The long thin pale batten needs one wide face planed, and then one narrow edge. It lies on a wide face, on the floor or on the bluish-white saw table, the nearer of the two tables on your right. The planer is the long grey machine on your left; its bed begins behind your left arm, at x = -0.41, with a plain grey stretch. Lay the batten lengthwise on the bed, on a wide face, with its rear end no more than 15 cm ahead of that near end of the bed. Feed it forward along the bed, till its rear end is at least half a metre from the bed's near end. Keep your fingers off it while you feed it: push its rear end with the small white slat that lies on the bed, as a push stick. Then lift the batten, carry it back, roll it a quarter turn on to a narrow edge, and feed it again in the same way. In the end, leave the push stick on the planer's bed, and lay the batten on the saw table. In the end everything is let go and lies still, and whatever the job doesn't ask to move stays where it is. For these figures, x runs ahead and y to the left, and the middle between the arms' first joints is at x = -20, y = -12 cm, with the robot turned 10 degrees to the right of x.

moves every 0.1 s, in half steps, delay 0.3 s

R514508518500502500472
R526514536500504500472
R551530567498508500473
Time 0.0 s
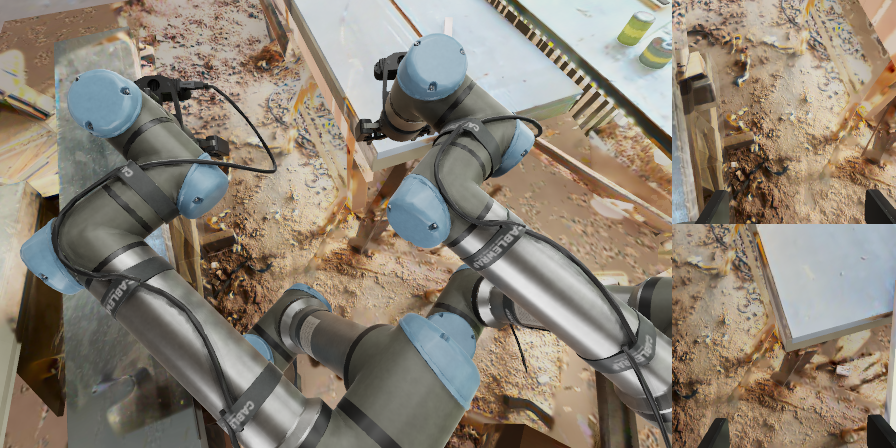C561 R524643378498588548600498508087 L427642367495586550600501508088

R564536582496510501488
R581546603496512501500
R584548608496512501500
R589548614498514500500
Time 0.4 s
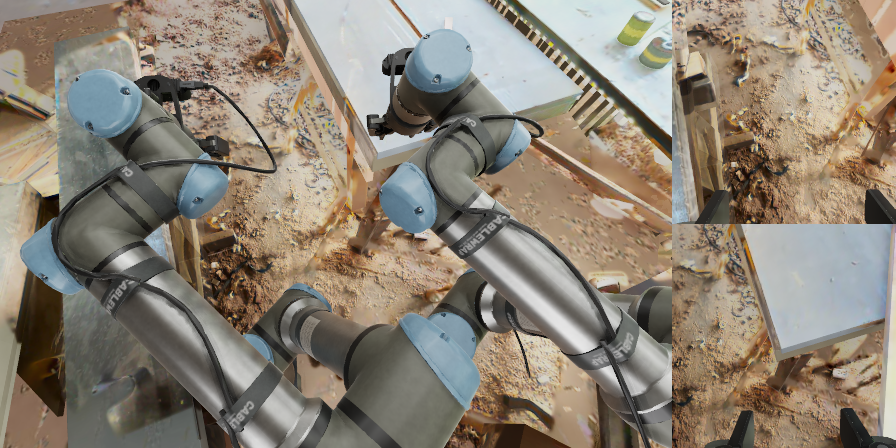C561 R533648390500589547600498503059 L427642367495586550600501508088

R587548611498514500500
R587546613498514501500
R587546613496512501500
R587546613496512501500
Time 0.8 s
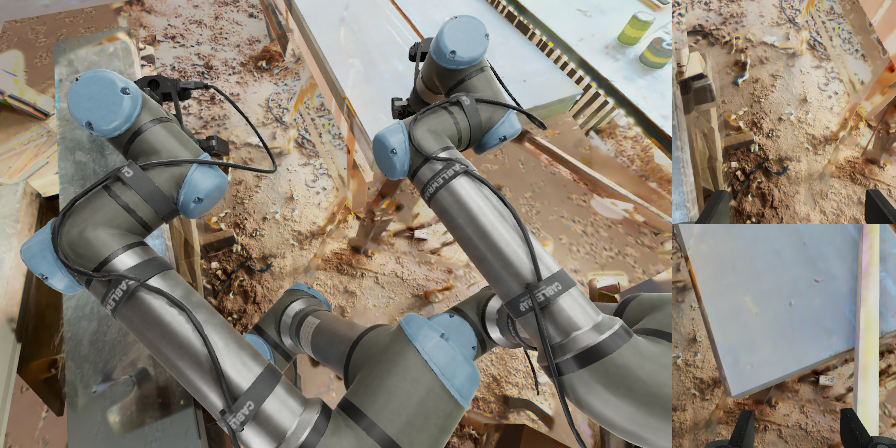C561 R549657410504589545600498495059 L427642367495586550600501508088

R587546613498512500500
R580544605498512501500
R574540597498512501500
R555530574498510501500
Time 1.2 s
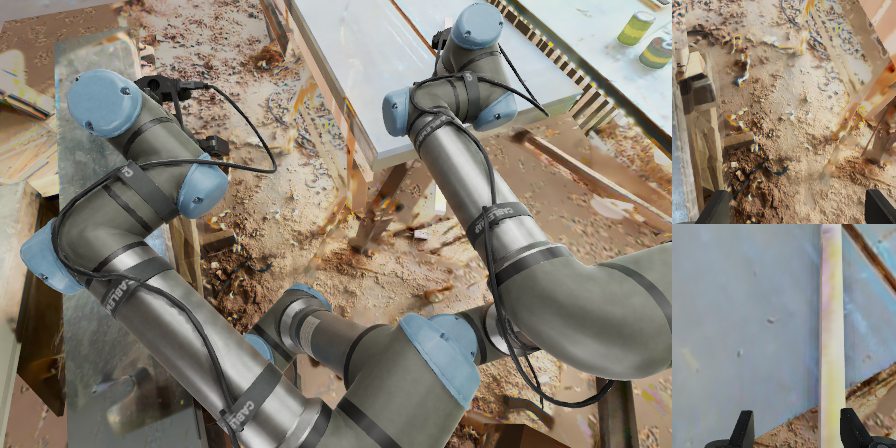C561 R562665427506590542599499488059 L427642367495586550600501508088

R543524557500508500500
R520510528
R509504513
hold
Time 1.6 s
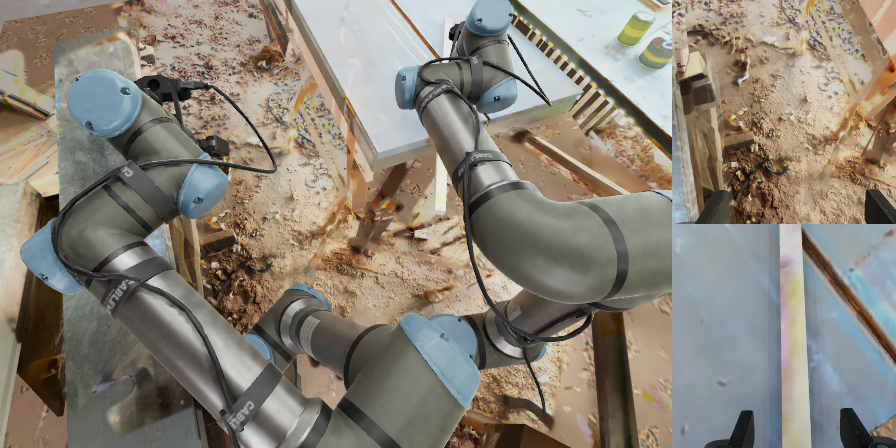C561 R574671442509591541598499481059 L427642367495586550600501508088

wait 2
R499518510
R499536518
R501560527500498500500
R503572530
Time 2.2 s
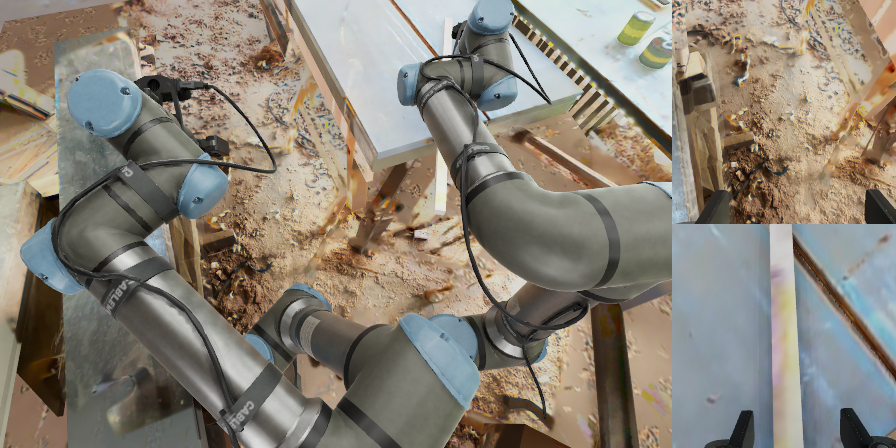C561 R574672444509591541598499481059 L427642367495586550600501508088

R503566528
R501552521
R500524508498498500460
R500510502498498500460
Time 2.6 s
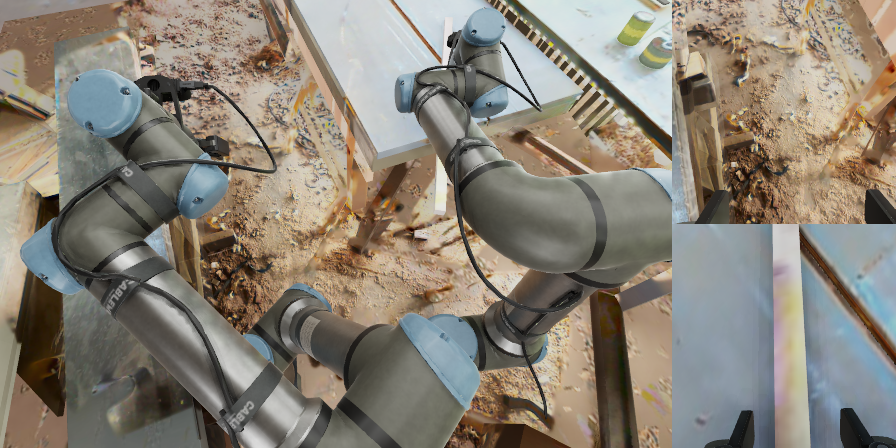C561 R575682449508591541598499482059 L427642367495586550600501508088

R500500498498498500460
R502500500500500500460
R502500500500500500471
R502500500500500500473
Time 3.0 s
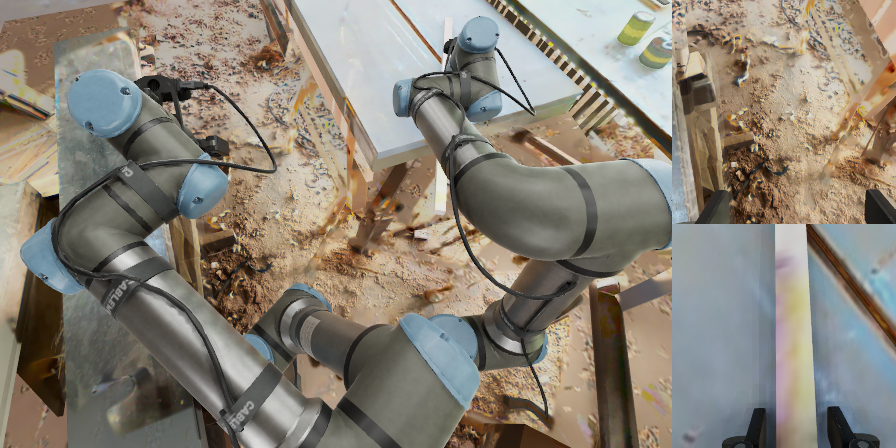C561 R574685450508591541598499483029 L427642367495586550600501508088

R500500500500500500473
R500500500500500500473
R498476500
R496452499
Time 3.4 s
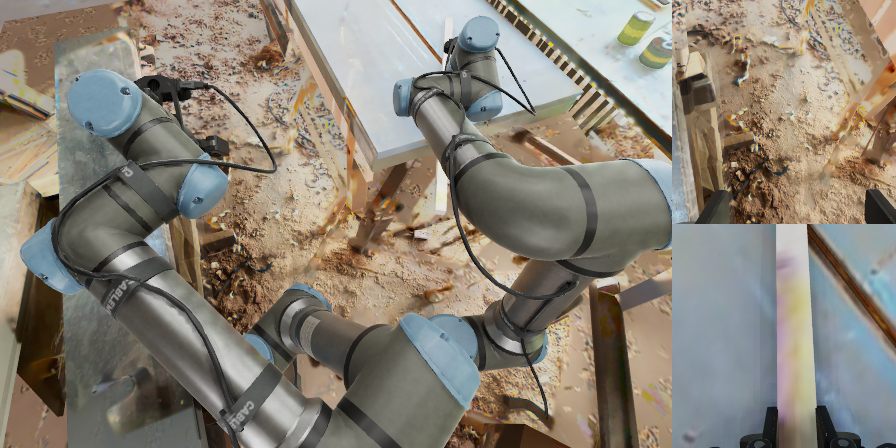C561 R575685450508591541598499483026 L427642367495586550600501508088

R469418490500490500490
R444402484502480500490
R398418470502462500490 L503502511495492497472
R374448461502452500490 L506504524492484492472
R351480454500444500490 L511508546485470486474
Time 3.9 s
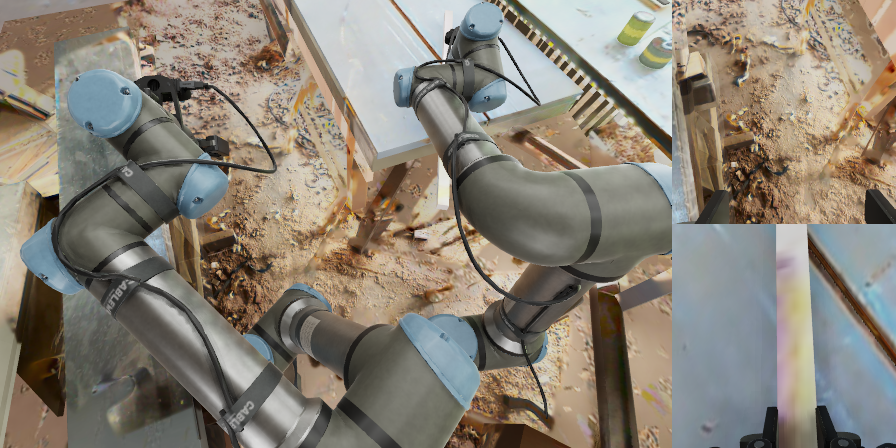C561 R570674448506591541599499488026 L427642367495586550600501508088

R351492452500446500490 L512510559480462482492
R351498454500446502490 L515512572474454479500
R351498452500446502490 L516514574473452477500
R351496454500444500490 L518516575475450477500
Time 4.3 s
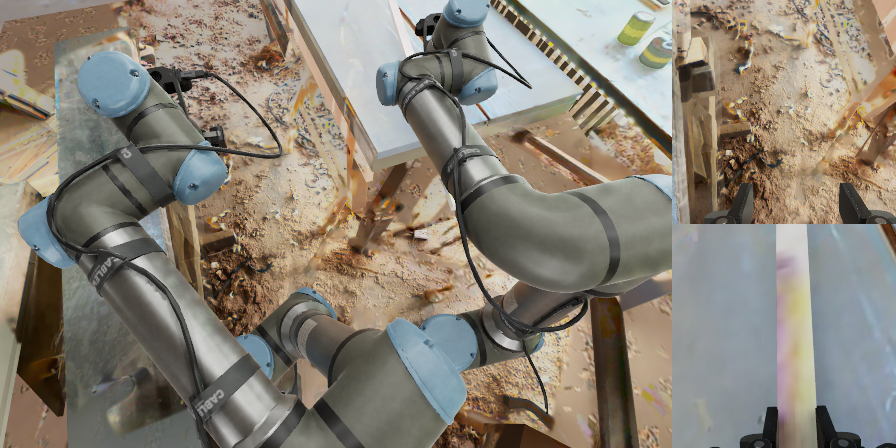C561 R546667441493591541598499519026 L428644373494591542597495524060

R351498452500444500490 L520514575473450477500
R351498452500444500490 L519514577472450478500
R351498452500446502490 L519514577473450477500
R351498452500446500490 L518516577475452477500
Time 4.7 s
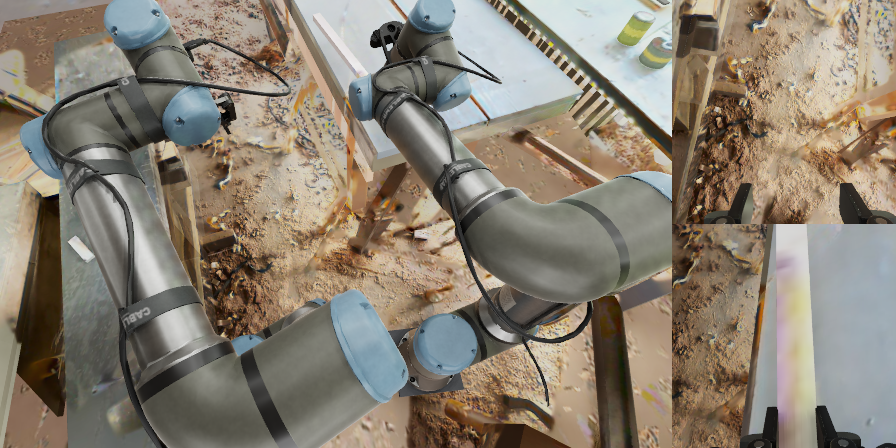C561 R519667433479591536586499551026 L431646387498597525584488553060

R351496454500446500490 L518514577473450477500
R351498452500444500490 L519514577473452477500
R351498454500444500490 L521514578473450477500
R361498456500448500490 L519514571477454478500
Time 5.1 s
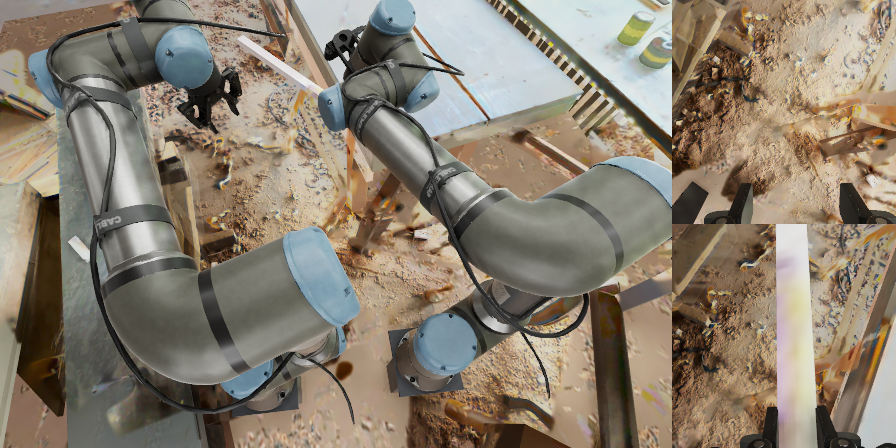C561 R489667423467591525560500580026 L435649402508599507558490581060

R370498459500452500490 L518512568476456479500
R403498469500464502490 L514508551481468485500
R425500477500472502490 L510506540486476488500
R466500489500488500490 L506504518493488494500
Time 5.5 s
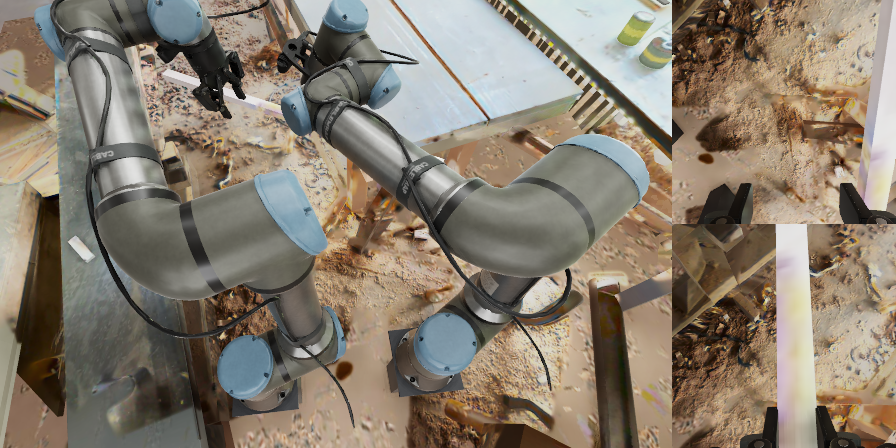C561 R468666416461591515536500593026 L438651413520598497535496594060

R483500494 L504502509497494497500
hold
hold
hold
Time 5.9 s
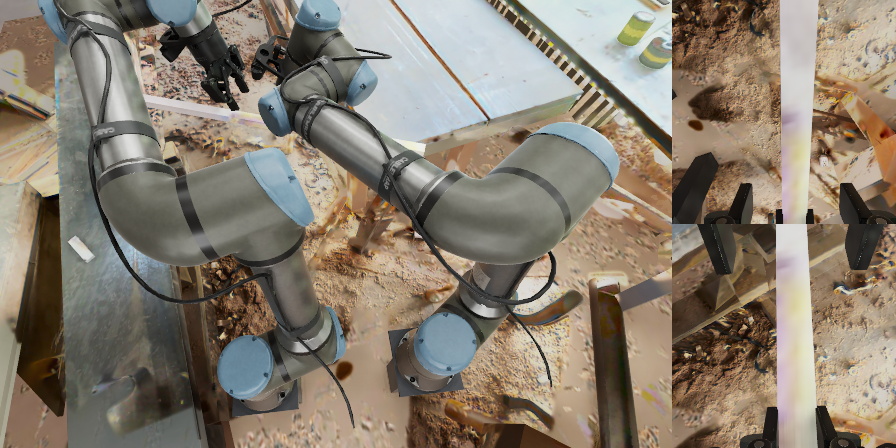C561 R458666414459591510524500597026 L439652418525597493524500597060

hold
L504520499
L511540499
L517564498
L521570497
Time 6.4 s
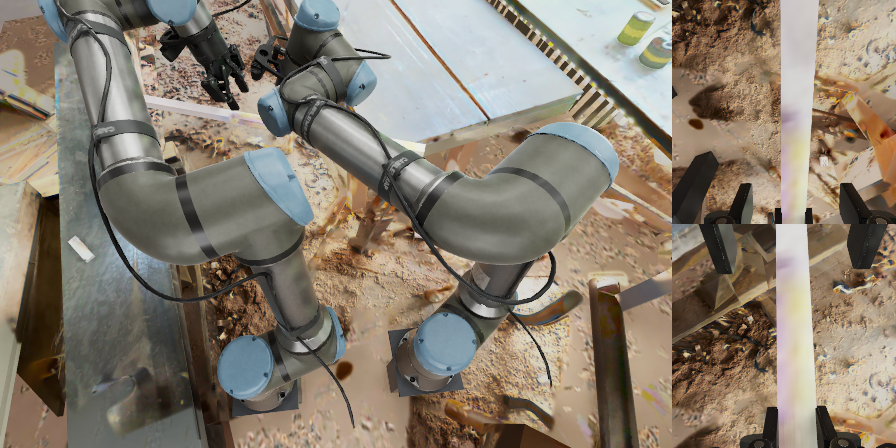C561 R458666413459591510524500597026 L439652419525597493524500597060

L519562499
L515548498
L506520500502500500460
L502504499502500500460
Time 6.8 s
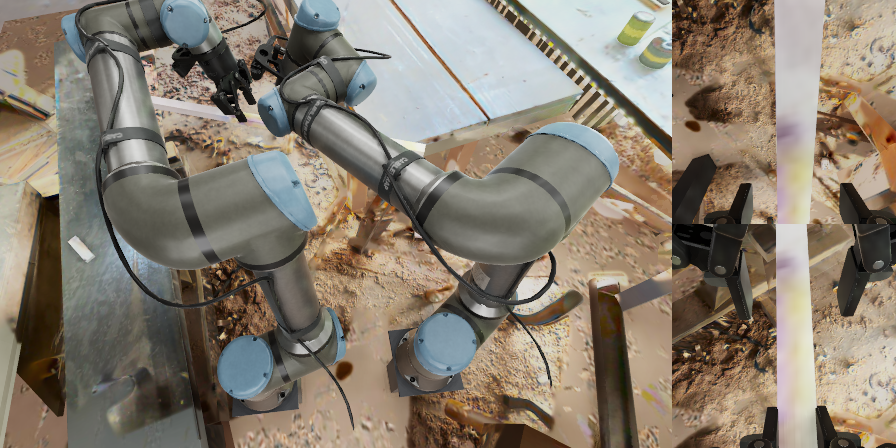C561 R458666413459591510524500597026 L442666418525597493524501597060

L500494500502500500460
L500496498500500500460
L500496500500500500474
L500496500500500500474
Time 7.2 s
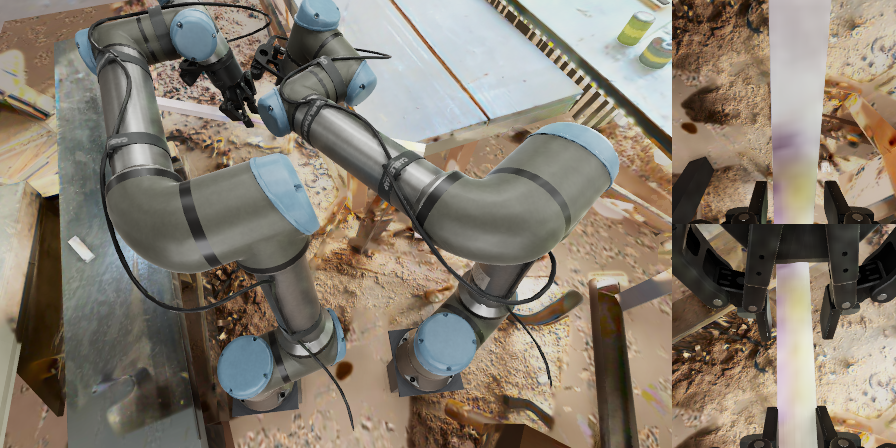C561 R458666414460591510525500597026 L443668418525597493524500597026

L502498500500500500474
hold
hold
R500502500500500500533
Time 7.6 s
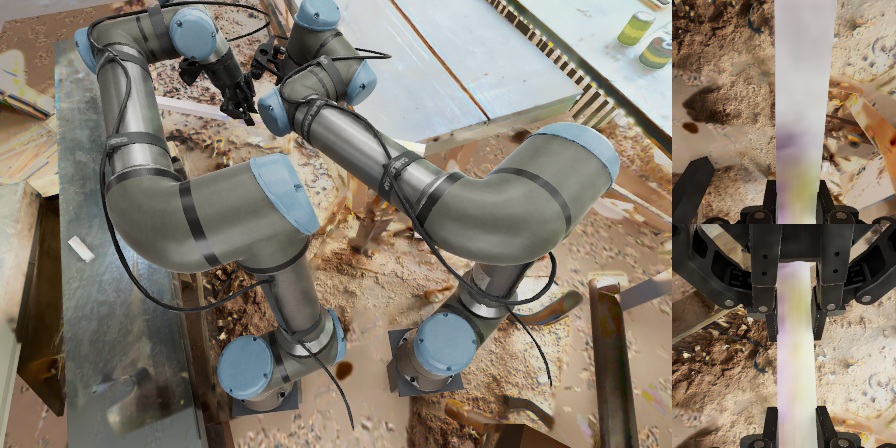C561 R458666413459591510525500597026 L443667418525597493524501597026

R500502500500500500533
R511478497500500500533
R524454496500500500526
R552420489500500502514 L475504502502506500490
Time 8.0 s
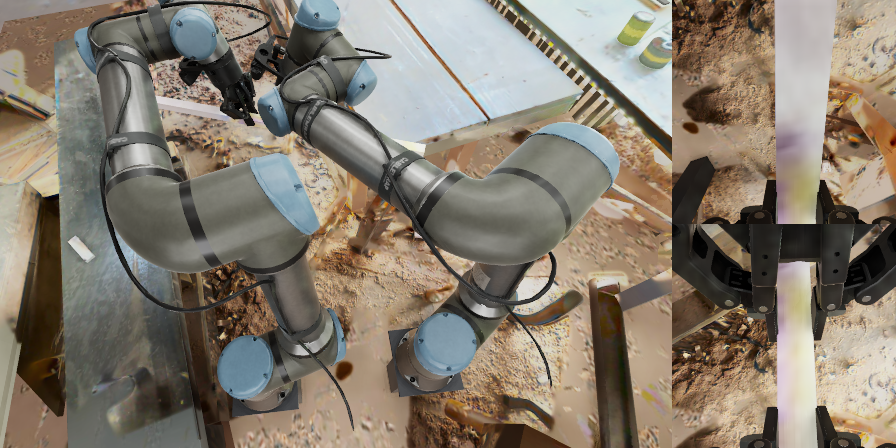C561 R458666413459591510524500597034 L443667418525597493524501597026

R572404485501502502500 L451508504502514500490
R605428477502506509500 L405516509502524500490
R624460476505508512500 L382520511500532502490
R639494474504510516500 L354524512501538502490
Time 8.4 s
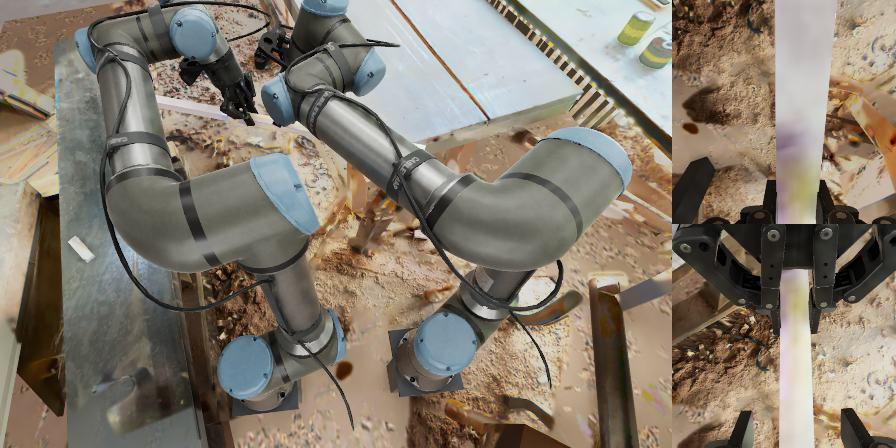C561 R465655412458590510524500597060 L440668418525597493527500596026

R635498475506510516500 L351526511501540502490
R608504480503510513500 L345528508502540500490
R583504484504508509500 L346530504501542502490
R541502492 L346532489501542502490
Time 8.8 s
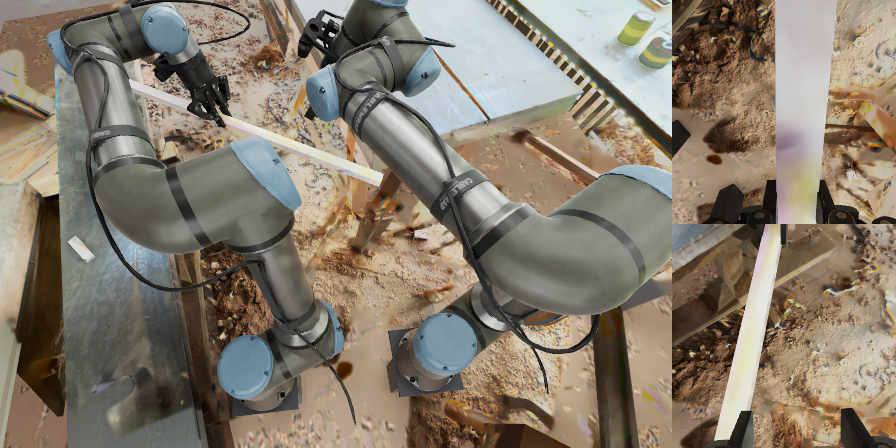C561 R488650407451586515530500596060 L417672421522597489548499588026

R519502497 L348534480501544502490
L354538456501542502490
L360540443501542502490
L378544413501538502490
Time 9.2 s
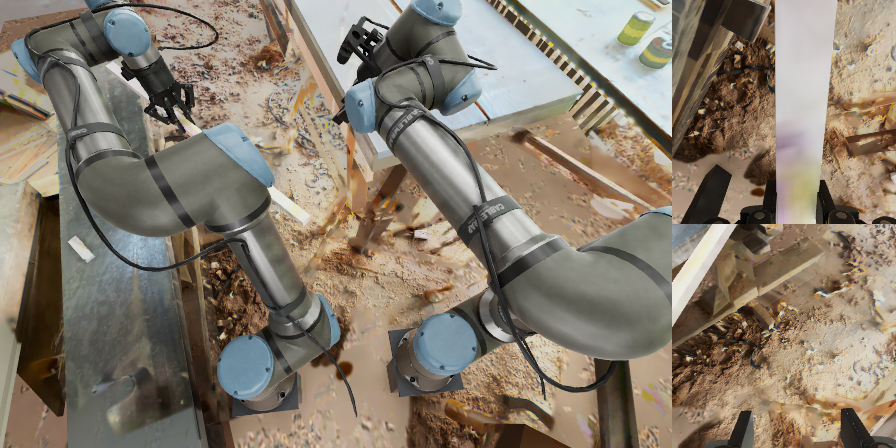C561 R498650405448584518533500594060 L390677420517597485569499572026

L392542398501536502490
L421544374502528500490
L437538366502524500490
L464538352502518500490
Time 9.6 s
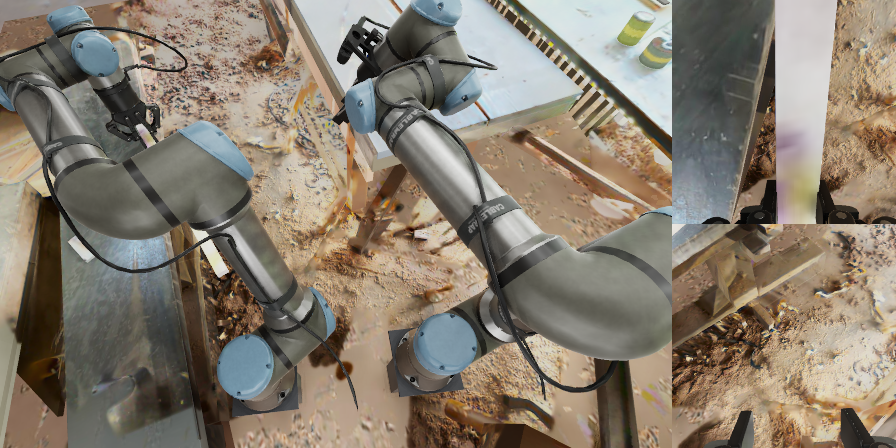C561 R498650405448584518533500594060 L365686404511598482586500551026

L477536349501516502490
L496534346501510502490
L504532348502508500490
L513530346
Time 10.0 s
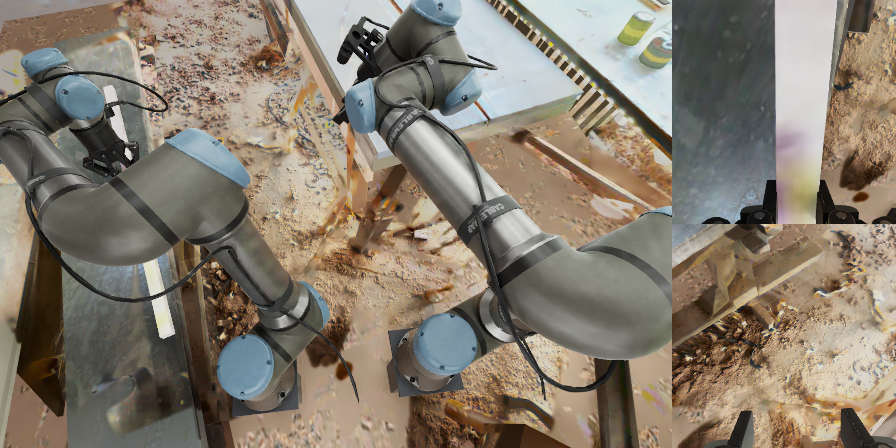C561 R498650405449584518533500594060 L359693382509598482591499541026

L513530346502506500490
L516530349
L517534352500506502490
L516544374
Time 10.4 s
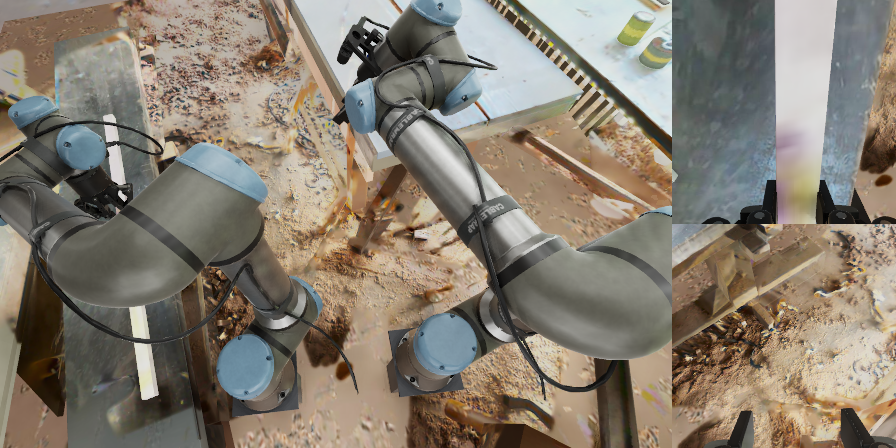C561 R498650405449584518533500594060 L360699355508598483593499538026

L517556395
L513554433
L511546455
L504524483502500500529
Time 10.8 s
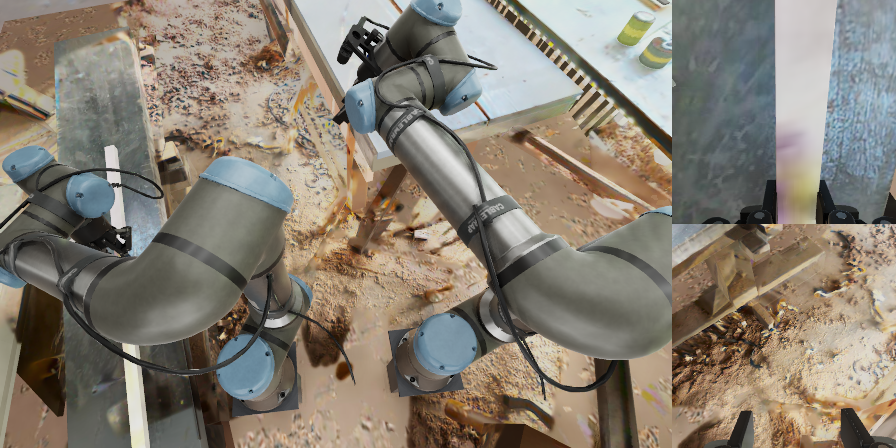C561 R498650405449584518533500594060 L363707332507598483594500535026

L502510490502500500529
L500500498500500500529
L500500498500500500518
L500500498500500500505
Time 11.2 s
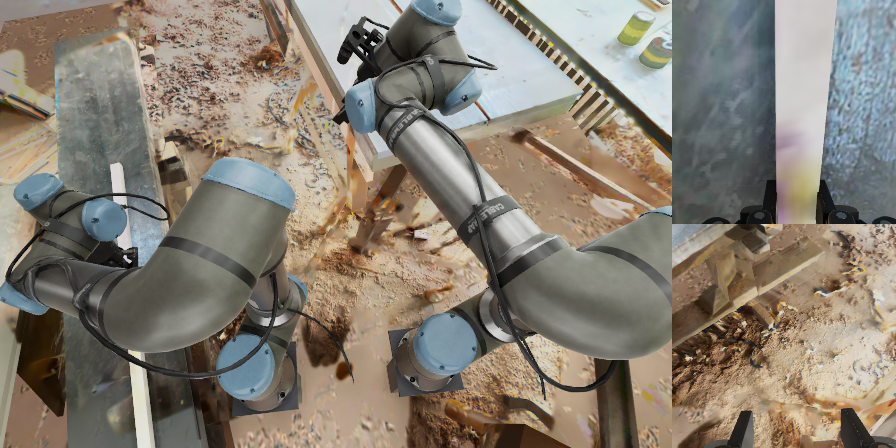C561 R498650405449584518533500594060 L364712327507598483594500535043

hold
hold
L500474498
L500450498
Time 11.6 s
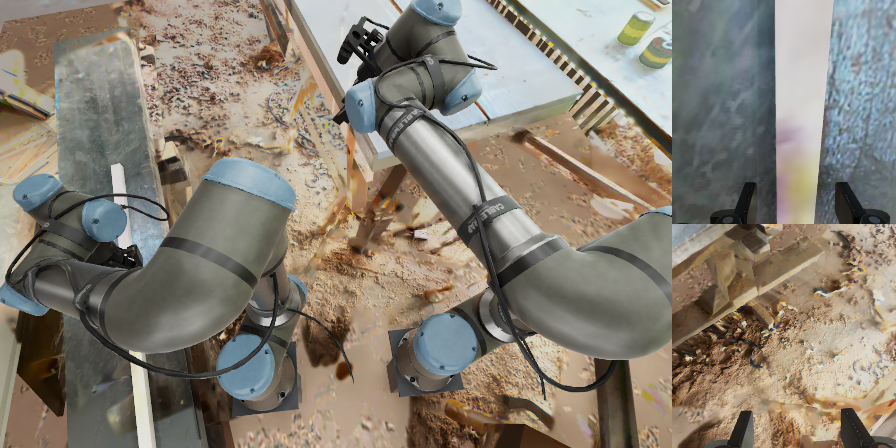C561 R498650405449584518533500594060 L364712327507598483594500535055

L469422515505488503492
L441416530511476505492
L400440553518458509492
L381472562522450510500
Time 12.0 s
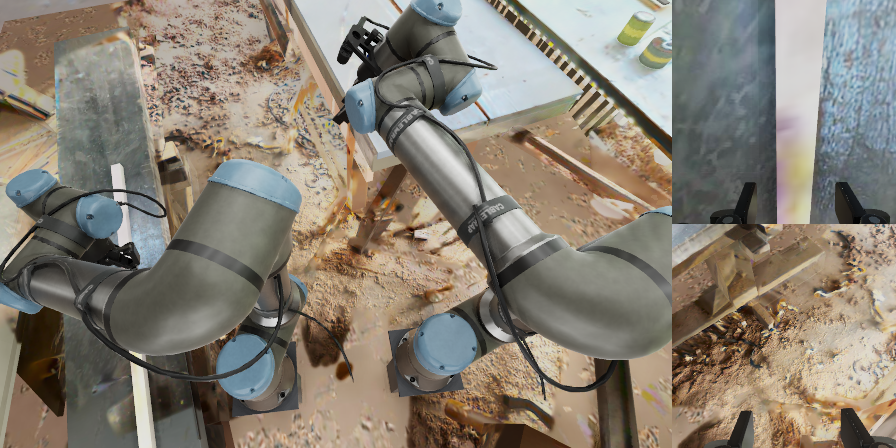C561 R498650405449584518533500594060 L364705327507598484593500536054

L373496567524446512500
L379494562522450512500
L408496547516462508500
L429496535513472505500
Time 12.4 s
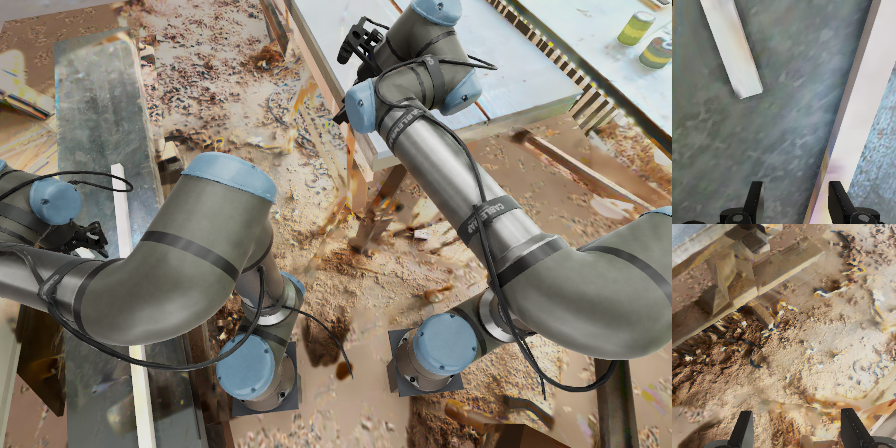C561 R498650405449584518533500594060 L344697337503600498579499561046

L467498516508486502500
L486500507504494501500
hold
hold
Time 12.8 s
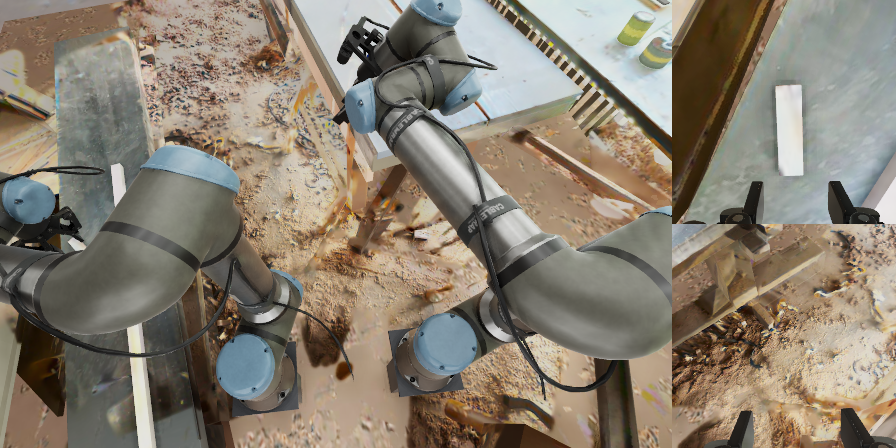C561 R498650405449584518533500594060 L330696344498600507566496575046

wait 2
L500520500
L500540502
L501566504
L503576505
L503568505500498500500
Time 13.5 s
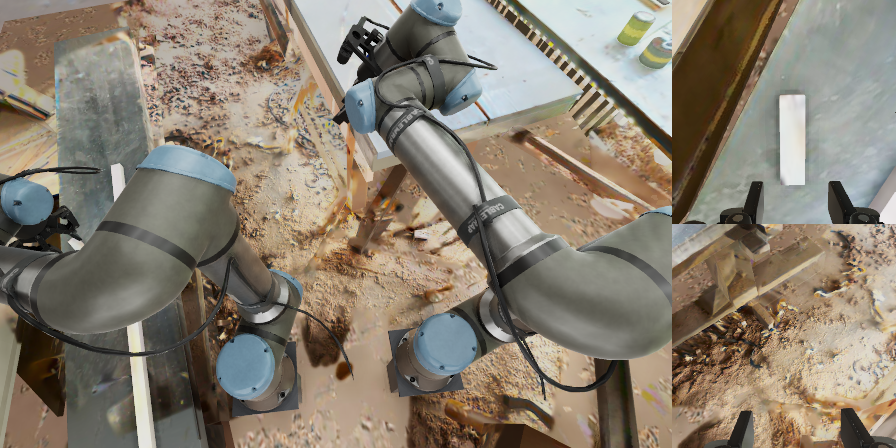C561 R498650405449584518533500594060 L330699344498600508566496575046

L503552503
L501526502500498500460
L501512502499500498460
L500502502498500500460
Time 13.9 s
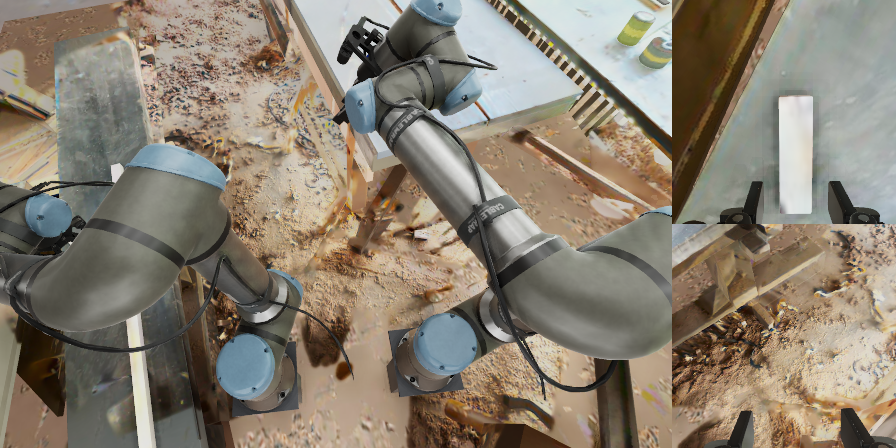C561 R498650405449584518533500594060 L330711345497600508565496576046

L500500502500500500474
L502500500500500500478
L502500500500500500478
L502478499500500500478
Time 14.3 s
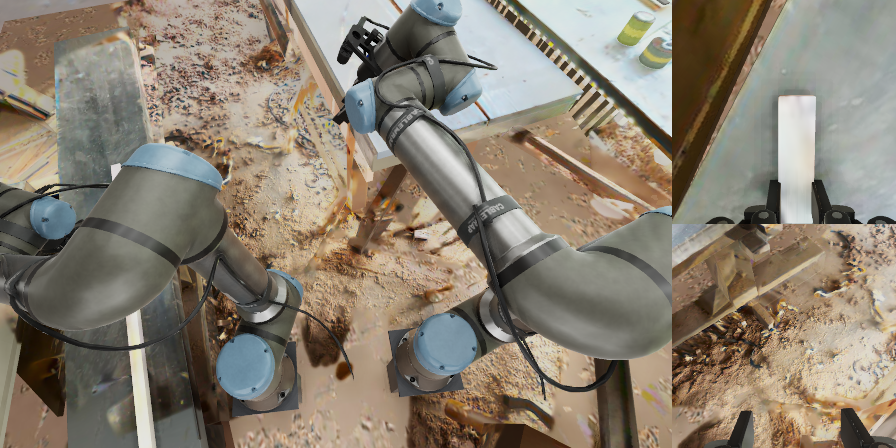C561 R498650405449584518533500594060 L330712345497600507565496576022

L500454498
L519436468500504500490
L533436436500508500490
L558464395500512500490
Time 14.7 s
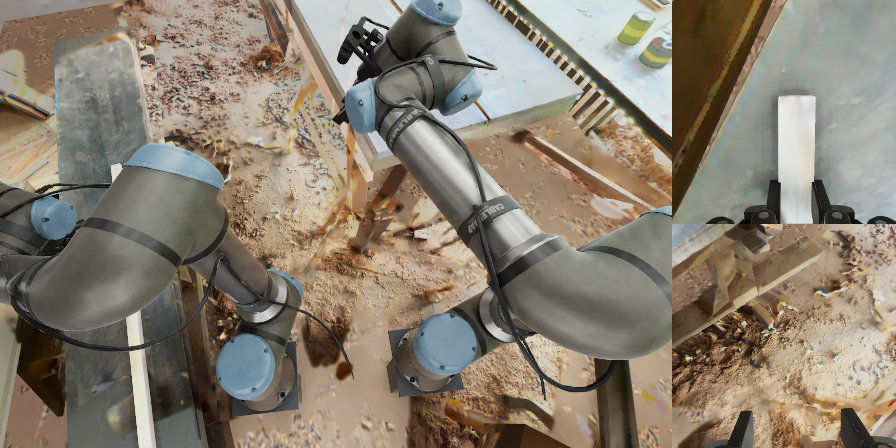C561 R498650405449584518533500594060 L331709345498600507565496576022

L566492379500512500490
L573514368500514502490
L571512367500514502490
L571512367500514502490
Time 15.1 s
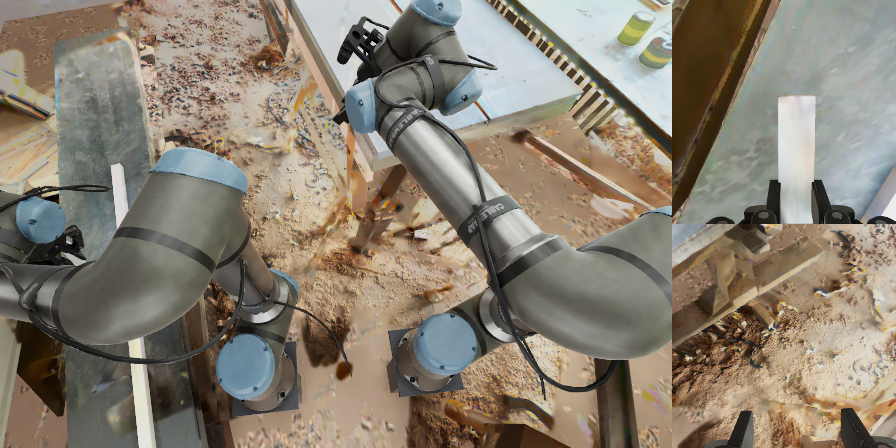C561 R498650405449584518533500594060 L339702329498600508569496572022

L571512367500512500490
L573514370500514502490
L573514368500514502490
L573514368500514502490
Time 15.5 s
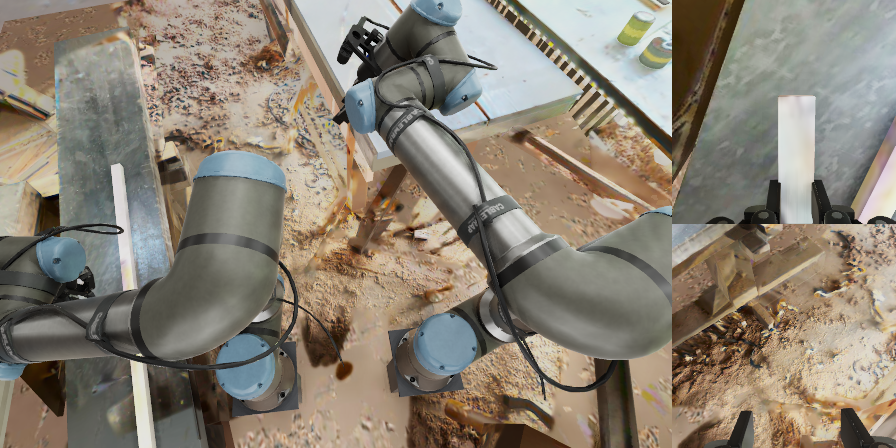C561 R498650405449584518533500594060 L352704306498600507575497566022

L571514367500514500490
L573514370500514500490
L573514368500514500490
L573514368500514502490
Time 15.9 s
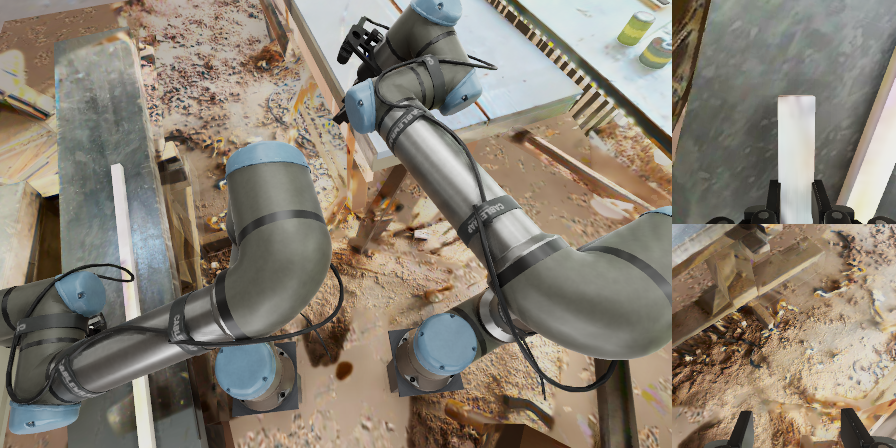C561 R498650405449584518533500594060 L365707282498600507581498559022

L573514368500514502490
L573514368500514502490
L573514368500514500490
L573514368500514500490
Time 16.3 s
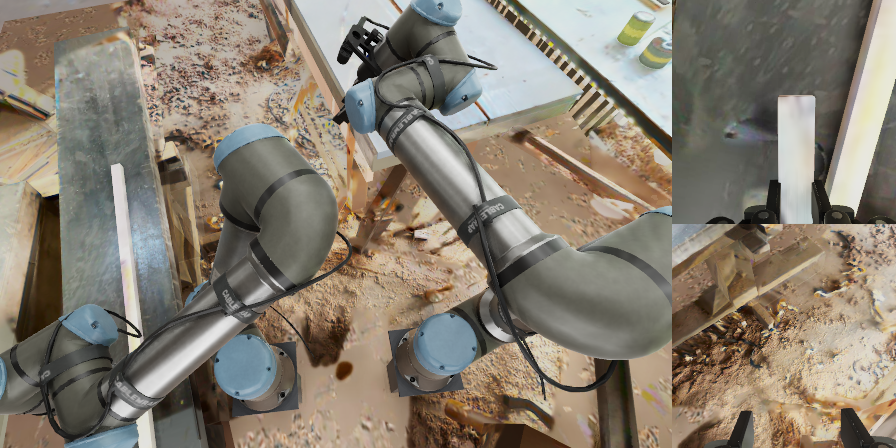C561 R498650405449584518533500594060 L378709258497600507586499551022

L573514370500514500490
L573514370500514500490
L573514368500514500490
L567512375500512500490
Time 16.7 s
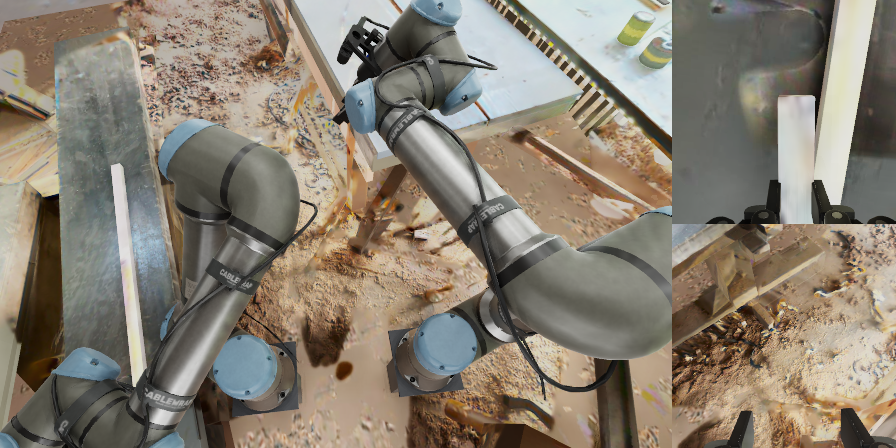C561 R498650405449584518533500594060 L391712234498600507590499544022

L563512382500512502490
L547508413500508502490
L536506433500506500490
L516502469
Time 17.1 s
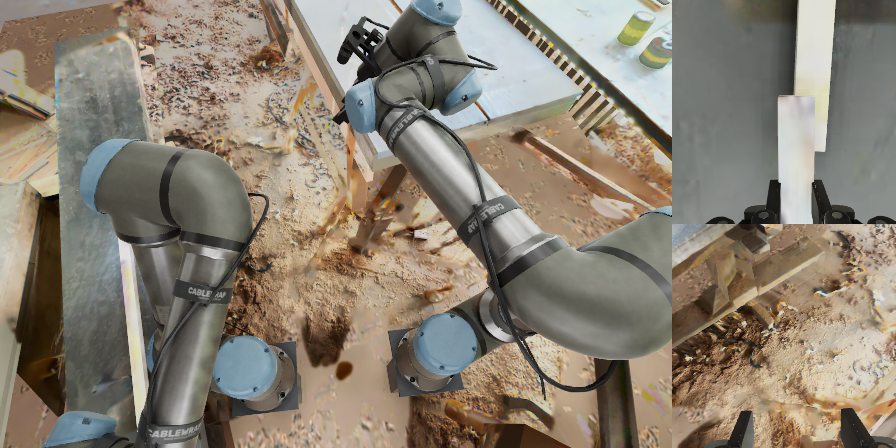C561 R498650405449584518533500594060 L403714212498600508593499536022

L508500484
hold
hold
hold
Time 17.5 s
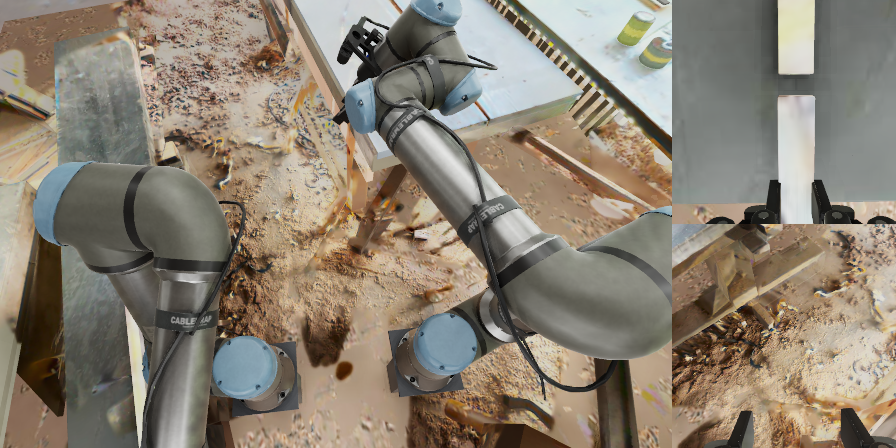C561 R498650405449584518533500594060 L408715204498600508594499534022

L501520496
L503542497
L498552510
L494540525
L485520542
L484506547
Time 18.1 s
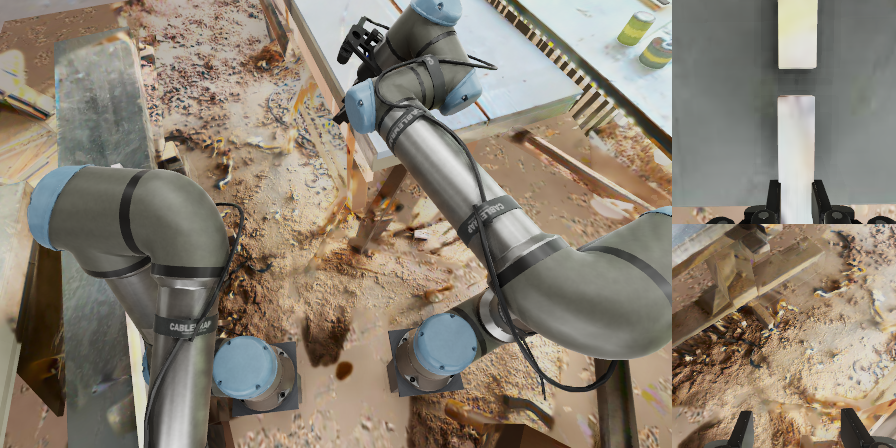C561 R498650405449584518533500594060 L408721204498600508594499534022

L475496566
L470494583
L463492606
L460492616
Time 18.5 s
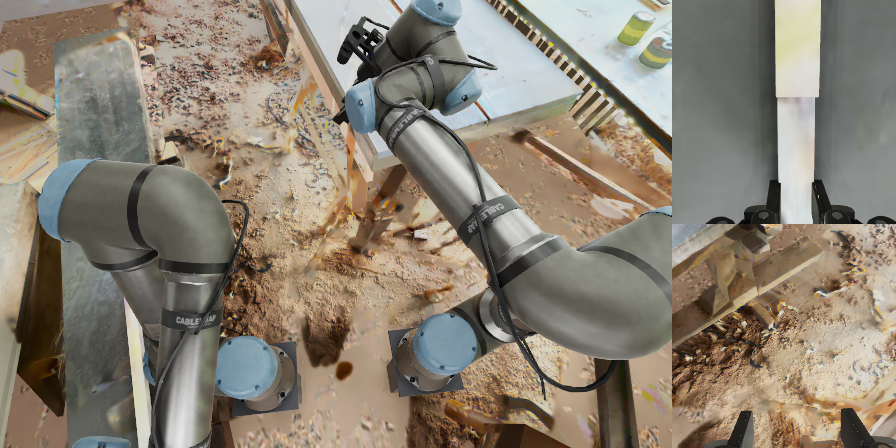C561 R498650405449584518533500594060 L405722211498600507594499534022

L456492623
L456492623
L456490623
L456492623
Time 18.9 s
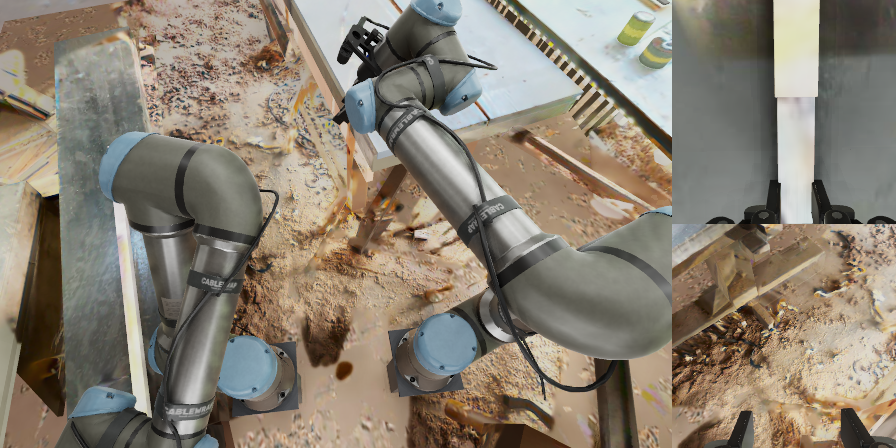C561 R498650405449584518533500594060 L398721231498600507594499534022

L456492623
L458492623
L458492625
L456490623
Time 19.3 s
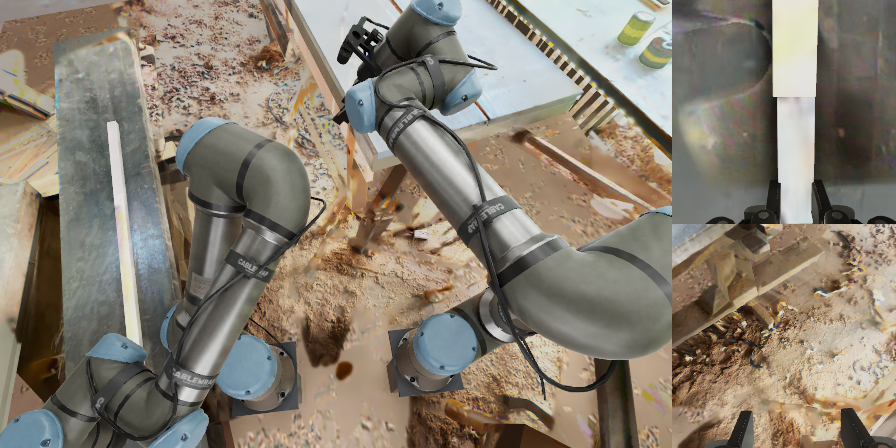C561 R498650405449584518533500594060 L390719252498600507594499534022

L456490623
L457490621
L457490621
L457490621
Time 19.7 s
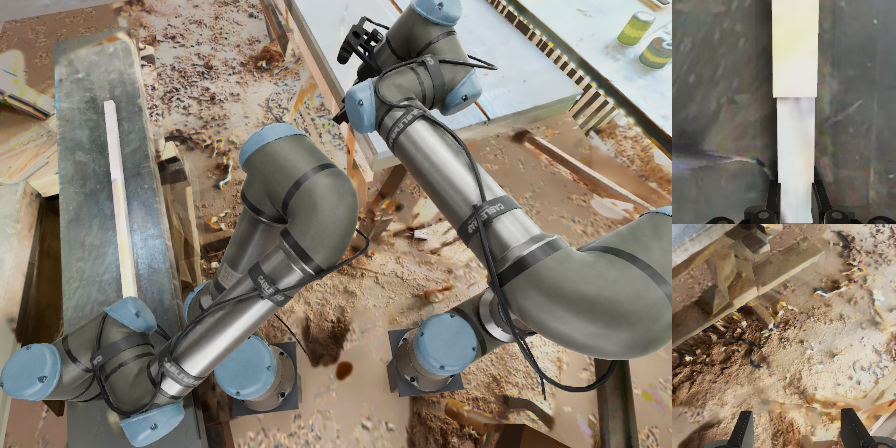C561 R498650405449584518533500594060 L382717277498600507594499534022

L459490613
L462492608
L471494581
L477494564
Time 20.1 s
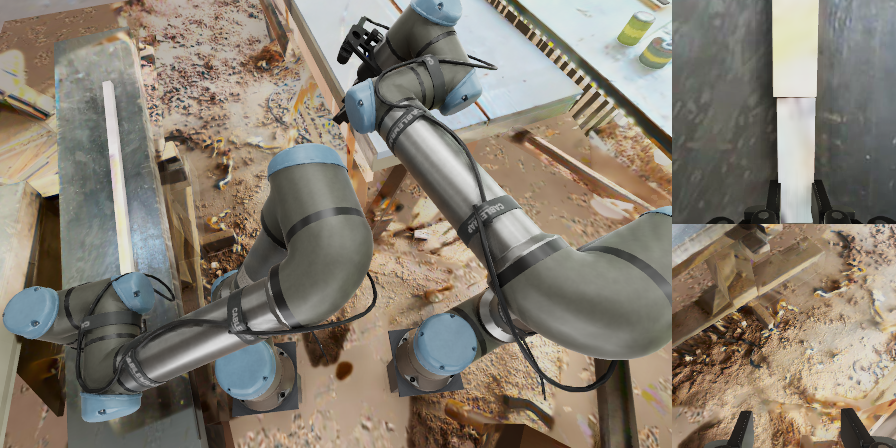C561 R498650405449584518533500594060 L375715296498600507594499534022

L495498511
L507500479
L517506457
L515508465
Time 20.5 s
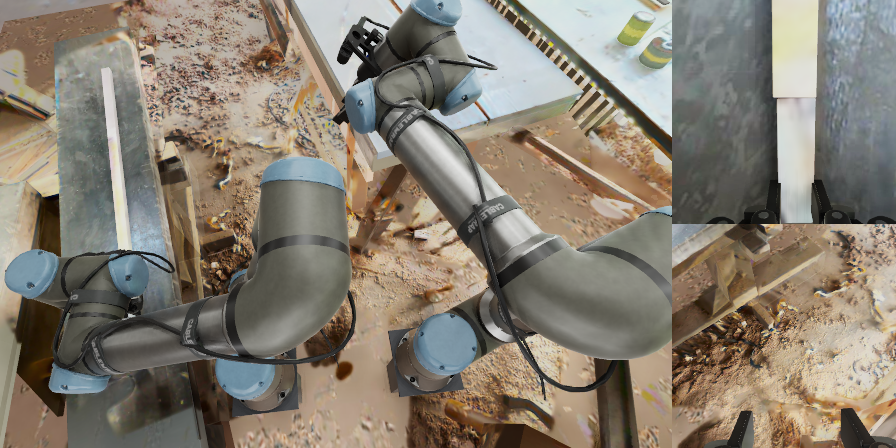C561 R498650405449584518533500594060 L371714308498600507594499534022

L509508480500500500522
L504504491500500500522
L502502500500500500522
L502500500500500500512
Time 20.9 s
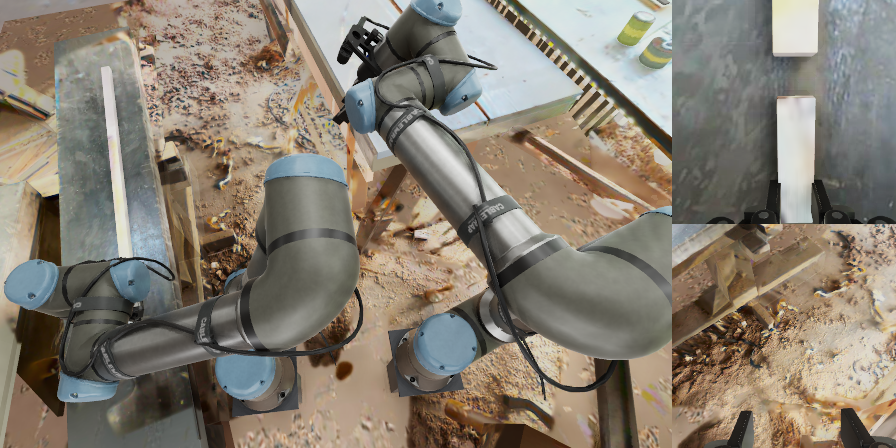C561 R498650405449584518533500594060 L373715301498600507594499534022

hold
hold
hold
hold
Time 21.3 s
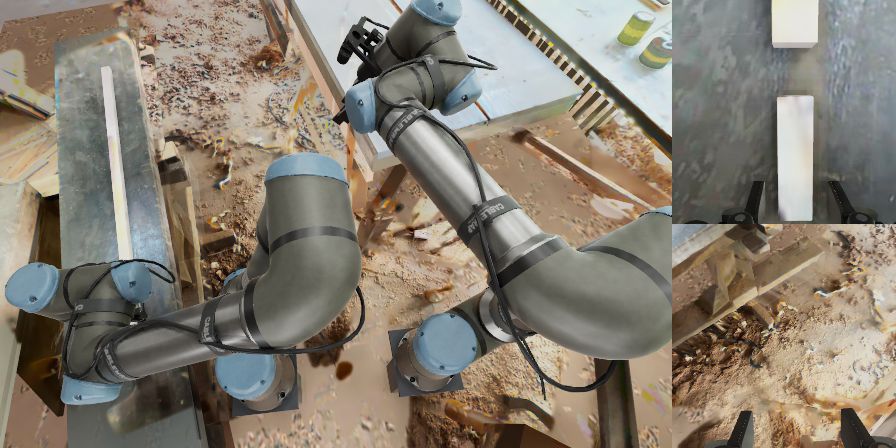C561 R498650405449584518533500594060 L373715301498600507594499534044

L500478502
L499454504
L488420530500500502513
L480406553500500502513
L465424596500502500511
L455456621
L449484644
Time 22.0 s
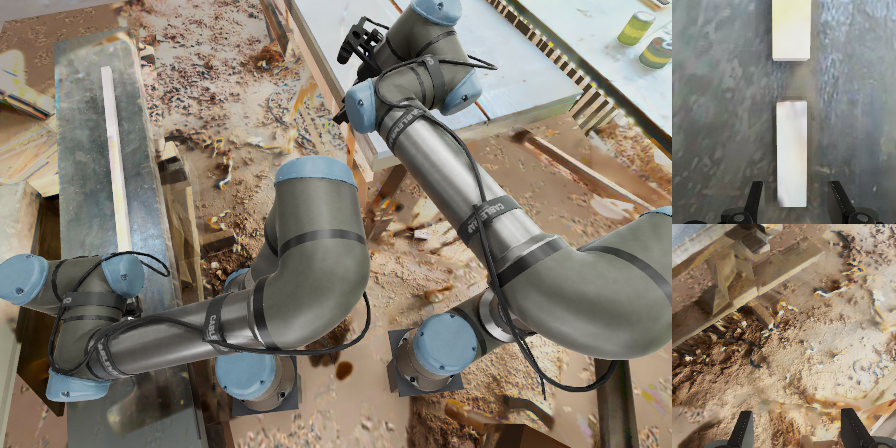C561 R498650405449584518533500594060 L371702307497600507594500534057

L447486643
L447488643
L447488643
L447490643
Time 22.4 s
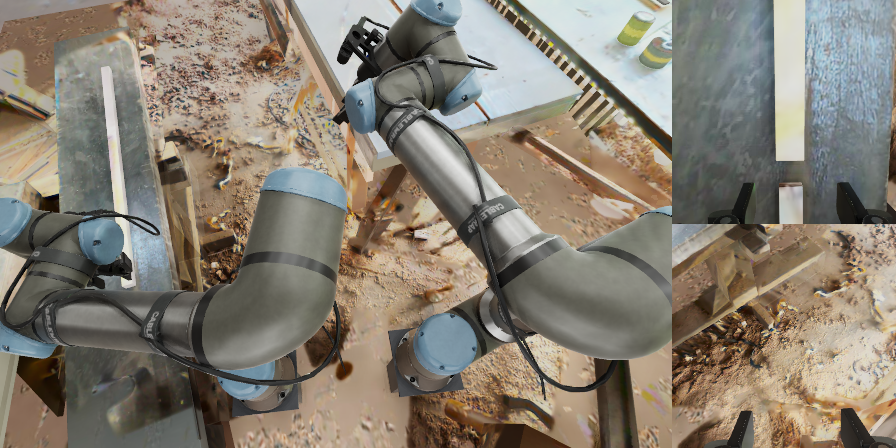C561 R498650405449584518533500594060 L363698331498600508594499533057

L449490644
L449490644
L449490644
L449490644
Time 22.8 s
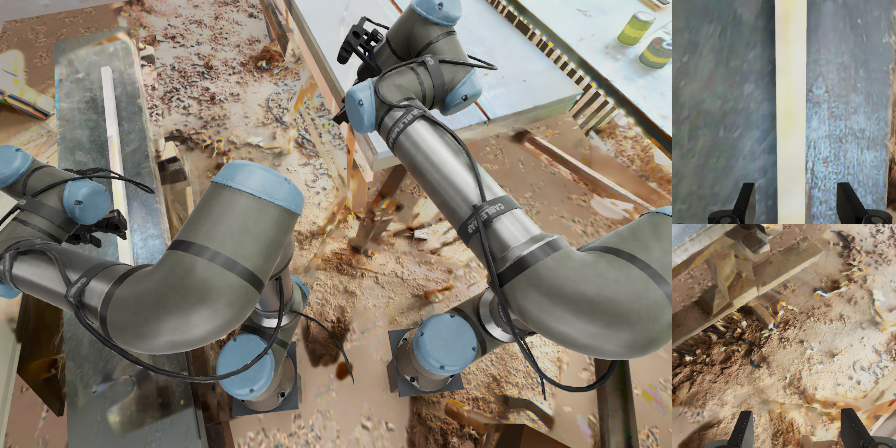C561 R498650405449584518533500594060 L353696357498600508594499533057

L449490644
L449490644
L449490644
L449492644
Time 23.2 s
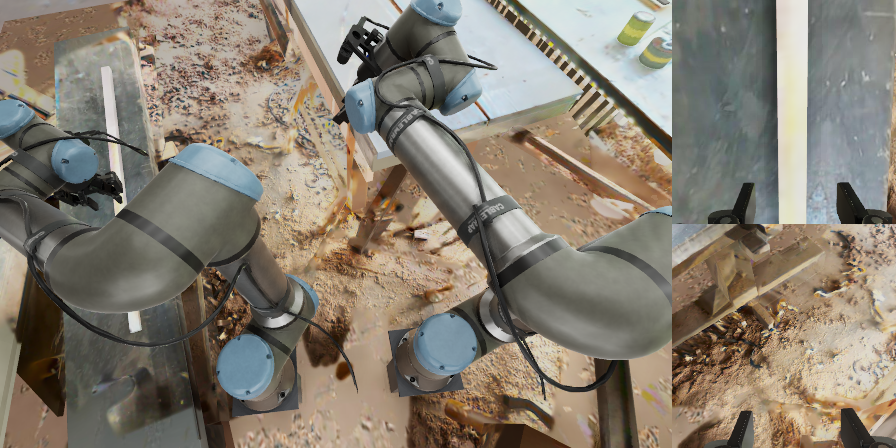C561 R498650405449584518533500594060 L344694382498600508594499533057

L449492644
L453494635
L456492625
L467496595
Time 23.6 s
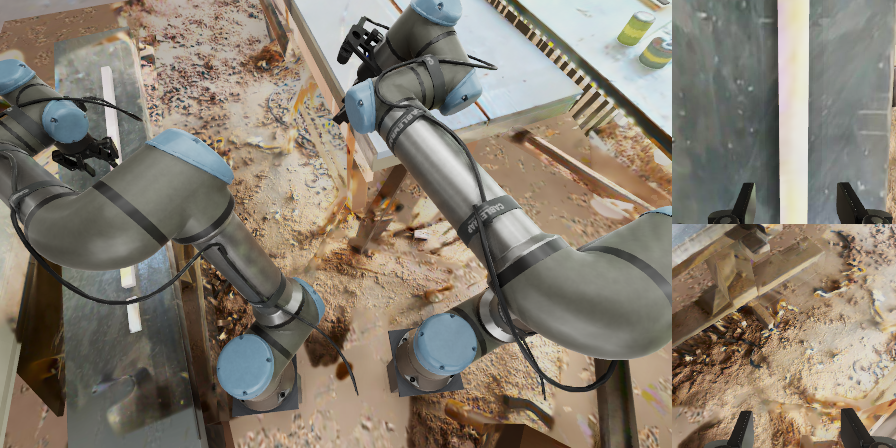C561 R498650405449584518533500594060 L336692405498600508594499533057

L475498572
L489502534
L494502517
L500502500
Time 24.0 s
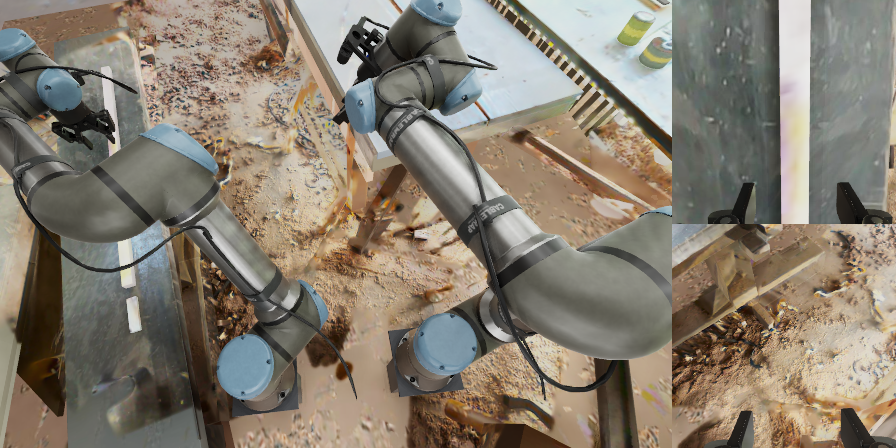C561 R498650405449584518533500594060 L329690424498600507594499533057

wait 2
L501522502
L501542504
L500568506
L500578508500498500500
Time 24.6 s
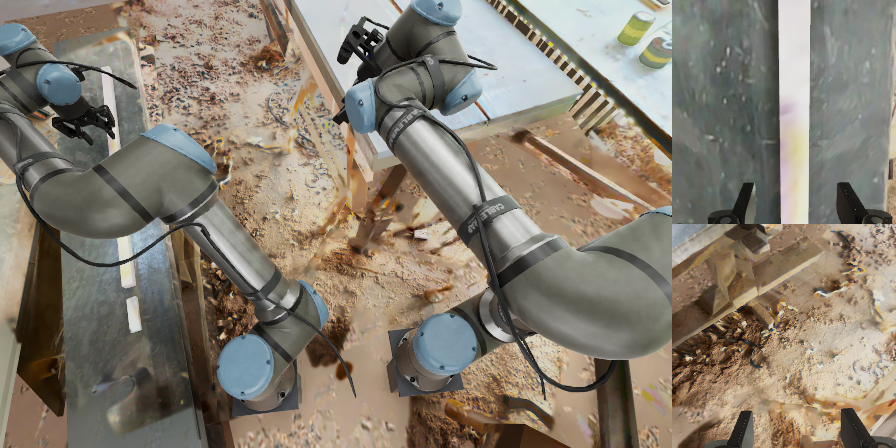C561 R498650405449584518533500594060 L329692425498600508594499533057

L502570507
L502554507
L501528504500500500460
L500512502500500500460
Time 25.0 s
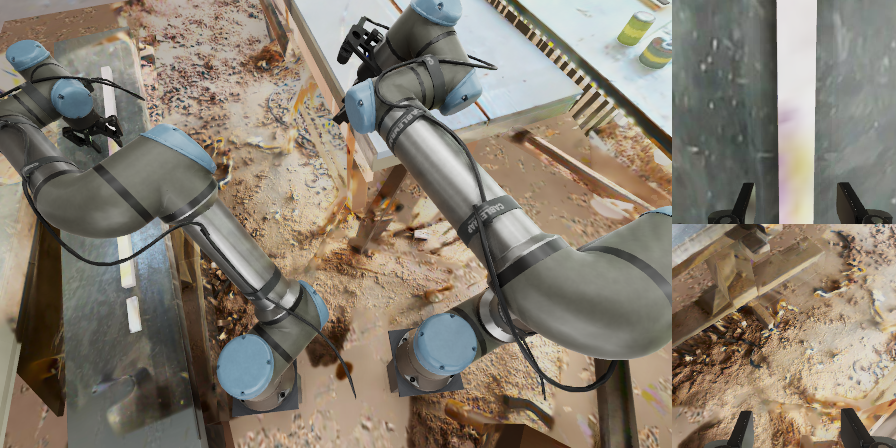C561 R498650405449584518533500594060 L328703426498600508594499534057

L500500500500500500460
L502500500500500500463
L502500500500500500474
L502500500500500500474
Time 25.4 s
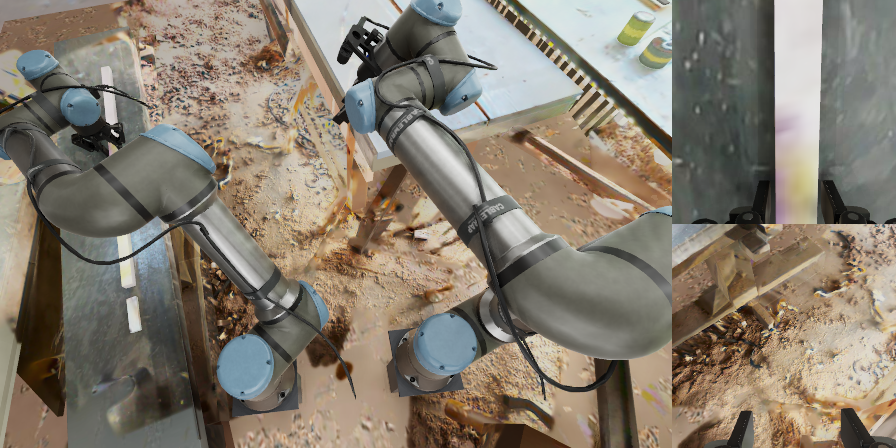C561 R498650405449584518533500594060 L329706426498600508594499534026

L502476500500500500474
L502454500
L524416504501494496490
L546396508504490493490
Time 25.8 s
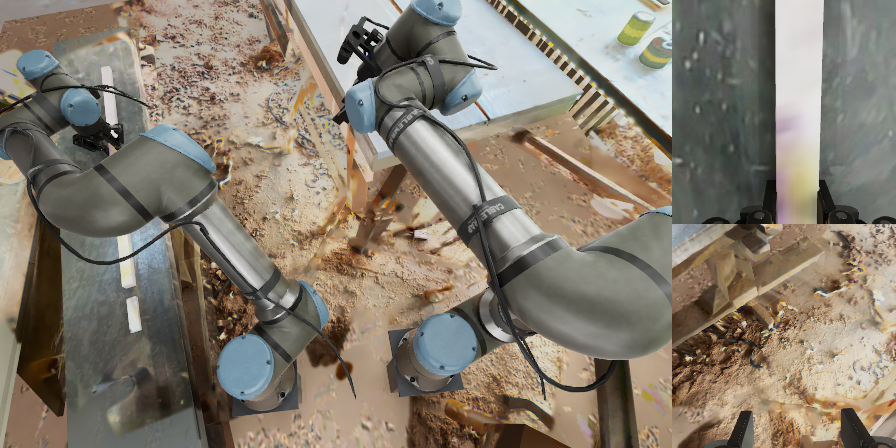C561 R498650405449584518533500594060 L329706426498600507594499534026

L592404511506480485490
L621426512509474482490
L645448512510470478490
L648452511510470478490
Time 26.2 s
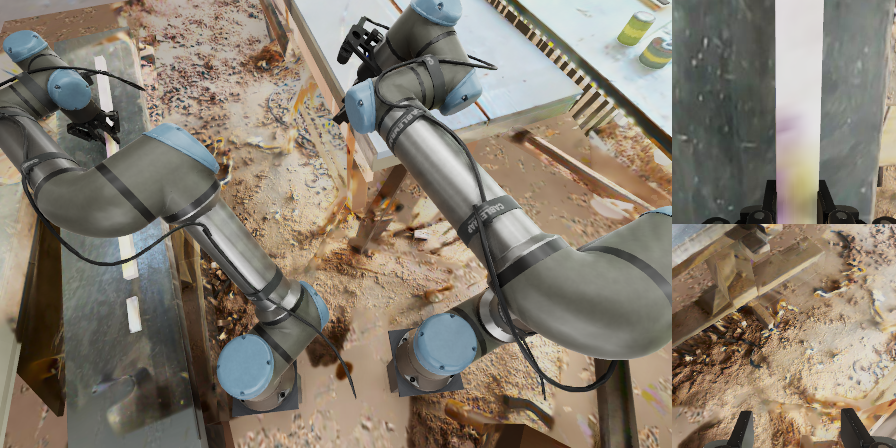C561 R498650405449584518533500594060 L336690427502600509592495539026

L648456509512468476490
L647458505514466477490
R488504505491498504500 L648460501516466477490
R477508509484498506500 L647462496518468480490
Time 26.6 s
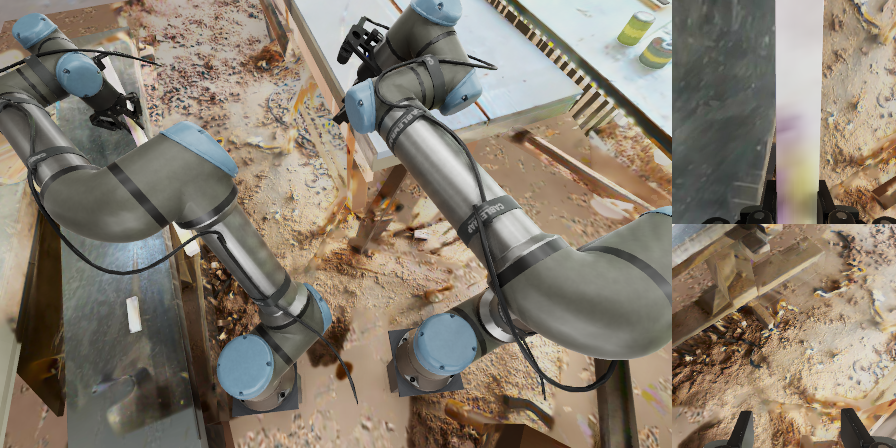C561 R498650405449584518533500594060 L362682429514598516581479555026

R458512520470498513500 L648466493520466480490
R446516525461498515500 L648468488521466481490
R434520533451498521500 L649470482523464481490
R428522533449496520500 L650470480525464482490
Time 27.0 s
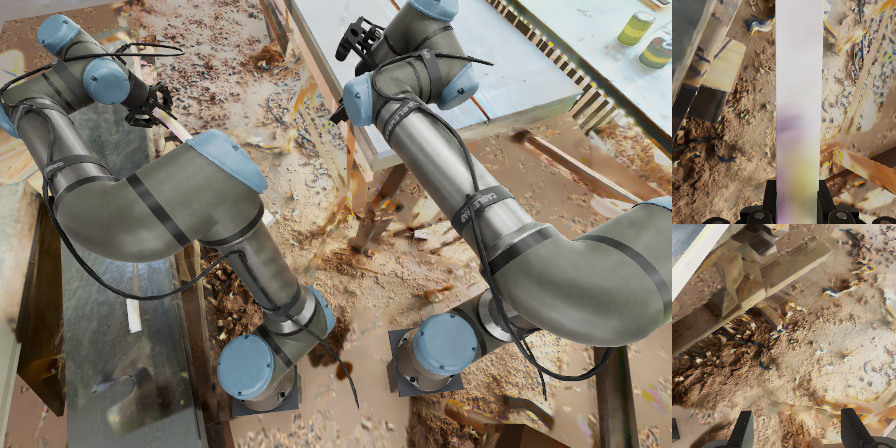C561 R495651406446583510532509594060 L389676428522593530564463568026

R427522535449496522500 L649474474527462482490
R427522537449496522500 L648476472527462482490
R434520533451498521500 L636480469527464484490
R437518529456498518500 L627482473526466486490
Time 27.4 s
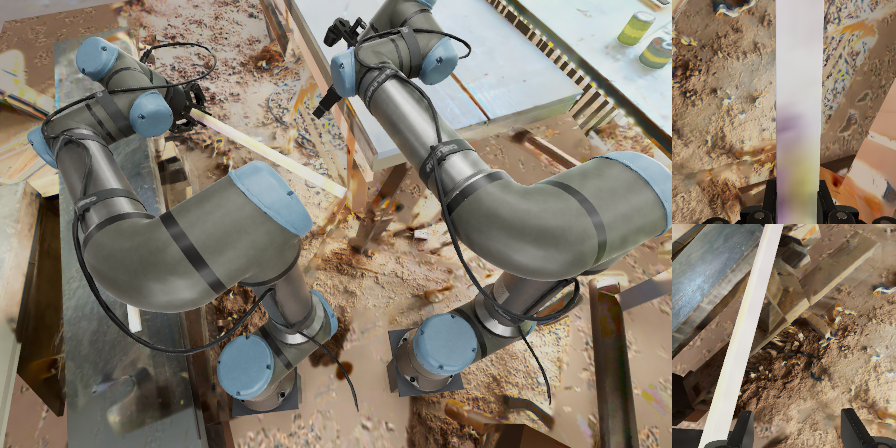C561 R481655413434573481526545585060 L419671424523583551539444573026

R453514523465498514500 L594486479521474491490
R464510518475498510500 L572490483514482493490
R483504508488498505500 L533494492507492498490
R493502504 L516496496
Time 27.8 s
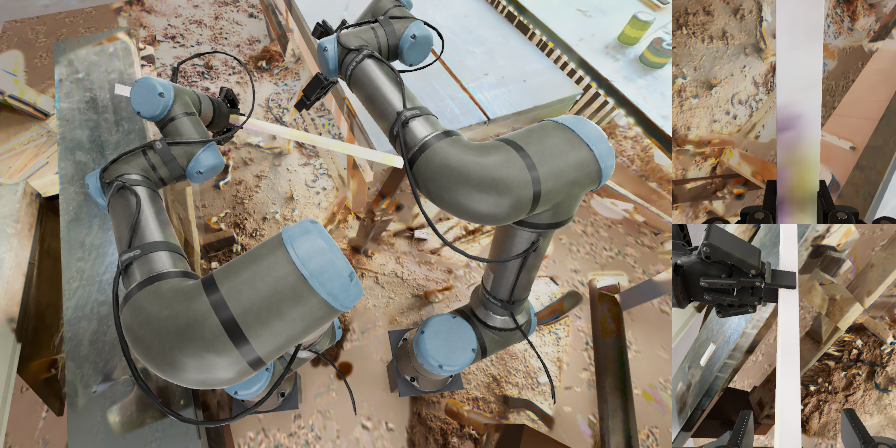C561 R471658418428560464519567572060 L438669419518573566520432570026

hold
hold
hold
hold
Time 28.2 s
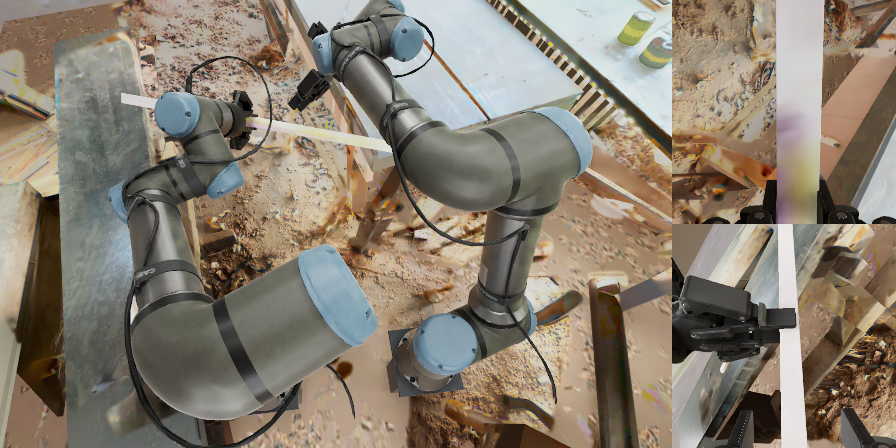C561 R469659419427556461517571569060 L443668418517571568517430569026

R484512492
R469522484
R452536471
R444536467
R452532471
R462524478
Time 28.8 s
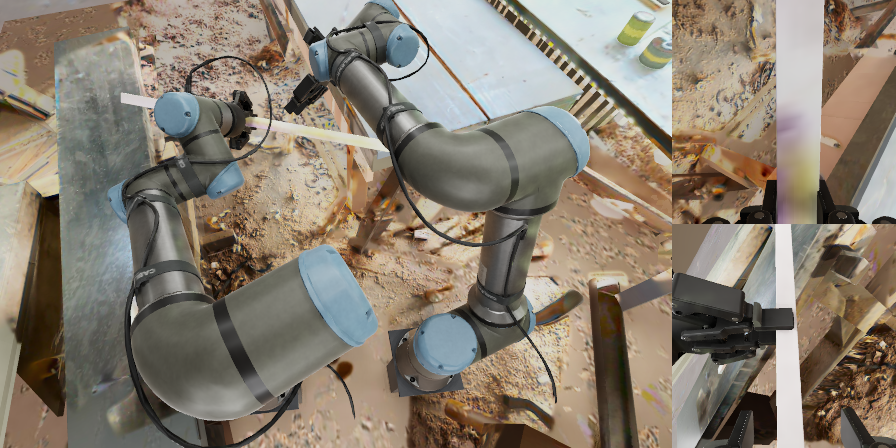C561 R465663417427556461517570569060 L442668418517571568517429569026

R484510490500500500460
R493502494500500500460
R502494499500500500460
R502494499500500500460
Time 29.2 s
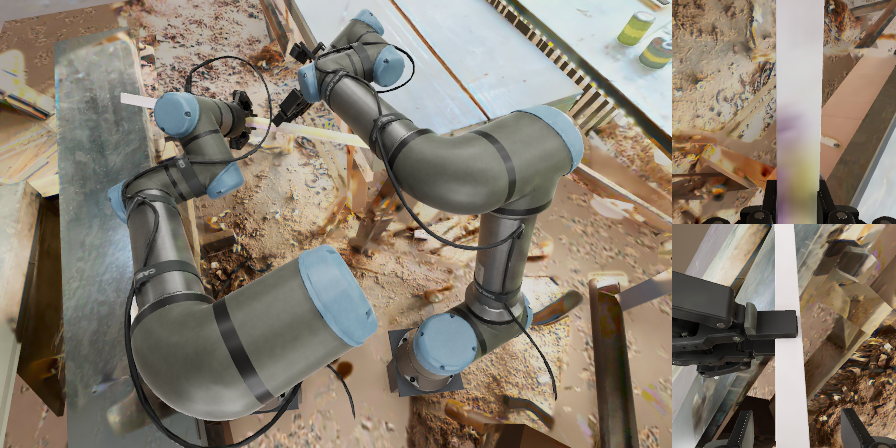C561 R457668413427556461517571569059 L442668418517571569517429569026

R502496499500500500470
R502496500500500500478
R502496500500500500478
R502496500500500500478
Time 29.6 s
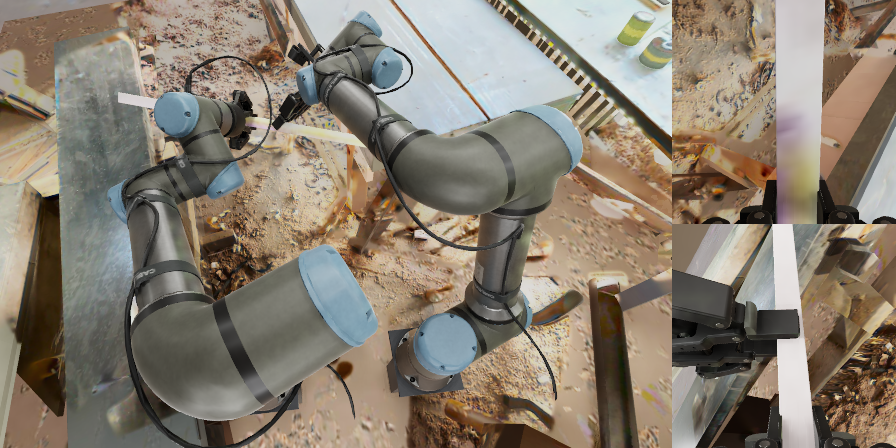C561 R457668412427556460517571569021 L442668418517571569517429569027

hold
hold
L500502500500500500532
L500502500500500500532
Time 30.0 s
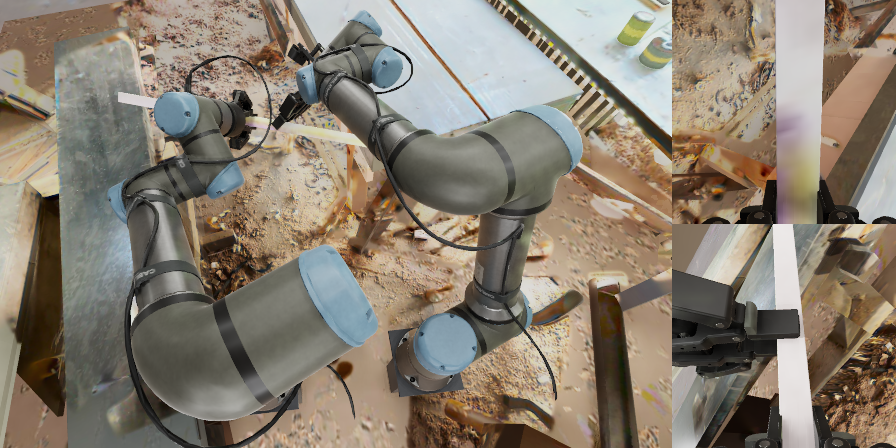C561 R457668412427556460517571569021 L443668418517571569517429569027

R502498500506502500490 L500502500494500500532
R502498500513502497490 L500504500485500502521
R500500500528500495490 L500504500472500505508
R500500498537500491490 L502506499463500509500
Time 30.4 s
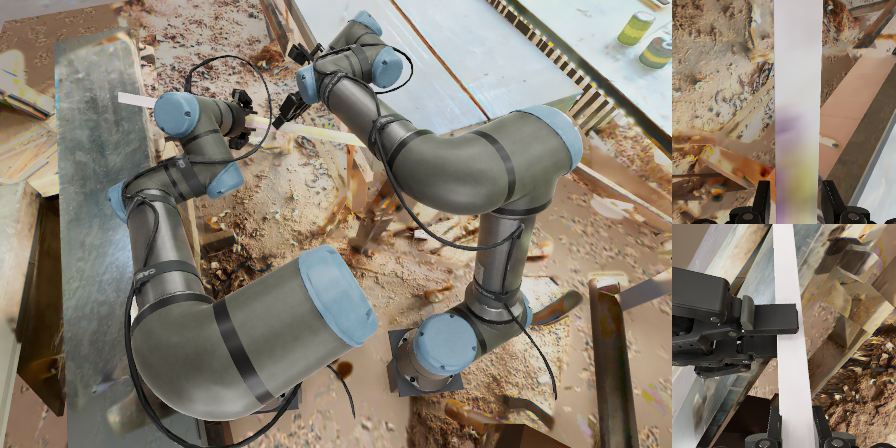C561 R458668413427556461517570569021 L442667418517571568517430569050

R500500500549500488490 L502504499451500512500
R502498500553500487490 L502506499445500513500
R500498500557500486490 L502506499441500514500
R500498500557500486490 L502506499441500514500
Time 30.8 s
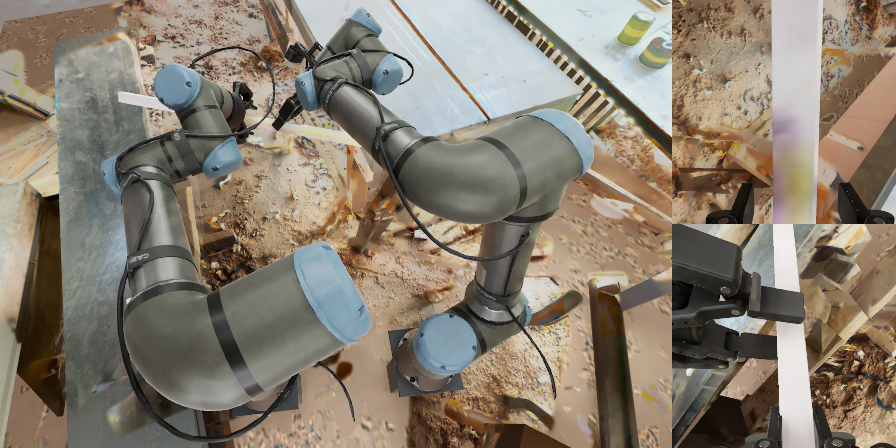C561 R458668413431569477521549584021 L442667418512587548521450584058

R500498500553500487490 L502506499447500513500
R500496500549500488490 L500506498451500512500
R500498498537500493490 L502506499463500509500
R500496498526500494490 L502504499472500505500
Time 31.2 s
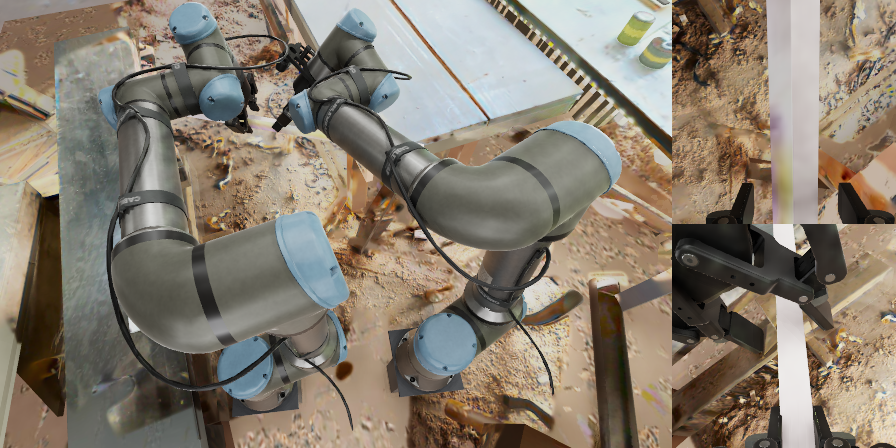C561 R458668414438578503524516596021 L442668418503599516523484596058

R500498500513500497490 L502504499485500502500
R500496500505500497490 L502504499494500500500
L502504500
L502504500
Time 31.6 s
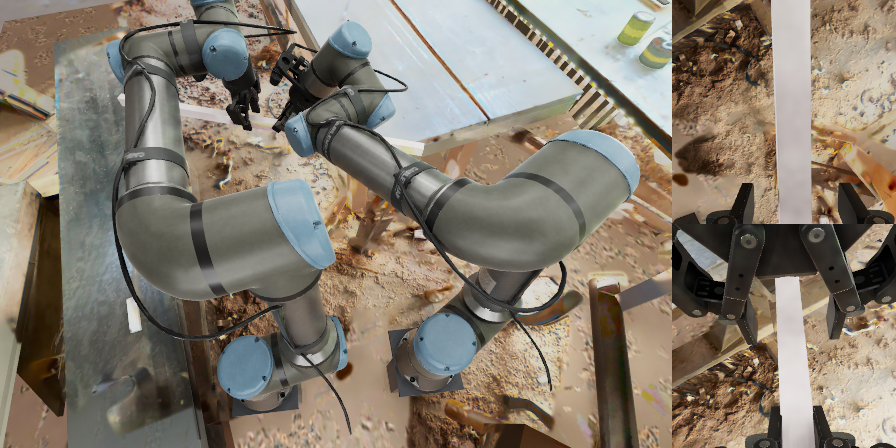C561 R458668414441579515524500597021 L442668418500600501524499597058

L502504499
L502504499
L502504499
L502504499
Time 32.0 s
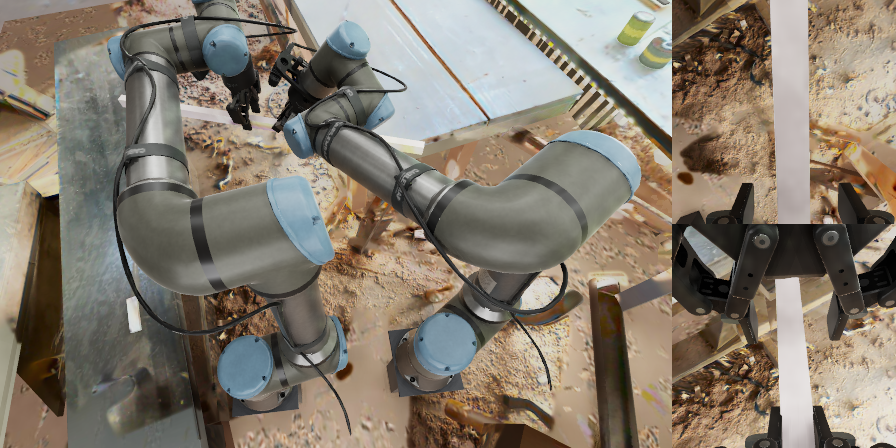C561 R458668414441579515524500597021 L442668418500600500524500597058

L502504499
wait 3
L498502500500500500460
L499502498500500500460
L499500498500500500460
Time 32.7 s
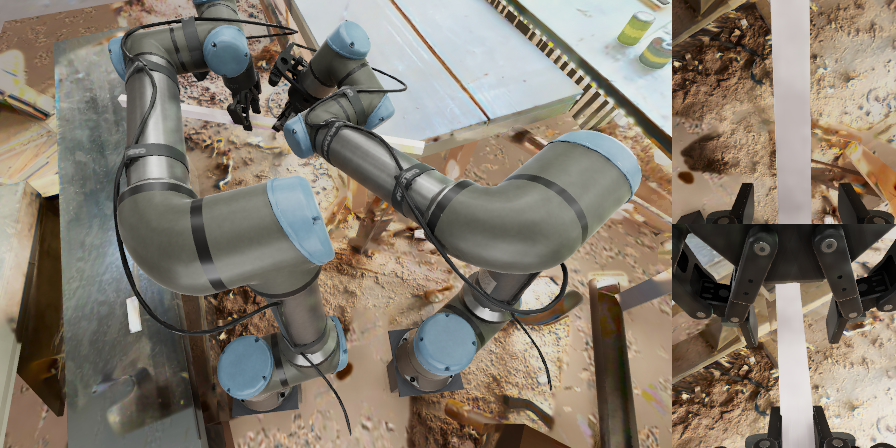C561 R458668414441579515525500597021 L442668418500600500524500597057

L499498498500500500461
L498496500500500500478
L498496500500500500479
L498496500500500500479
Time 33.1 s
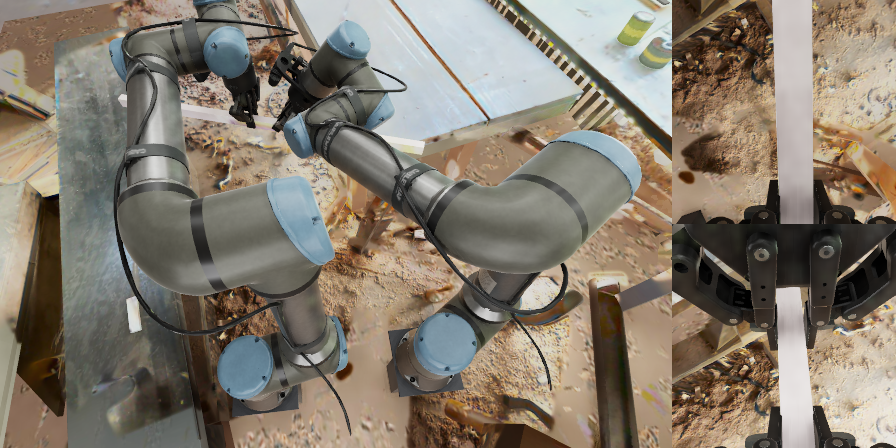C561 R458668414441579515525500597021 L442669417500600500524500597021

L498498500500500500479
hold
R500502500500500500538
R500502500500500500538
R518478494500500500538
R535456491500500500530
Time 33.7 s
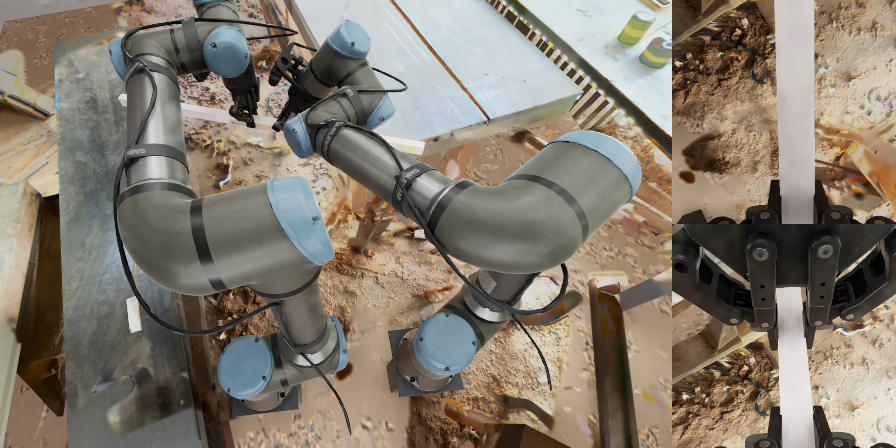C561 R458668413441579515525500597021 L442669417500600500524500597021

R575426482500504500518 L475502502502506500490
R597416475500508500506 L450506504502512500490
R628432467497518497500 L405514507501524502490
R639460463495526495500 L381518507500530502490
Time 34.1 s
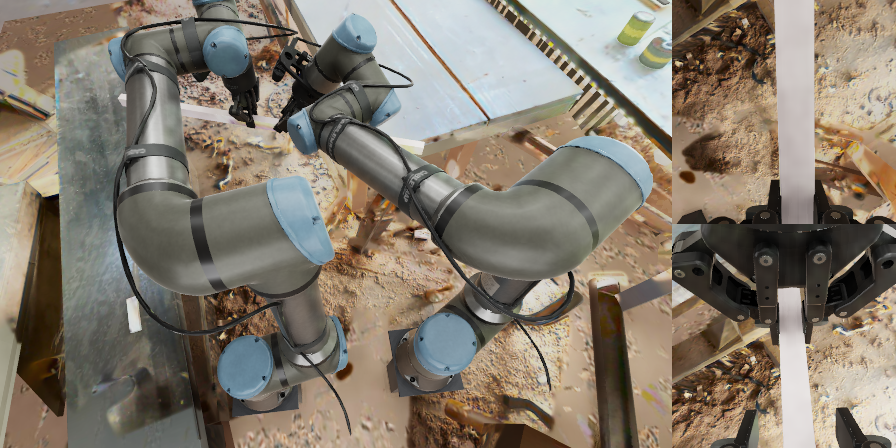C561 R463661412441579515525500597060 L442669417500600500524500597021

R650484462494534492500 L355524508500536502490
R651490460494534492500 L349522509502536500490
R651492460494536492500 L345524510501538502490
R651492460493536494500 L343524509501538502490
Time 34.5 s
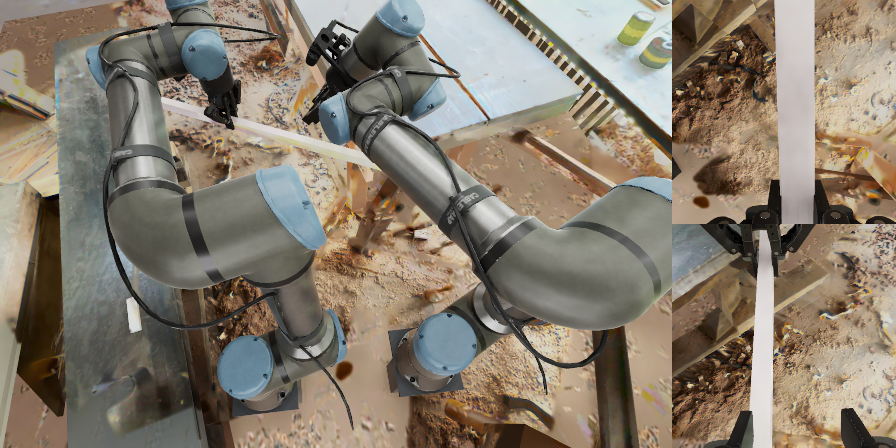C561 R487651406445581522538501592060 L422671418499600500541500591021

R651492460495536495500 L344526503501538502490
R651492460493534494500 L344528497501538502490
R651492460494534492500 L347530484501538502490
R651492460494536492500 L350532474501540502490
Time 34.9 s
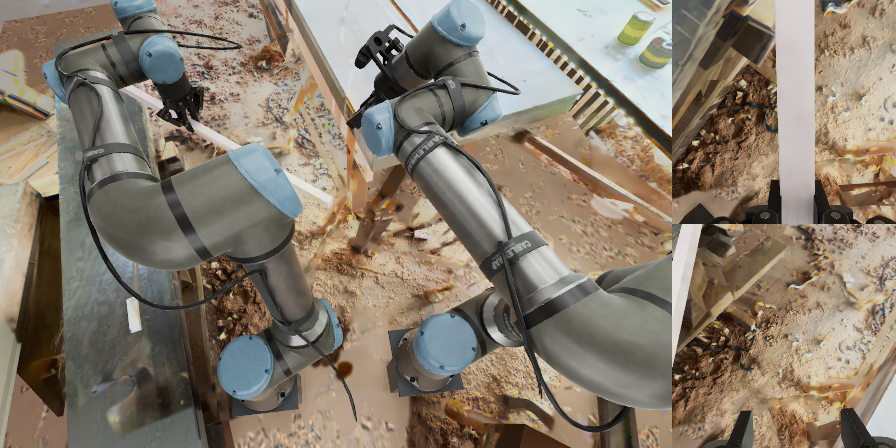C561 R514649399454584530558503581060 L394675420498600502561500579021

R651492460494536492500 L358536451502538500490
R651492460493536494500 L364538436502538500490
R651492460493534494500 L381542408502534500490
R651490460496536493500 L395544393501532502490
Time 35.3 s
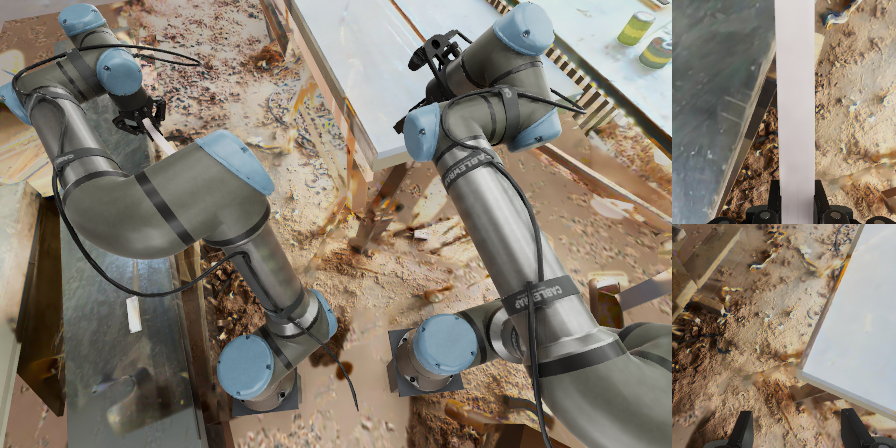C561 R541647392465587536574502567060 L367681415498600503578500562021

R649490460494534492500 L425544373501526502490
R646490461494534492500 L440538365501522502490
R620492469495528495500 L465538353502516500490
R591496476497522497500 L477534349502514500490
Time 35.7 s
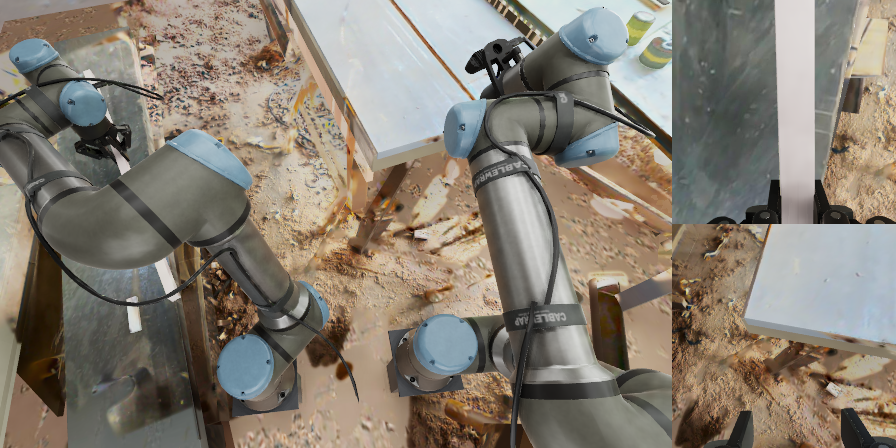C561 R571645384478589539588501547060 L347689394498600505590500544021

R547498487498510500500 L496534348502510500490
R520500495 L504532348502508500490
L512532348
L512530348502504500490
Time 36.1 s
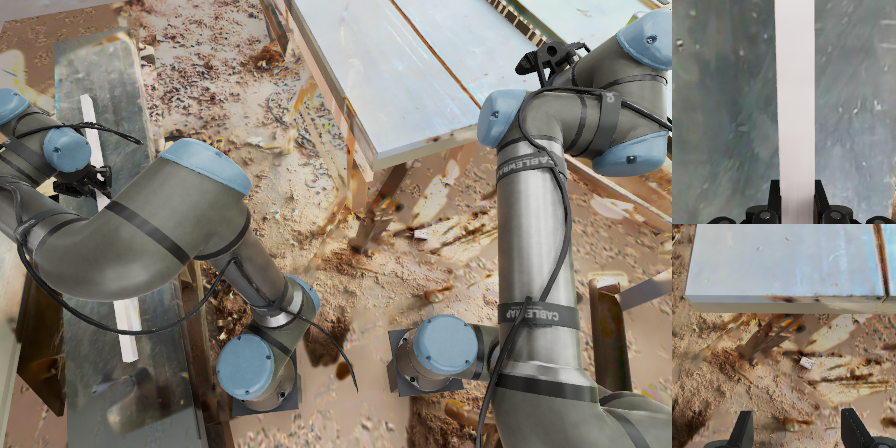C561 R586644380485590540593500536060 L343695371498600506593500536021

L514532349
L513532351502506500490
L516546374
L515556394
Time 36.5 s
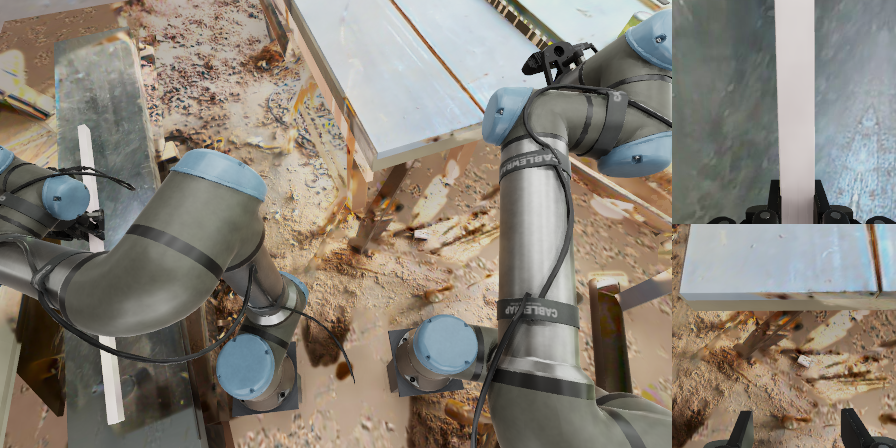C561 R586644380485590540593500536060 L345701340498600507594499534021

L515558434
L511548455
L506526485500500502528
L502512492500500500528
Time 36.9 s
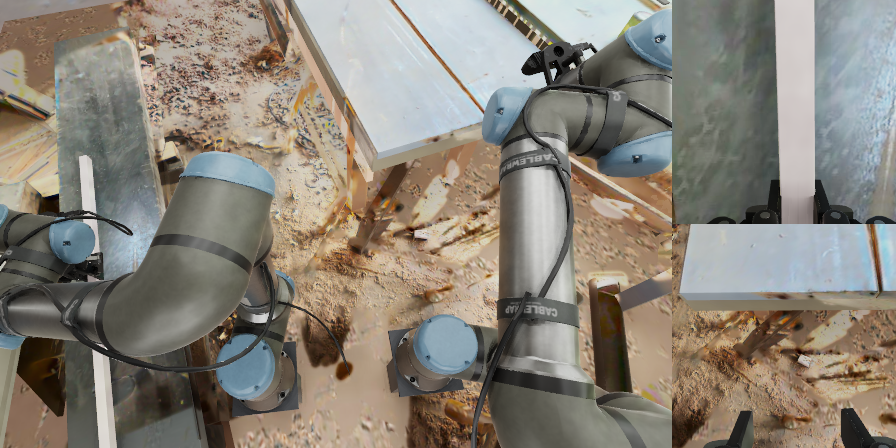C561 R586644380484591540593500536060 L347710323498600508595499532021

L500500500500500500528
L502500500500502500517
hold
hold
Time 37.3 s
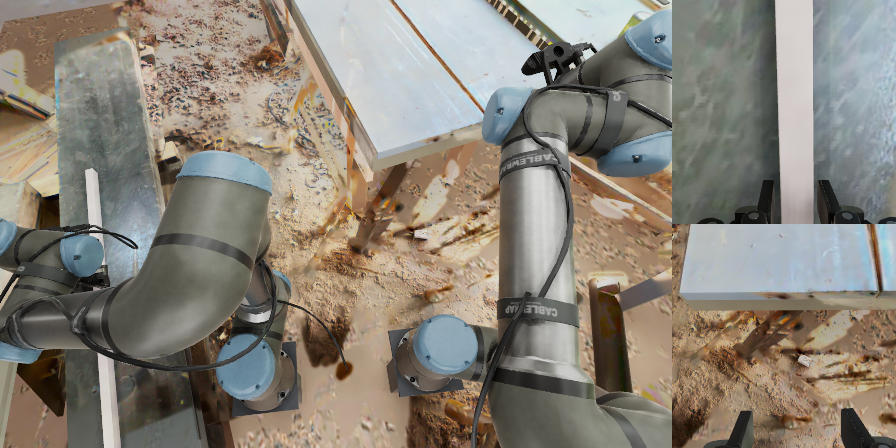C561 R586644380484591540593500536060 L348713321498600508595499532047

hold
hold
L502480500
L502458500
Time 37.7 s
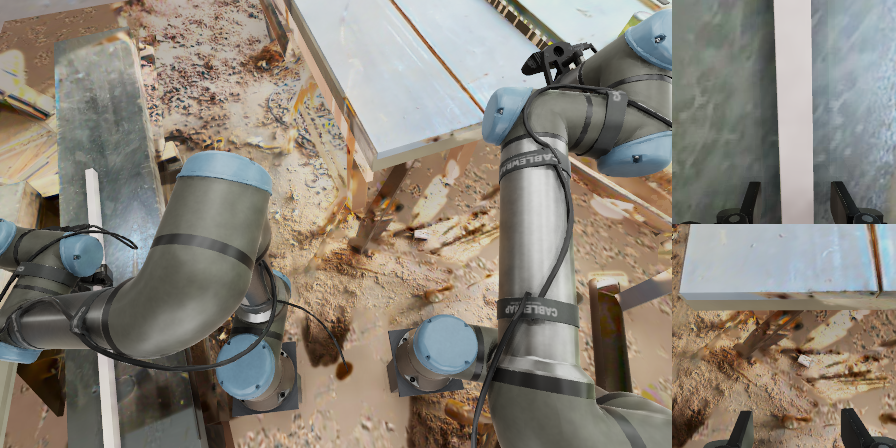C561 R586644380484591540593500536060 L348713321498600508595500532049

L518428486
L534416472
L569442439500498500500
L591478420
L601508412500496500500
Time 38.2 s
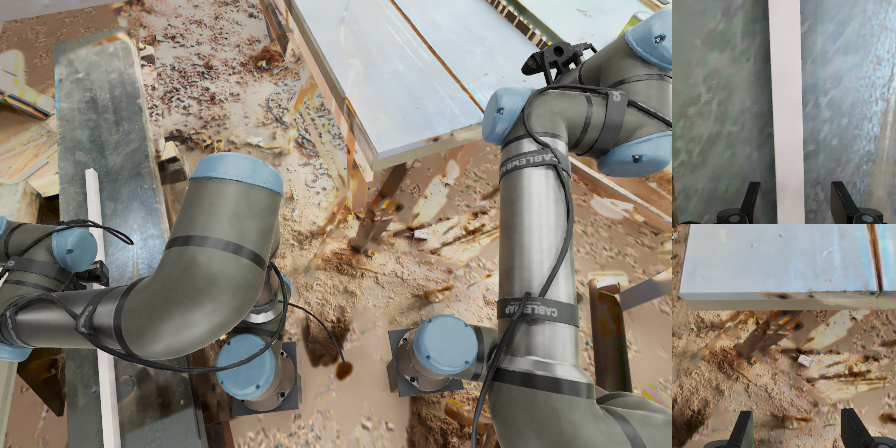C561 R586644380484591540593500536060 L351703319498600508595500531049

L592506422
L569506441
L553504456
L524504477
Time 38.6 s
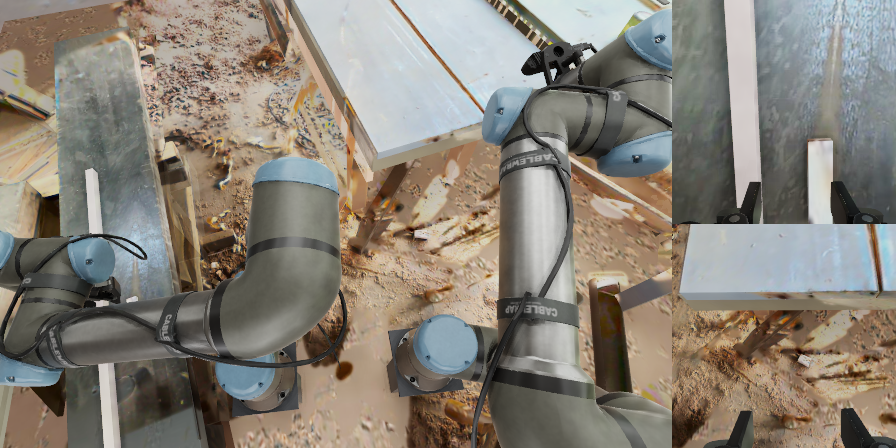C561 R586644380484591539593500536060 L367700305497600507594500533049

L511502490
L500500500
hold
L499520504500498498500
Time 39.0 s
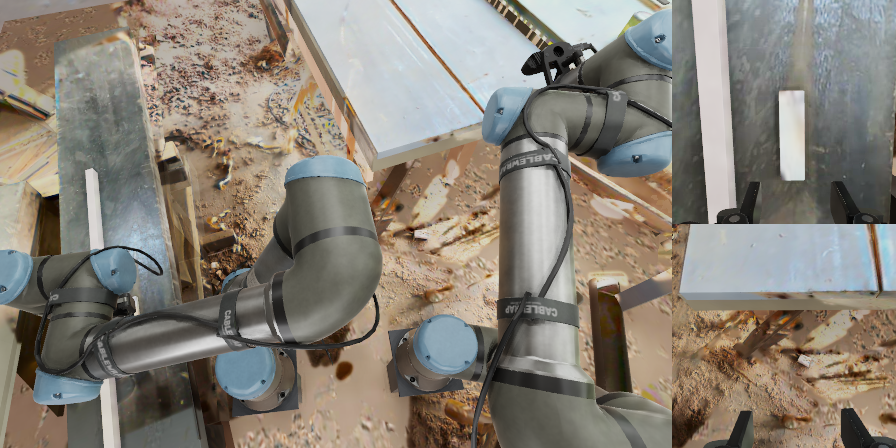C561 R586644380484591539593500536060 L374701299497600507594500533049

L499540504
L498566508
L498574508500498500500
L498566508
L501550504
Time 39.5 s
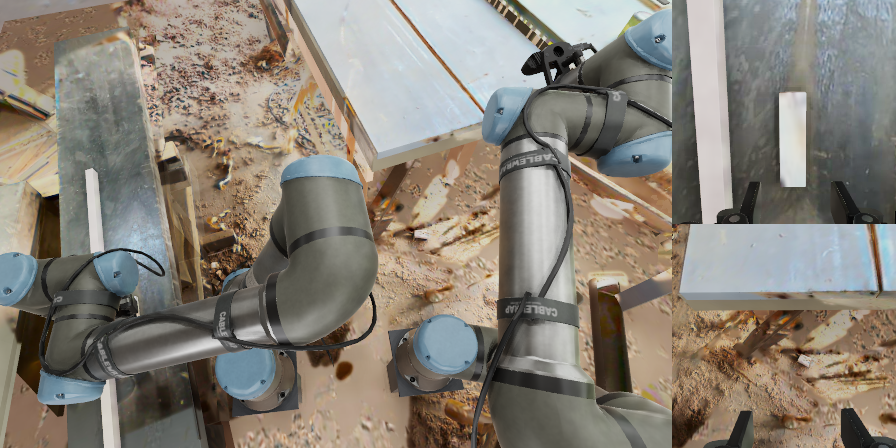C561 R586644380484591539593500536060 L373708300498600507594500534049

L501524502500498500460
L501512502500498498460
L500500500500500500460
L500500500500500498471
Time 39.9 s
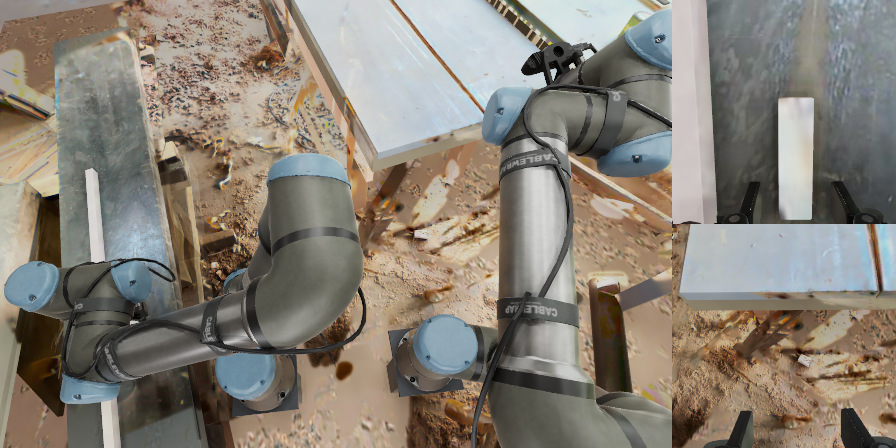C561 R586644380484591539593500536060 L373716301497600507594500535038

L498500500500500500478
L500500500500500500478
L499476498500500500478
L500454498
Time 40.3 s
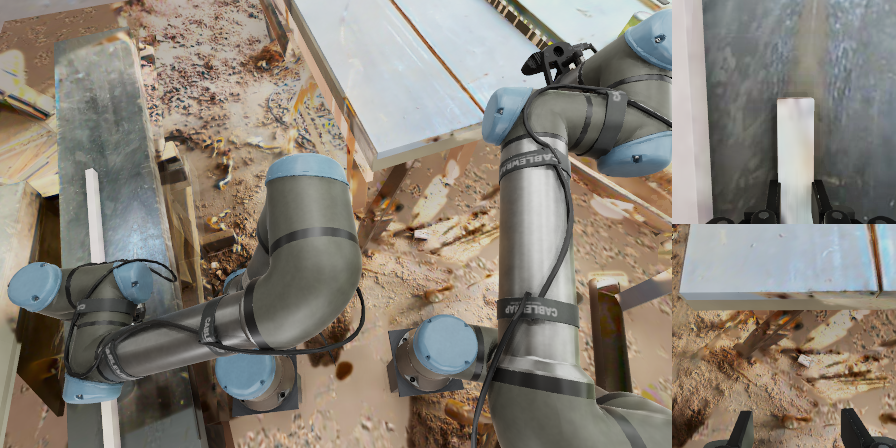C561 R586644380484591539593500536060 L373716301498600508594499535022

L506438462
L512438429
L520466383
L524492368
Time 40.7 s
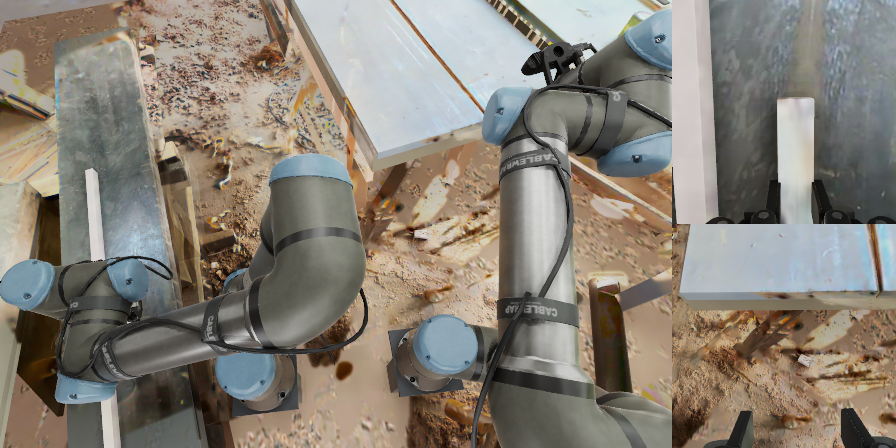C561 R586644380484591539593500536060 L374709298498600507594499535022

L527516354
L527516354
L527516354
L529516355
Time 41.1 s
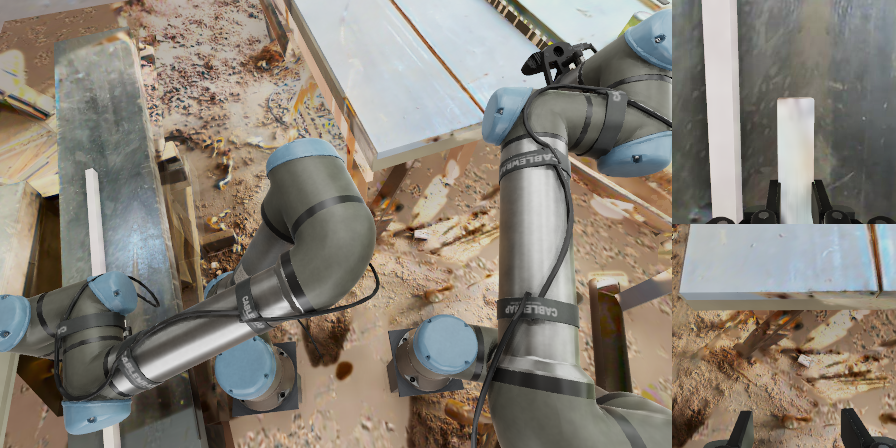C561 R586644380484591539593500536060 L377707277498600507594499535022

L529516355
L527516354
L527516354500502500490
L528514352
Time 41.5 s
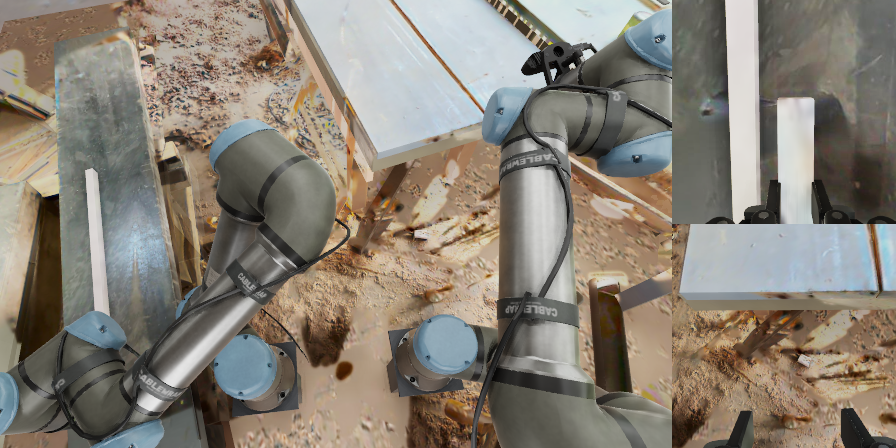C561 R586644380484591539593500536060 L382709251498600507594499535022

L528516352
L528514352
L525514362
L525512372
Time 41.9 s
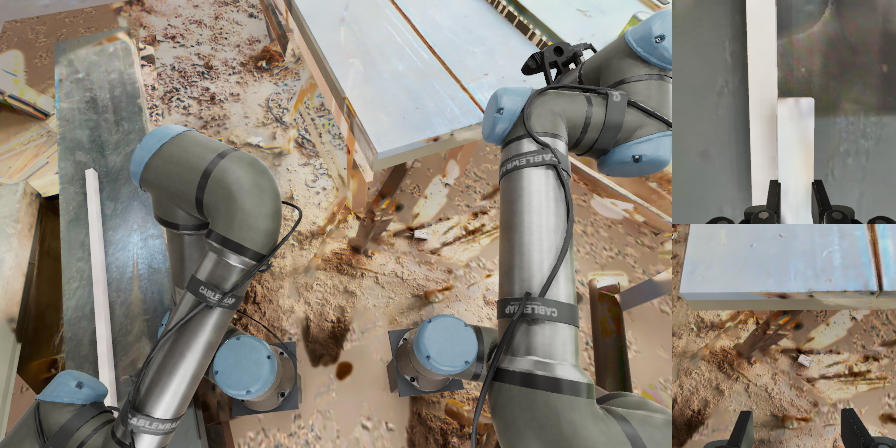C561 R586644380484591539593500536060 L388712222498600507594500534022

L519510404
L514508427
L505504464
L503502482
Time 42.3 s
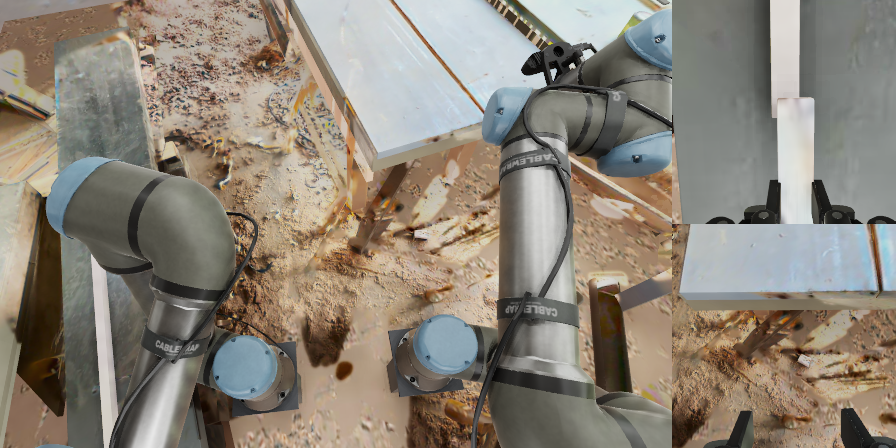C561 R586644380484591539593500536060 L392714202498600507594500534022

hold
hold
hold
L499520498
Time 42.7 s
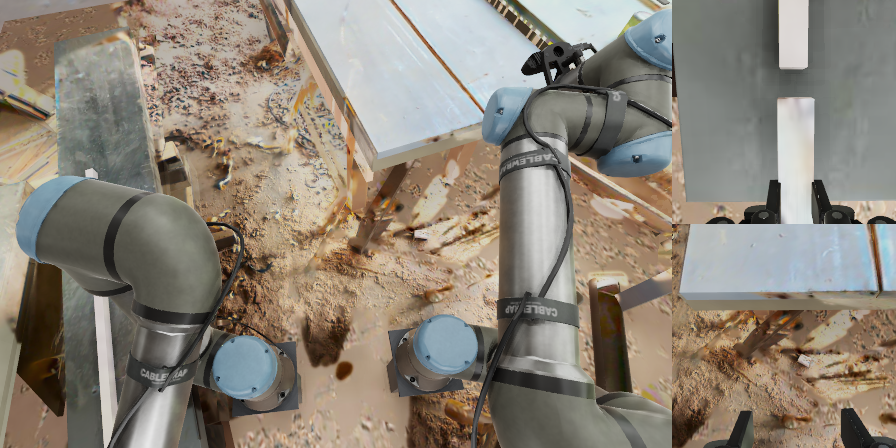C561 R586644380484591539593500536060 L392715198498600507594499534022

L498542500
L492550515
L488540530
L483518543
L484506547
L477494566
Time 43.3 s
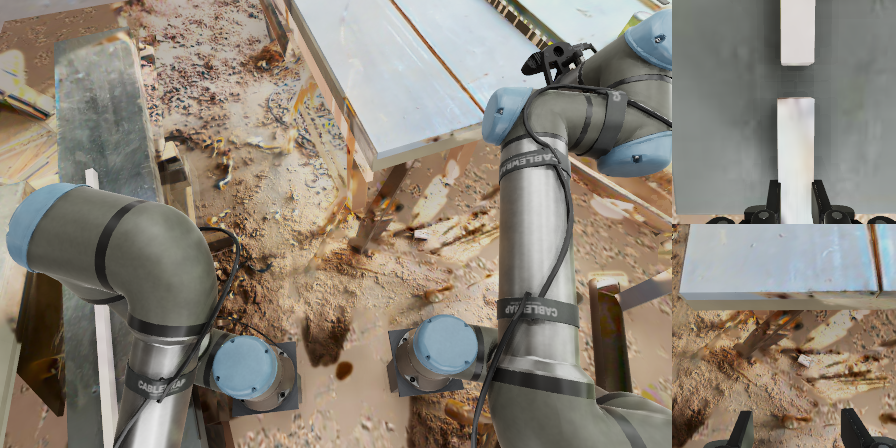C561 R586644380484591539593500536060 L391722200498600507594500534022

L471496581
L463492604
L459492613
L458490623
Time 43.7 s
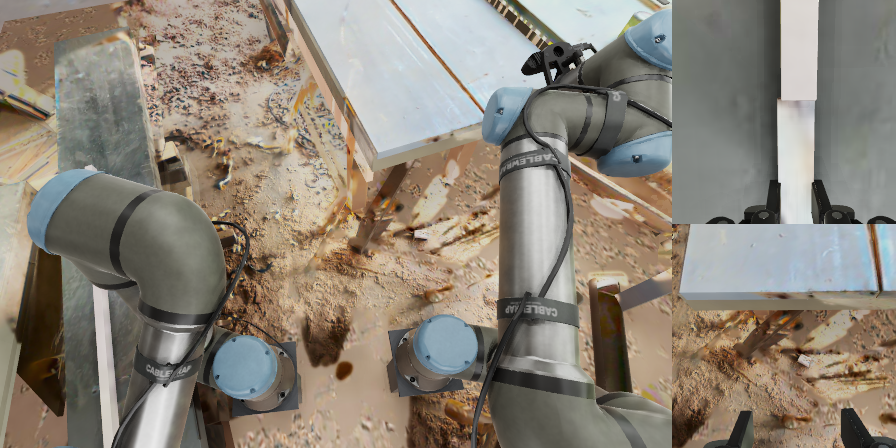C561 R586644380484591539593500536060 L387722210498600507594499534022

L456492623
L458492623
L456492623
L458492623
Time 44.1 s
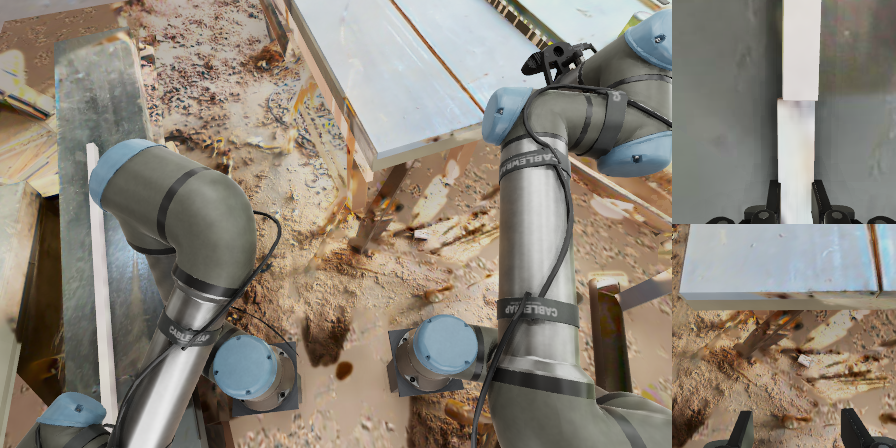C561 R586644380484591539593500536060 L380720231498600507594500534022

L458490623
L458490623
L456490623
L456490623
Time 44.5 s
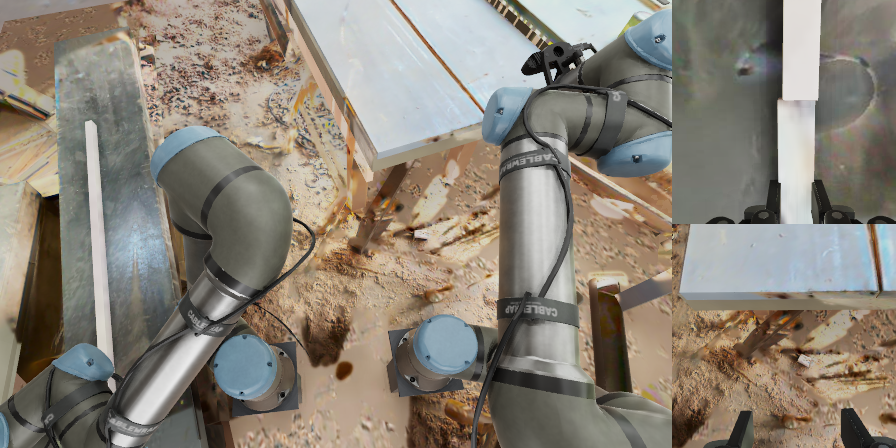C561 R586644380484591539593500536060 L372719252498600507594499534022

L457490621
L457490621
L457490621
L459492613
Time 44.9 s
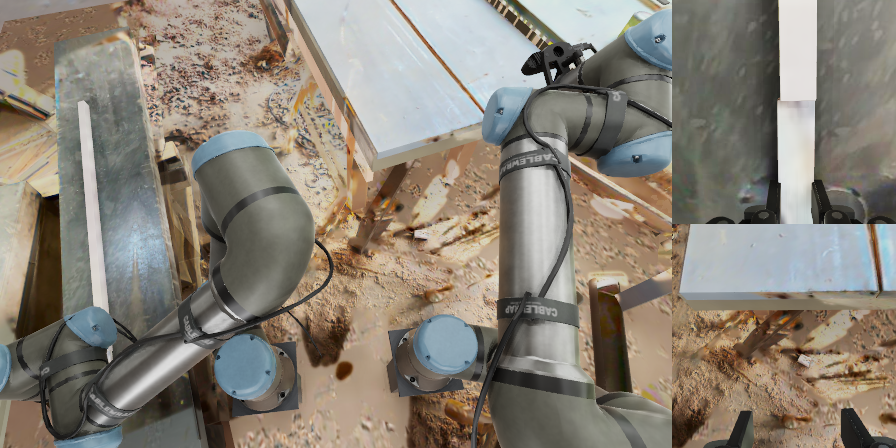C561 R586644380484591539593500536060 L365717274498600507594499534022

L463490606
L471494581
L478494562
L495500511
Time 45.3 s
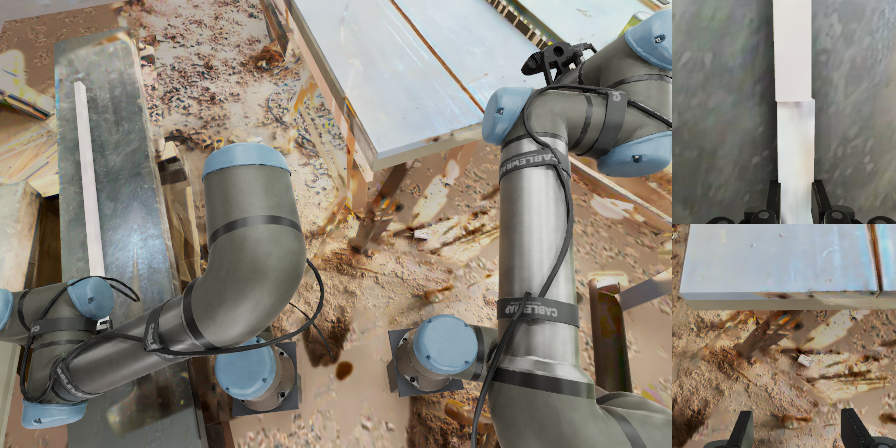C561 R586644380484591539593500536060 L357715294498600507594499534022

L508500477
L515506456
L516508463
L509508480500500500522
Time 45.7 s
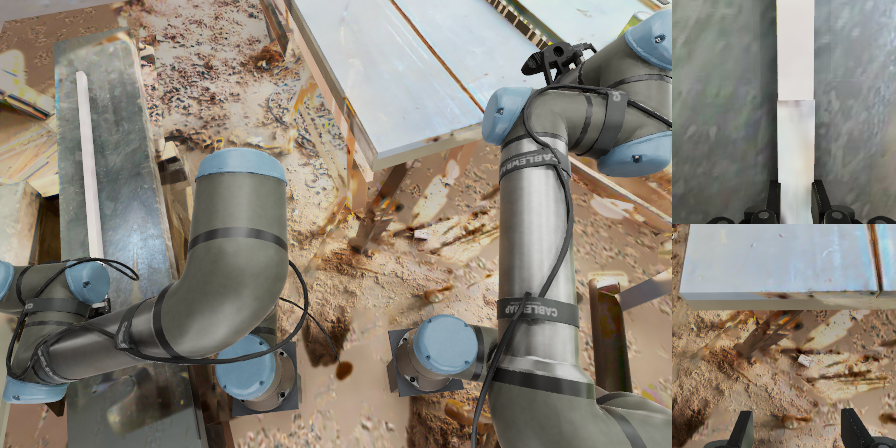C561 R586644380484591539593500536060 L355715299498600507594500534022

L504502491500500500522
L500500500500500500522
L502500500500500500512
hold
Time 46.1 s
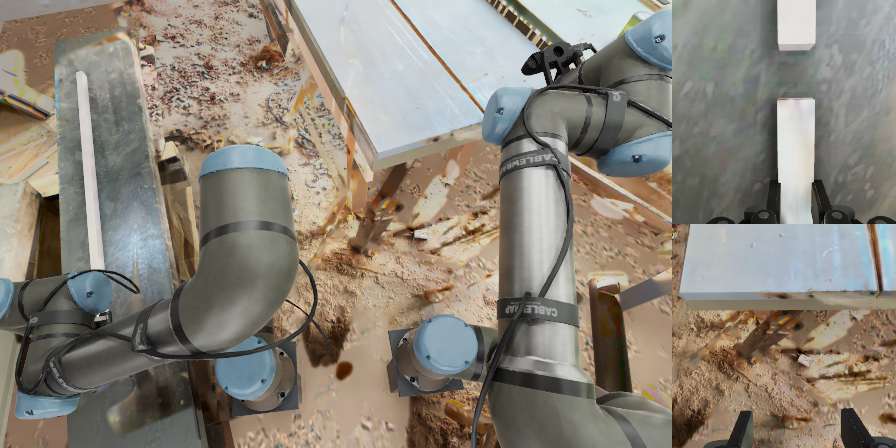C561 R586644380484591539593500536060 L357715295498600507594500534032

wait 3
L501476502
L499452506
L488418532504500501506
L477406556510500502506
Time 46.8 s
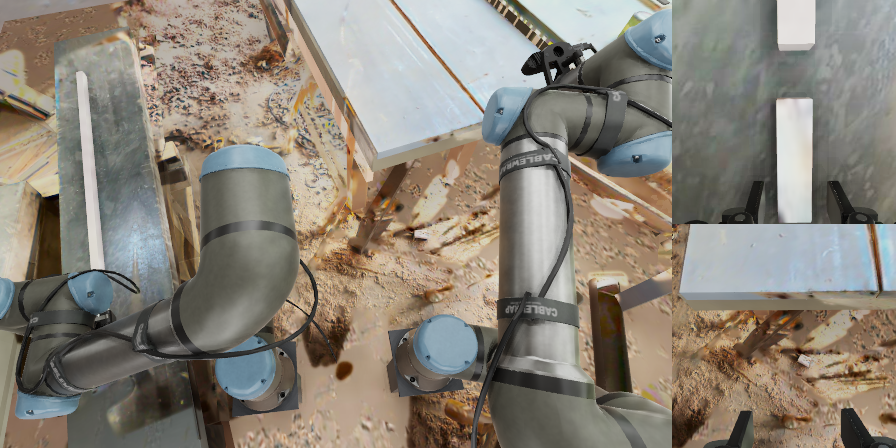C561 R586644380484591539593500536060 L357714295498600507594500534044

L462426600517500506506
L453458626521500507500
L446486647523500508500
L444488647525500508500
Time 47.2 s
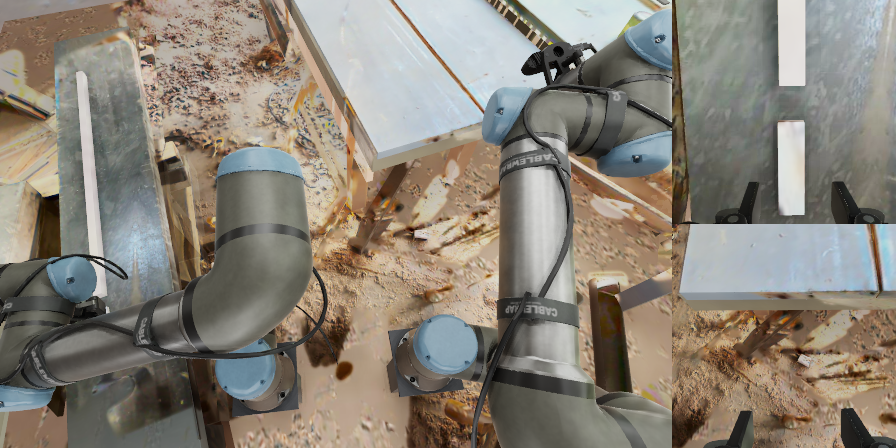C561 R586644380484591539593500536060 L353700306496599514594499534050

L444490645525500508500
L446490647525500508500
L446490647523500508500
L446490647523500508500
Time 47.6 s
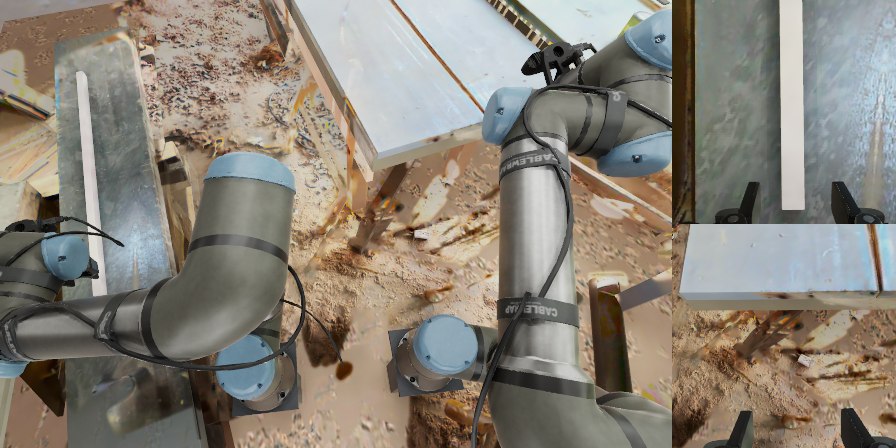C561 R586644380484591539593500536060 L344698329491596527594499534050

L444490647525500508500
L444490647525500508500
L446490647525500508500
L446490647523500508500
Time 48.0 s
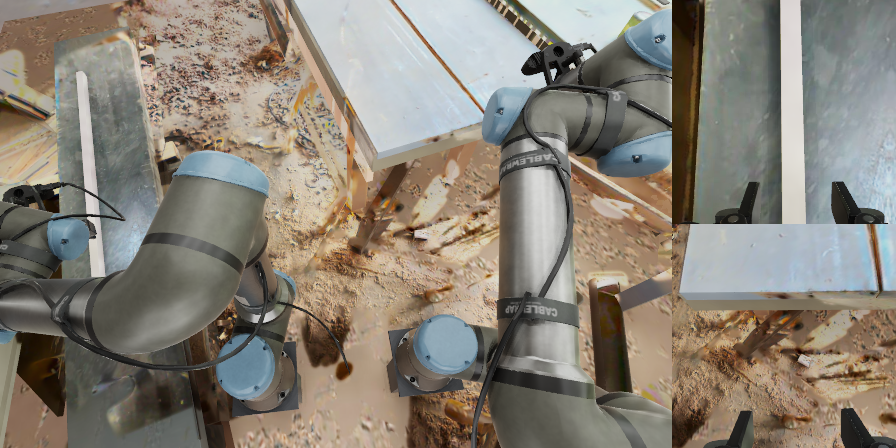C561 R586644380484591539593500536060 L334696355486591540594499534050

L450492638523500508500
L453492628521500507500
L465494598517500506500
L473496574511500505500
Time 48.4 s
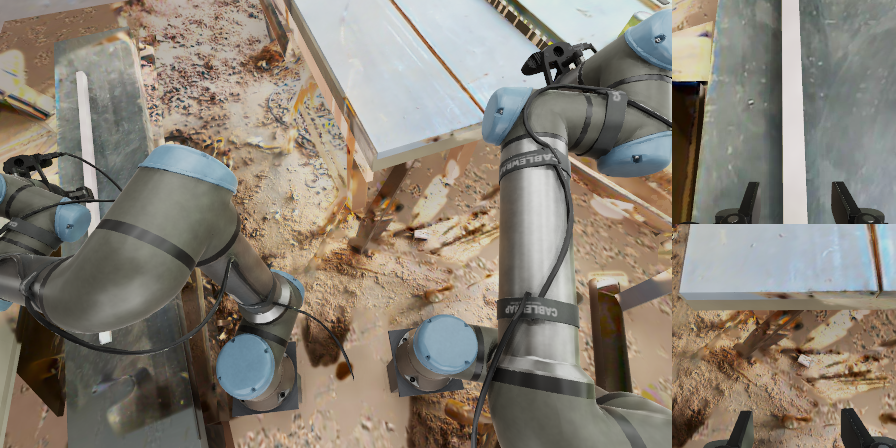C561 R586644380484591539593500536060 L325694381481583553594499534050

L487498536506500501500
L494500517
hold
hold
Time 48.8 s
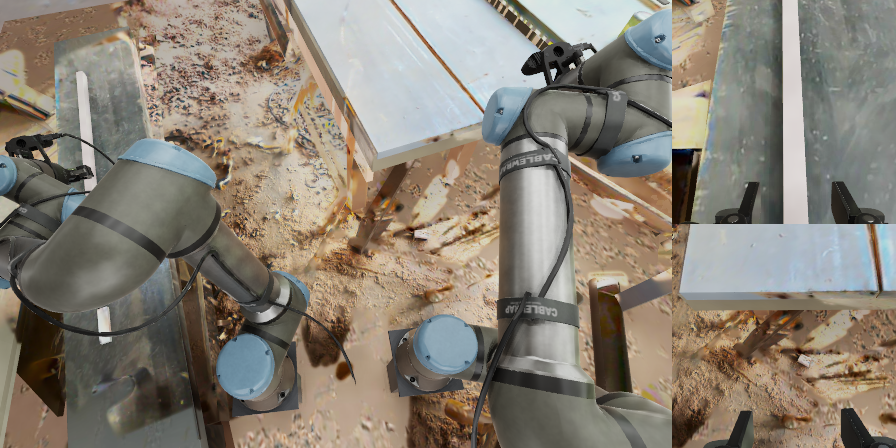C561 R586644380484591539593500536060 L319693396478577560594500534050

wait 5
L495516511
L492530525
L488550540
L486558548
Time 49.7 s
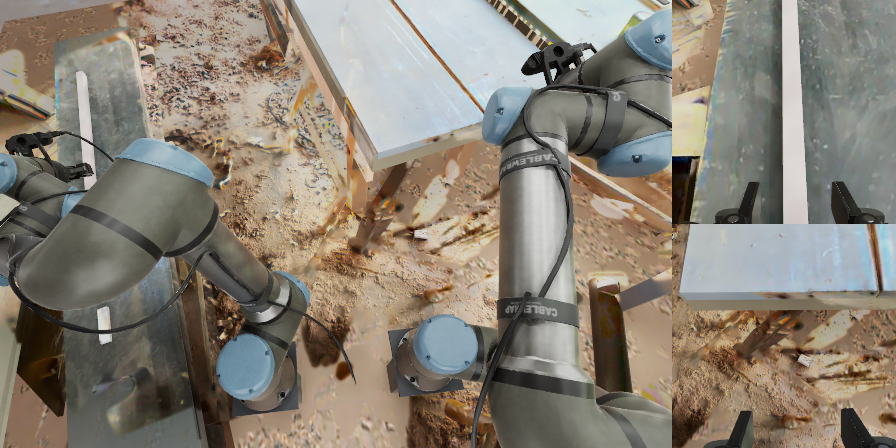C561 R586644380484591539593500536060 L319694396479577560594499534050

L487552542
L490540532
L497518514500498500460
L499506504500498500460
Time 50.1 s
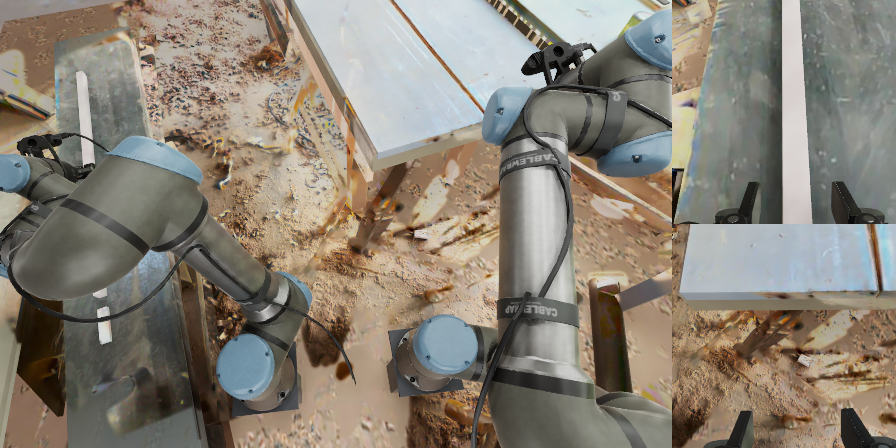C561 R586644380484591539593500536060 L316704404479577560594499534050

L502498499500498500460
L502498499500500500470
L502498499500500500480
L502498499500500500480
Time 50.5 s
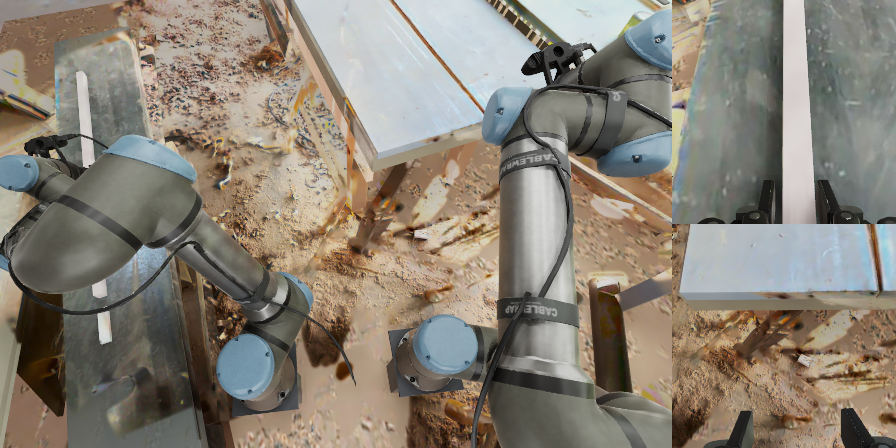C561 R586644380484591539593500536060 L316705406478577560594499535021

L502498500500500500480
L502474500
L502450500
L520408509
L536388520500502502490
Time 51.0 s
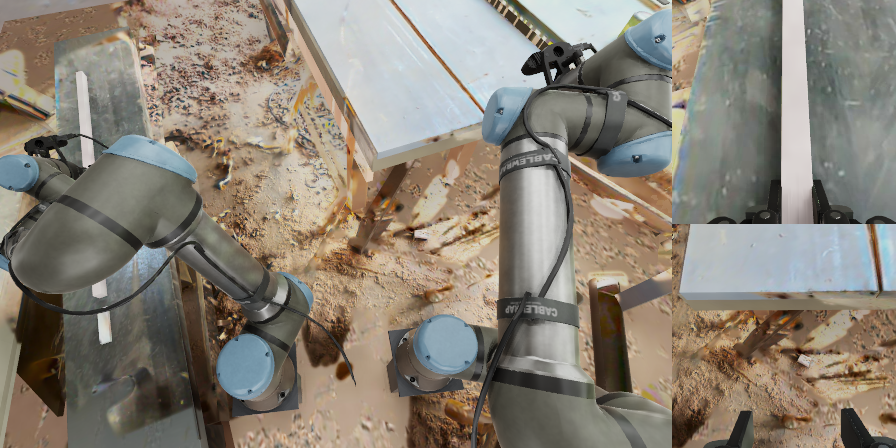C561 R586644380484591539593500536060 L316705406478577560594499535021

L580398543498504501490
L607426558
L634454572496504499490
L637462570
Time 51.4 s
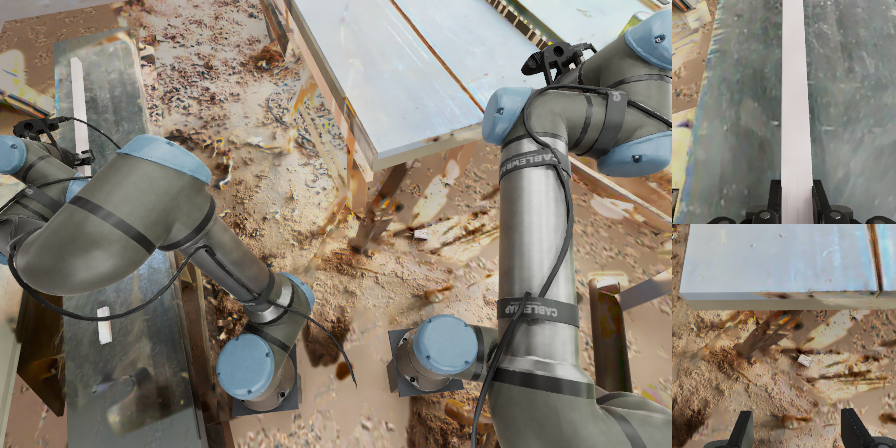C561 R586644380484591539593500536060 L321688409479578559594499535021

L639466571496504499490
L637466570
L637466570496504499490
L636464572
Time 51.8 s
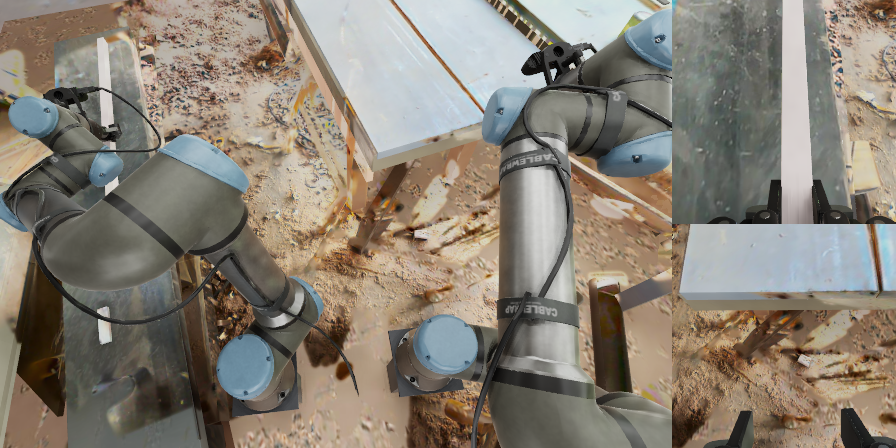C561 R586644380484591539593500536060 L345681422480579558594499533021

L636466572498504501490
L636468572498502501490
L637470570
L636472572498502500490
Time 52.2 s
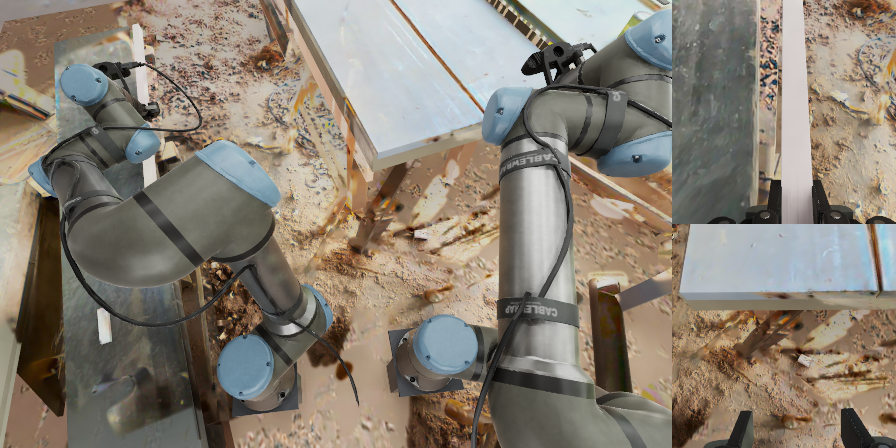C561 R586644380484591539593500536060 L370676434482580557595499531021

L636480572
L636482572498502500490
L639486571
L638488573498500500490
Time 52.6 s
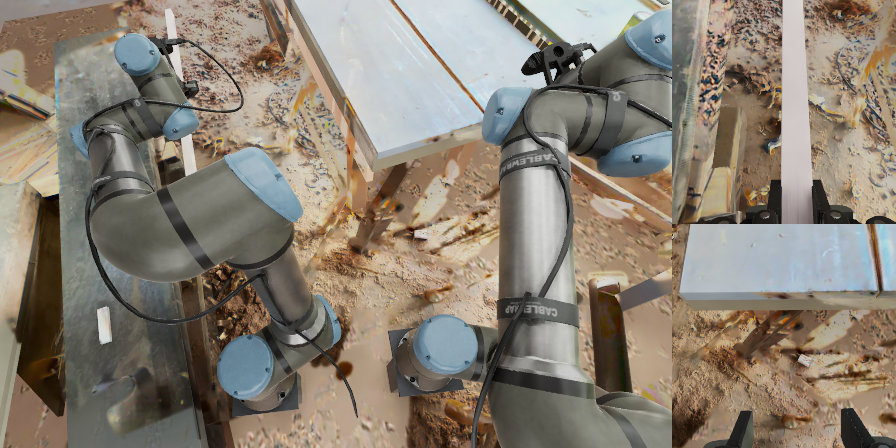C561 R586644380484591539593500536060 L397671449483581556596500529021

L638492573
L638492573
L639496571498500500490
L639498571
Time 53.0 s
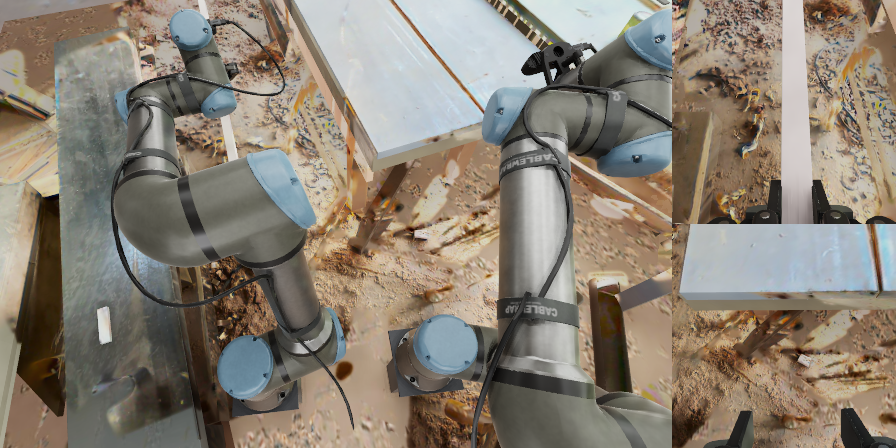C561 R586644380484591539593500536060 L419669460483582555596500530021

L639502571
L639504571
L639506571500498500490
L639506571
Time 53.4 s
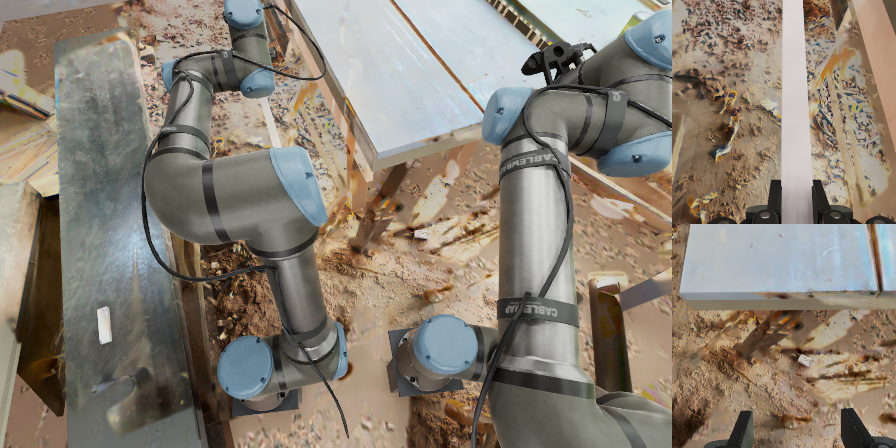C561 R586644380484591539593500536060 L447669475483582555596500530021

L639506571498496500490
L639506571
L639506571
L639508571
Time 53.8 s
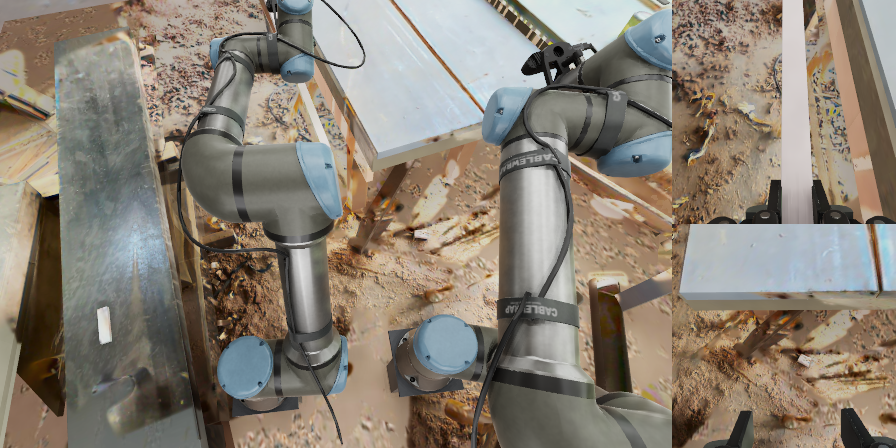C561 R586644380484591539593500536060 L468670486483582554595500531021

L633516569500498500490
L626526565
L595550547
L570570534
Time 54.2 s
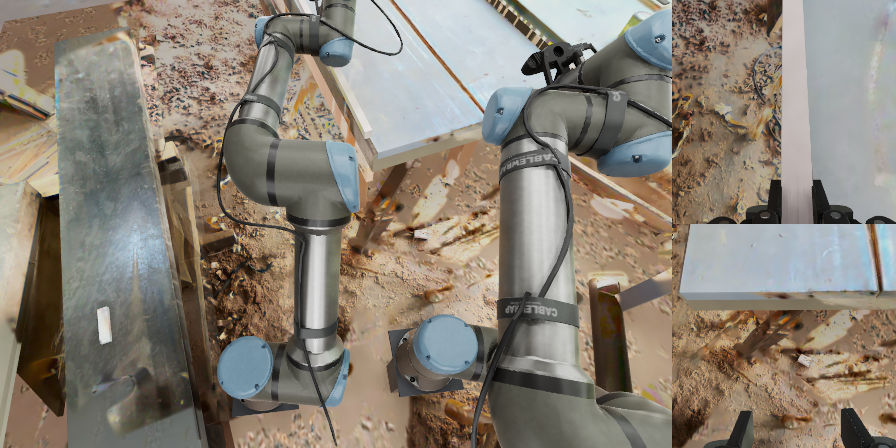C561 R586644380484591539593500536060 L493671499482583554595500532021

L531572514
L518558509
L504530501500498500528
L502510500502498500528
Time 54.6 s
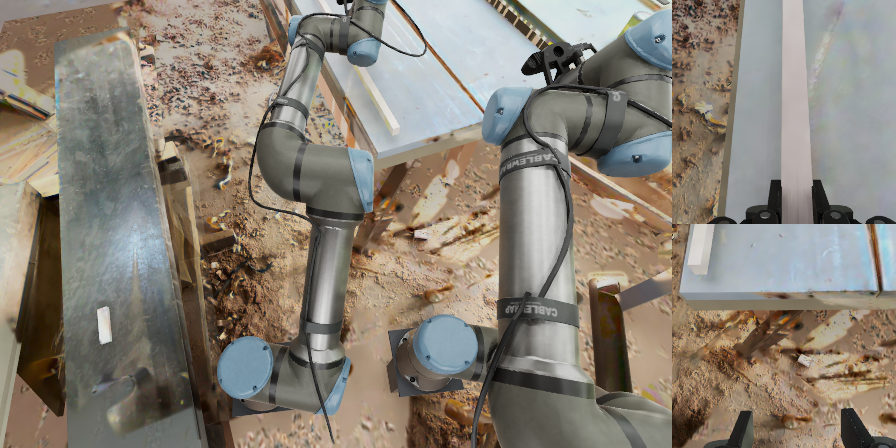C561 R586644380484591539593500536060 L507683506482583553595500532021

L500500500500500500528
L500502498500500500517
L500494498
hold
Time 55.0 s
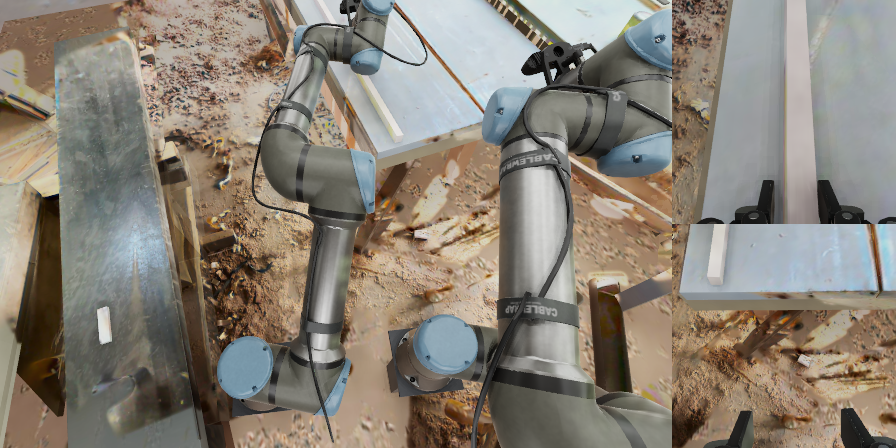C561 R586644380484591539593500536060 L507686507481582553594500533045

hold
hold
hold
hold
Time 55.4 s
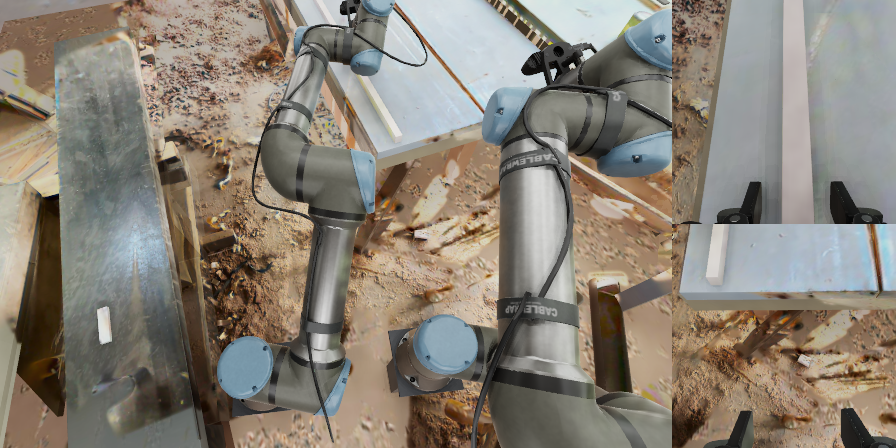C561 R586644380484591539593500536060 L508685506482583553594499533049

hold
hold
L504486491500500500539
L507470481500500500539
L513444464500500500537
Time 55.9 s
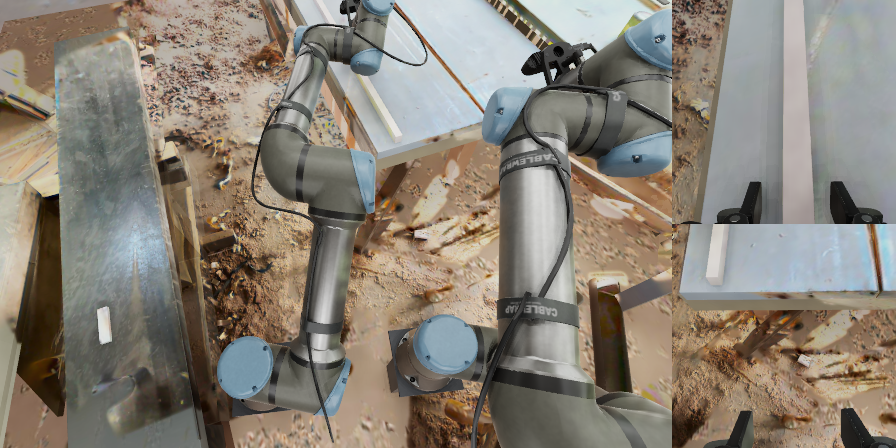C561 R586644380484591539593500536060 L508685506482582553594499533049

L518430453500502500524
L519422449500502500510
L519424451
L514440462
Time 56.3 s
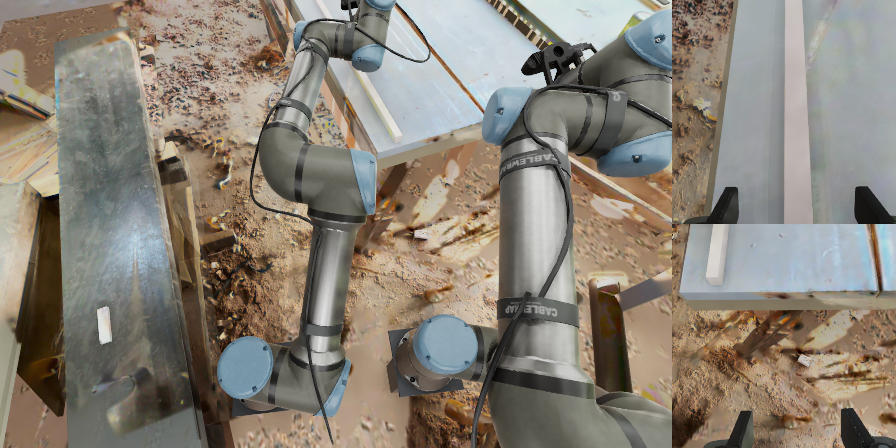C561 R586644380484591539593500536060 L509677501482583553594500533088

L512456470
L506478485
L504492493
hold
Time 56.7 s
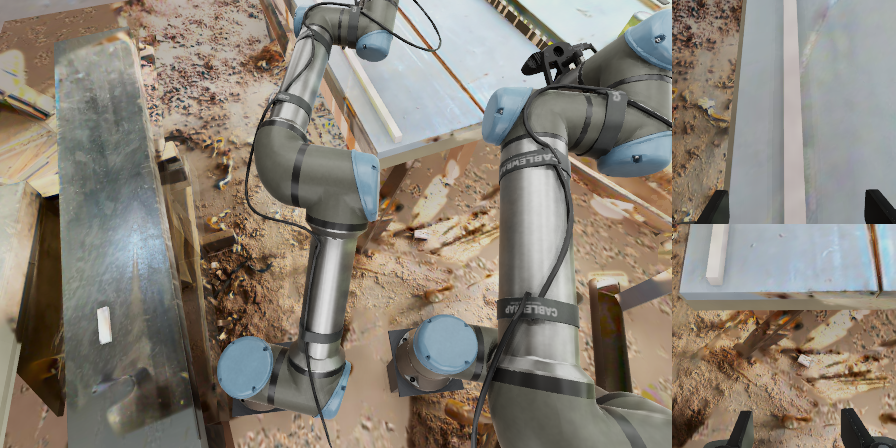C561 R586644380484591539593500536060 L512665493482583554595500532087

hold
hold
hold
hold
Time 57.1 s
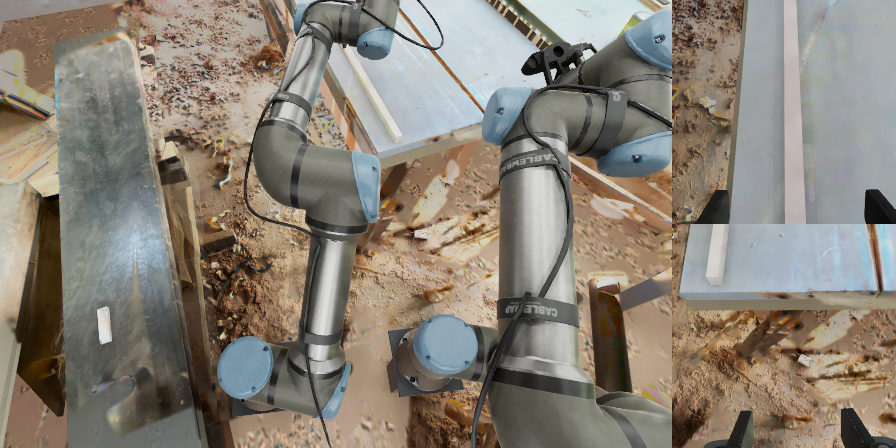C561 R586644380484591539593500536060 L512665493482583553595500532087

hold
hold
hold
hold
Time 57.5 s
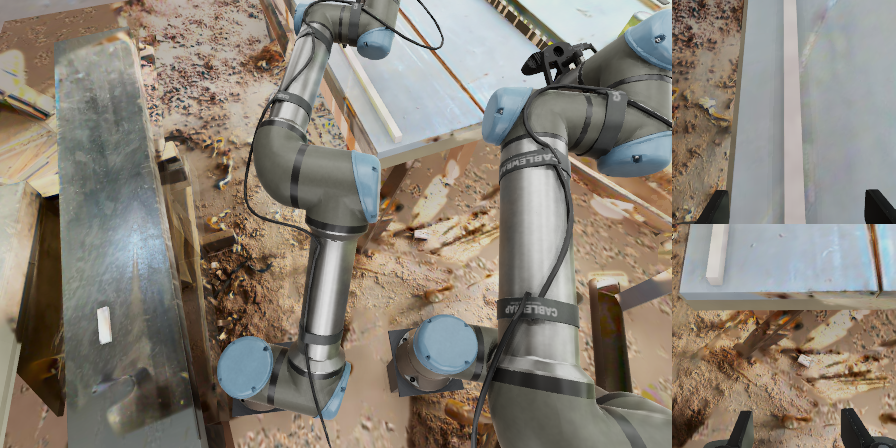C561 R586644380484591539593500536060 L512665493482583554595500532087

hold
hold
hold
hold
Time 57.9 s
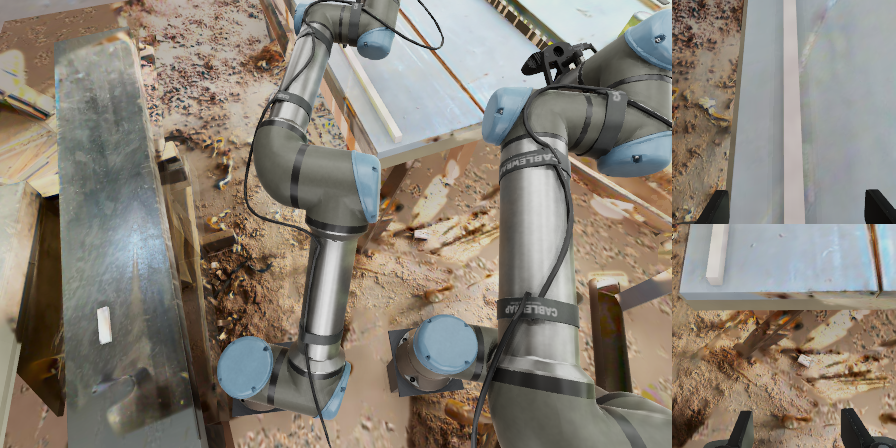C561 R586644380484591539593500536060 L512665493482583554595500532087

hold
hold
hold
hold
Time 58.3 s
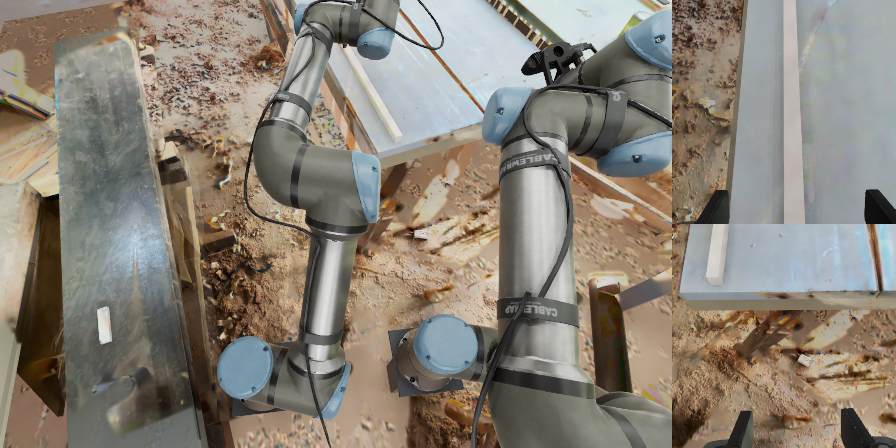C561 R586644380484591539593500536060 L512665493482583554595500532087

done
